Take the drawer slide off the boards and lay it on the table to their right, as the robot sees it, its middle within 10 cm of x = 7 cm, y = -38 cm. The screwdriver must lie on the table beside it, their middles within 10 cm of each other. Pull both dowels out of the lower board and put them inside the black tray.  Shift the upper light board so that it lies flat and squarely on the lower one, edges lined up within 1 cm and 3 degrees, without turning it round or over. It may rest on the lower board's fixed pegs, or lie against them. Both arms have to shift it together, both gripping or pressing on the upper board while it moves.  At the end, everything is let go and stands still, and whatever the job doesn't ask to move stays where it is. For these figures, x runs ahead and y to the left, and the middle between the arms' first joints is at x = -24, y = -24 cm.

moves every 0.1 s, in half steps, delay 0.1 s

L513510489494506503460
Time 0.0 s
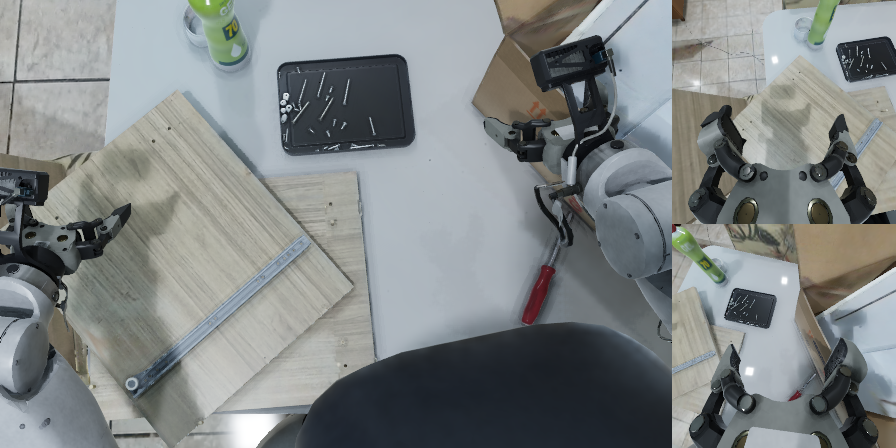C577 R554678329474561575595503530121e616685237 L411702304508557582600499492121e445697193

L526520479487514505460
L542530468481520508460
L548536461477524510460e452488461
L533522475487516507460e450486462
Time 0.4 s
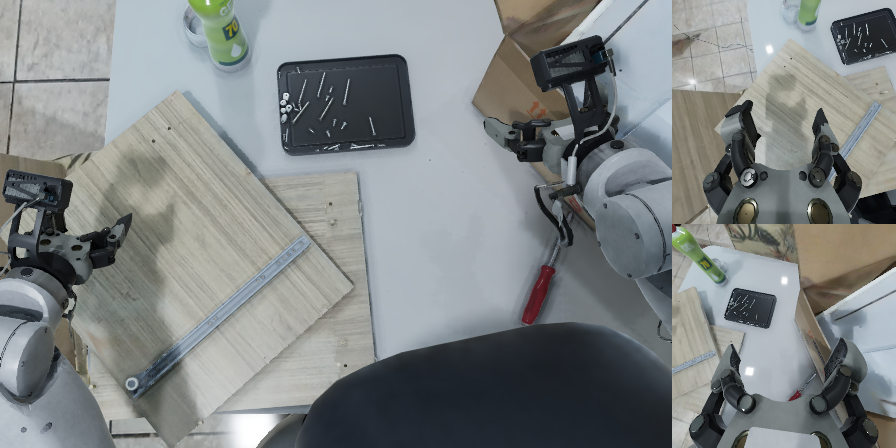C577 R554678329474561575595503530121e616685237 L417706300513565574598501482070e443696191

L529526473485516508475
L542534464479522510491
L533522475485516506500e450480477
L533522475485516504500e439474473
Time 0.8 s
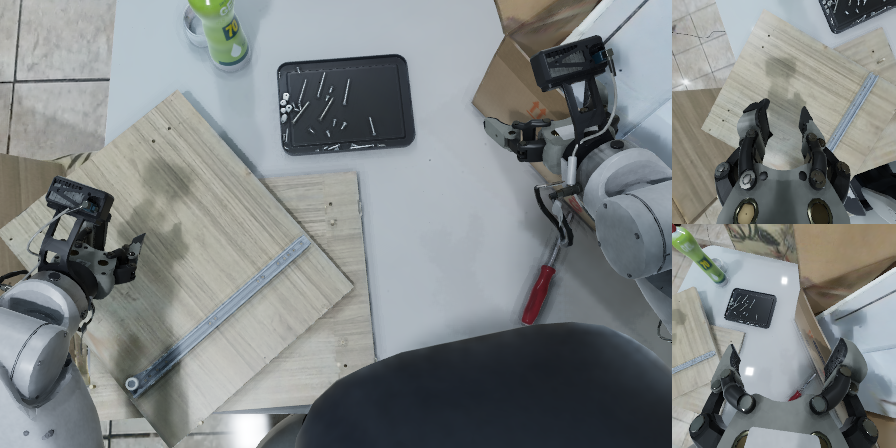C577 R554678329474561575595503530121e616685237 L425712294519575564595503469038e434693185

L540534462479522510500
L531526473485516506500
L533524475485516506500e451474491
L542532464479522510500e434466495
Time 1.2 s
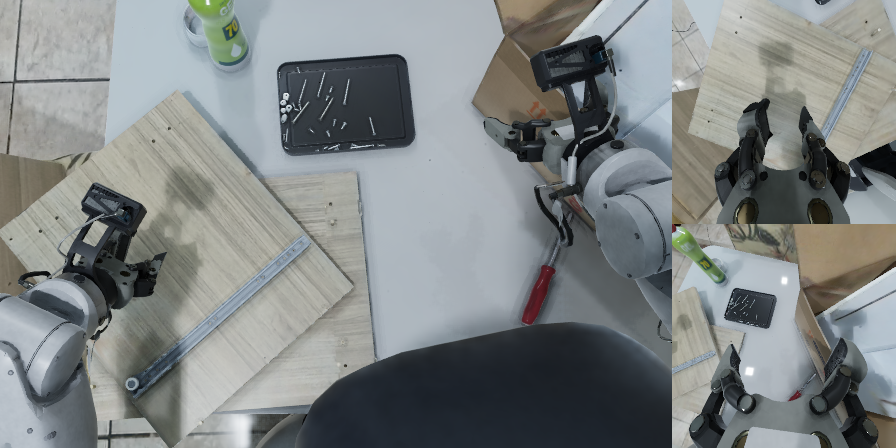C577 R554678329474561575595503530121e616685237 L431716288522582553591503458038e427690183

L531524473485518506500
L533522475485516506500
L540530466481520510500e454472513
L533522477487516505500e447466508
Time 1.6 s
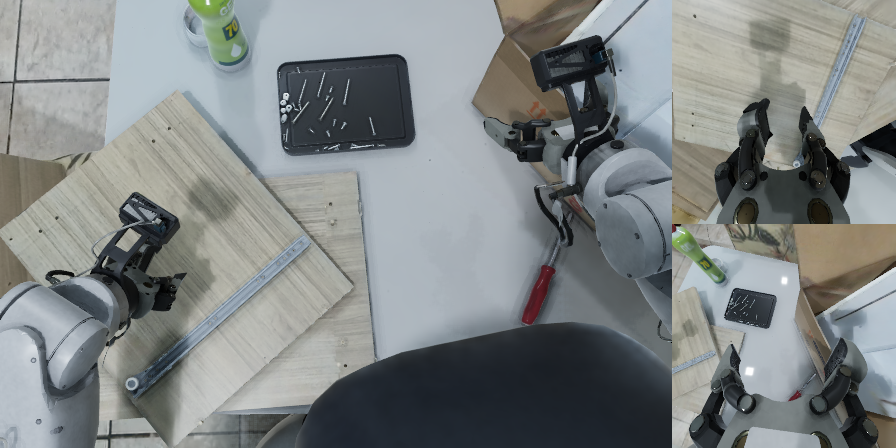C577 R554678329474561575595503530121e616685237 L438722282523589540585502447038e418686183

L529524475485518506500
L536528468481520508500
L533522475487516505500e467476523
L526518483489512505500e461470524
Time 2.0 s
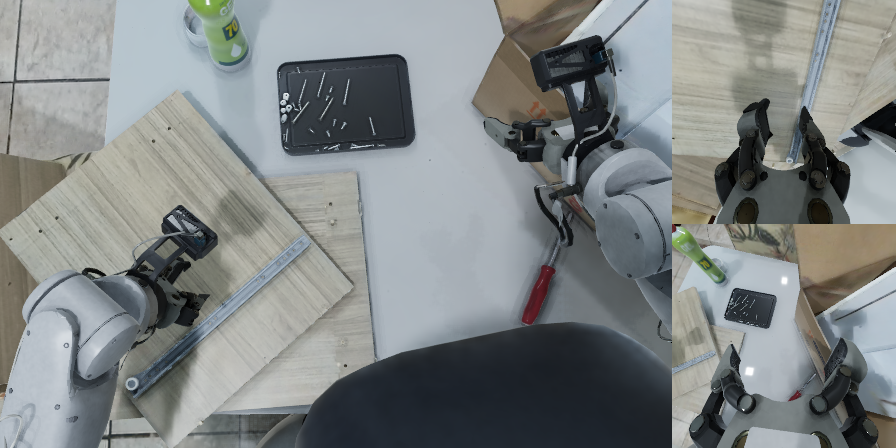C577 R554678329474561575595503530121e616685237 L445727277524593527577498437038e412682186

L518520480487514509500
L524518480487514505500
L520514486492510503500e477480524
L517510490494506501500e470472521
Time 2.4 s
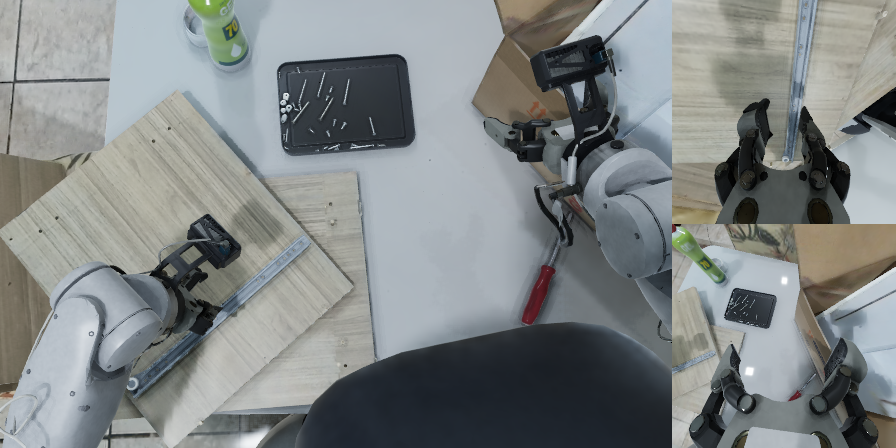C577 R554678329474561575595503530121e616685237 L450731273523596517571495430038e407678191

L507508491493506505500
L509508491496506504500
L511506493496506502500e482480518
L511506493496506502500e476472522
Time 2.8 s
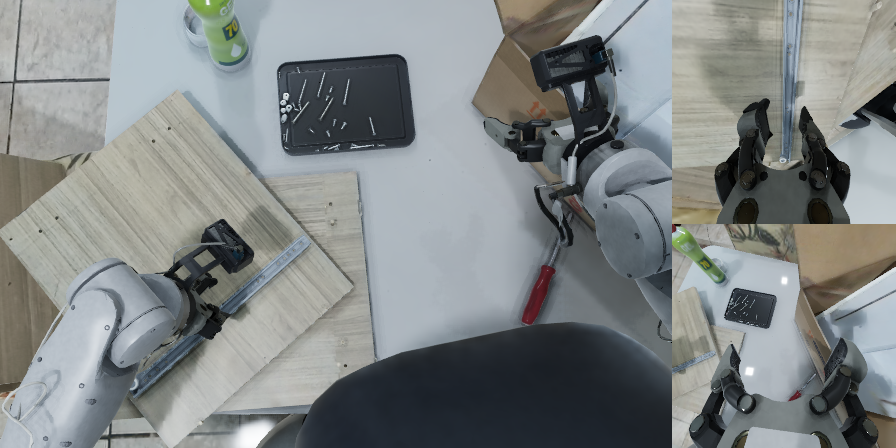C577 R554678329474561575595503530121e616685237 L452732271522597512569494428038e404675194

L505506494496506504500
L507506493
L504504496e489486511
Le489486509
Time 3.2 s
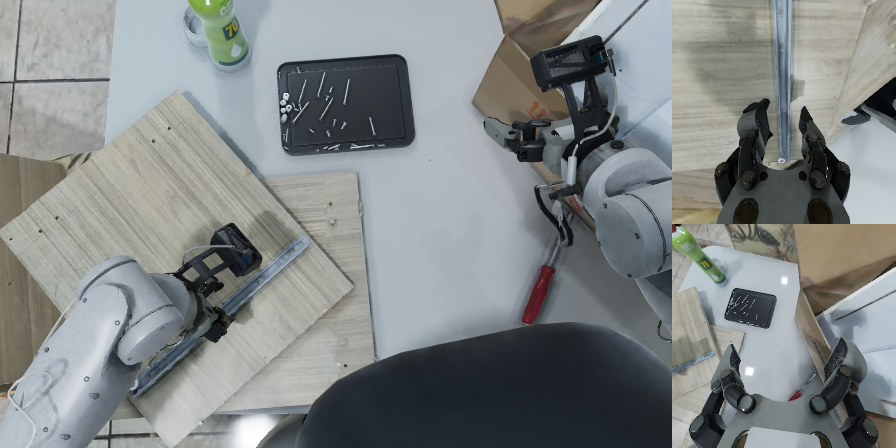C577 R554678329474561575595503530121e616685237 L453733270521597510567493426038e401672197

hold
hold
hold
L498514500502500502500
L498524500504500504500
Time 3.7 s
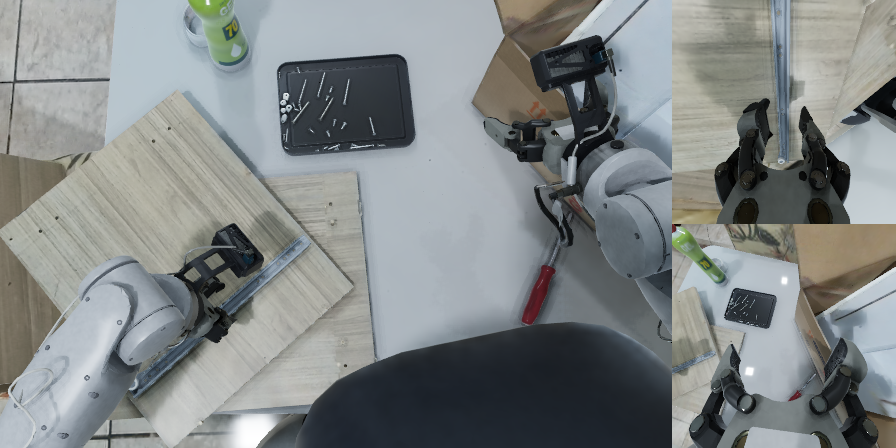C577 R554678329474561575595503530121e616685237 L453734270520597511567495426038e400670197

L499528494e489486505
L503518494500500502500e485480510
L496514498502502504500
L500514502504502504500
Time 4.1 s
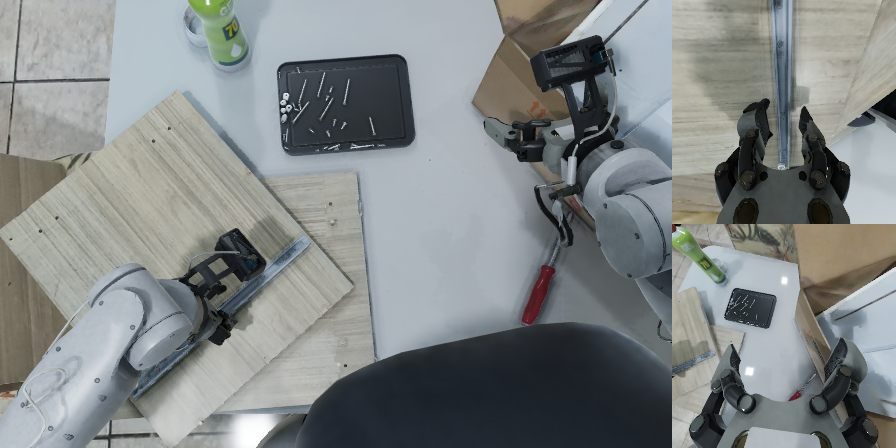C577 R554678329474561575595503530121e616685237 L453738270518598512567497426038e399669198

L498516498
L500516496e491488505
L500516498502500502500e489486507
L496512500
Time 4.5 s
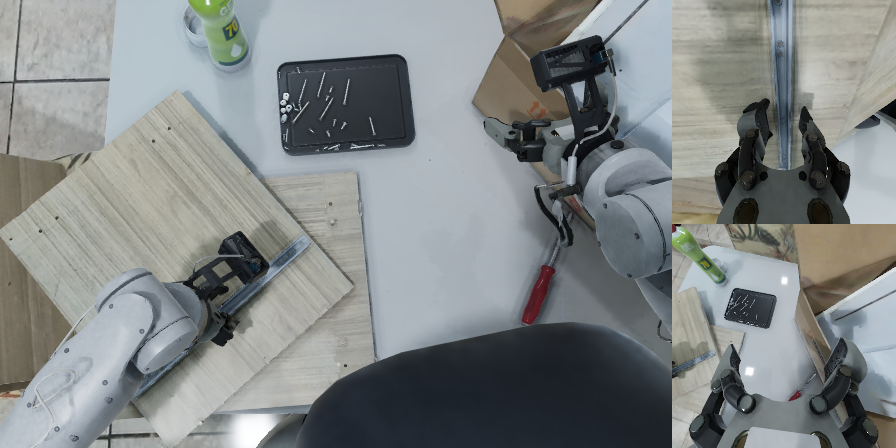C577 R554678329474561575595503530121e616685237 L452741270516598513567499426038e398668198

L500506498502500502461
L500502500500500500461
L500502498500500500475
L500502500500500500480
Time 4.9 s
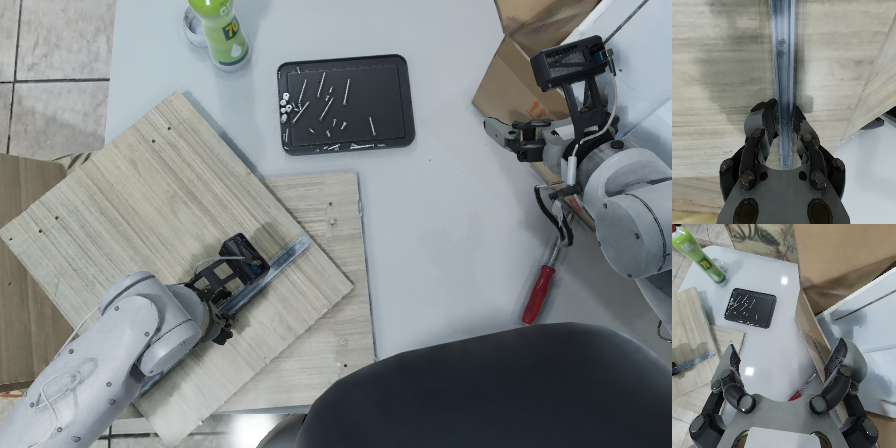C577 R554678329474561575595503530121e616685237 L452741269515598514567500425020e397667199

L500502500500500500480
L500502498500500500480
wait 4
L504474498494504495490
L510446501489506491490
L526444519495490491490
L546462525501476494490e509504533
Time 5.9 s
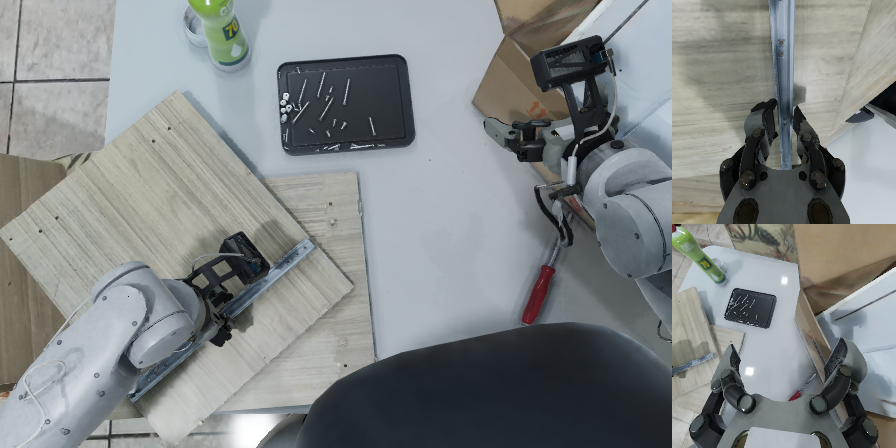C577 R554678329474561575595503530121e616685237 L454736269519598509567494426020e398667201

L569482517499470494490e518514540
L573492518498470498490
L553496512500482498490
L553496512500482496490
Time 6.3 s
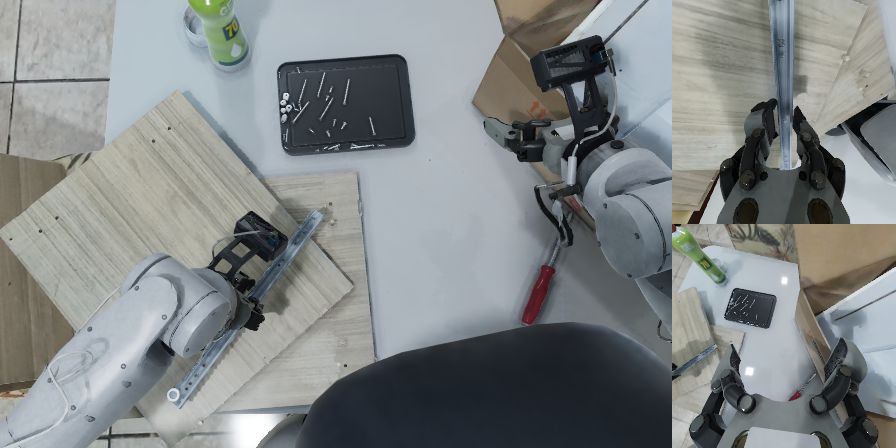C577 R554678329474561575595503530121e616685237 L467733272520597512581491442020e402670208

L560498519500470498490e524512543
L553498512500480496490e514498542
L549496513500482498490
L560498519498472498490
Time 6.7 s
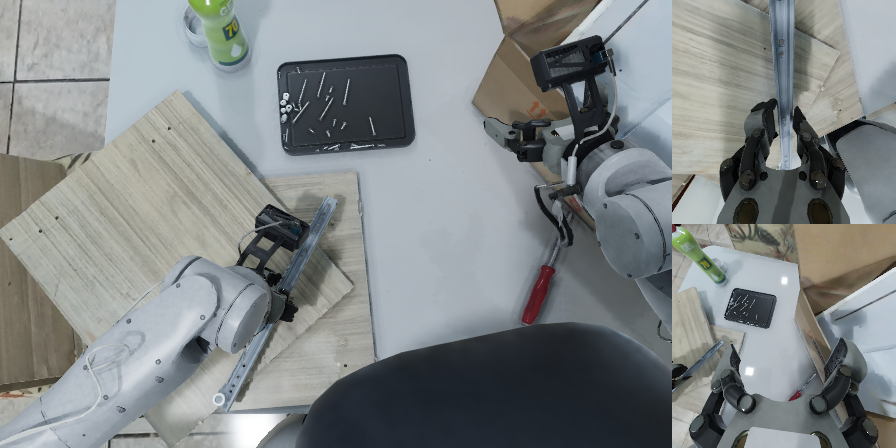C577 R554678329474561575595503530121e616685237 L475733275518597515589490456020e406673214

L553496512500482496490
L551496512500480498490e522498541
L561498517498470498490e533500552
L551496514500484498490
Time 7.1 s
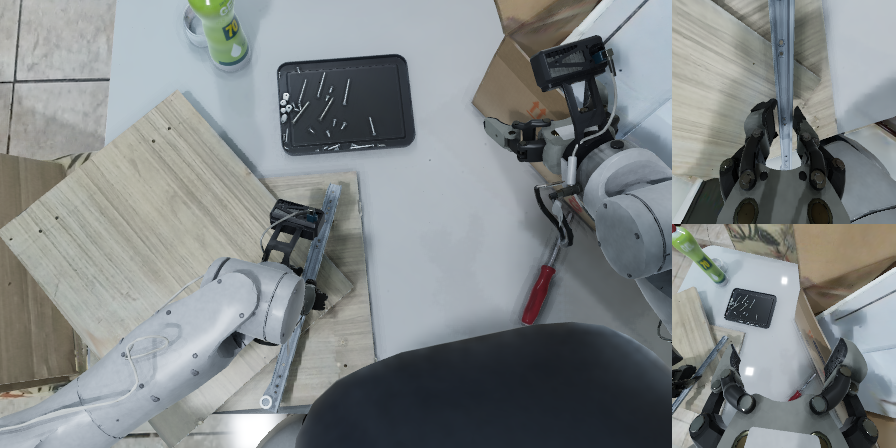C577 R554678329474561575595503530121e616685237 L486733277517597517596488475020e412676220

L551500514500490498490
L561502517500486498490
L563500515500490498490
L561504515e544500541
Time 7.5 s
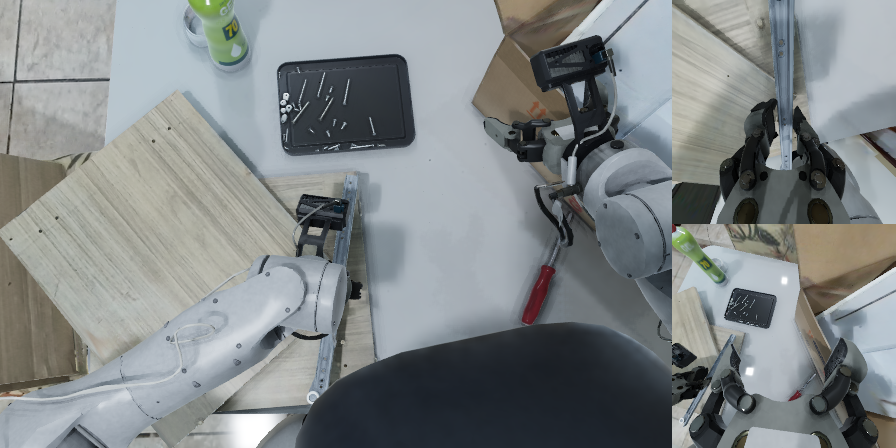C577 R554678329474561575595503530121e616685237 L499734280516597518598486486020e422678228

L567506517e550498544
L574506520
L547502513
L545502513
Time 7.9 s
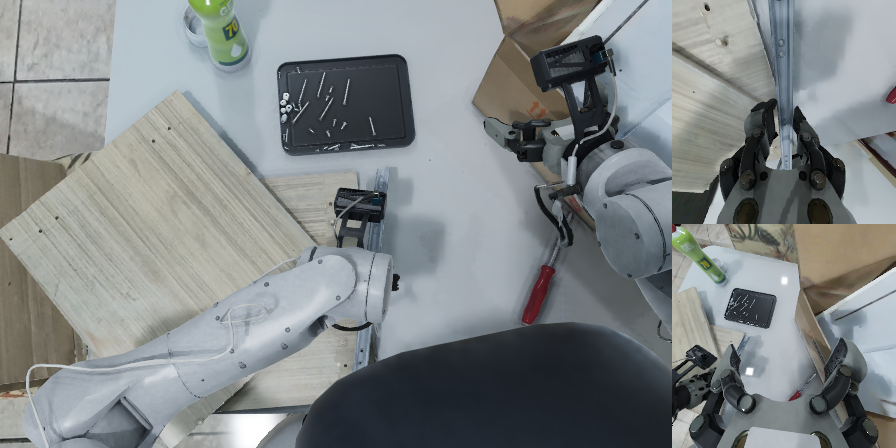C577 R554678329474561575595503530121e616685237 L510735283516597518598486486020e431678235

L559506516
L574506518
L545502511
L535514510
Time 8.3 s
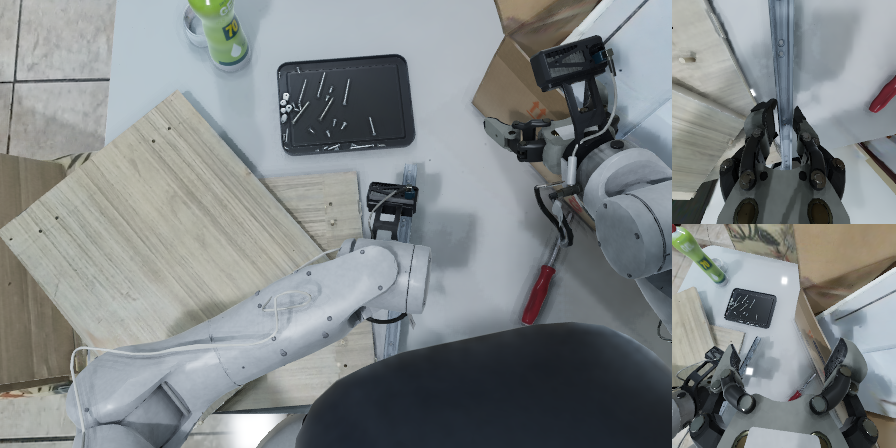C577 R554678329474561575595503530121e616685237 L521737285516597518598486486020e441679238

L537524512
L542526506
L532520505
L516520502
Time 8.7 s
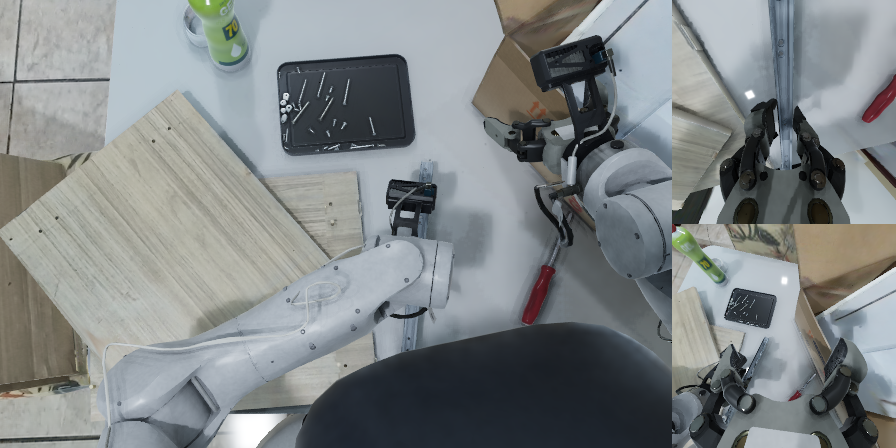C577 R554678329474561575595503530121e616685237 L527741288516597519598487486020e448681239

L508520499
L502520498
L504514500
L504512500e512512485
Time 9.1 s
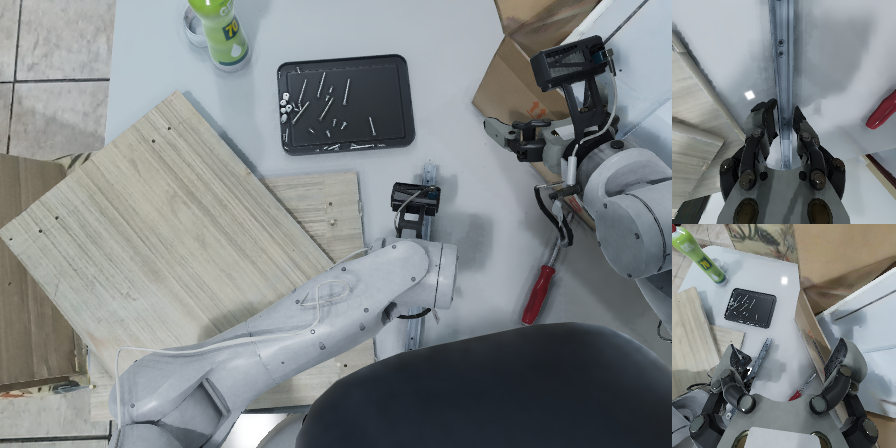C577 R554678329474561575595503530121e616685237 L529746288516597519598487486020e450682237

L504510500e512514483
L504512498
L504510500
L504504500
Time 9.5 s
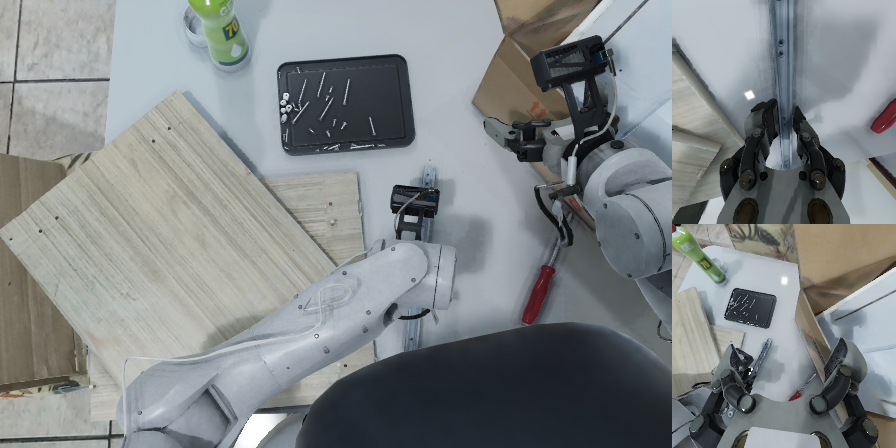C577 R554678329474561575595503530121e616685237 L529748288516597519598487486020e452684235

hold
L504498502
L504496502
L502496502
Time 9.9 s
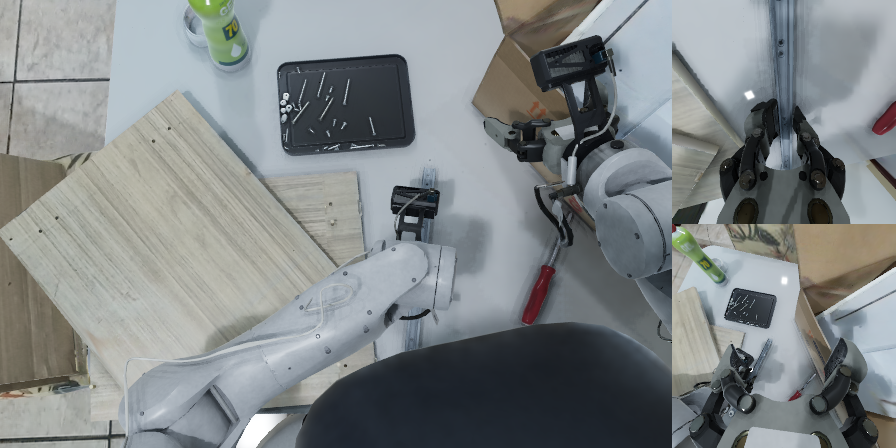C577 R554678329474561575595503530121e616685237 L529749288516597519598487486020e452684235

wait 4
L500500500500500500522
L500500500500500500522
L500500500500500500519
hold
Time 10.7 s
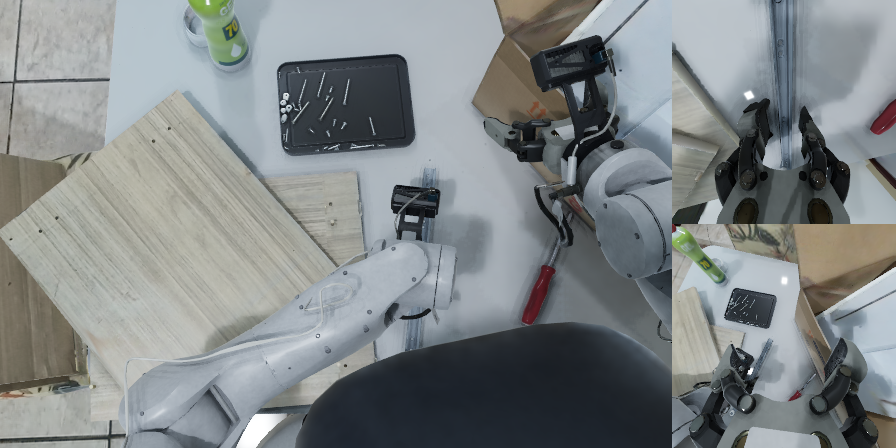C577 R554678329474561575595503530121e616685237 L529749288516597519598487486039e452684235

hold
hold
hold
R503508494500492496460 L498486500
R505516488499484490460 L494472499
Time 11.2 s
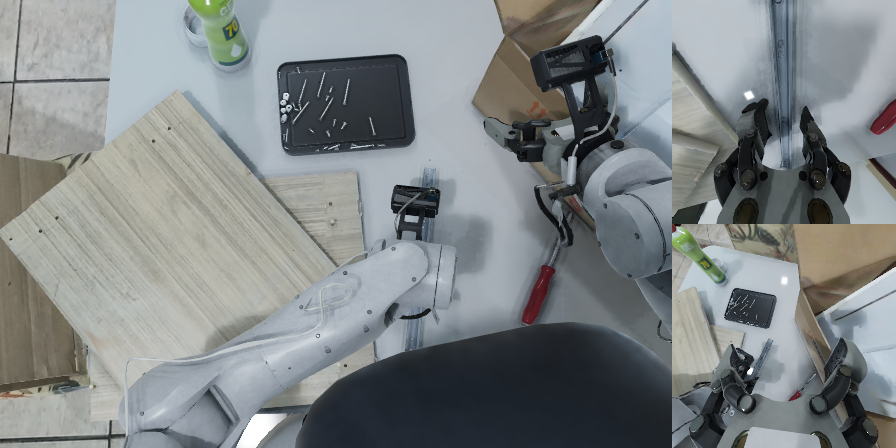C577 R554678328473561574594502533109e618684236 L529748287516597518598486486041e451683235

R512526481500476484460e555462478 L488456501
R514530477500472482463e567450473 L484450498
R521536474498470478475 L472450495
R519536474498468478488 L461456490502504502500
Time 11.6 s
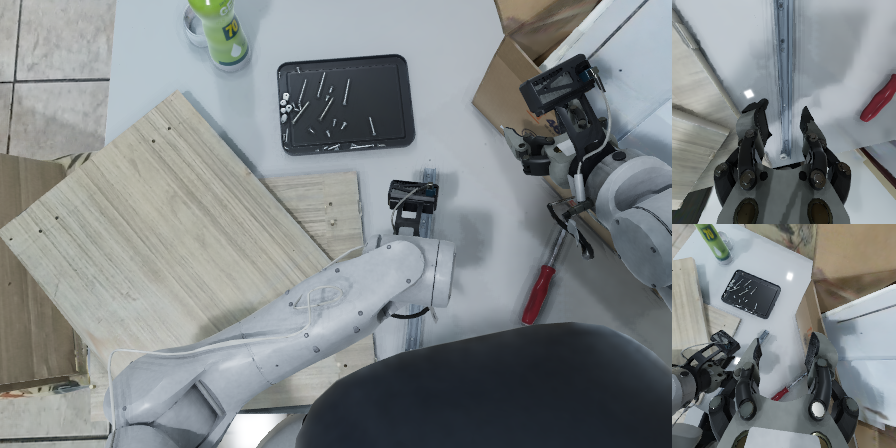C577 R555684323466565568585491551054e626678231 L526738287517597518598486486041e446681237

R519536476498470480500 L448474482502506502500
R519536476498470480500e545450479 L444488480502506502500
R517536474498470480500e542448482 L440500473500508504500
R521538474498470478500 L441500472498508502500
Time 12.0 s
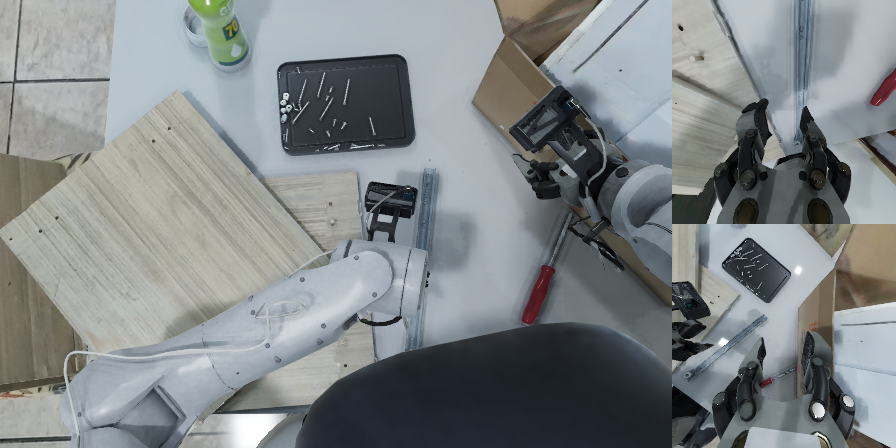C577 R557689319461570560571482568052e632672227 L517734284516597518598487482041e437679237

R519538474498468480500 L441502472498508502500
R519536476498468480500 L440500473498506502500
R517536476498470480500 L440500473500506502500
R517536476498470480500 L440500473500506502500e440476479
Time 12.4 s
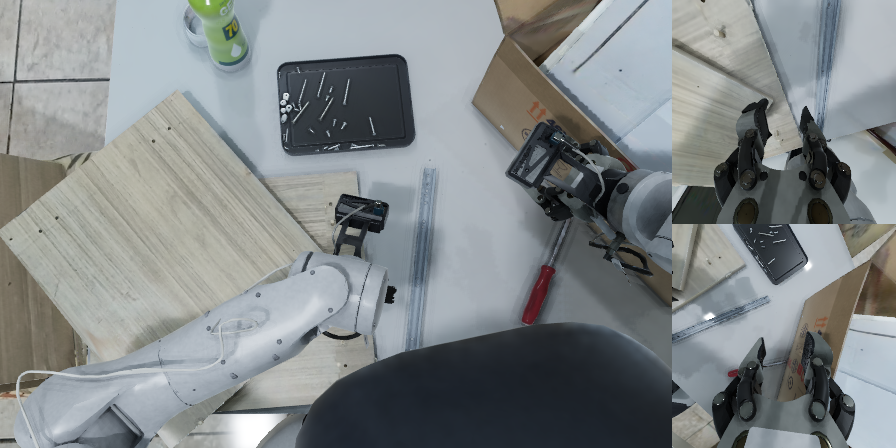C577 R560696313458576550550473582052e637664225 L505734278516597517596489476041e426678232

R517536476498468478500 L440500473498506502500e440472481
R517534476498468478500 L438500477500508504500
R515534475498468480500 L438500475500508504500
R517536476498468480500 L440500473500506502500
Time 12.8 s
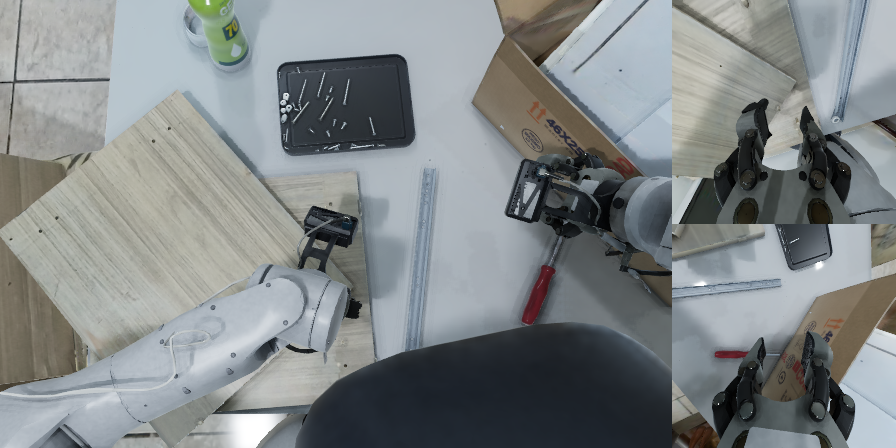C577 R563703308459582540525468591052e640659225 L493733273515598515595490471041e415673227

R517538474498470480500 L440500473500506502500
R515536473498470480500 L440500473498506502500e447464470
R513536473498468480500 L440498473498506502500e449458470
R515534475498468480500e510460517 L436498477500506504500
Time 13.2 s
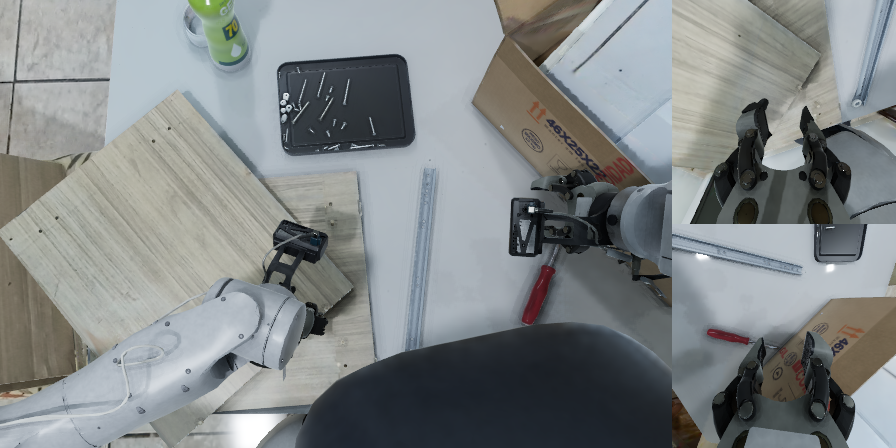C577 R566710303464588530498467594052e642655226 L482733268515598514594490466041e405668220

R515532475498468482500e510456521 L439500473500506504500
R519532476498466478500 L439500473500506502500
R517532476500468480500 L440500473500506502500
R511532477500468482500e499494512 L439500473500506504500
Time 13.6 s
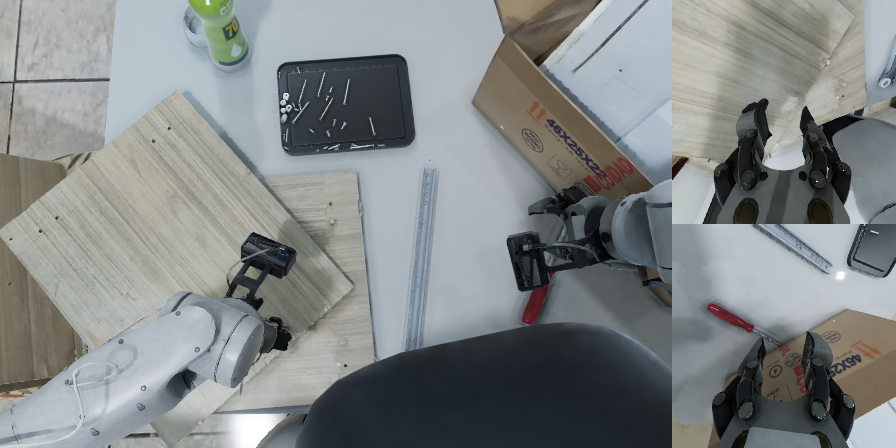C577 R569717298471593522471470591052e643650229 L470732263514598513592492461041e396661212

R511534473498468482500e503466526 L440500473498506502500e466452460
R514532477498468480500 L439500473498506502500e468450460
R520528480500468478500 L437500473500506504500
R520526482502466478500 L439500471500506504500
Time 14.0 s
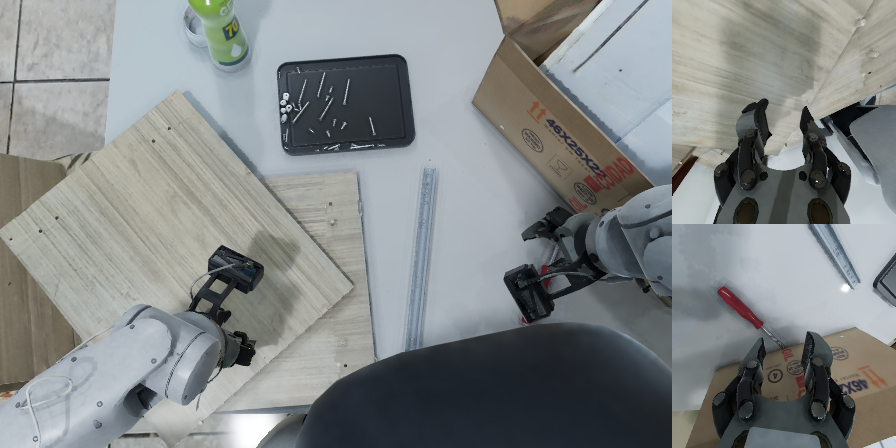C577 R571724292478597514448476582052e643645234 L458732259514598512590493456041e390652204

R520528482502464478500 L439500473498506504500
R518530478501460476500e489452547 L439500473498506502500
R521532476501458474500e484452553 L442498476500506502500
R523532476501458474500e482454554 L448500476500504504500
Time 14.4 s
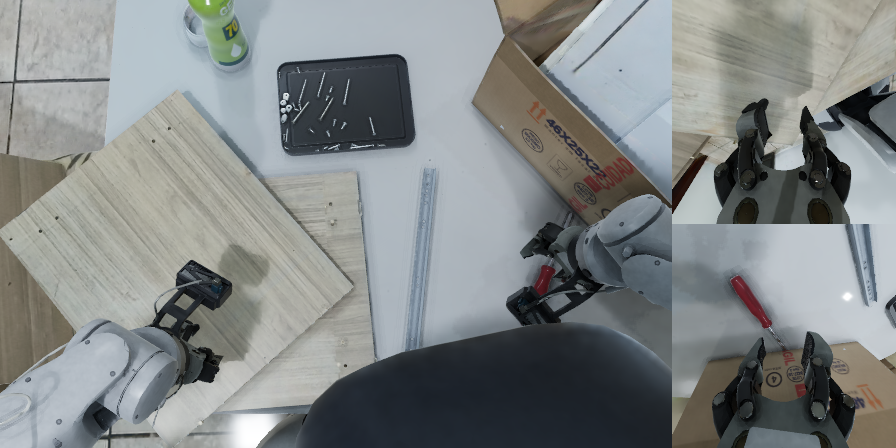C577 R573730287487599511431483570052e641638241 L445732253513599511587494451041e386642195

R524526480501464476500e483458548 L462500482498504502500
R522522486502468478500e483466542 L469500485
R513514493501476486500 L471500489500502502500
R503510492501484492500 L473502489
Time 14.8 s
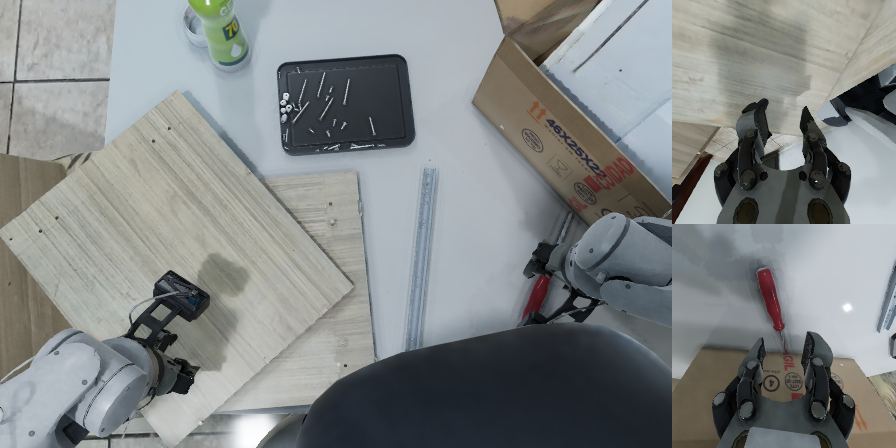C577 R576735284498600509417493555052e639634247 L439731250513599510586494449041e385636191

R503510492501488492500 L479502490
R503508492501490494500 L485502490
R503508494498490496500 L487502491498502502500
R503508492498492496500e485478525 L487502491
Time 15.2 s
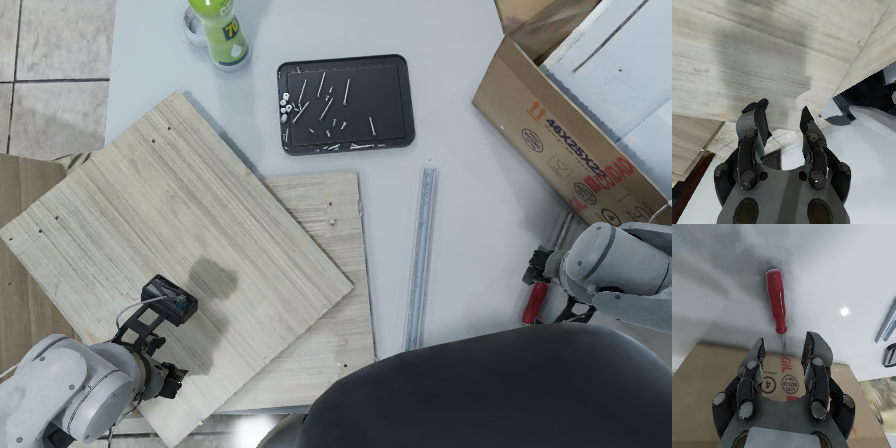C577 R577737283501600510412496548052e637632250 L436731249512599510585495448041e385633188

R504506496501492494500e483474528 L485502492
R504504498501492494500 L485502492
L491504493
L494504495
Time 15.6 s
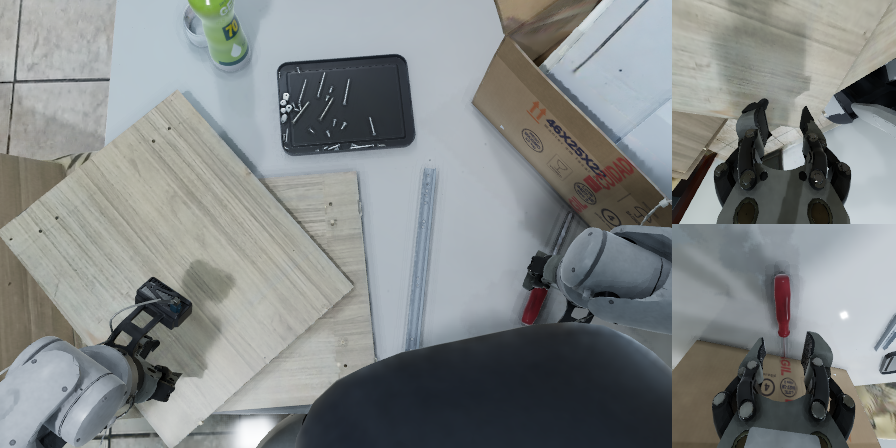C577 R577738282504600509410500544052e635629254 L433731248512599510585495447041e384631187

L498504496
L498502496
L498502496
L498502496
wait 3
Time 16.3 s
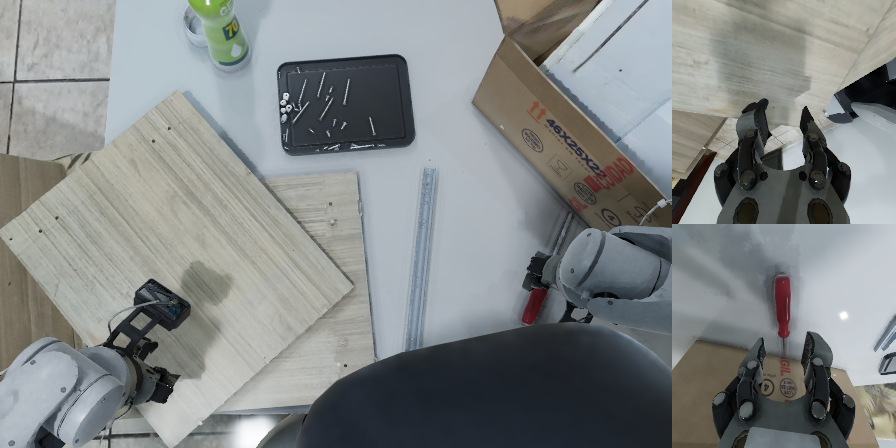C577 R577738282504600509410500544052e634629255 L433731248512599509585495448041e384631187

hold
R502518500
R504532498
R507538495
R505524494e477484530
R504520496e474478531
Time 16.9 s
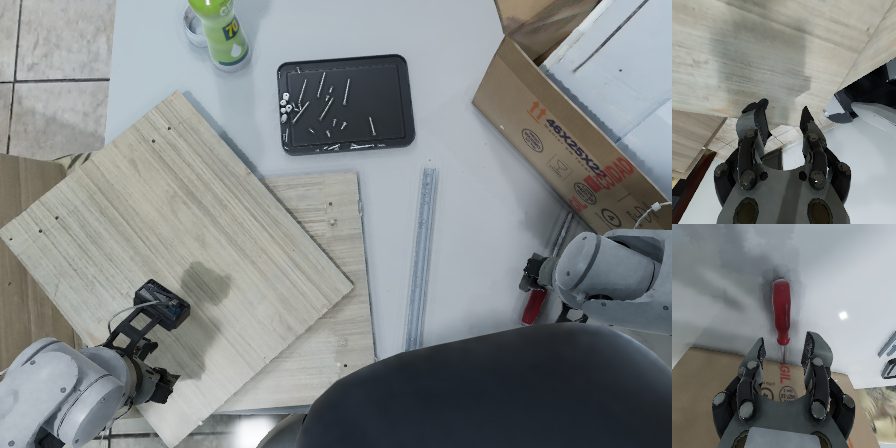C577 R577743281503600509410499544052e633630257 L433731248512599509585495448041e384631187

R508516503
R506516503
R504516498
R504516496e479488524
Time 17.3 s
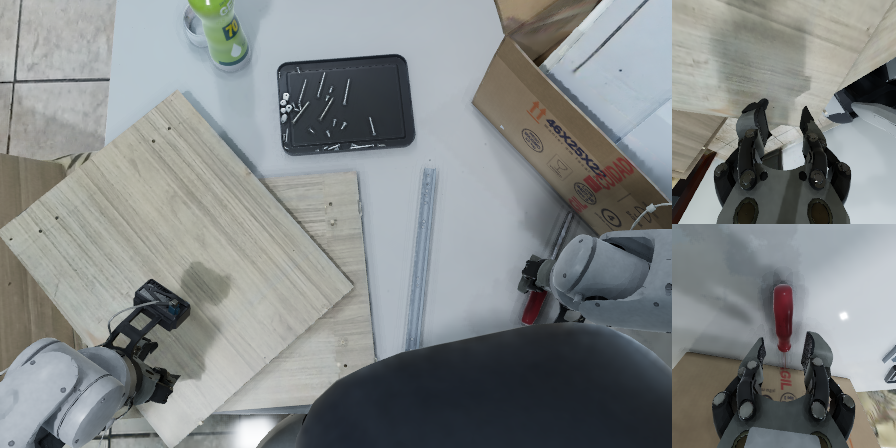C577 R578747282504600509410499544052e629627262 L433731248512599509585495448041e384631187

R504516498e475486525
R506512503500496496500
R504510502
R502506498500500500460
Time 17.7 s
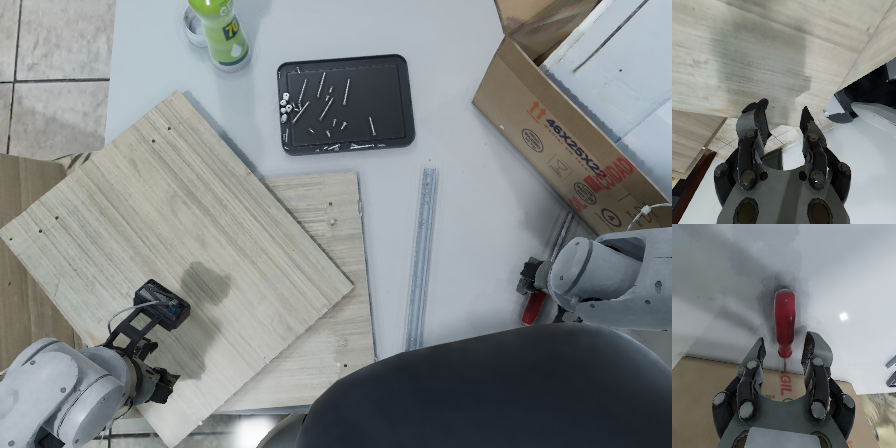C577 R578749281504599509409500542052e626626265 L433731248512599509585495448041e384631187

R502502498500502500460
R502502498500502500461
R502502498500500500480
R500502498500500500480
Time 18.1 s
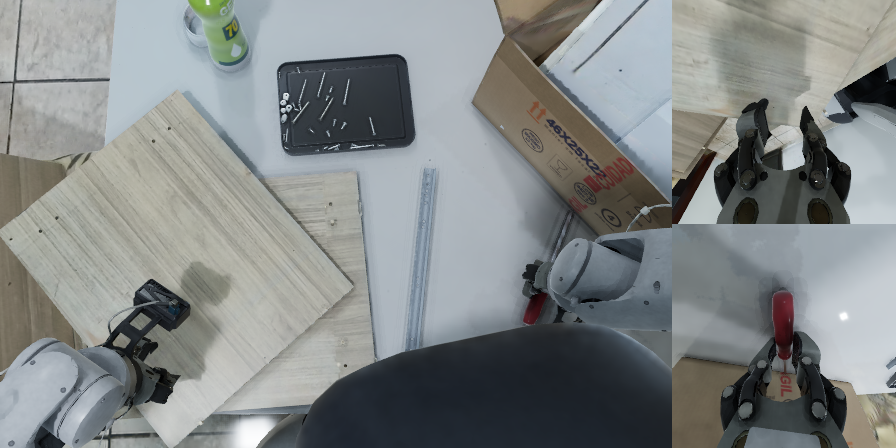C577 R578749282504599510410499543022e626626265 L433731248512599509585495448041e384631187

R500502498498500500479
hold
hold
hold
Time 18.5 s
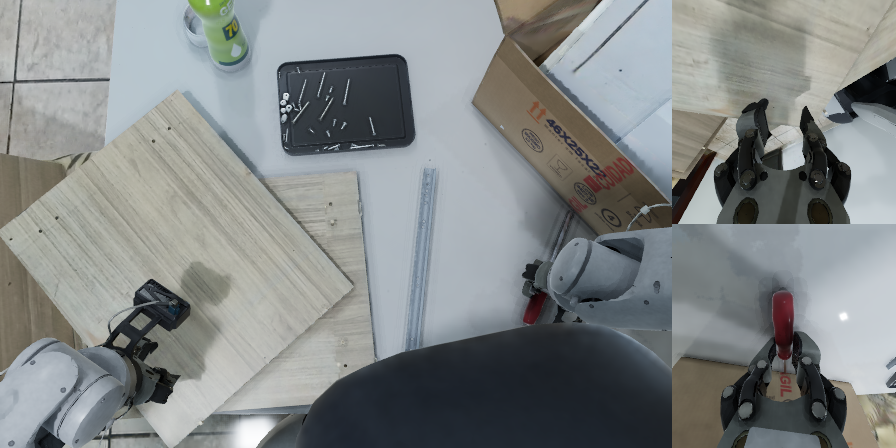C577 R578749282504599510410499543022e626626265 L433731248512599509585495448041e384631187

hold
R490476497
R478450496
R450452501
R429468502e453482541
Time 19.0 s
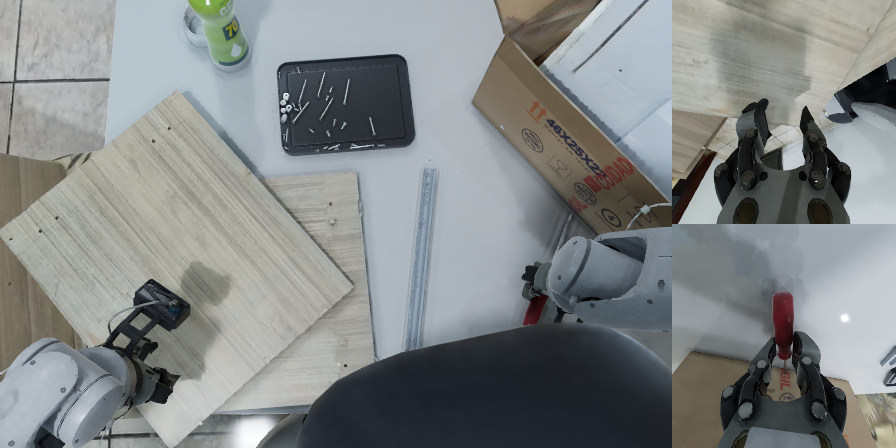C577 R574743281505600509410500544022e624624266 L433731248512599509585495448041e384631187

R434482497e443484548
R434492495
R428498496
R420502493
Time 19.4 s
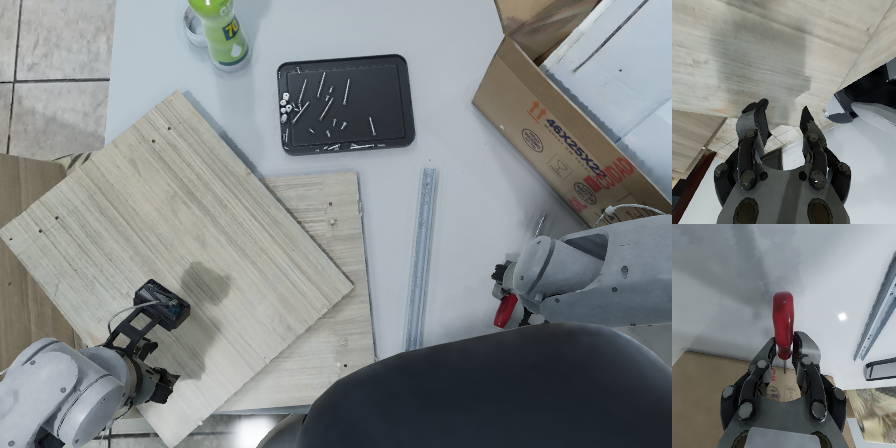C577 R561741279504600509410500544022e615623273 L433731248512599509585495448041e384631187

R450502497
R454506497
R452508497e447508526
R446508496e445508526
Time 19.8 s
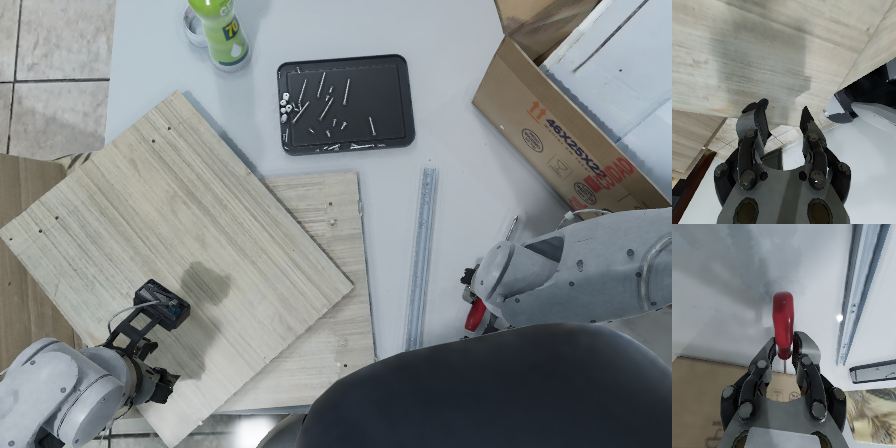C577 R552742278504600509410500544022e607625278 L433731248512599509585495448041e384631187

R458506498
R472504499
R484510500
R492516503
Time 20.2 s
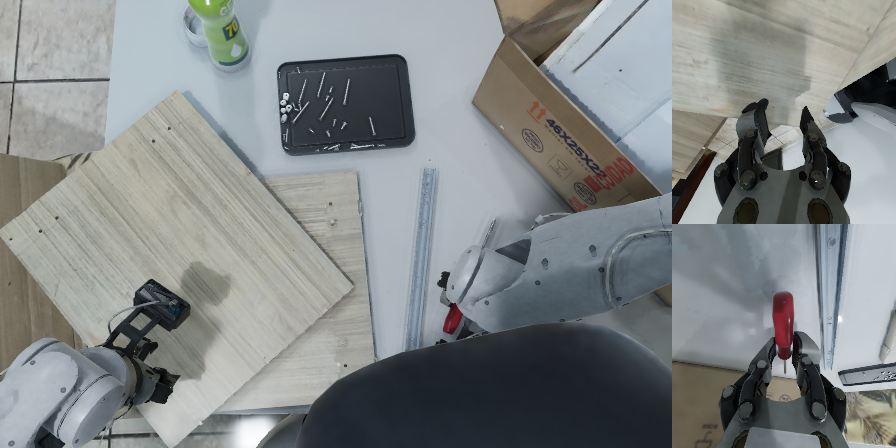C577 R546743277504600509410500543022e600627282 L433731248512599509585495448041e384631187

R494518501
R494516501
R494514499
R494512501
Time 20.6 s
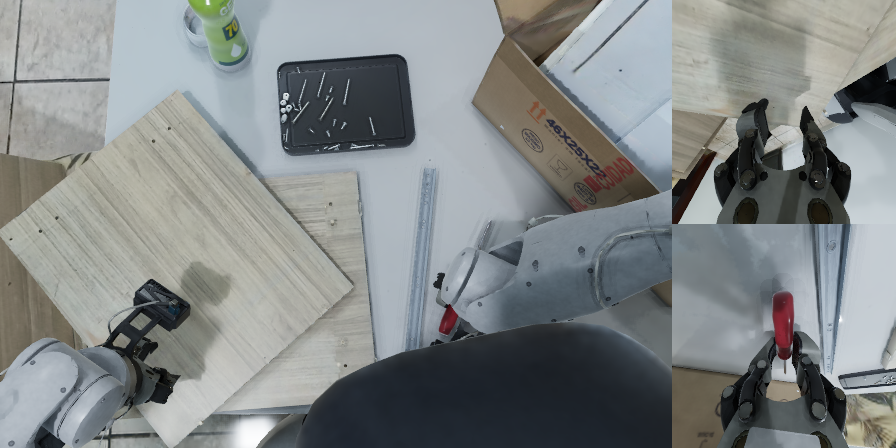C577 R545747278504600509410500543022e598629283 L433731248512599509585495448041e384631187

R494512501
R496512502
R496506502
hold
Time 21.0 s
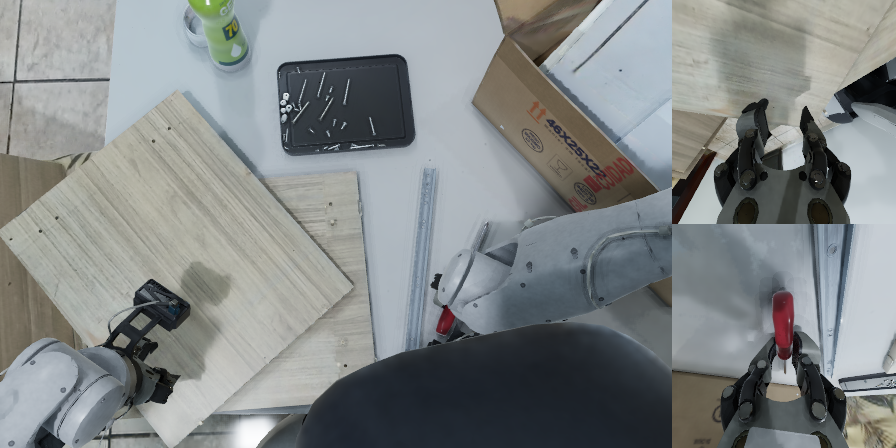C577 R544749278504600509410500543022e597631283 L433731248512599509585495448041e384631187

hold
hold
R498500500502500500521
R498500500502500500521
R498500498500500500518
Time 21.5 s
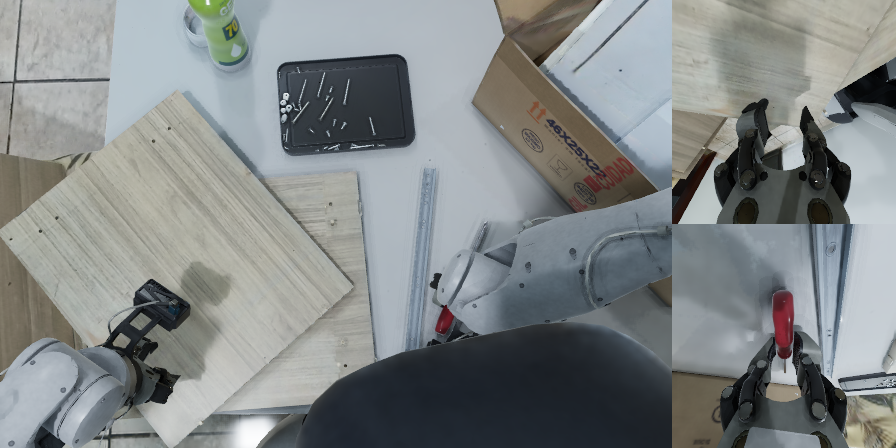C577 R544749278504599510410500543038e596631283 L433731248512599509585495448041e384631187

R500500500
R500500500
hold
hold
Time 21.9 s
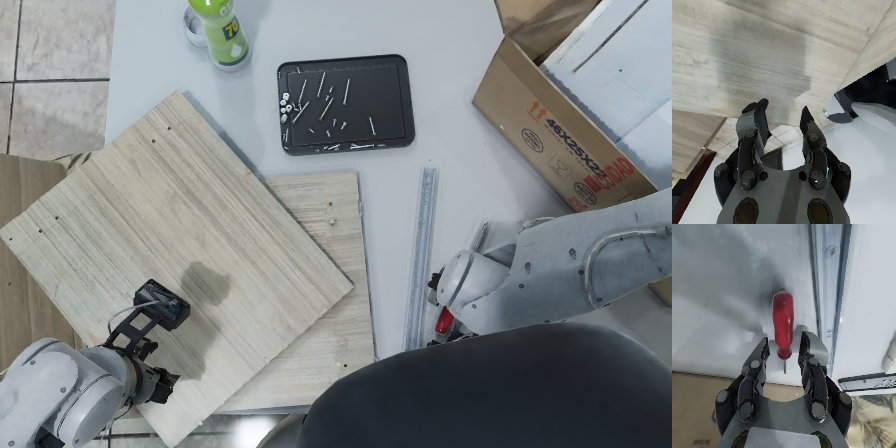C577 R544749278504599509410500543042e597630283 L433731248512599509585495448041e384631187

R500466500
R500434500
R480430498499510506485
R466446494497520510485
R455472487495528512490
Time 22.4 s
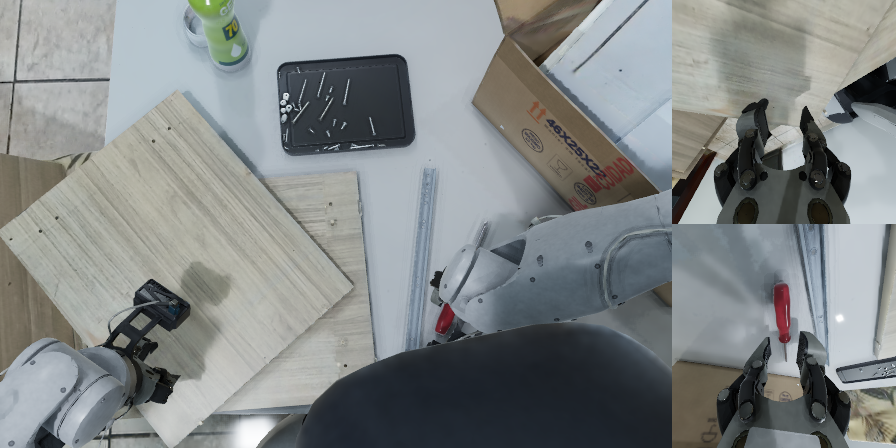C577 R541738276502600507413499549028e598626282 L433731248512599509585495448041e384631187

R449490485493532513500
R446502478491532513500
R448504480491532513500
R446504478491532513500e496538502
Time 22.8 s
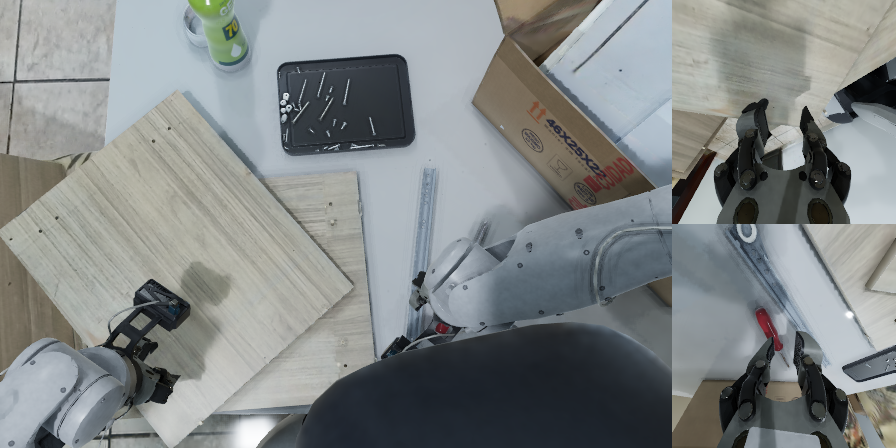C577 R530737272494600501428495569027e597628283 L433731248512599509585495448041e384631187

R448504478493534513500e496540502
R446504476491536513500
R448504476491534513500
R446504478491532513500
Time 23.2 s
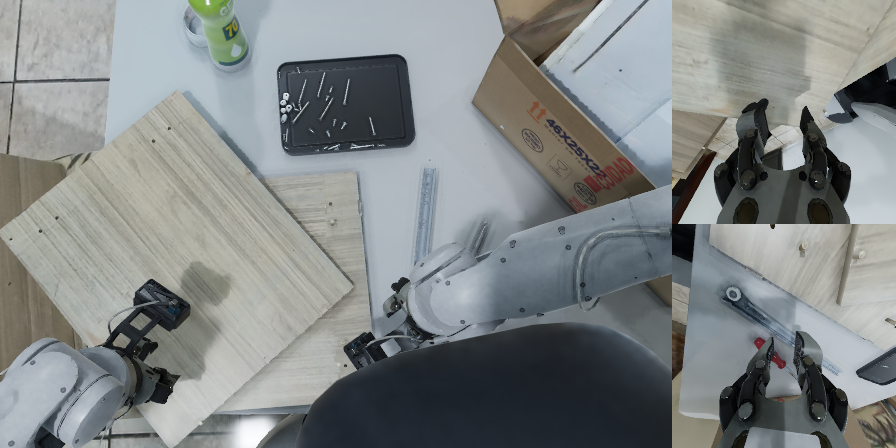C577 R521737268486599498445493583027e596634283 L433731248512599509585495448041e384631187

R448504474491532513500
R446504476491534513500
R450504477491530513500
R467502484493518507500e496534496
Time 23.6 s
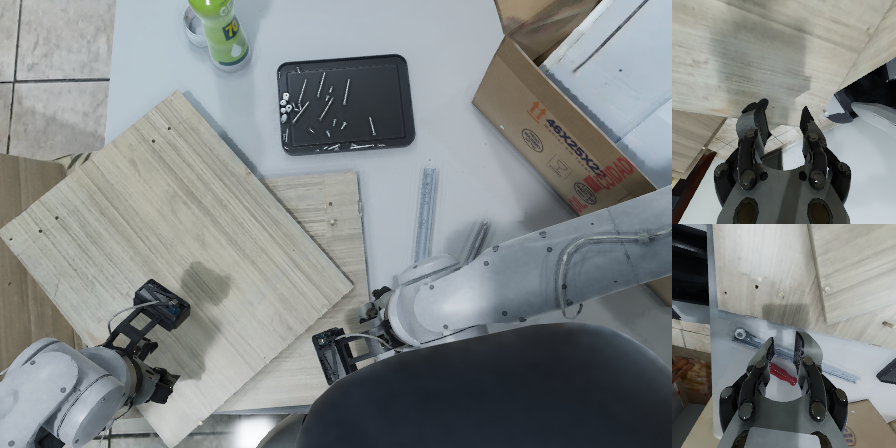C577 R509738263475597497470495595027e594641283 L433731248512599509585495448041e384631187

R473502485493516505500e499532494
R473502489495518508500
R475502489495516508500
R479502490495512506500
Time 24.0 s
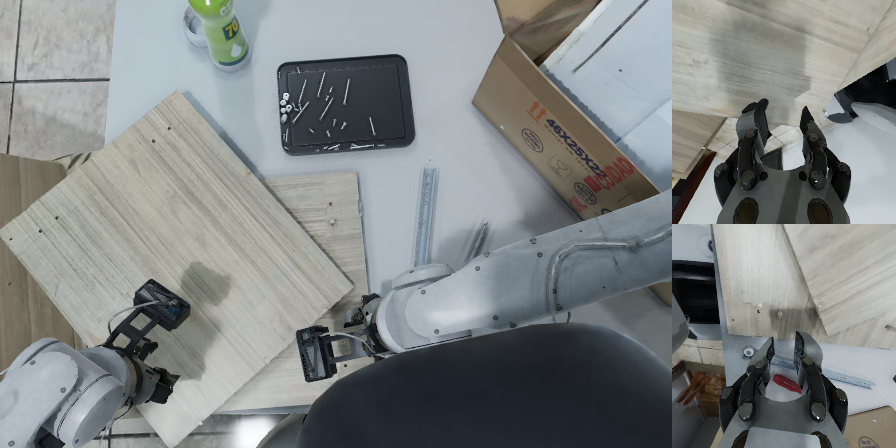C577 R504738261470595497481497598027e593646282 L433731248512599509585495448041e384631187

R485502492498510504500
R487500495498508504500
R487500493498508504500
R487500495498508504500
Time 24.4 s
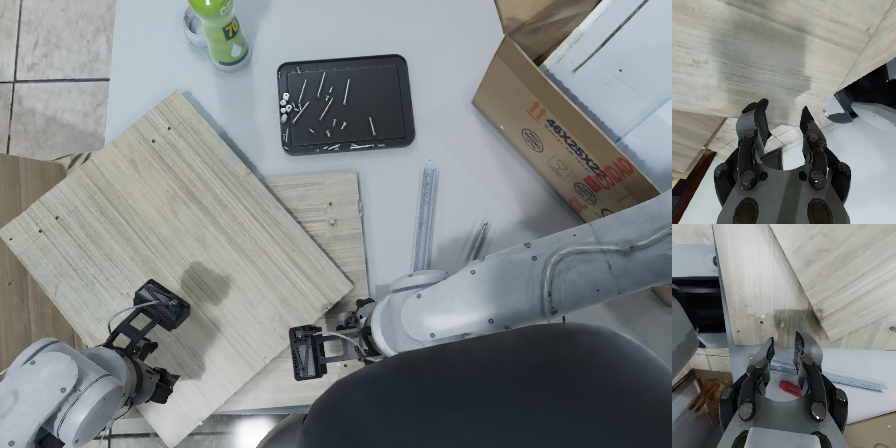C577 R502738260468595497486498599027e592649282 L433731248512599509585495448041e384631187

R487502493498508502500
R486500497498508502500
R492500497
hold
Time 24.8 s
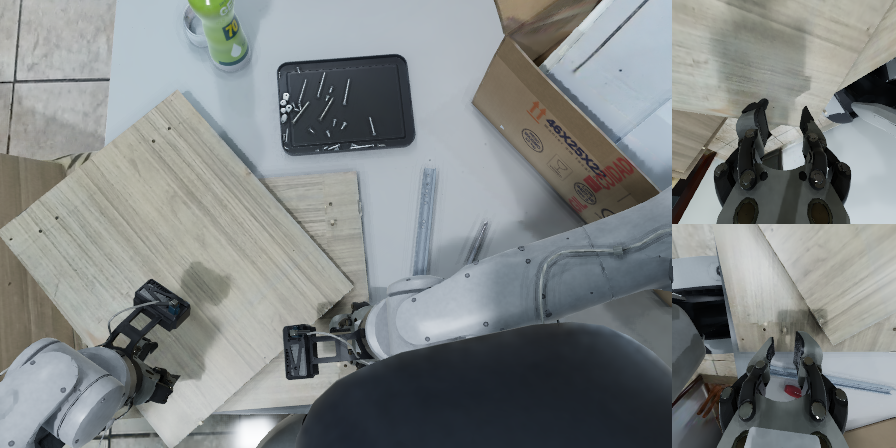C577 R499738259466594497492500600027e591650281 L433731248512599509585495448041e384631187

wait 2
R498512500
R496522500
R498524498
R500516498
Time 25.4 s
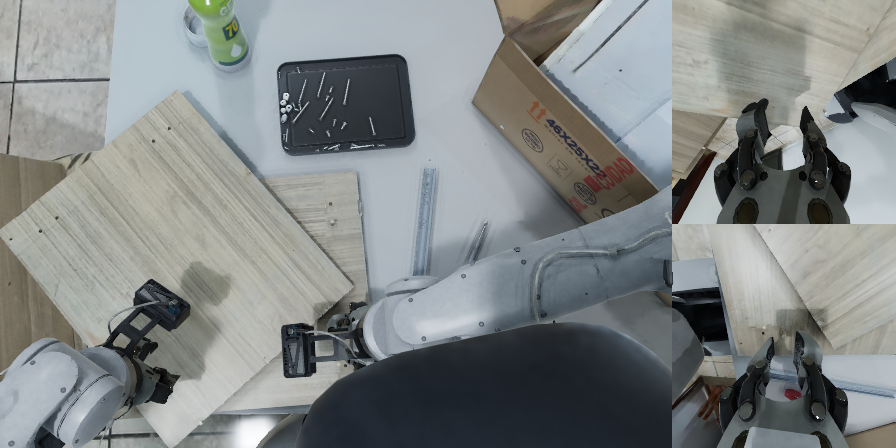C577 R498741259466594497492500600027e590652281 L433731248512599509585495448041e384631187

R500514498
R500514498
R500516496
R498514498
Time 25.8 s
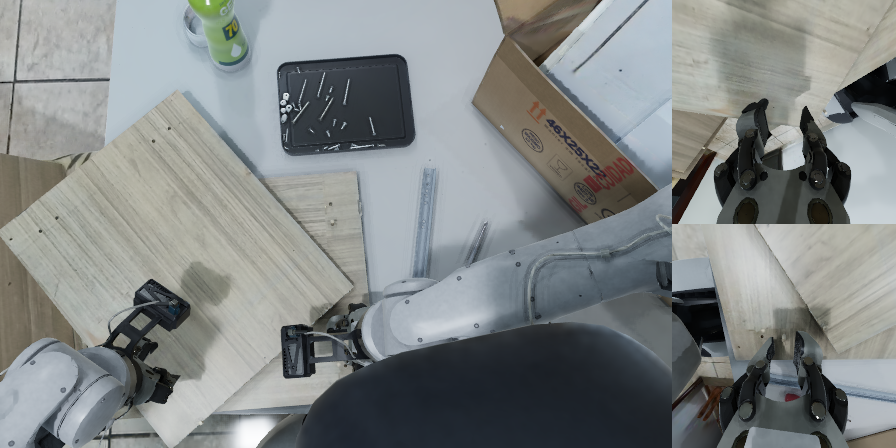C577 R498743259466594497492500600027e589653281 L433731248512599509585495448041e384631187

R500514498
R500512498
R502508498500498500473
R500502500500498500473
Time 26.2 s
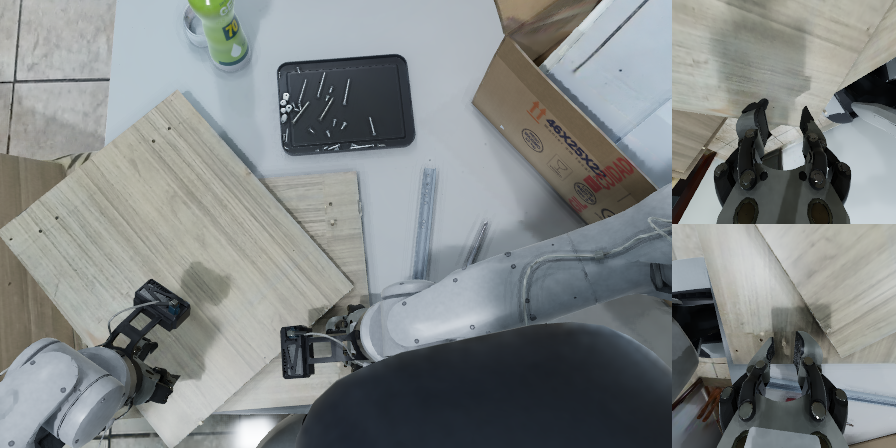C577 R498745259466594497492500600021e589654281 L433731248512599509585495448041e384631187

R502502500500500500486
hold
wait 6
R502474500
R502446500
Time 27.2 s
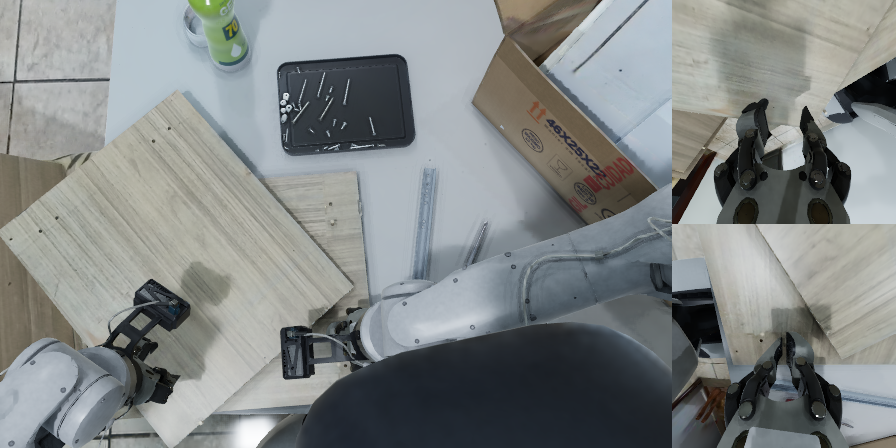C577 R498744258466594497492500600004e590653281 L433731248512599509585495448041e384631187

R501440528502504504497
R498446556503510508497
R500468574503514510497
R500486578503514510497
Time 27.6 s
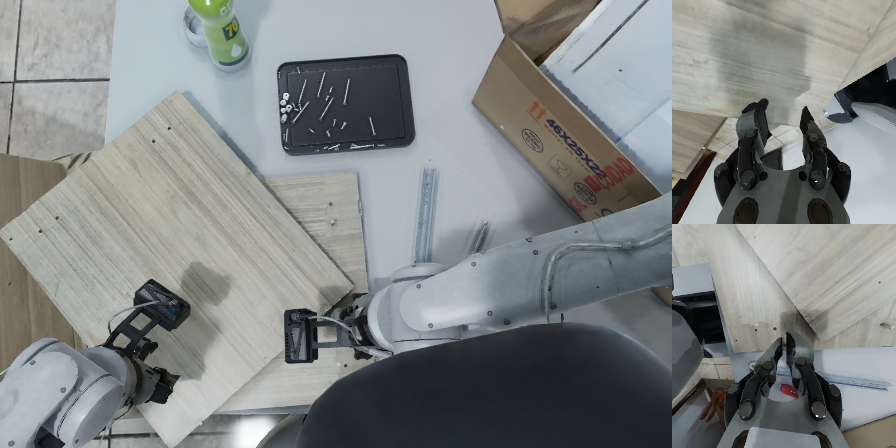C577 R499736265463593499496499600004e594649281 L433731248512599509585495448041e384631187

R503496583503516508497e534508488
R500496554503510506497e521510490
R501498550501510508497
R502498561501512510497
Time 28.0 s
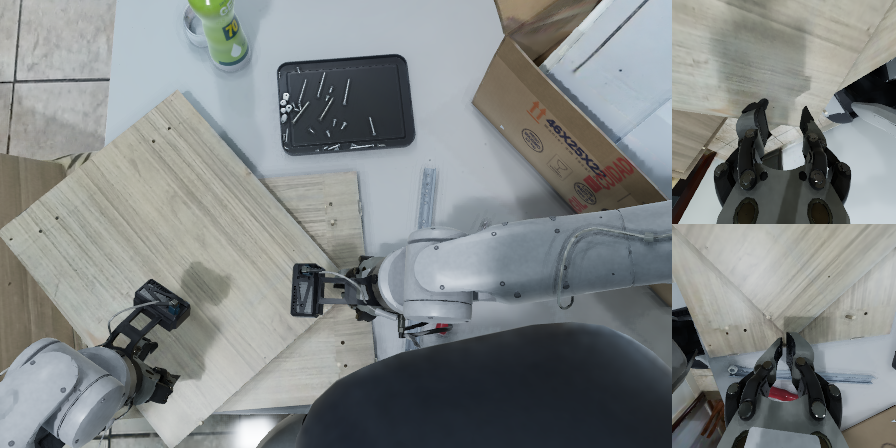C577 R499735278458591504505497600004e599650279 L433731248512599509585495448041e384631187

R503496581503516510497
R500496552501510506497
R500496552501510506497
R499496562503512508497
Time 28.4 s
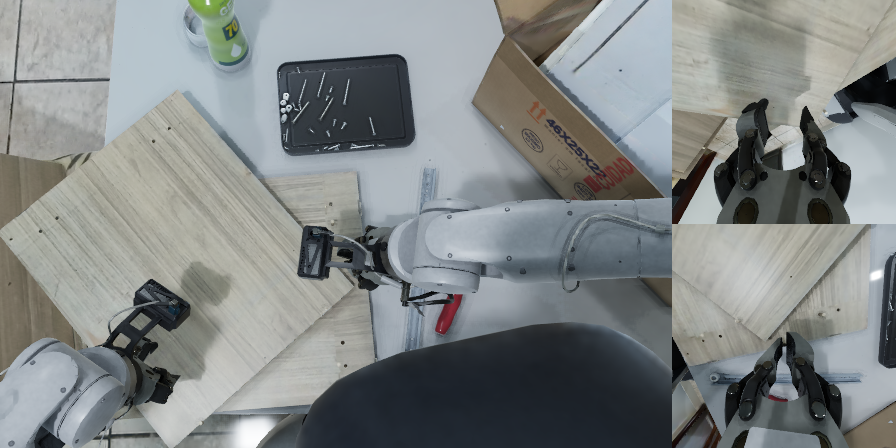C577 R500735289454589509513497599004e602650278 L433731248512599509585495448041e384631187

R504496579503516510497
R501496550501510508497e509514491
R503496551501510506497e507516493
R502498561501512508497
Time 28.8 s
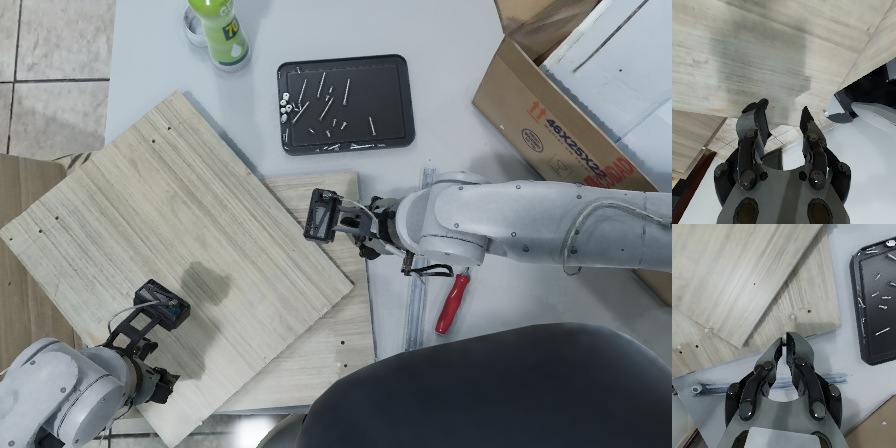C577 R501736302450586514522496598004e603651277 L433731248512599509585495448041e384631187

R502496579503514510497
R500496552501510508497
R499496550501510508497
R498496560503512510497
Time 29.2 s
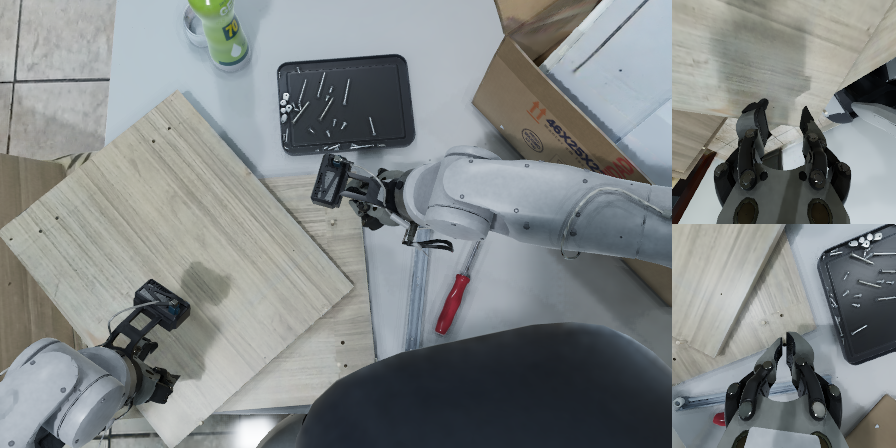C577 R502736314447583520530496595004e603653276 L433731248512599509585495448041e384631187

R502496577503514510497
R499496548501508506497
R497496550501510506497
R493494562501512510497
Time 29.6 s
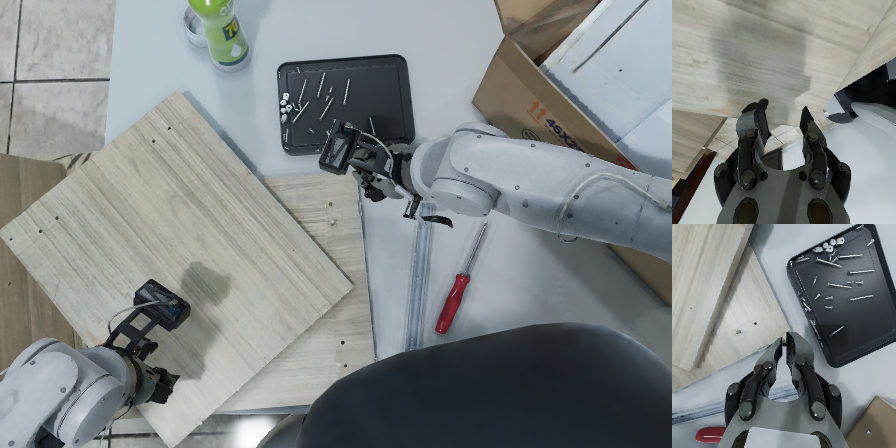C577 R503736326445580525537496593004e602654276 L433731248512599509585495448041e384631187

R498494576503514510497e482522498
R497494550503508508497e488518497
R497498548501510508497
R497498562501512510497
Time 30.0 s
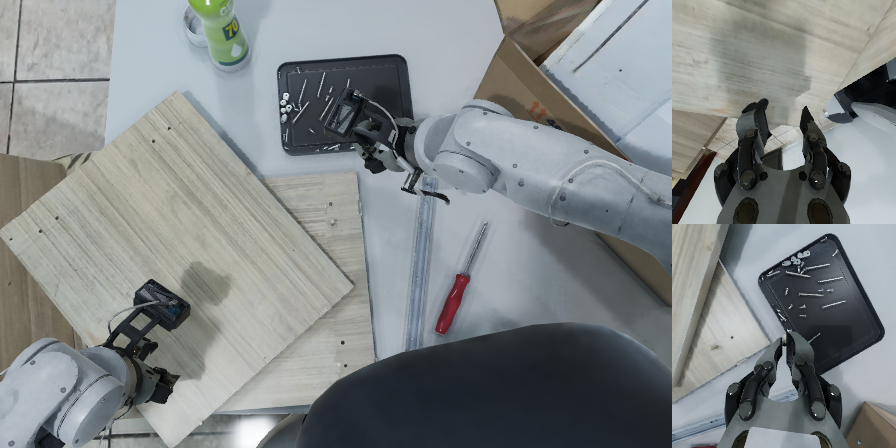C577 R504736338443576531545497589004e599657277 L433731248512599509585495448041e384631187

R498494576503514510497
R497494548501510506497
R495498546501510508497
R494502552503510510497
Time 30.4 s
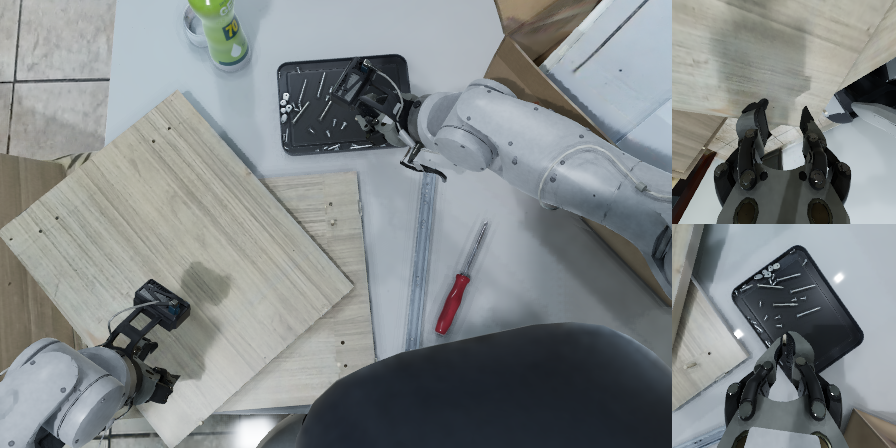C577 R504736350442573537552498585004e594659277 L433731248512599509585495448041e384631187

R498504554503512508497
R494502542501510508497
R491498527499506506497
R493506513
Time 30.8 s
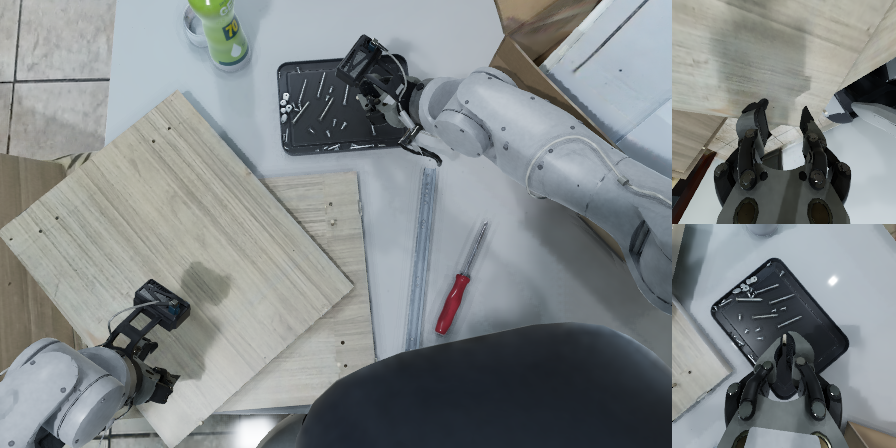C577 R505738359442570542558499581004e589660278 L433731248512599509585495448041e384631187

R491512507
R492514503
R494512503
R494510503
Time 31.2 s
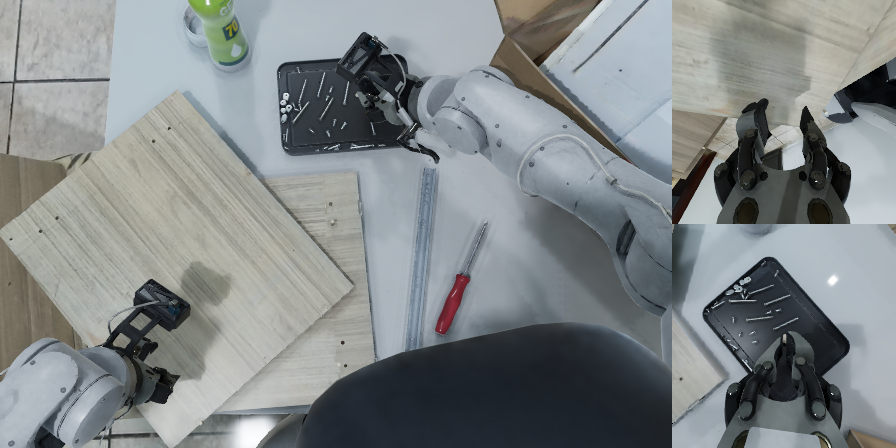C577 R505741360442570542558500581004e586662278 L433731248512599509585495448041e384631187

R494510503
R492510501
R494510501
R494506501
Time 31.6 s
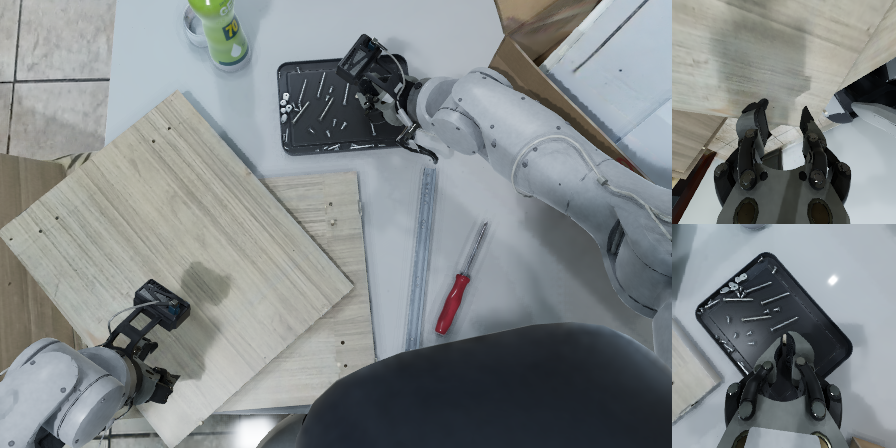C577 R505743360442570542558500581004e584663278 L433731248512599509585495448041e384631187

R494500499
R492496499
R492496499
R494496499
R494496499
R494496499
R494496499
R496496500
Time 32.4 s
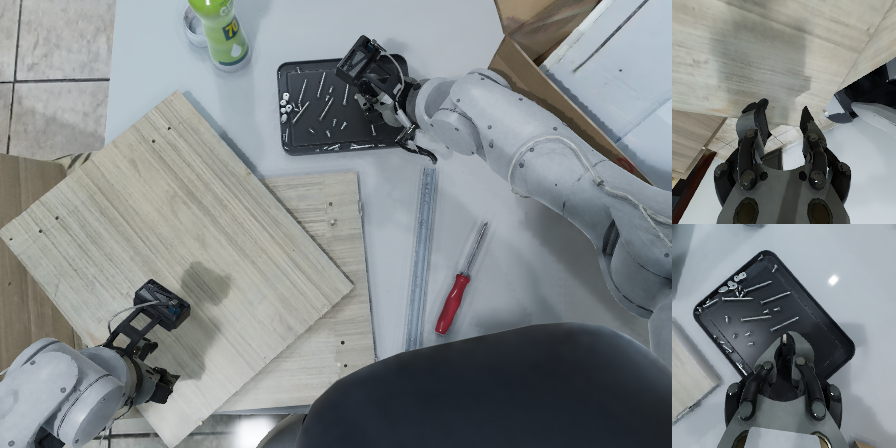C577 R505744360442570542558500581004e583663278 L433731248512599509585495448041e384631187

hold
Re500508496
Re500508496
hold
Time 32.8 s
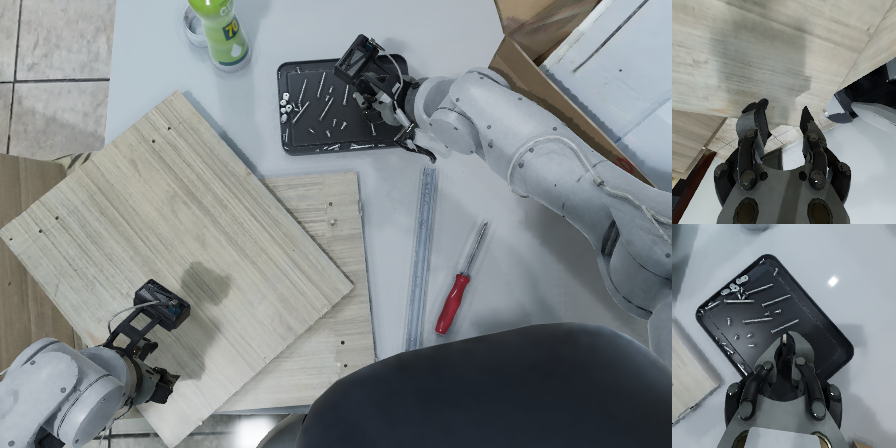C577 R504743361441569542558500582004e583663277 L433731248512599509585495448041e384631187

R502504498
hold
hold
hold
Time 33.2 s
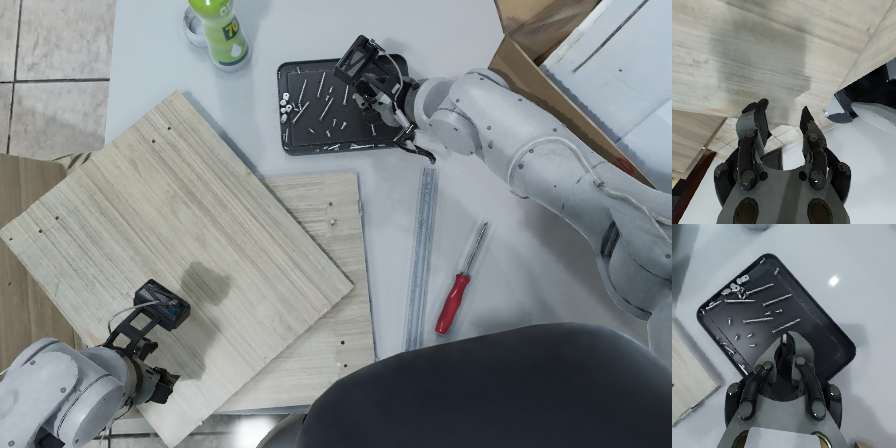C577 R504743360441570542558500582004e583664277 L433731248512599509585495448041e384631187

hold
R502500500500500500521
R502500500500500500521
R502500500500500500516
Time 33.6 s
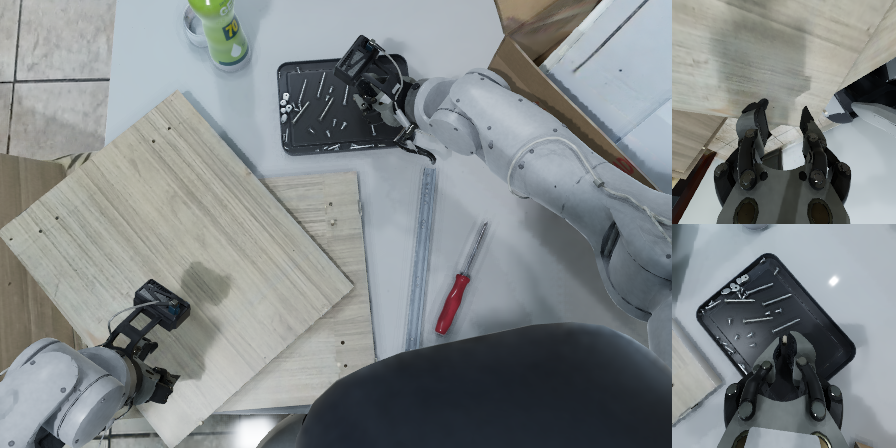C577 R504743360441570542558500581022e583664277 L433731248512599509585495448041e384631187

hold
hold
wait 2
R497470490
R496442481498500498500
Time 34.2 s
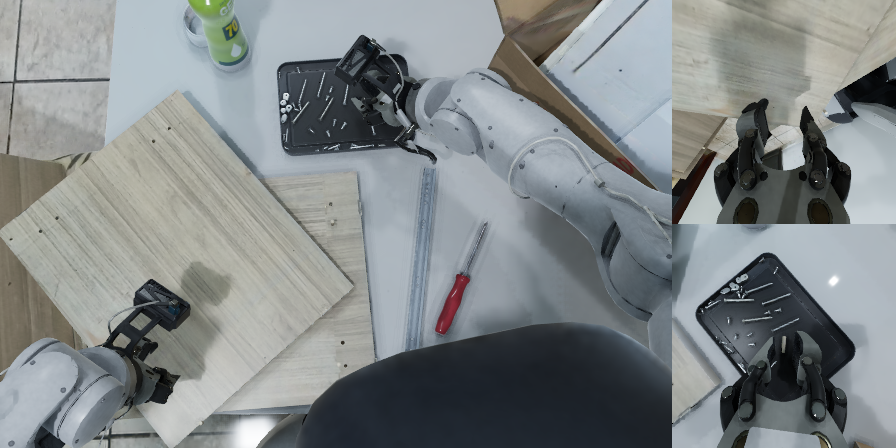C577 R504743359442570541558500582024e585663277 L433731248512599509585495448041e384631187

R490448461497500494500
R488474442493500489500
R484494424489498487500
R491496455495498491500
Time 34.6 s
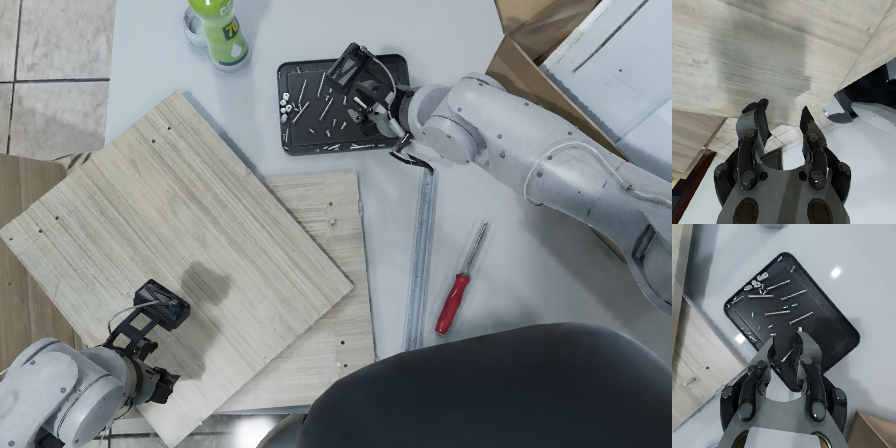C577 R503736350447575538558500581024e592661277 L433731248512599509585495448041e384631187

R489496457495498493500
R492502443491502489500
R484502426489498487500
R487500452495498491500e502508496
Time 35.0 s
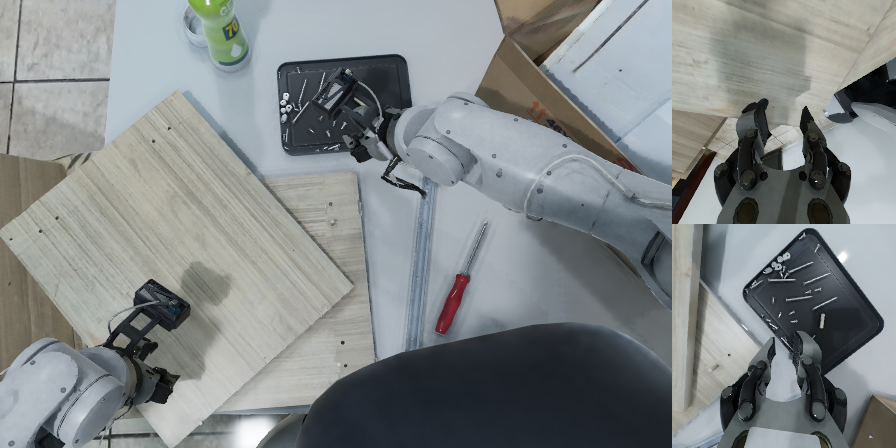C577 R500737337453582533558500581024e594660277 L433731248512599509585495448041e384631187

R489498455495500491500e501510494
R489502438491502489500
R480502423489498489500
R485502452495498493500
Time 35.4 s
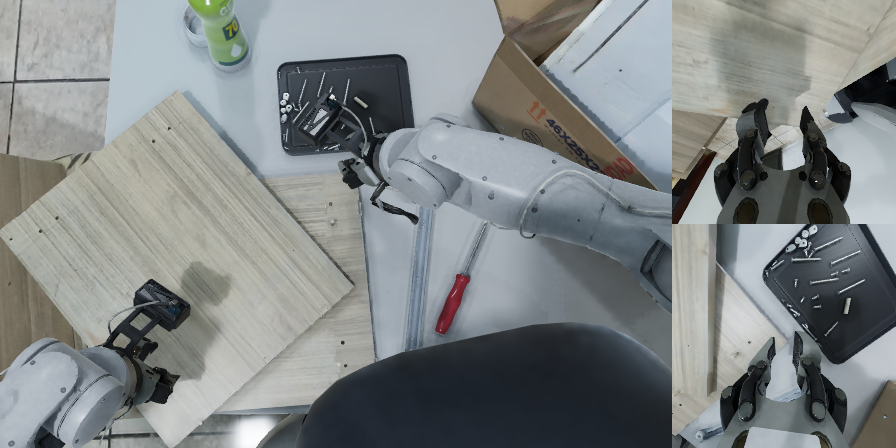C577 R499737326460587529559500581024e593661277 L433731248512599509585495448041e384631187

R485502452495498493500
R490502447493500489500
R484500440493498489500
R485500452495498491500
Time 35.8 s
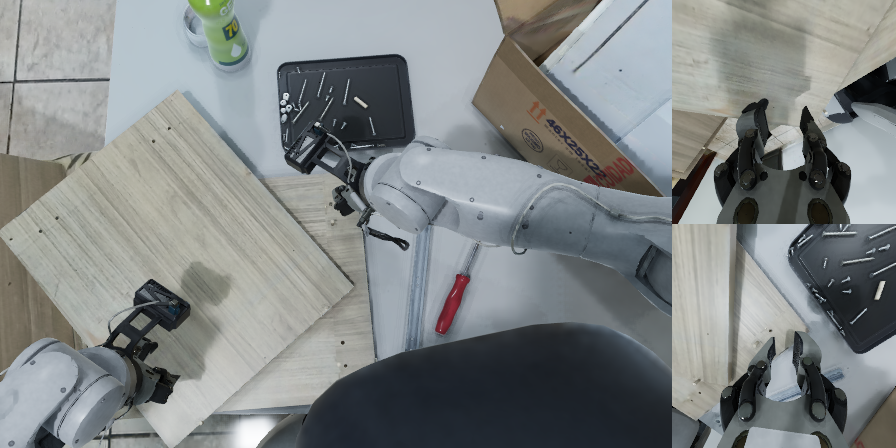C577 R497738317465590525558500581024e592661277 L433731248512599509585495448041e384631187

R489500471496498496500
R492500477496498498500
R494500477496500496500
R494500477
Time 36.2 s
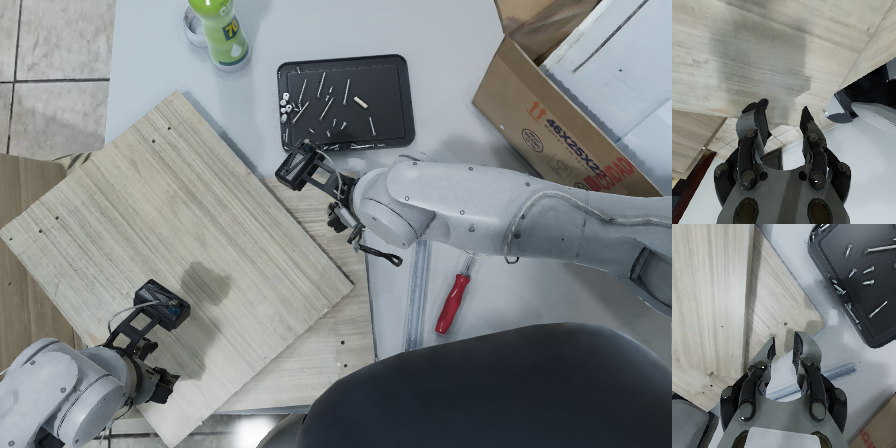C577 R496738311469593522558500581024e590661277 L433731248512599509585495448041e384631187

R492498481498500498500
R496500485
R496500485498500496500
R496502485
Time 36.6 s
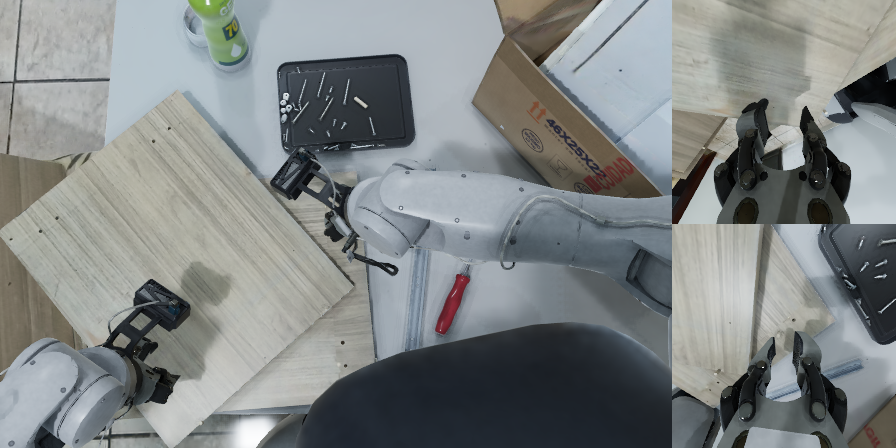C577 R495738308470593521558500581024e589661277 L433731248512599509585495448041e384631187

R494500485e494508497
R497500490498498498500e496508496
R497500492
hold
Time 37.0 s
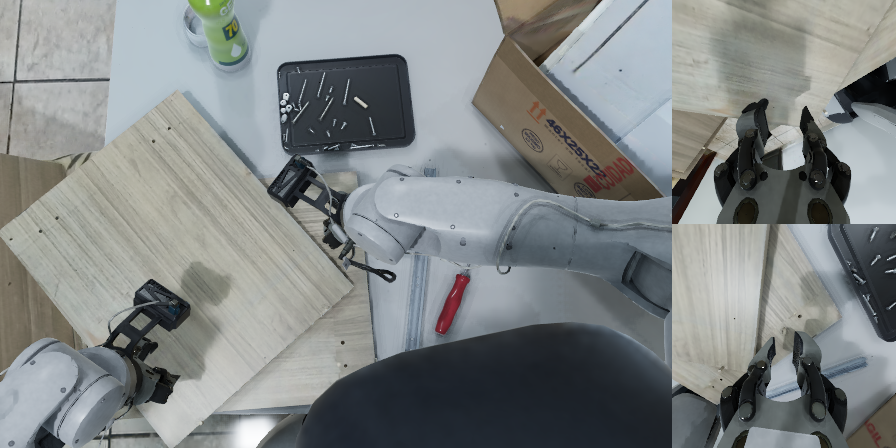C577 R495738305472594520557500582024e588662277 L433731248512599509585495448041e384631187

hold
hold
R498512502
R498522504
R498524502
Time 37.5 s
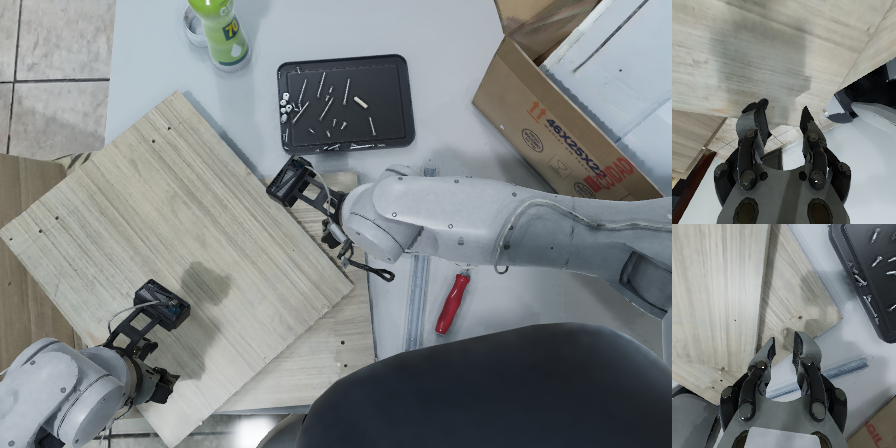C577 R494739306472594520558500582024e587663277 L433731248512599509585495448041e384631187

R498516500
R498514500
R498514500
R498516500
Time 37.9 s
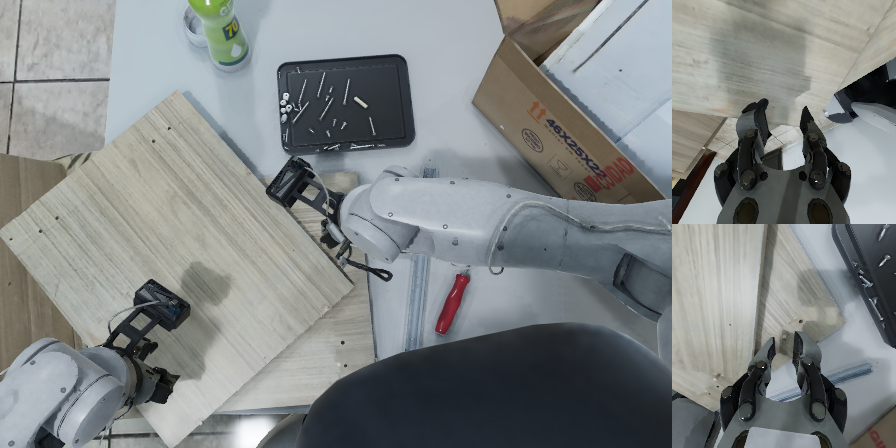C577 R494743306472594520558500582024e586664277 L433731248512599509585495448041e384631187

R498516500
R498516500
R498512498
R500506498500500500476
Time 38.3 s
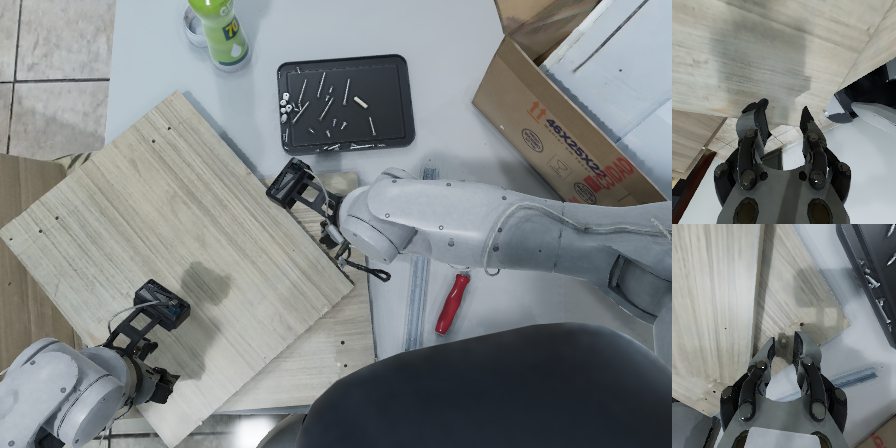C577 R494745306472594520558500582024e586665276 L433731248512599509585495448041e384631187

R500502500500500500476
R500502500500500500488
hold
hold
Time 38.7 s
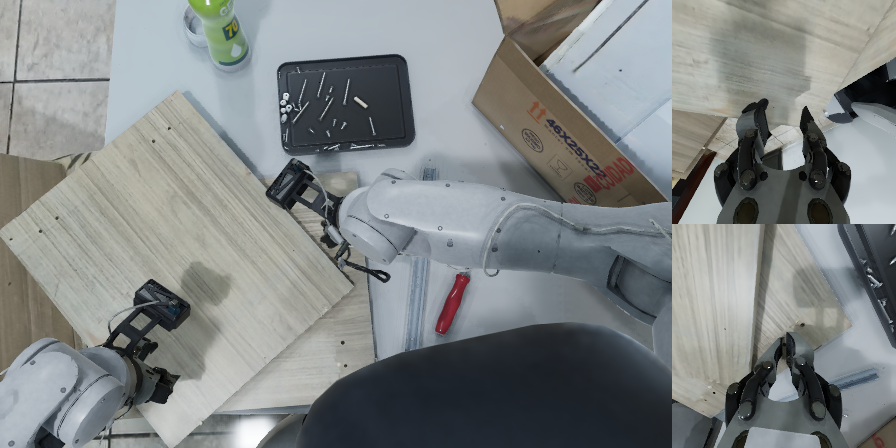C577 R494745306472594520558500582004e586665276 L433731248512599509585495448041e384631187

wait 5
R500474500
R500446500
R507438527503500506497
R514448554509500511497
R519470546507502507497
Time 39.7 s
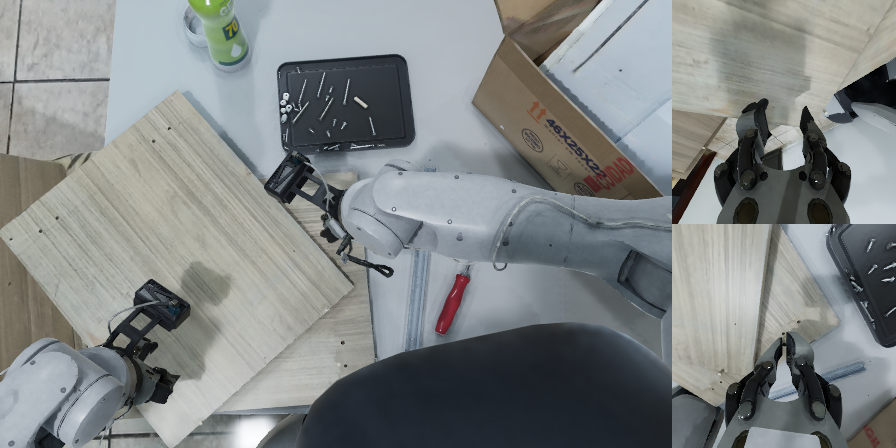C577 R495736310469593522557500582004e589662277 L433731248512599509585495448041e384631187

R519486548507502509497
R520494560509500513497
R530500576511504513497
R523500551507504509497
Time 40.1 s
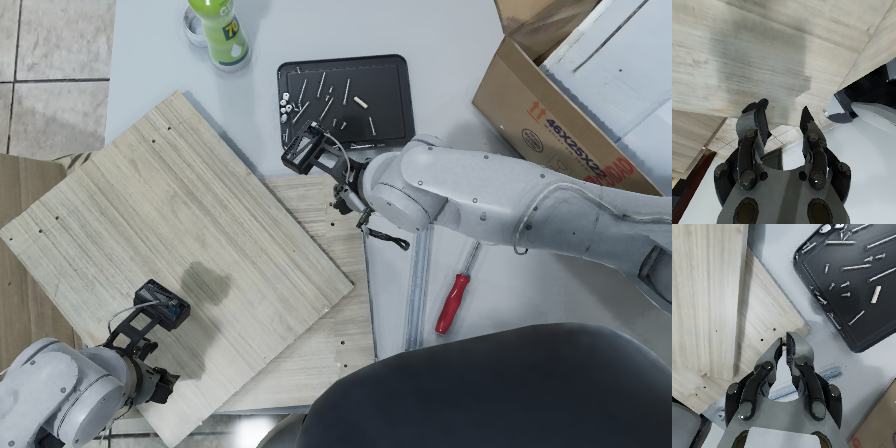C577 R498735322461588527557500582004e594661276 L433731248512599509585495448041e384631187

R523500549505502509497e517512488
R522498561507500513497
R532502576509504513497
R525502551507504509497
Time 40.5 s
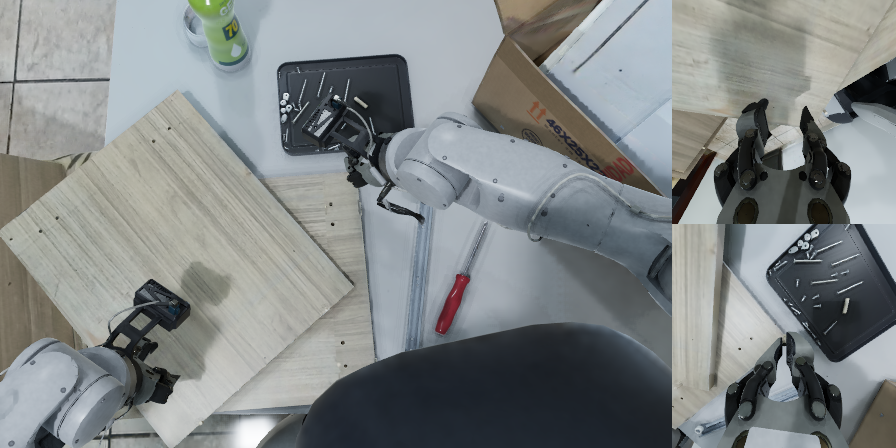C577 R502735333454583531557500582004e597663275 L433731248512599509585495448041e384631187

R523500551507502509497
R522500561509500513497
R534500576511504513497
R525500551505504507497
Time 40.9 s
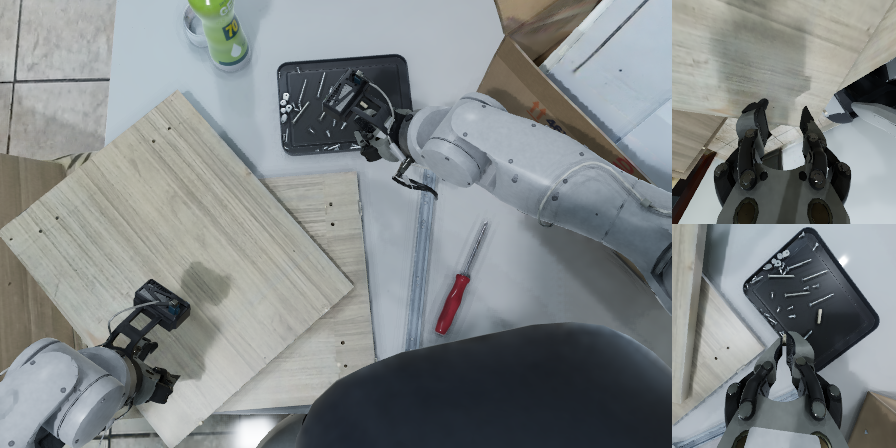C577 R506735344447577536557500582004e598663274 L433731248512599509585495448041e384631187

R523504549505502509497
R516504554509500513497
R522508555509502509497
R516506542507502507497
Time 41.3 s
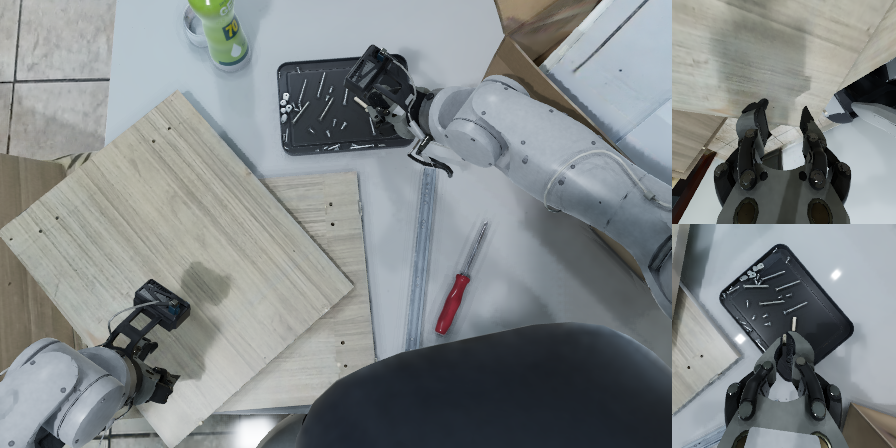C577 R510737354443572540557500582004e597664274 L433731248512599509585495448041e384631187

R507500527503502506497
R504510515
R501516508
R499518506
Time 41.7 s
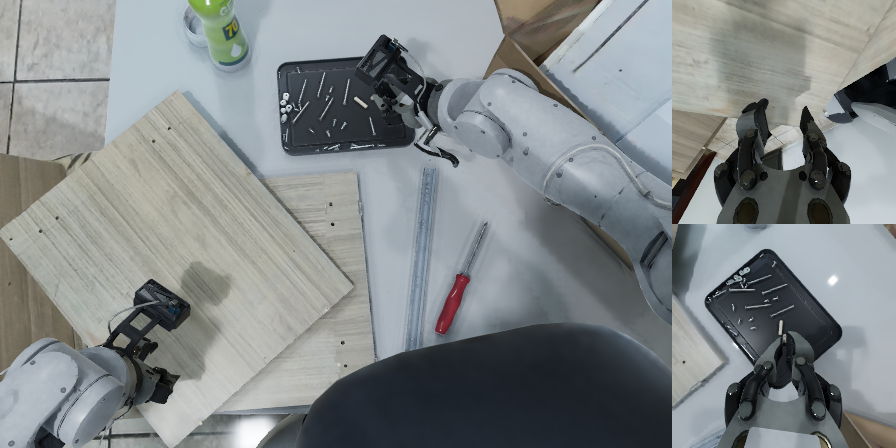C577 R511739358441569542558500581004e594665274 L433731248512599509585495448041e384631187

R500516504
R500514502
R500512502
R500512502
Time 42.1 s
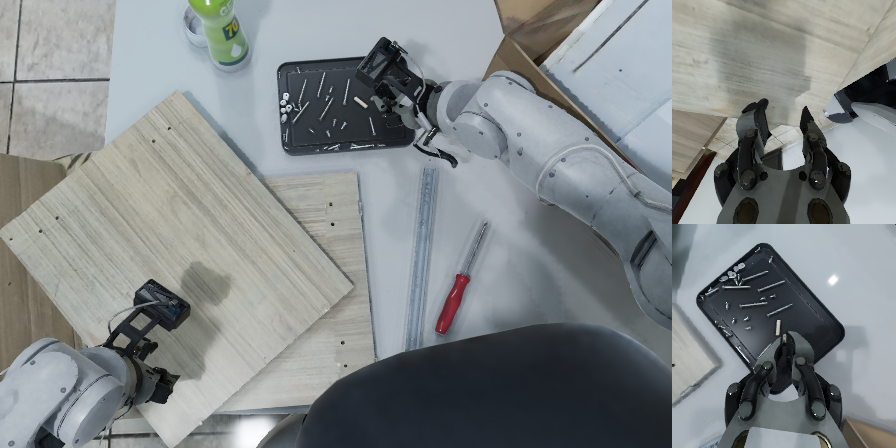C577 R511741358441569542558501581004e592666274 L433731248512599509585495448041e384631187

R500512502
R500510502
hold
hold
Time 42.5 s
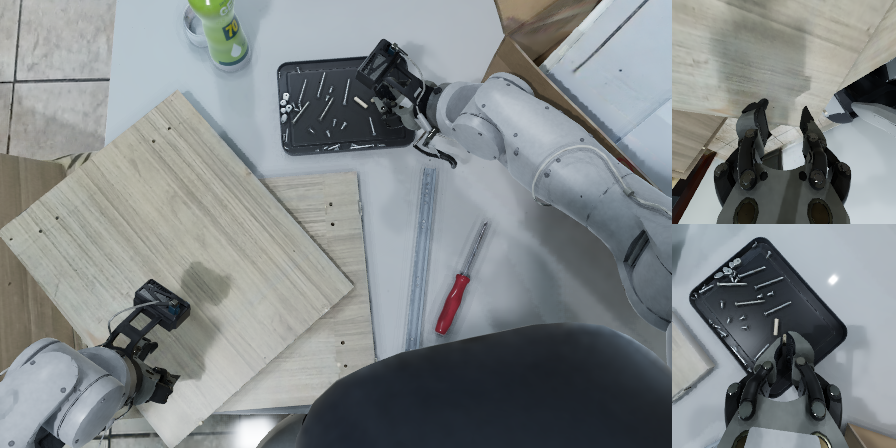C577 R512744359441569542558501581004e591666274 L433731248512599509585495448041e384631187

hold
hold
R500498500500498500521
R500498500500498500521
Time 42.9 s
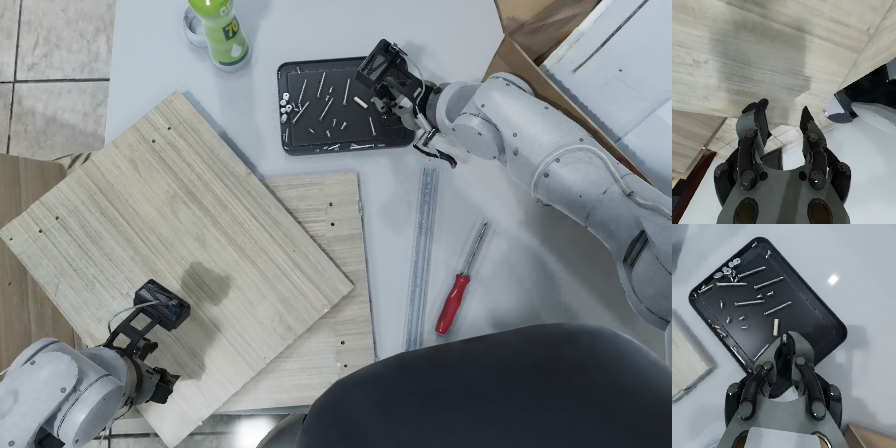C577 R511744359441569541558501582008e591666274 L433731248512599509585495448041e384631187

R500498502502500500516
hold
hold
hold
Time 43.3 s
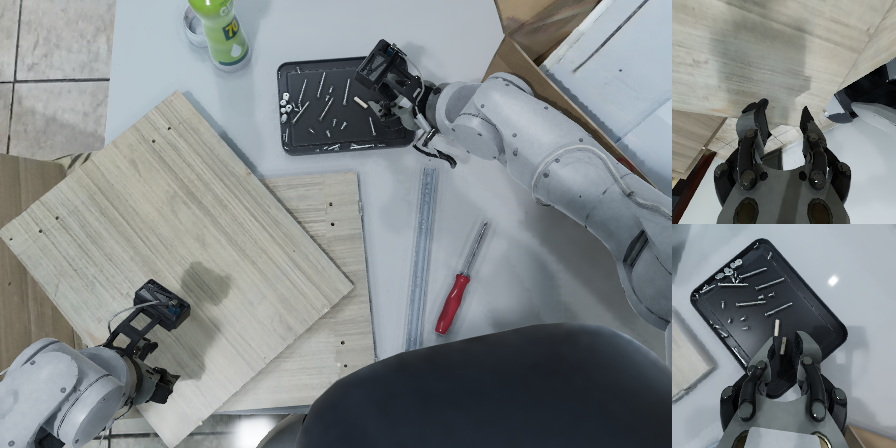C577 R511743359441569542558500582024e591666274 L433731248512599509585495448041e384631187

hold
R502482498 L500502500500512500483
R500466498 L502502498500520500483
R496454481498502498500 L500502496500528500489
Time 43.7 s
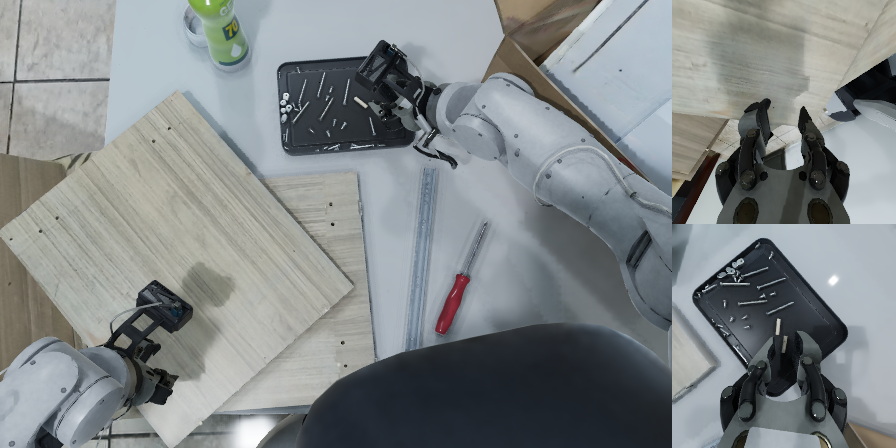C577 R511741358441570541557500582024e593666274 L433731247512599508581495441026e384631187

R490454463494504495500 L500502496500534498500
R484470442493504493500 L498502496500536498500
R483486434493504493500 L500502496500536500500
R480496425493504493500 L500502496500536500500
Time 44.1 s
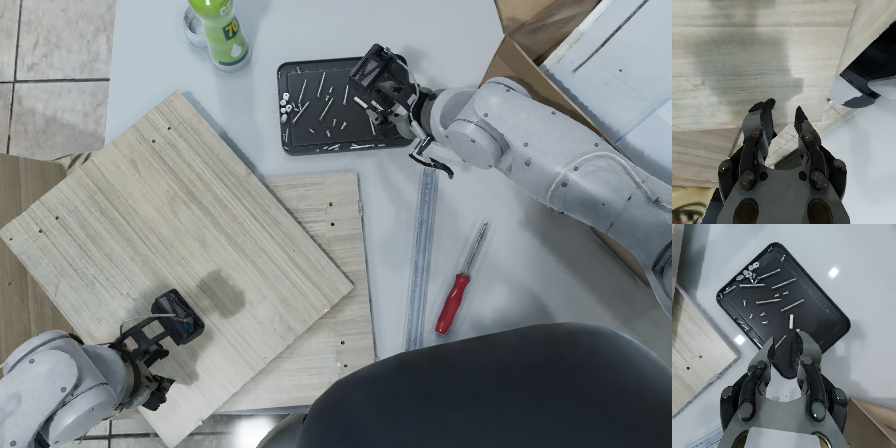C577 R509735349446574541561500580024e599664273 L433732246515599504562494422025e384631188

R482504424491504491500 L502502496500536500500
R480502421491502491500 L500502496500536500500
R482502424491504491500e507514489 L502502496500536498500
R482502424491504491500e503518488 L502504496500536498500
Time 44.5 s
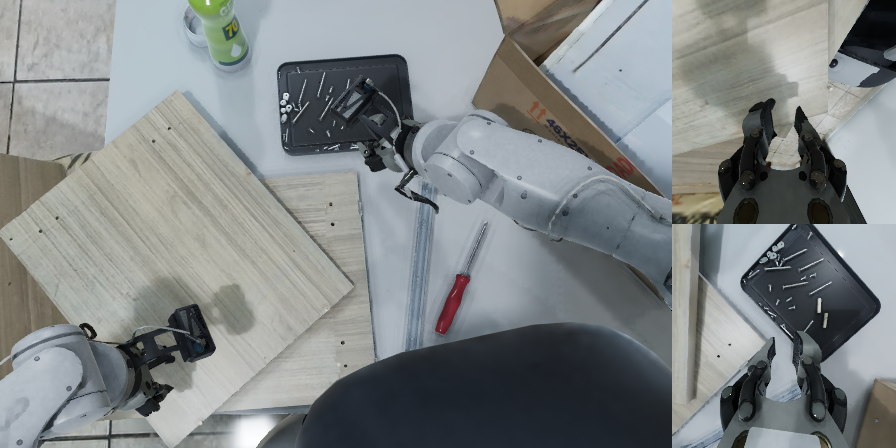C577 R507735336453579538563500577024e601664272 L433732245516599500542493410025e384632188

R480500425491504493500 L502504496500536498500
R478498425491504493500 L505502494500536498500
R476500425491502493500 L503502494500536500500
R476502423491502493500 L505502494500538500500
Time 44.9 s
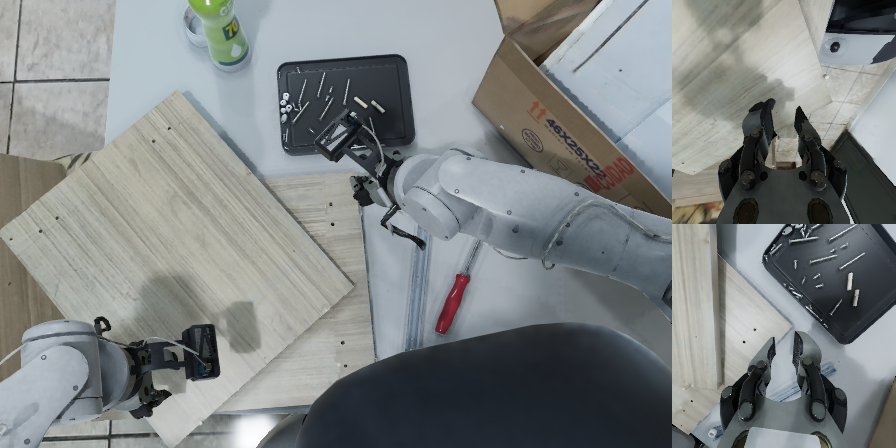C577 R503736320460585534567501575024e601667270 L434732244516599495513493401025e385634190

R478500423493504491500 L504502496500538498500
R478500421493502491500 L504502496500536498500
R476500421491502493500 L502502496500536500500
R478500425491502491500 L505502494500536500500
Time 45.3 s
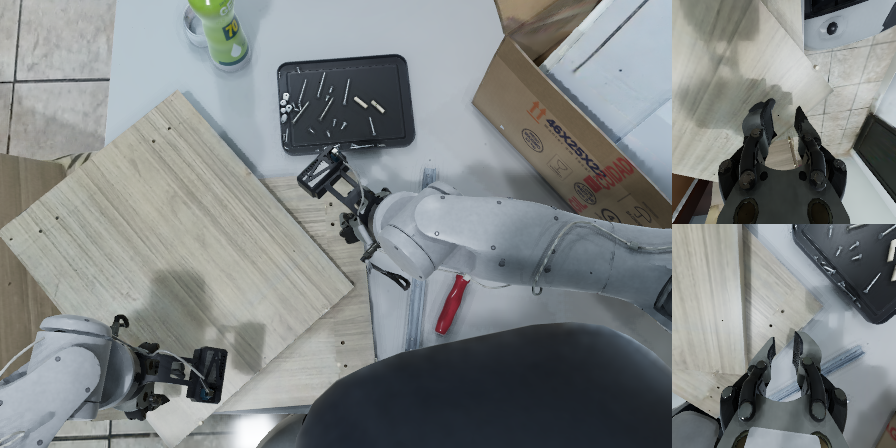C577 R500736305467589531570501572024e597668271 L434733243515598490485493401025e385635192

R476500423491502491500 L507502495500536498500
R476498425491502493500e468522495 L501502494500540500500
R478498425493502493500e467524492 L498500496500544500500e500446558
R476500421491504493500 L496500496500546502500e504448559
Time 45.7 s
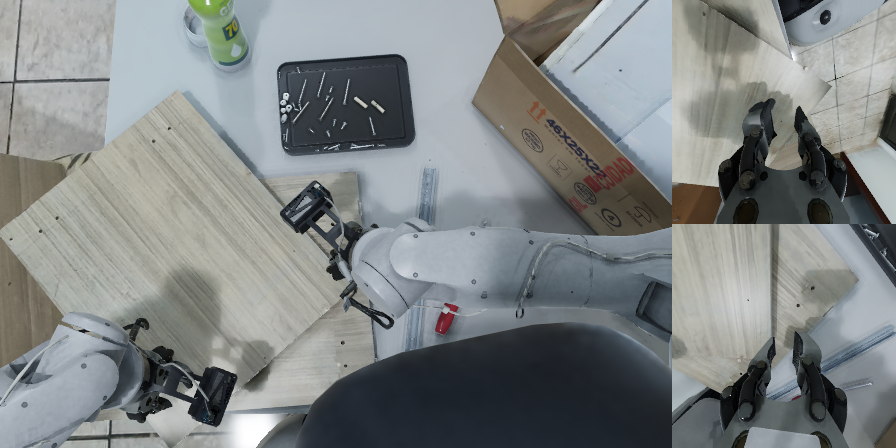C577 R497736293473593527572500570024e593670271 L437734241515598487466493406025e384631198

R476500421491504491500 L492498495500544502500e506454553
R479498433493502493500 L510502481502528502500
R481496450494500495500 L526508469502514502500
R486498462496500496500 L532508461498508498500
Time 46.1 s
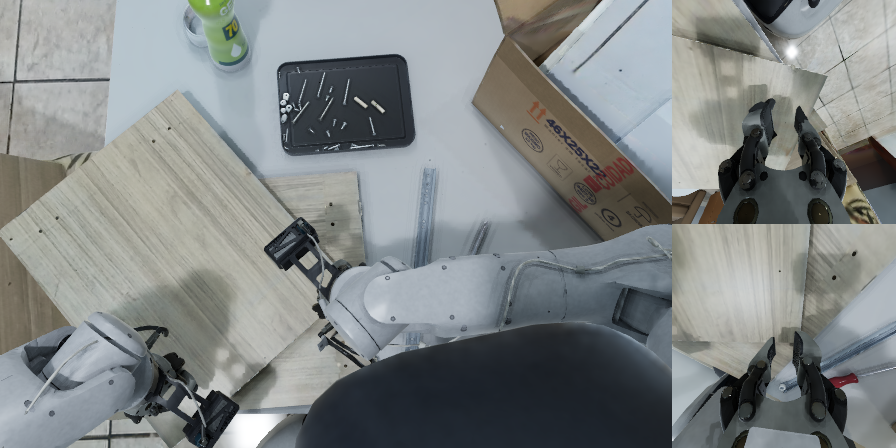C577 R494737277480596521574500567024e585673271 L439734238510598485443494418025e385624206

R490498477 L521506472
R492498481496502500500 L516506480e505486527
R494498485 L518506482e509480533
R493498487 L512502483
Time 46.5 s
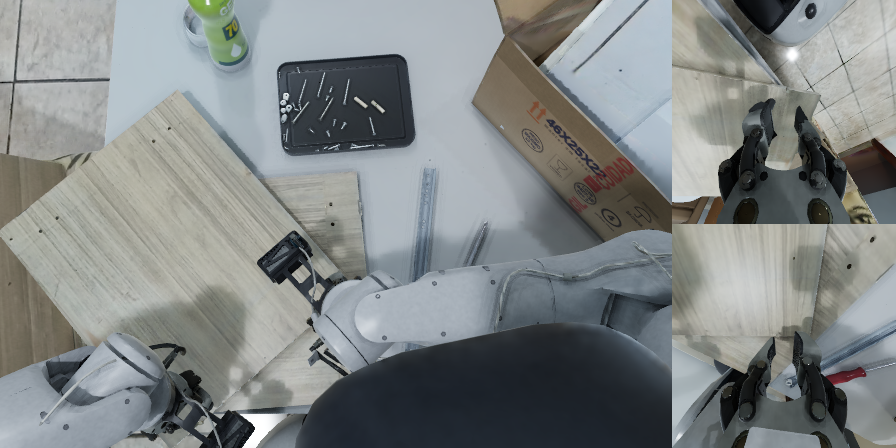C577 R493737274482596521574500567024e583675270 L443736234511598484442494419025e386624209

R495500487 L511502487
R495498491 L511502487
R495498491498500500500 L511502487e509486527
R497498492 L511502487e511480533
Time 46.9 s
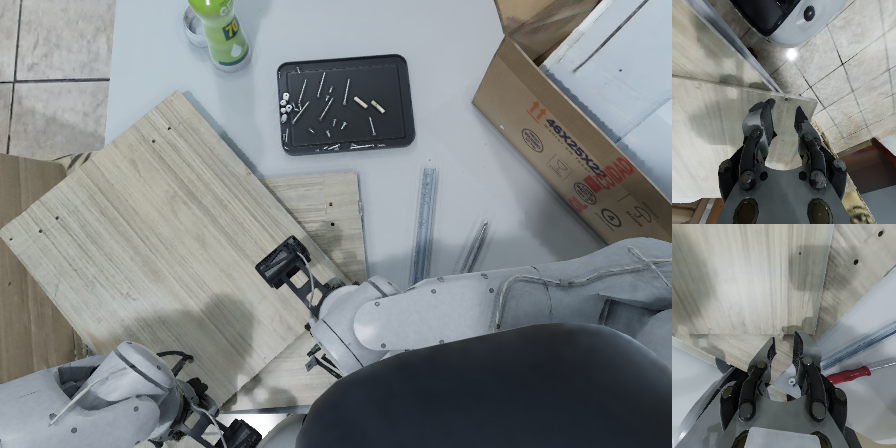C577 R492737272482596520574500567024e582677269 L445736231512598484442494418025e387622212

R497498494 L505502490
R497498494498502500500 L505502490
R496498496 L505502494
R496498498 L502500496e505494513
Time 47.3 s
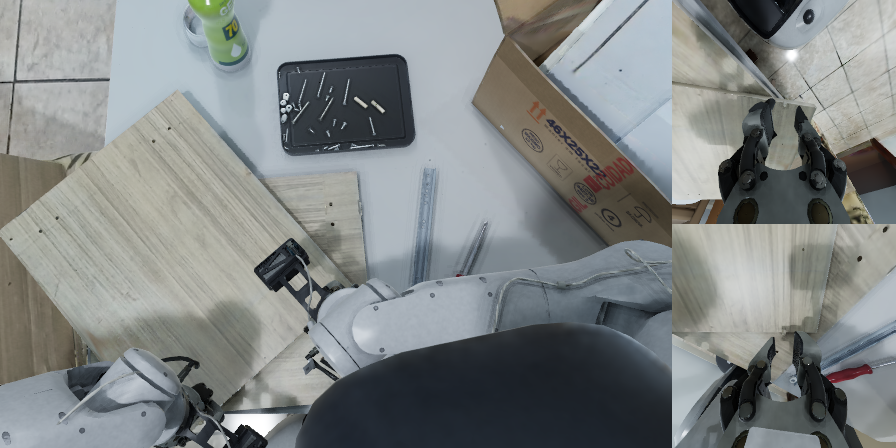C577 R492737272483596520574500567024e582677268 L446736230511598485442494419025e388620215

Le505494513
hold
hold
hold
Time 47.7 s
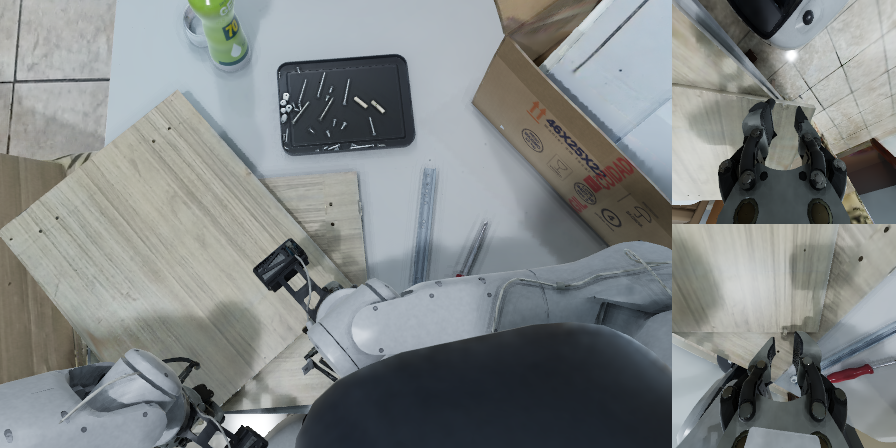C577 R492736271482597519575500566024e581678268 L446736230511598484442493419025e388620217

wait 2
R500510500 L498510498
R500518500 L498518498
R500520500 L496522498e511500527
R500514500 L498514498e511496527
R500510500 L494510497
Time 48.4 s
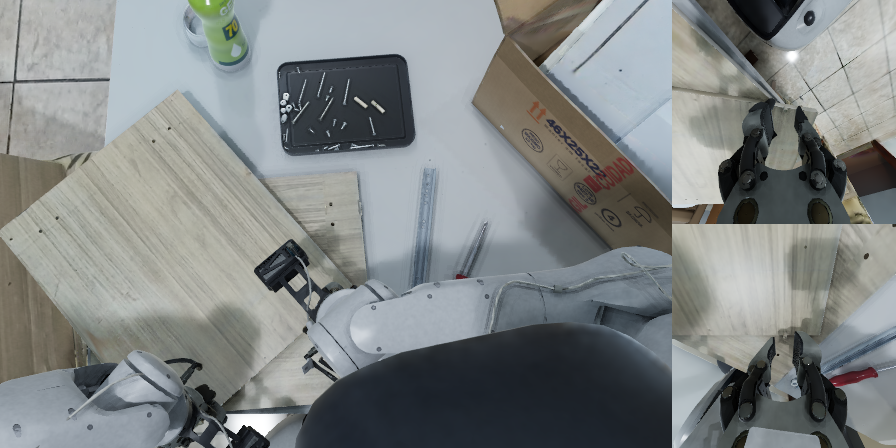C577 R492739272483597520575500566024e581679266 L447739230511598484442494419025e389620219

R500512500 L496512500
R500514498 L496514500
R500514498 L498514498
R500510500e498498502 L498512500
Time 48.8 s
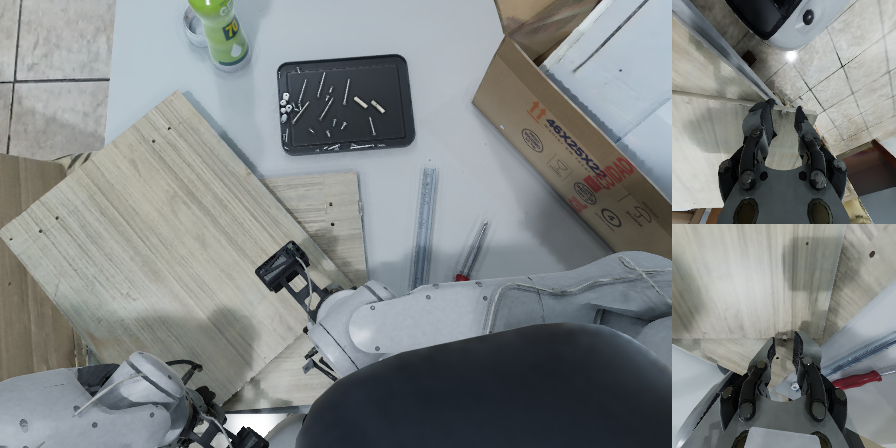C577 R492742272483596520575500566024e582680266 L446741229511598484442493419025e390620222

R500506500500500498476e497496506 L498508502500502502474
R502502500502500498476 L500502504500502502474e505498511
R500500500500498500488 L500500504500500500486
L498500500500500500495
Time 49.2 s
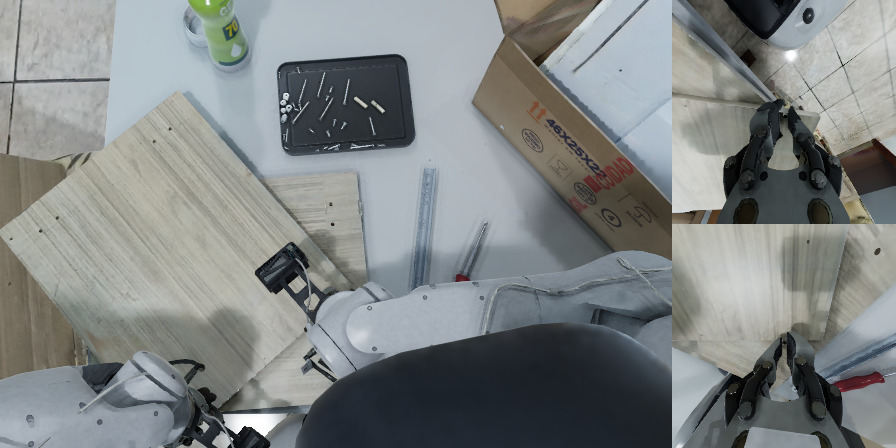C577 R492743271483597520575500566006e581680266 L446742229510598484441493419006e391621223

L498502500500500500494
L498502500500500500494
hold
hold
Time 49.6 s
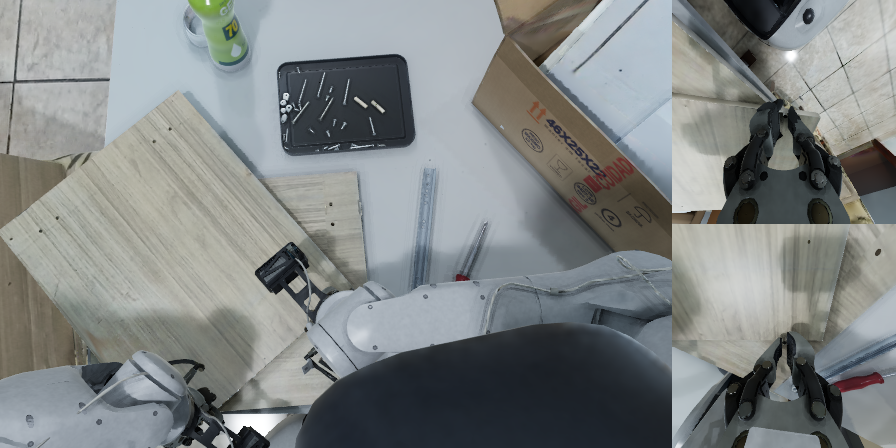C577 R492743271483597519575500566006e581680266 L446742229511598484441493419006e391620223

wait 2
R500492500498500502496 L500482500498500504494
R500486502495500506496 L500464498495500508494
R503488508 L510474501498498504494
R506496515500498502495 L518490502
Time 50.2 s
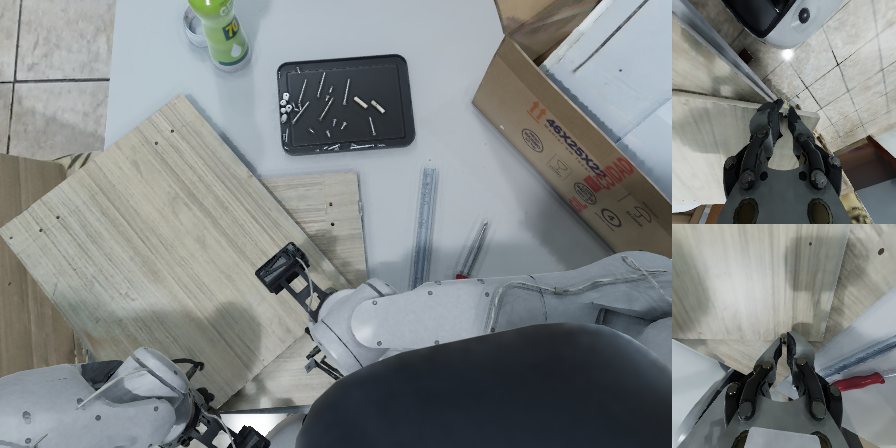C577 R492741271481597517574503567006e583680266 L446739229508598482442490419006e391619224

R512498519500492500495 L528498499500492500494e513500526
R516498524500488500496 L538498498498488500495e515506532
R518498534502484500495 L552498500498484498495
R520496542502480502495 L562498501498480498495
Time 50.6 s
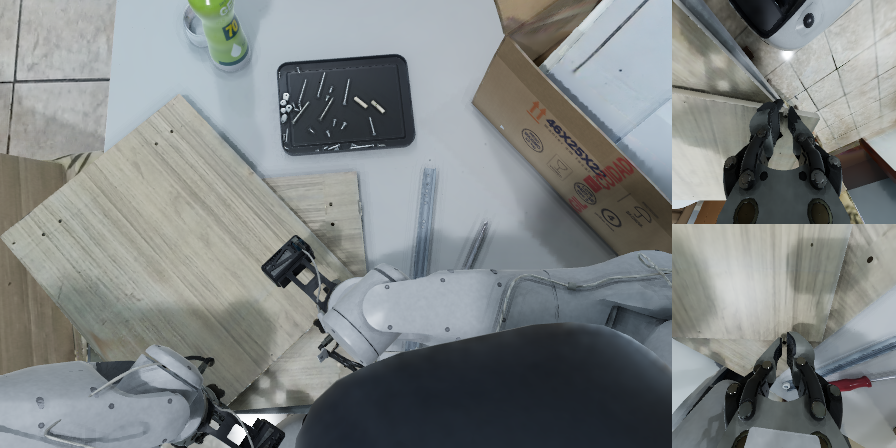C577 R495742274480597515569503573006e586679266 L451738230508598483449490415006e393620228

R519494550502478502495 L574498502498478498495
R518494554502476502495e524466523 L580496503498476496495
R514492556502474502496e517462528 L582496505498476496495
R512492558504474500495 L582496509498476496495
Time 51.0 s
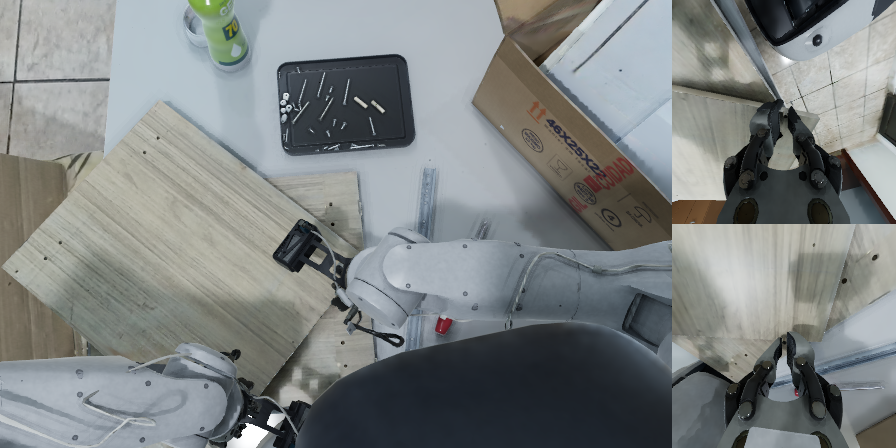C577 R500742284477597510552504585006e592674269 L465739232511598485468490406006e399625237

R508494557504474500495 L581496515498476496495e531542533
R504494557502474502495 L581496517498474496495e529546529
R502494557502474502495 L580496521500472496495
R498492556502474502495 L580496523500474496495
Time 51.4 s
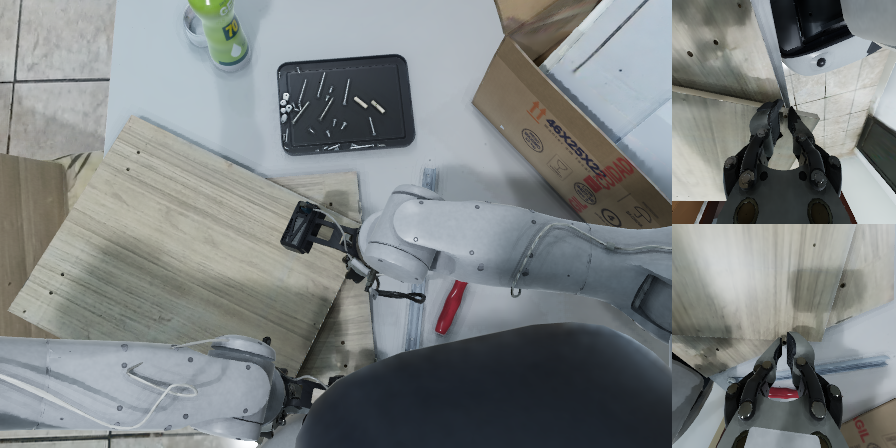C577 R502742294475597505534503594006e593669272 L479739237514598488488490401006e406632244

R492492555502472502495 L576496526498474496495
R488492555502472502495 L573494528498474496495
R485492551502472502495 L571494530498474496495
R483494548500472502495 L571494532498474496495e533542516
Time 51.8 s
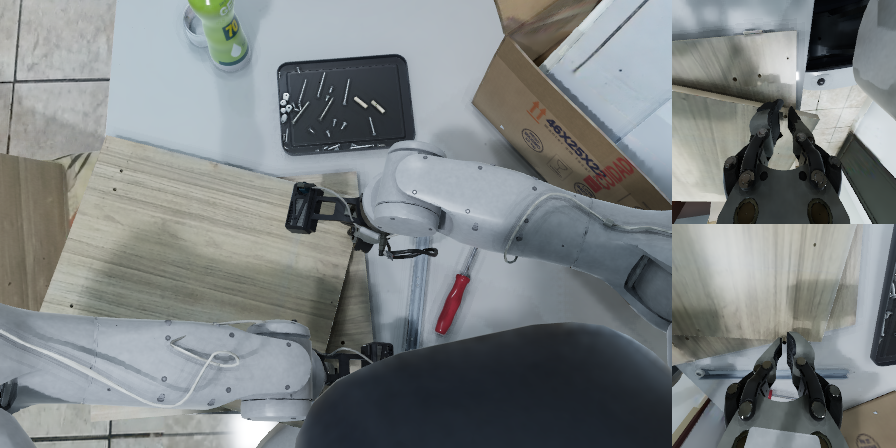C577 R503742303475597501516503599006e590666275 L490739243516598491506490401006e412638249

R479494546500472502495 L569494534500474496495e533542512
R478494540502476502495 L563494531500476496495
R481494526502484502495 L546494519498484496495
R492494515502490502495 L543496511500492496495
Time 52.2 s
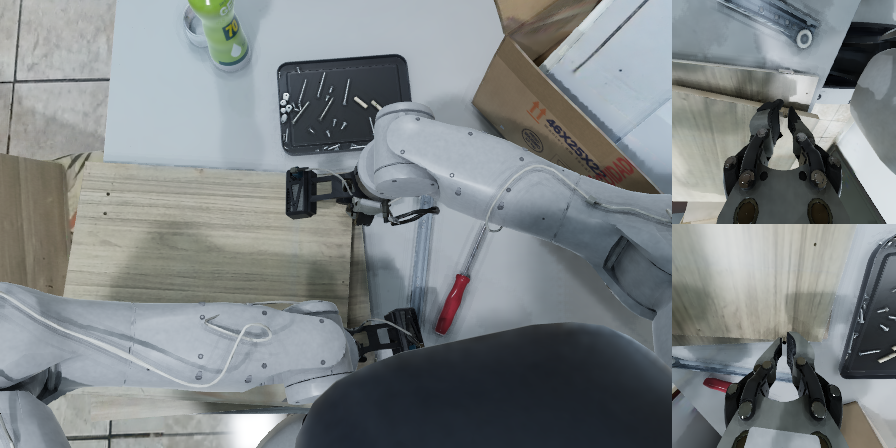C577 R501742311475597496498503600006e585663277 L500739250517598495524491403006e419644252

R501496510502494502495 L542498506500494496495
R505496509502494502495 L542498504
R505498509 L536498504500498496494
R503498508502496502495 L532496503502496496494
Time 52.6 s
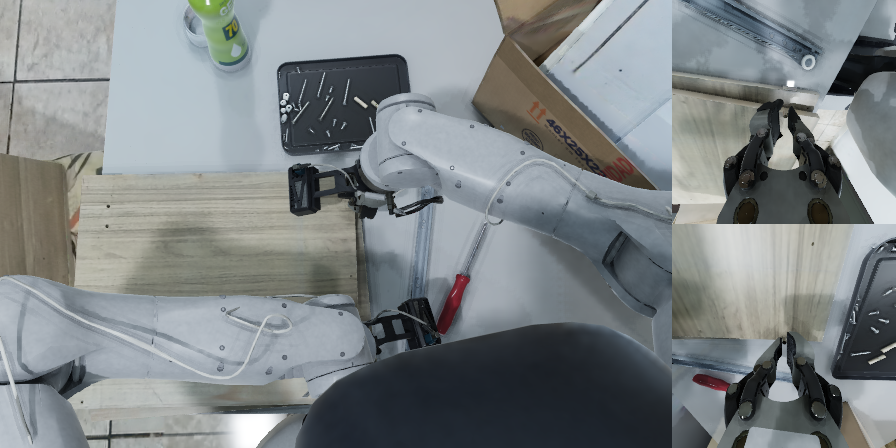C577 R503741313475597496493502600006e584662278 L505740252517598496528491404006e423646253

R501498506 L526496501
R502498504 L522494500
R500500504 L518498498
R500502502504500500496 L516502498
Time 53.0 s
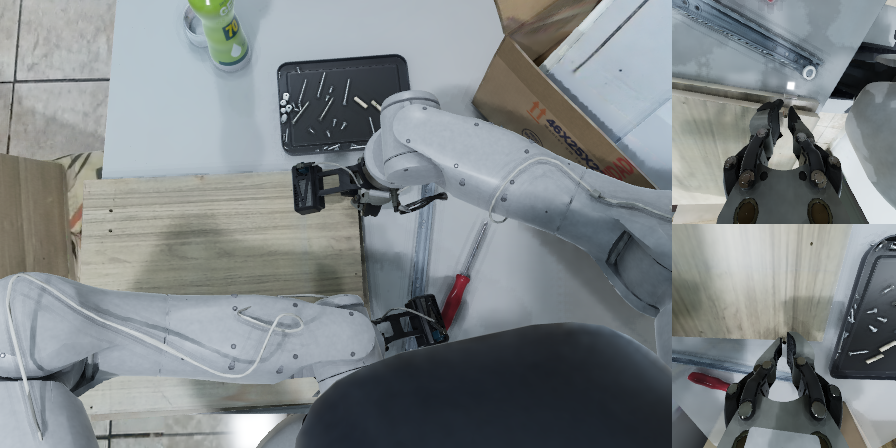C577 R504742314474597496491502600006e585662278 L508741253517598497530492405006e425648254

R502502502 L516504498502500496495
R502504500 L515504496
L513502495
R496498500 L509498495
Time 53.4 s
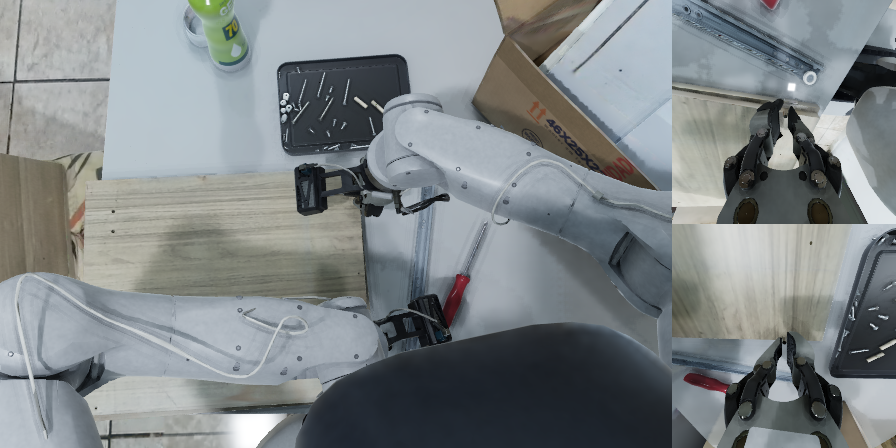C577 R504743314475597497492501600006e586662278 L509742253518598499530493405006e426649254

R494496501 L509496495
R494496501 L508496497
R496496502 L508496497
R496496502 L509498495
R496498502 L508498497
R496498500 L506498497
R496498500 L504498496
R496498500 L504498496
R496498500 L504498496
L504498496
L504498496
L504498496
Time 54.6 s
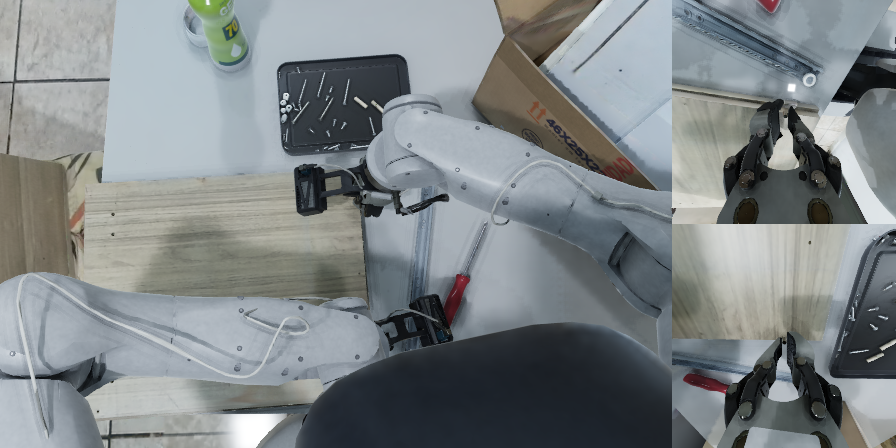C577 R504742314475597497491500600006e586662278 L510742253518598499531493405006e426649254

L502498496
L502498496
L502498496
L502498496
L502498496
L502498496
L502498496
L502498496
R500500500500500500523 L502498496500502500522
R500500500500500500523 L502498496500502500522
R506504499500500498517 L500500498500500500516
R512510497 L493502507
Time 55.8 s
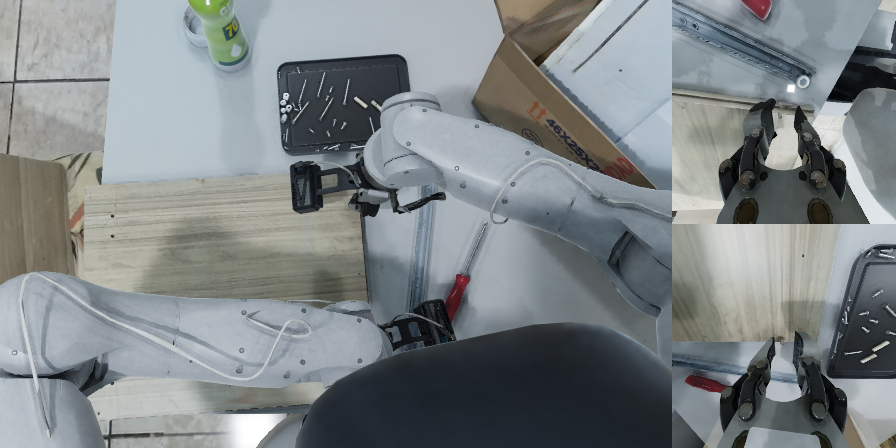C577 R502741315472596498492499600027e586662278 L511742252519598498529492405026e427649254

R512510497 L493502507
R508508497 L495502506
R506506499 L498500504
R504490500 L498486504
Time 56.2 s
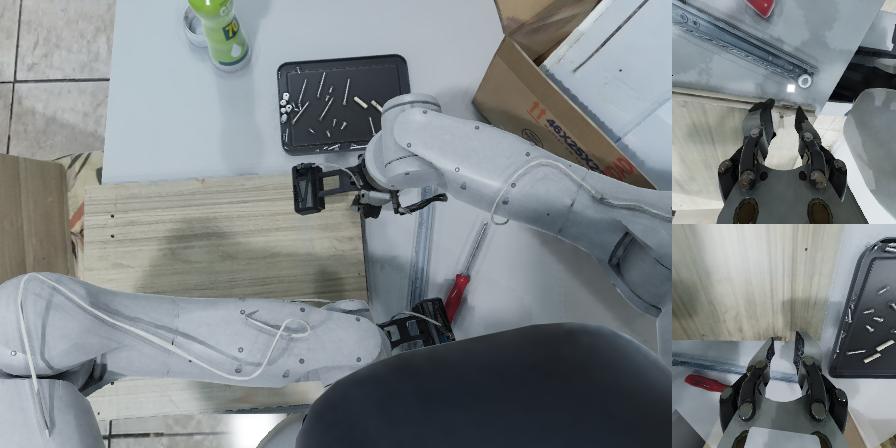C577 R503742314474596498492500600027e586662278 L511742252519598498530493405026e426648254

R502474500 L498472502
R504446500 L491450505
R508430503 L483436508
R512432505 L476436514
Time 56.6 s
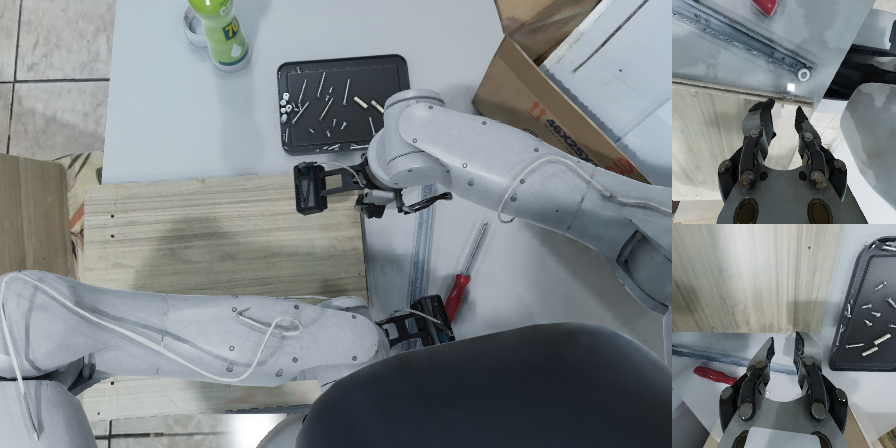C577 R505734313475597497491501600027e589659278 L508734253518598498530493405026e423645254

R514440503 L472444513
R512458503 L477464510e471486487
R508472505 L485478506e479496488
R504486502 L494490499
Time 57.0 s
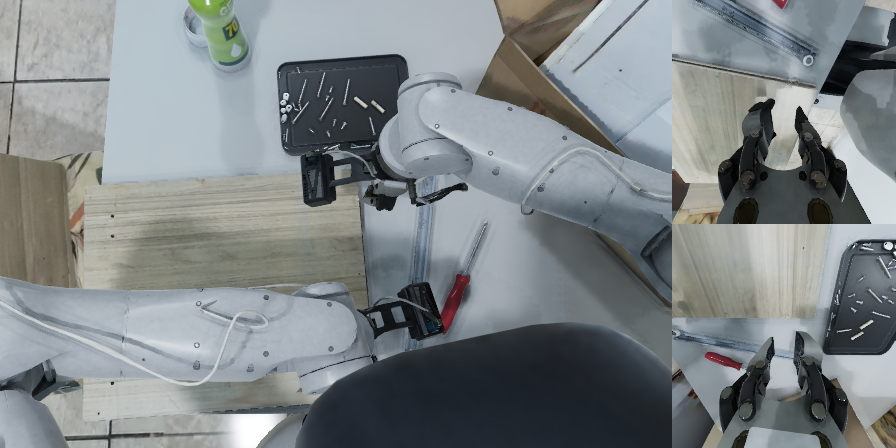C577 R508726314474597497491500600027e592656279 L504726255519598499530493405026e418640252

R500492502e504486504 L498496498
R498494502e502488504
R498496502
R498496500
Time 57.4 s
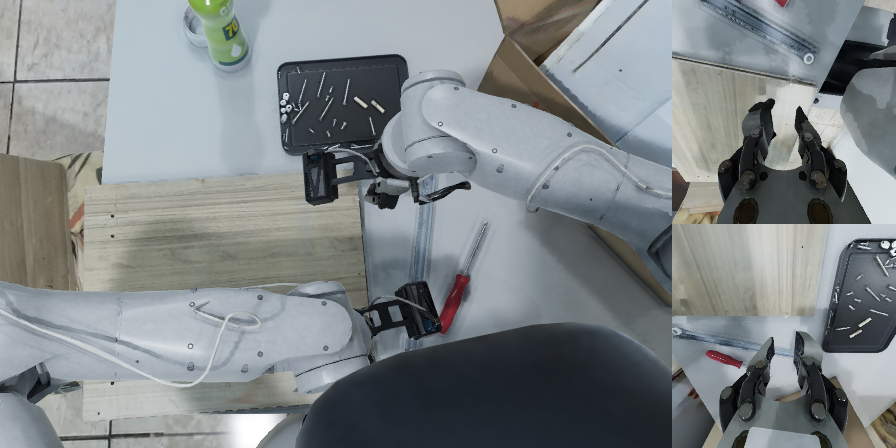C577 R508726314474597498492500600027e593655279 L503725255519598499530493405026e417640252

R498496500
hold
hold
hold
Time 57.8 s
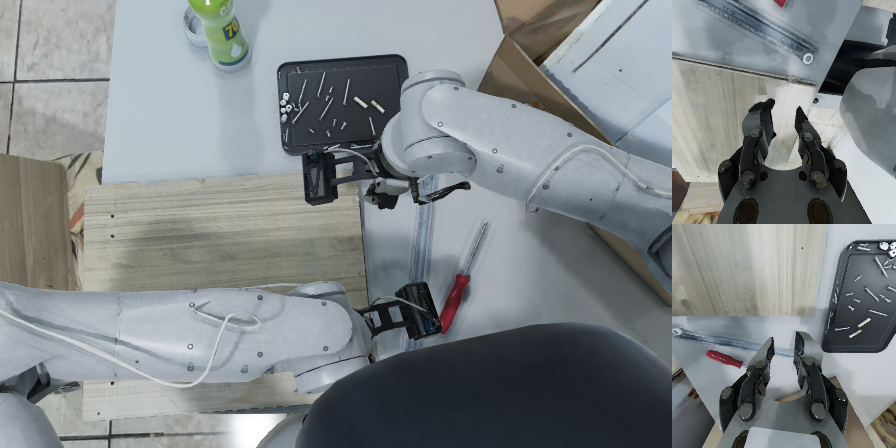C577 R508725314474597498492500600027e593654279 L503725255519598499530493405026e417640252

hold
hold
hold
hold
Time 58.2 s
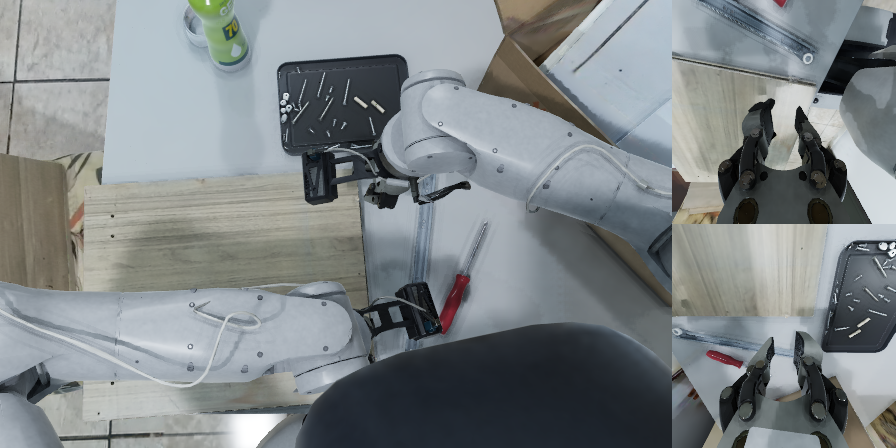C577 R508725314474597498492500600027e593654280 L503725255519598499530493405026e417640252

hold
hold
hold
hold
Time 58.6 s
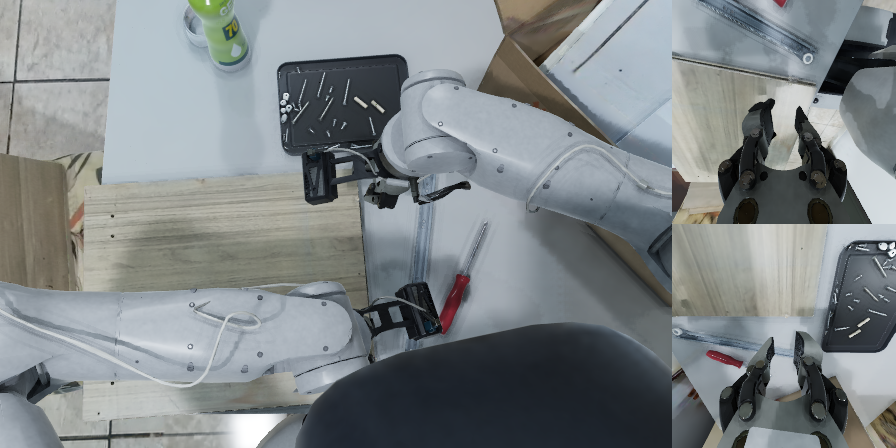C577 R508725314474597498492500600027e593654280 L503725255519598499530493405026e417640252

hold
hold
hold
hold
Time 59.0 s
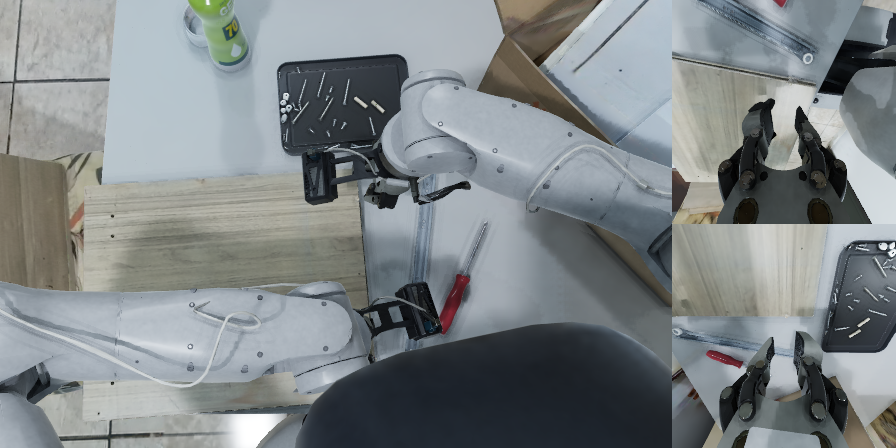C577 R508725314474597498492500600027e593654280 L503725255519598499530493405026e417640252

done
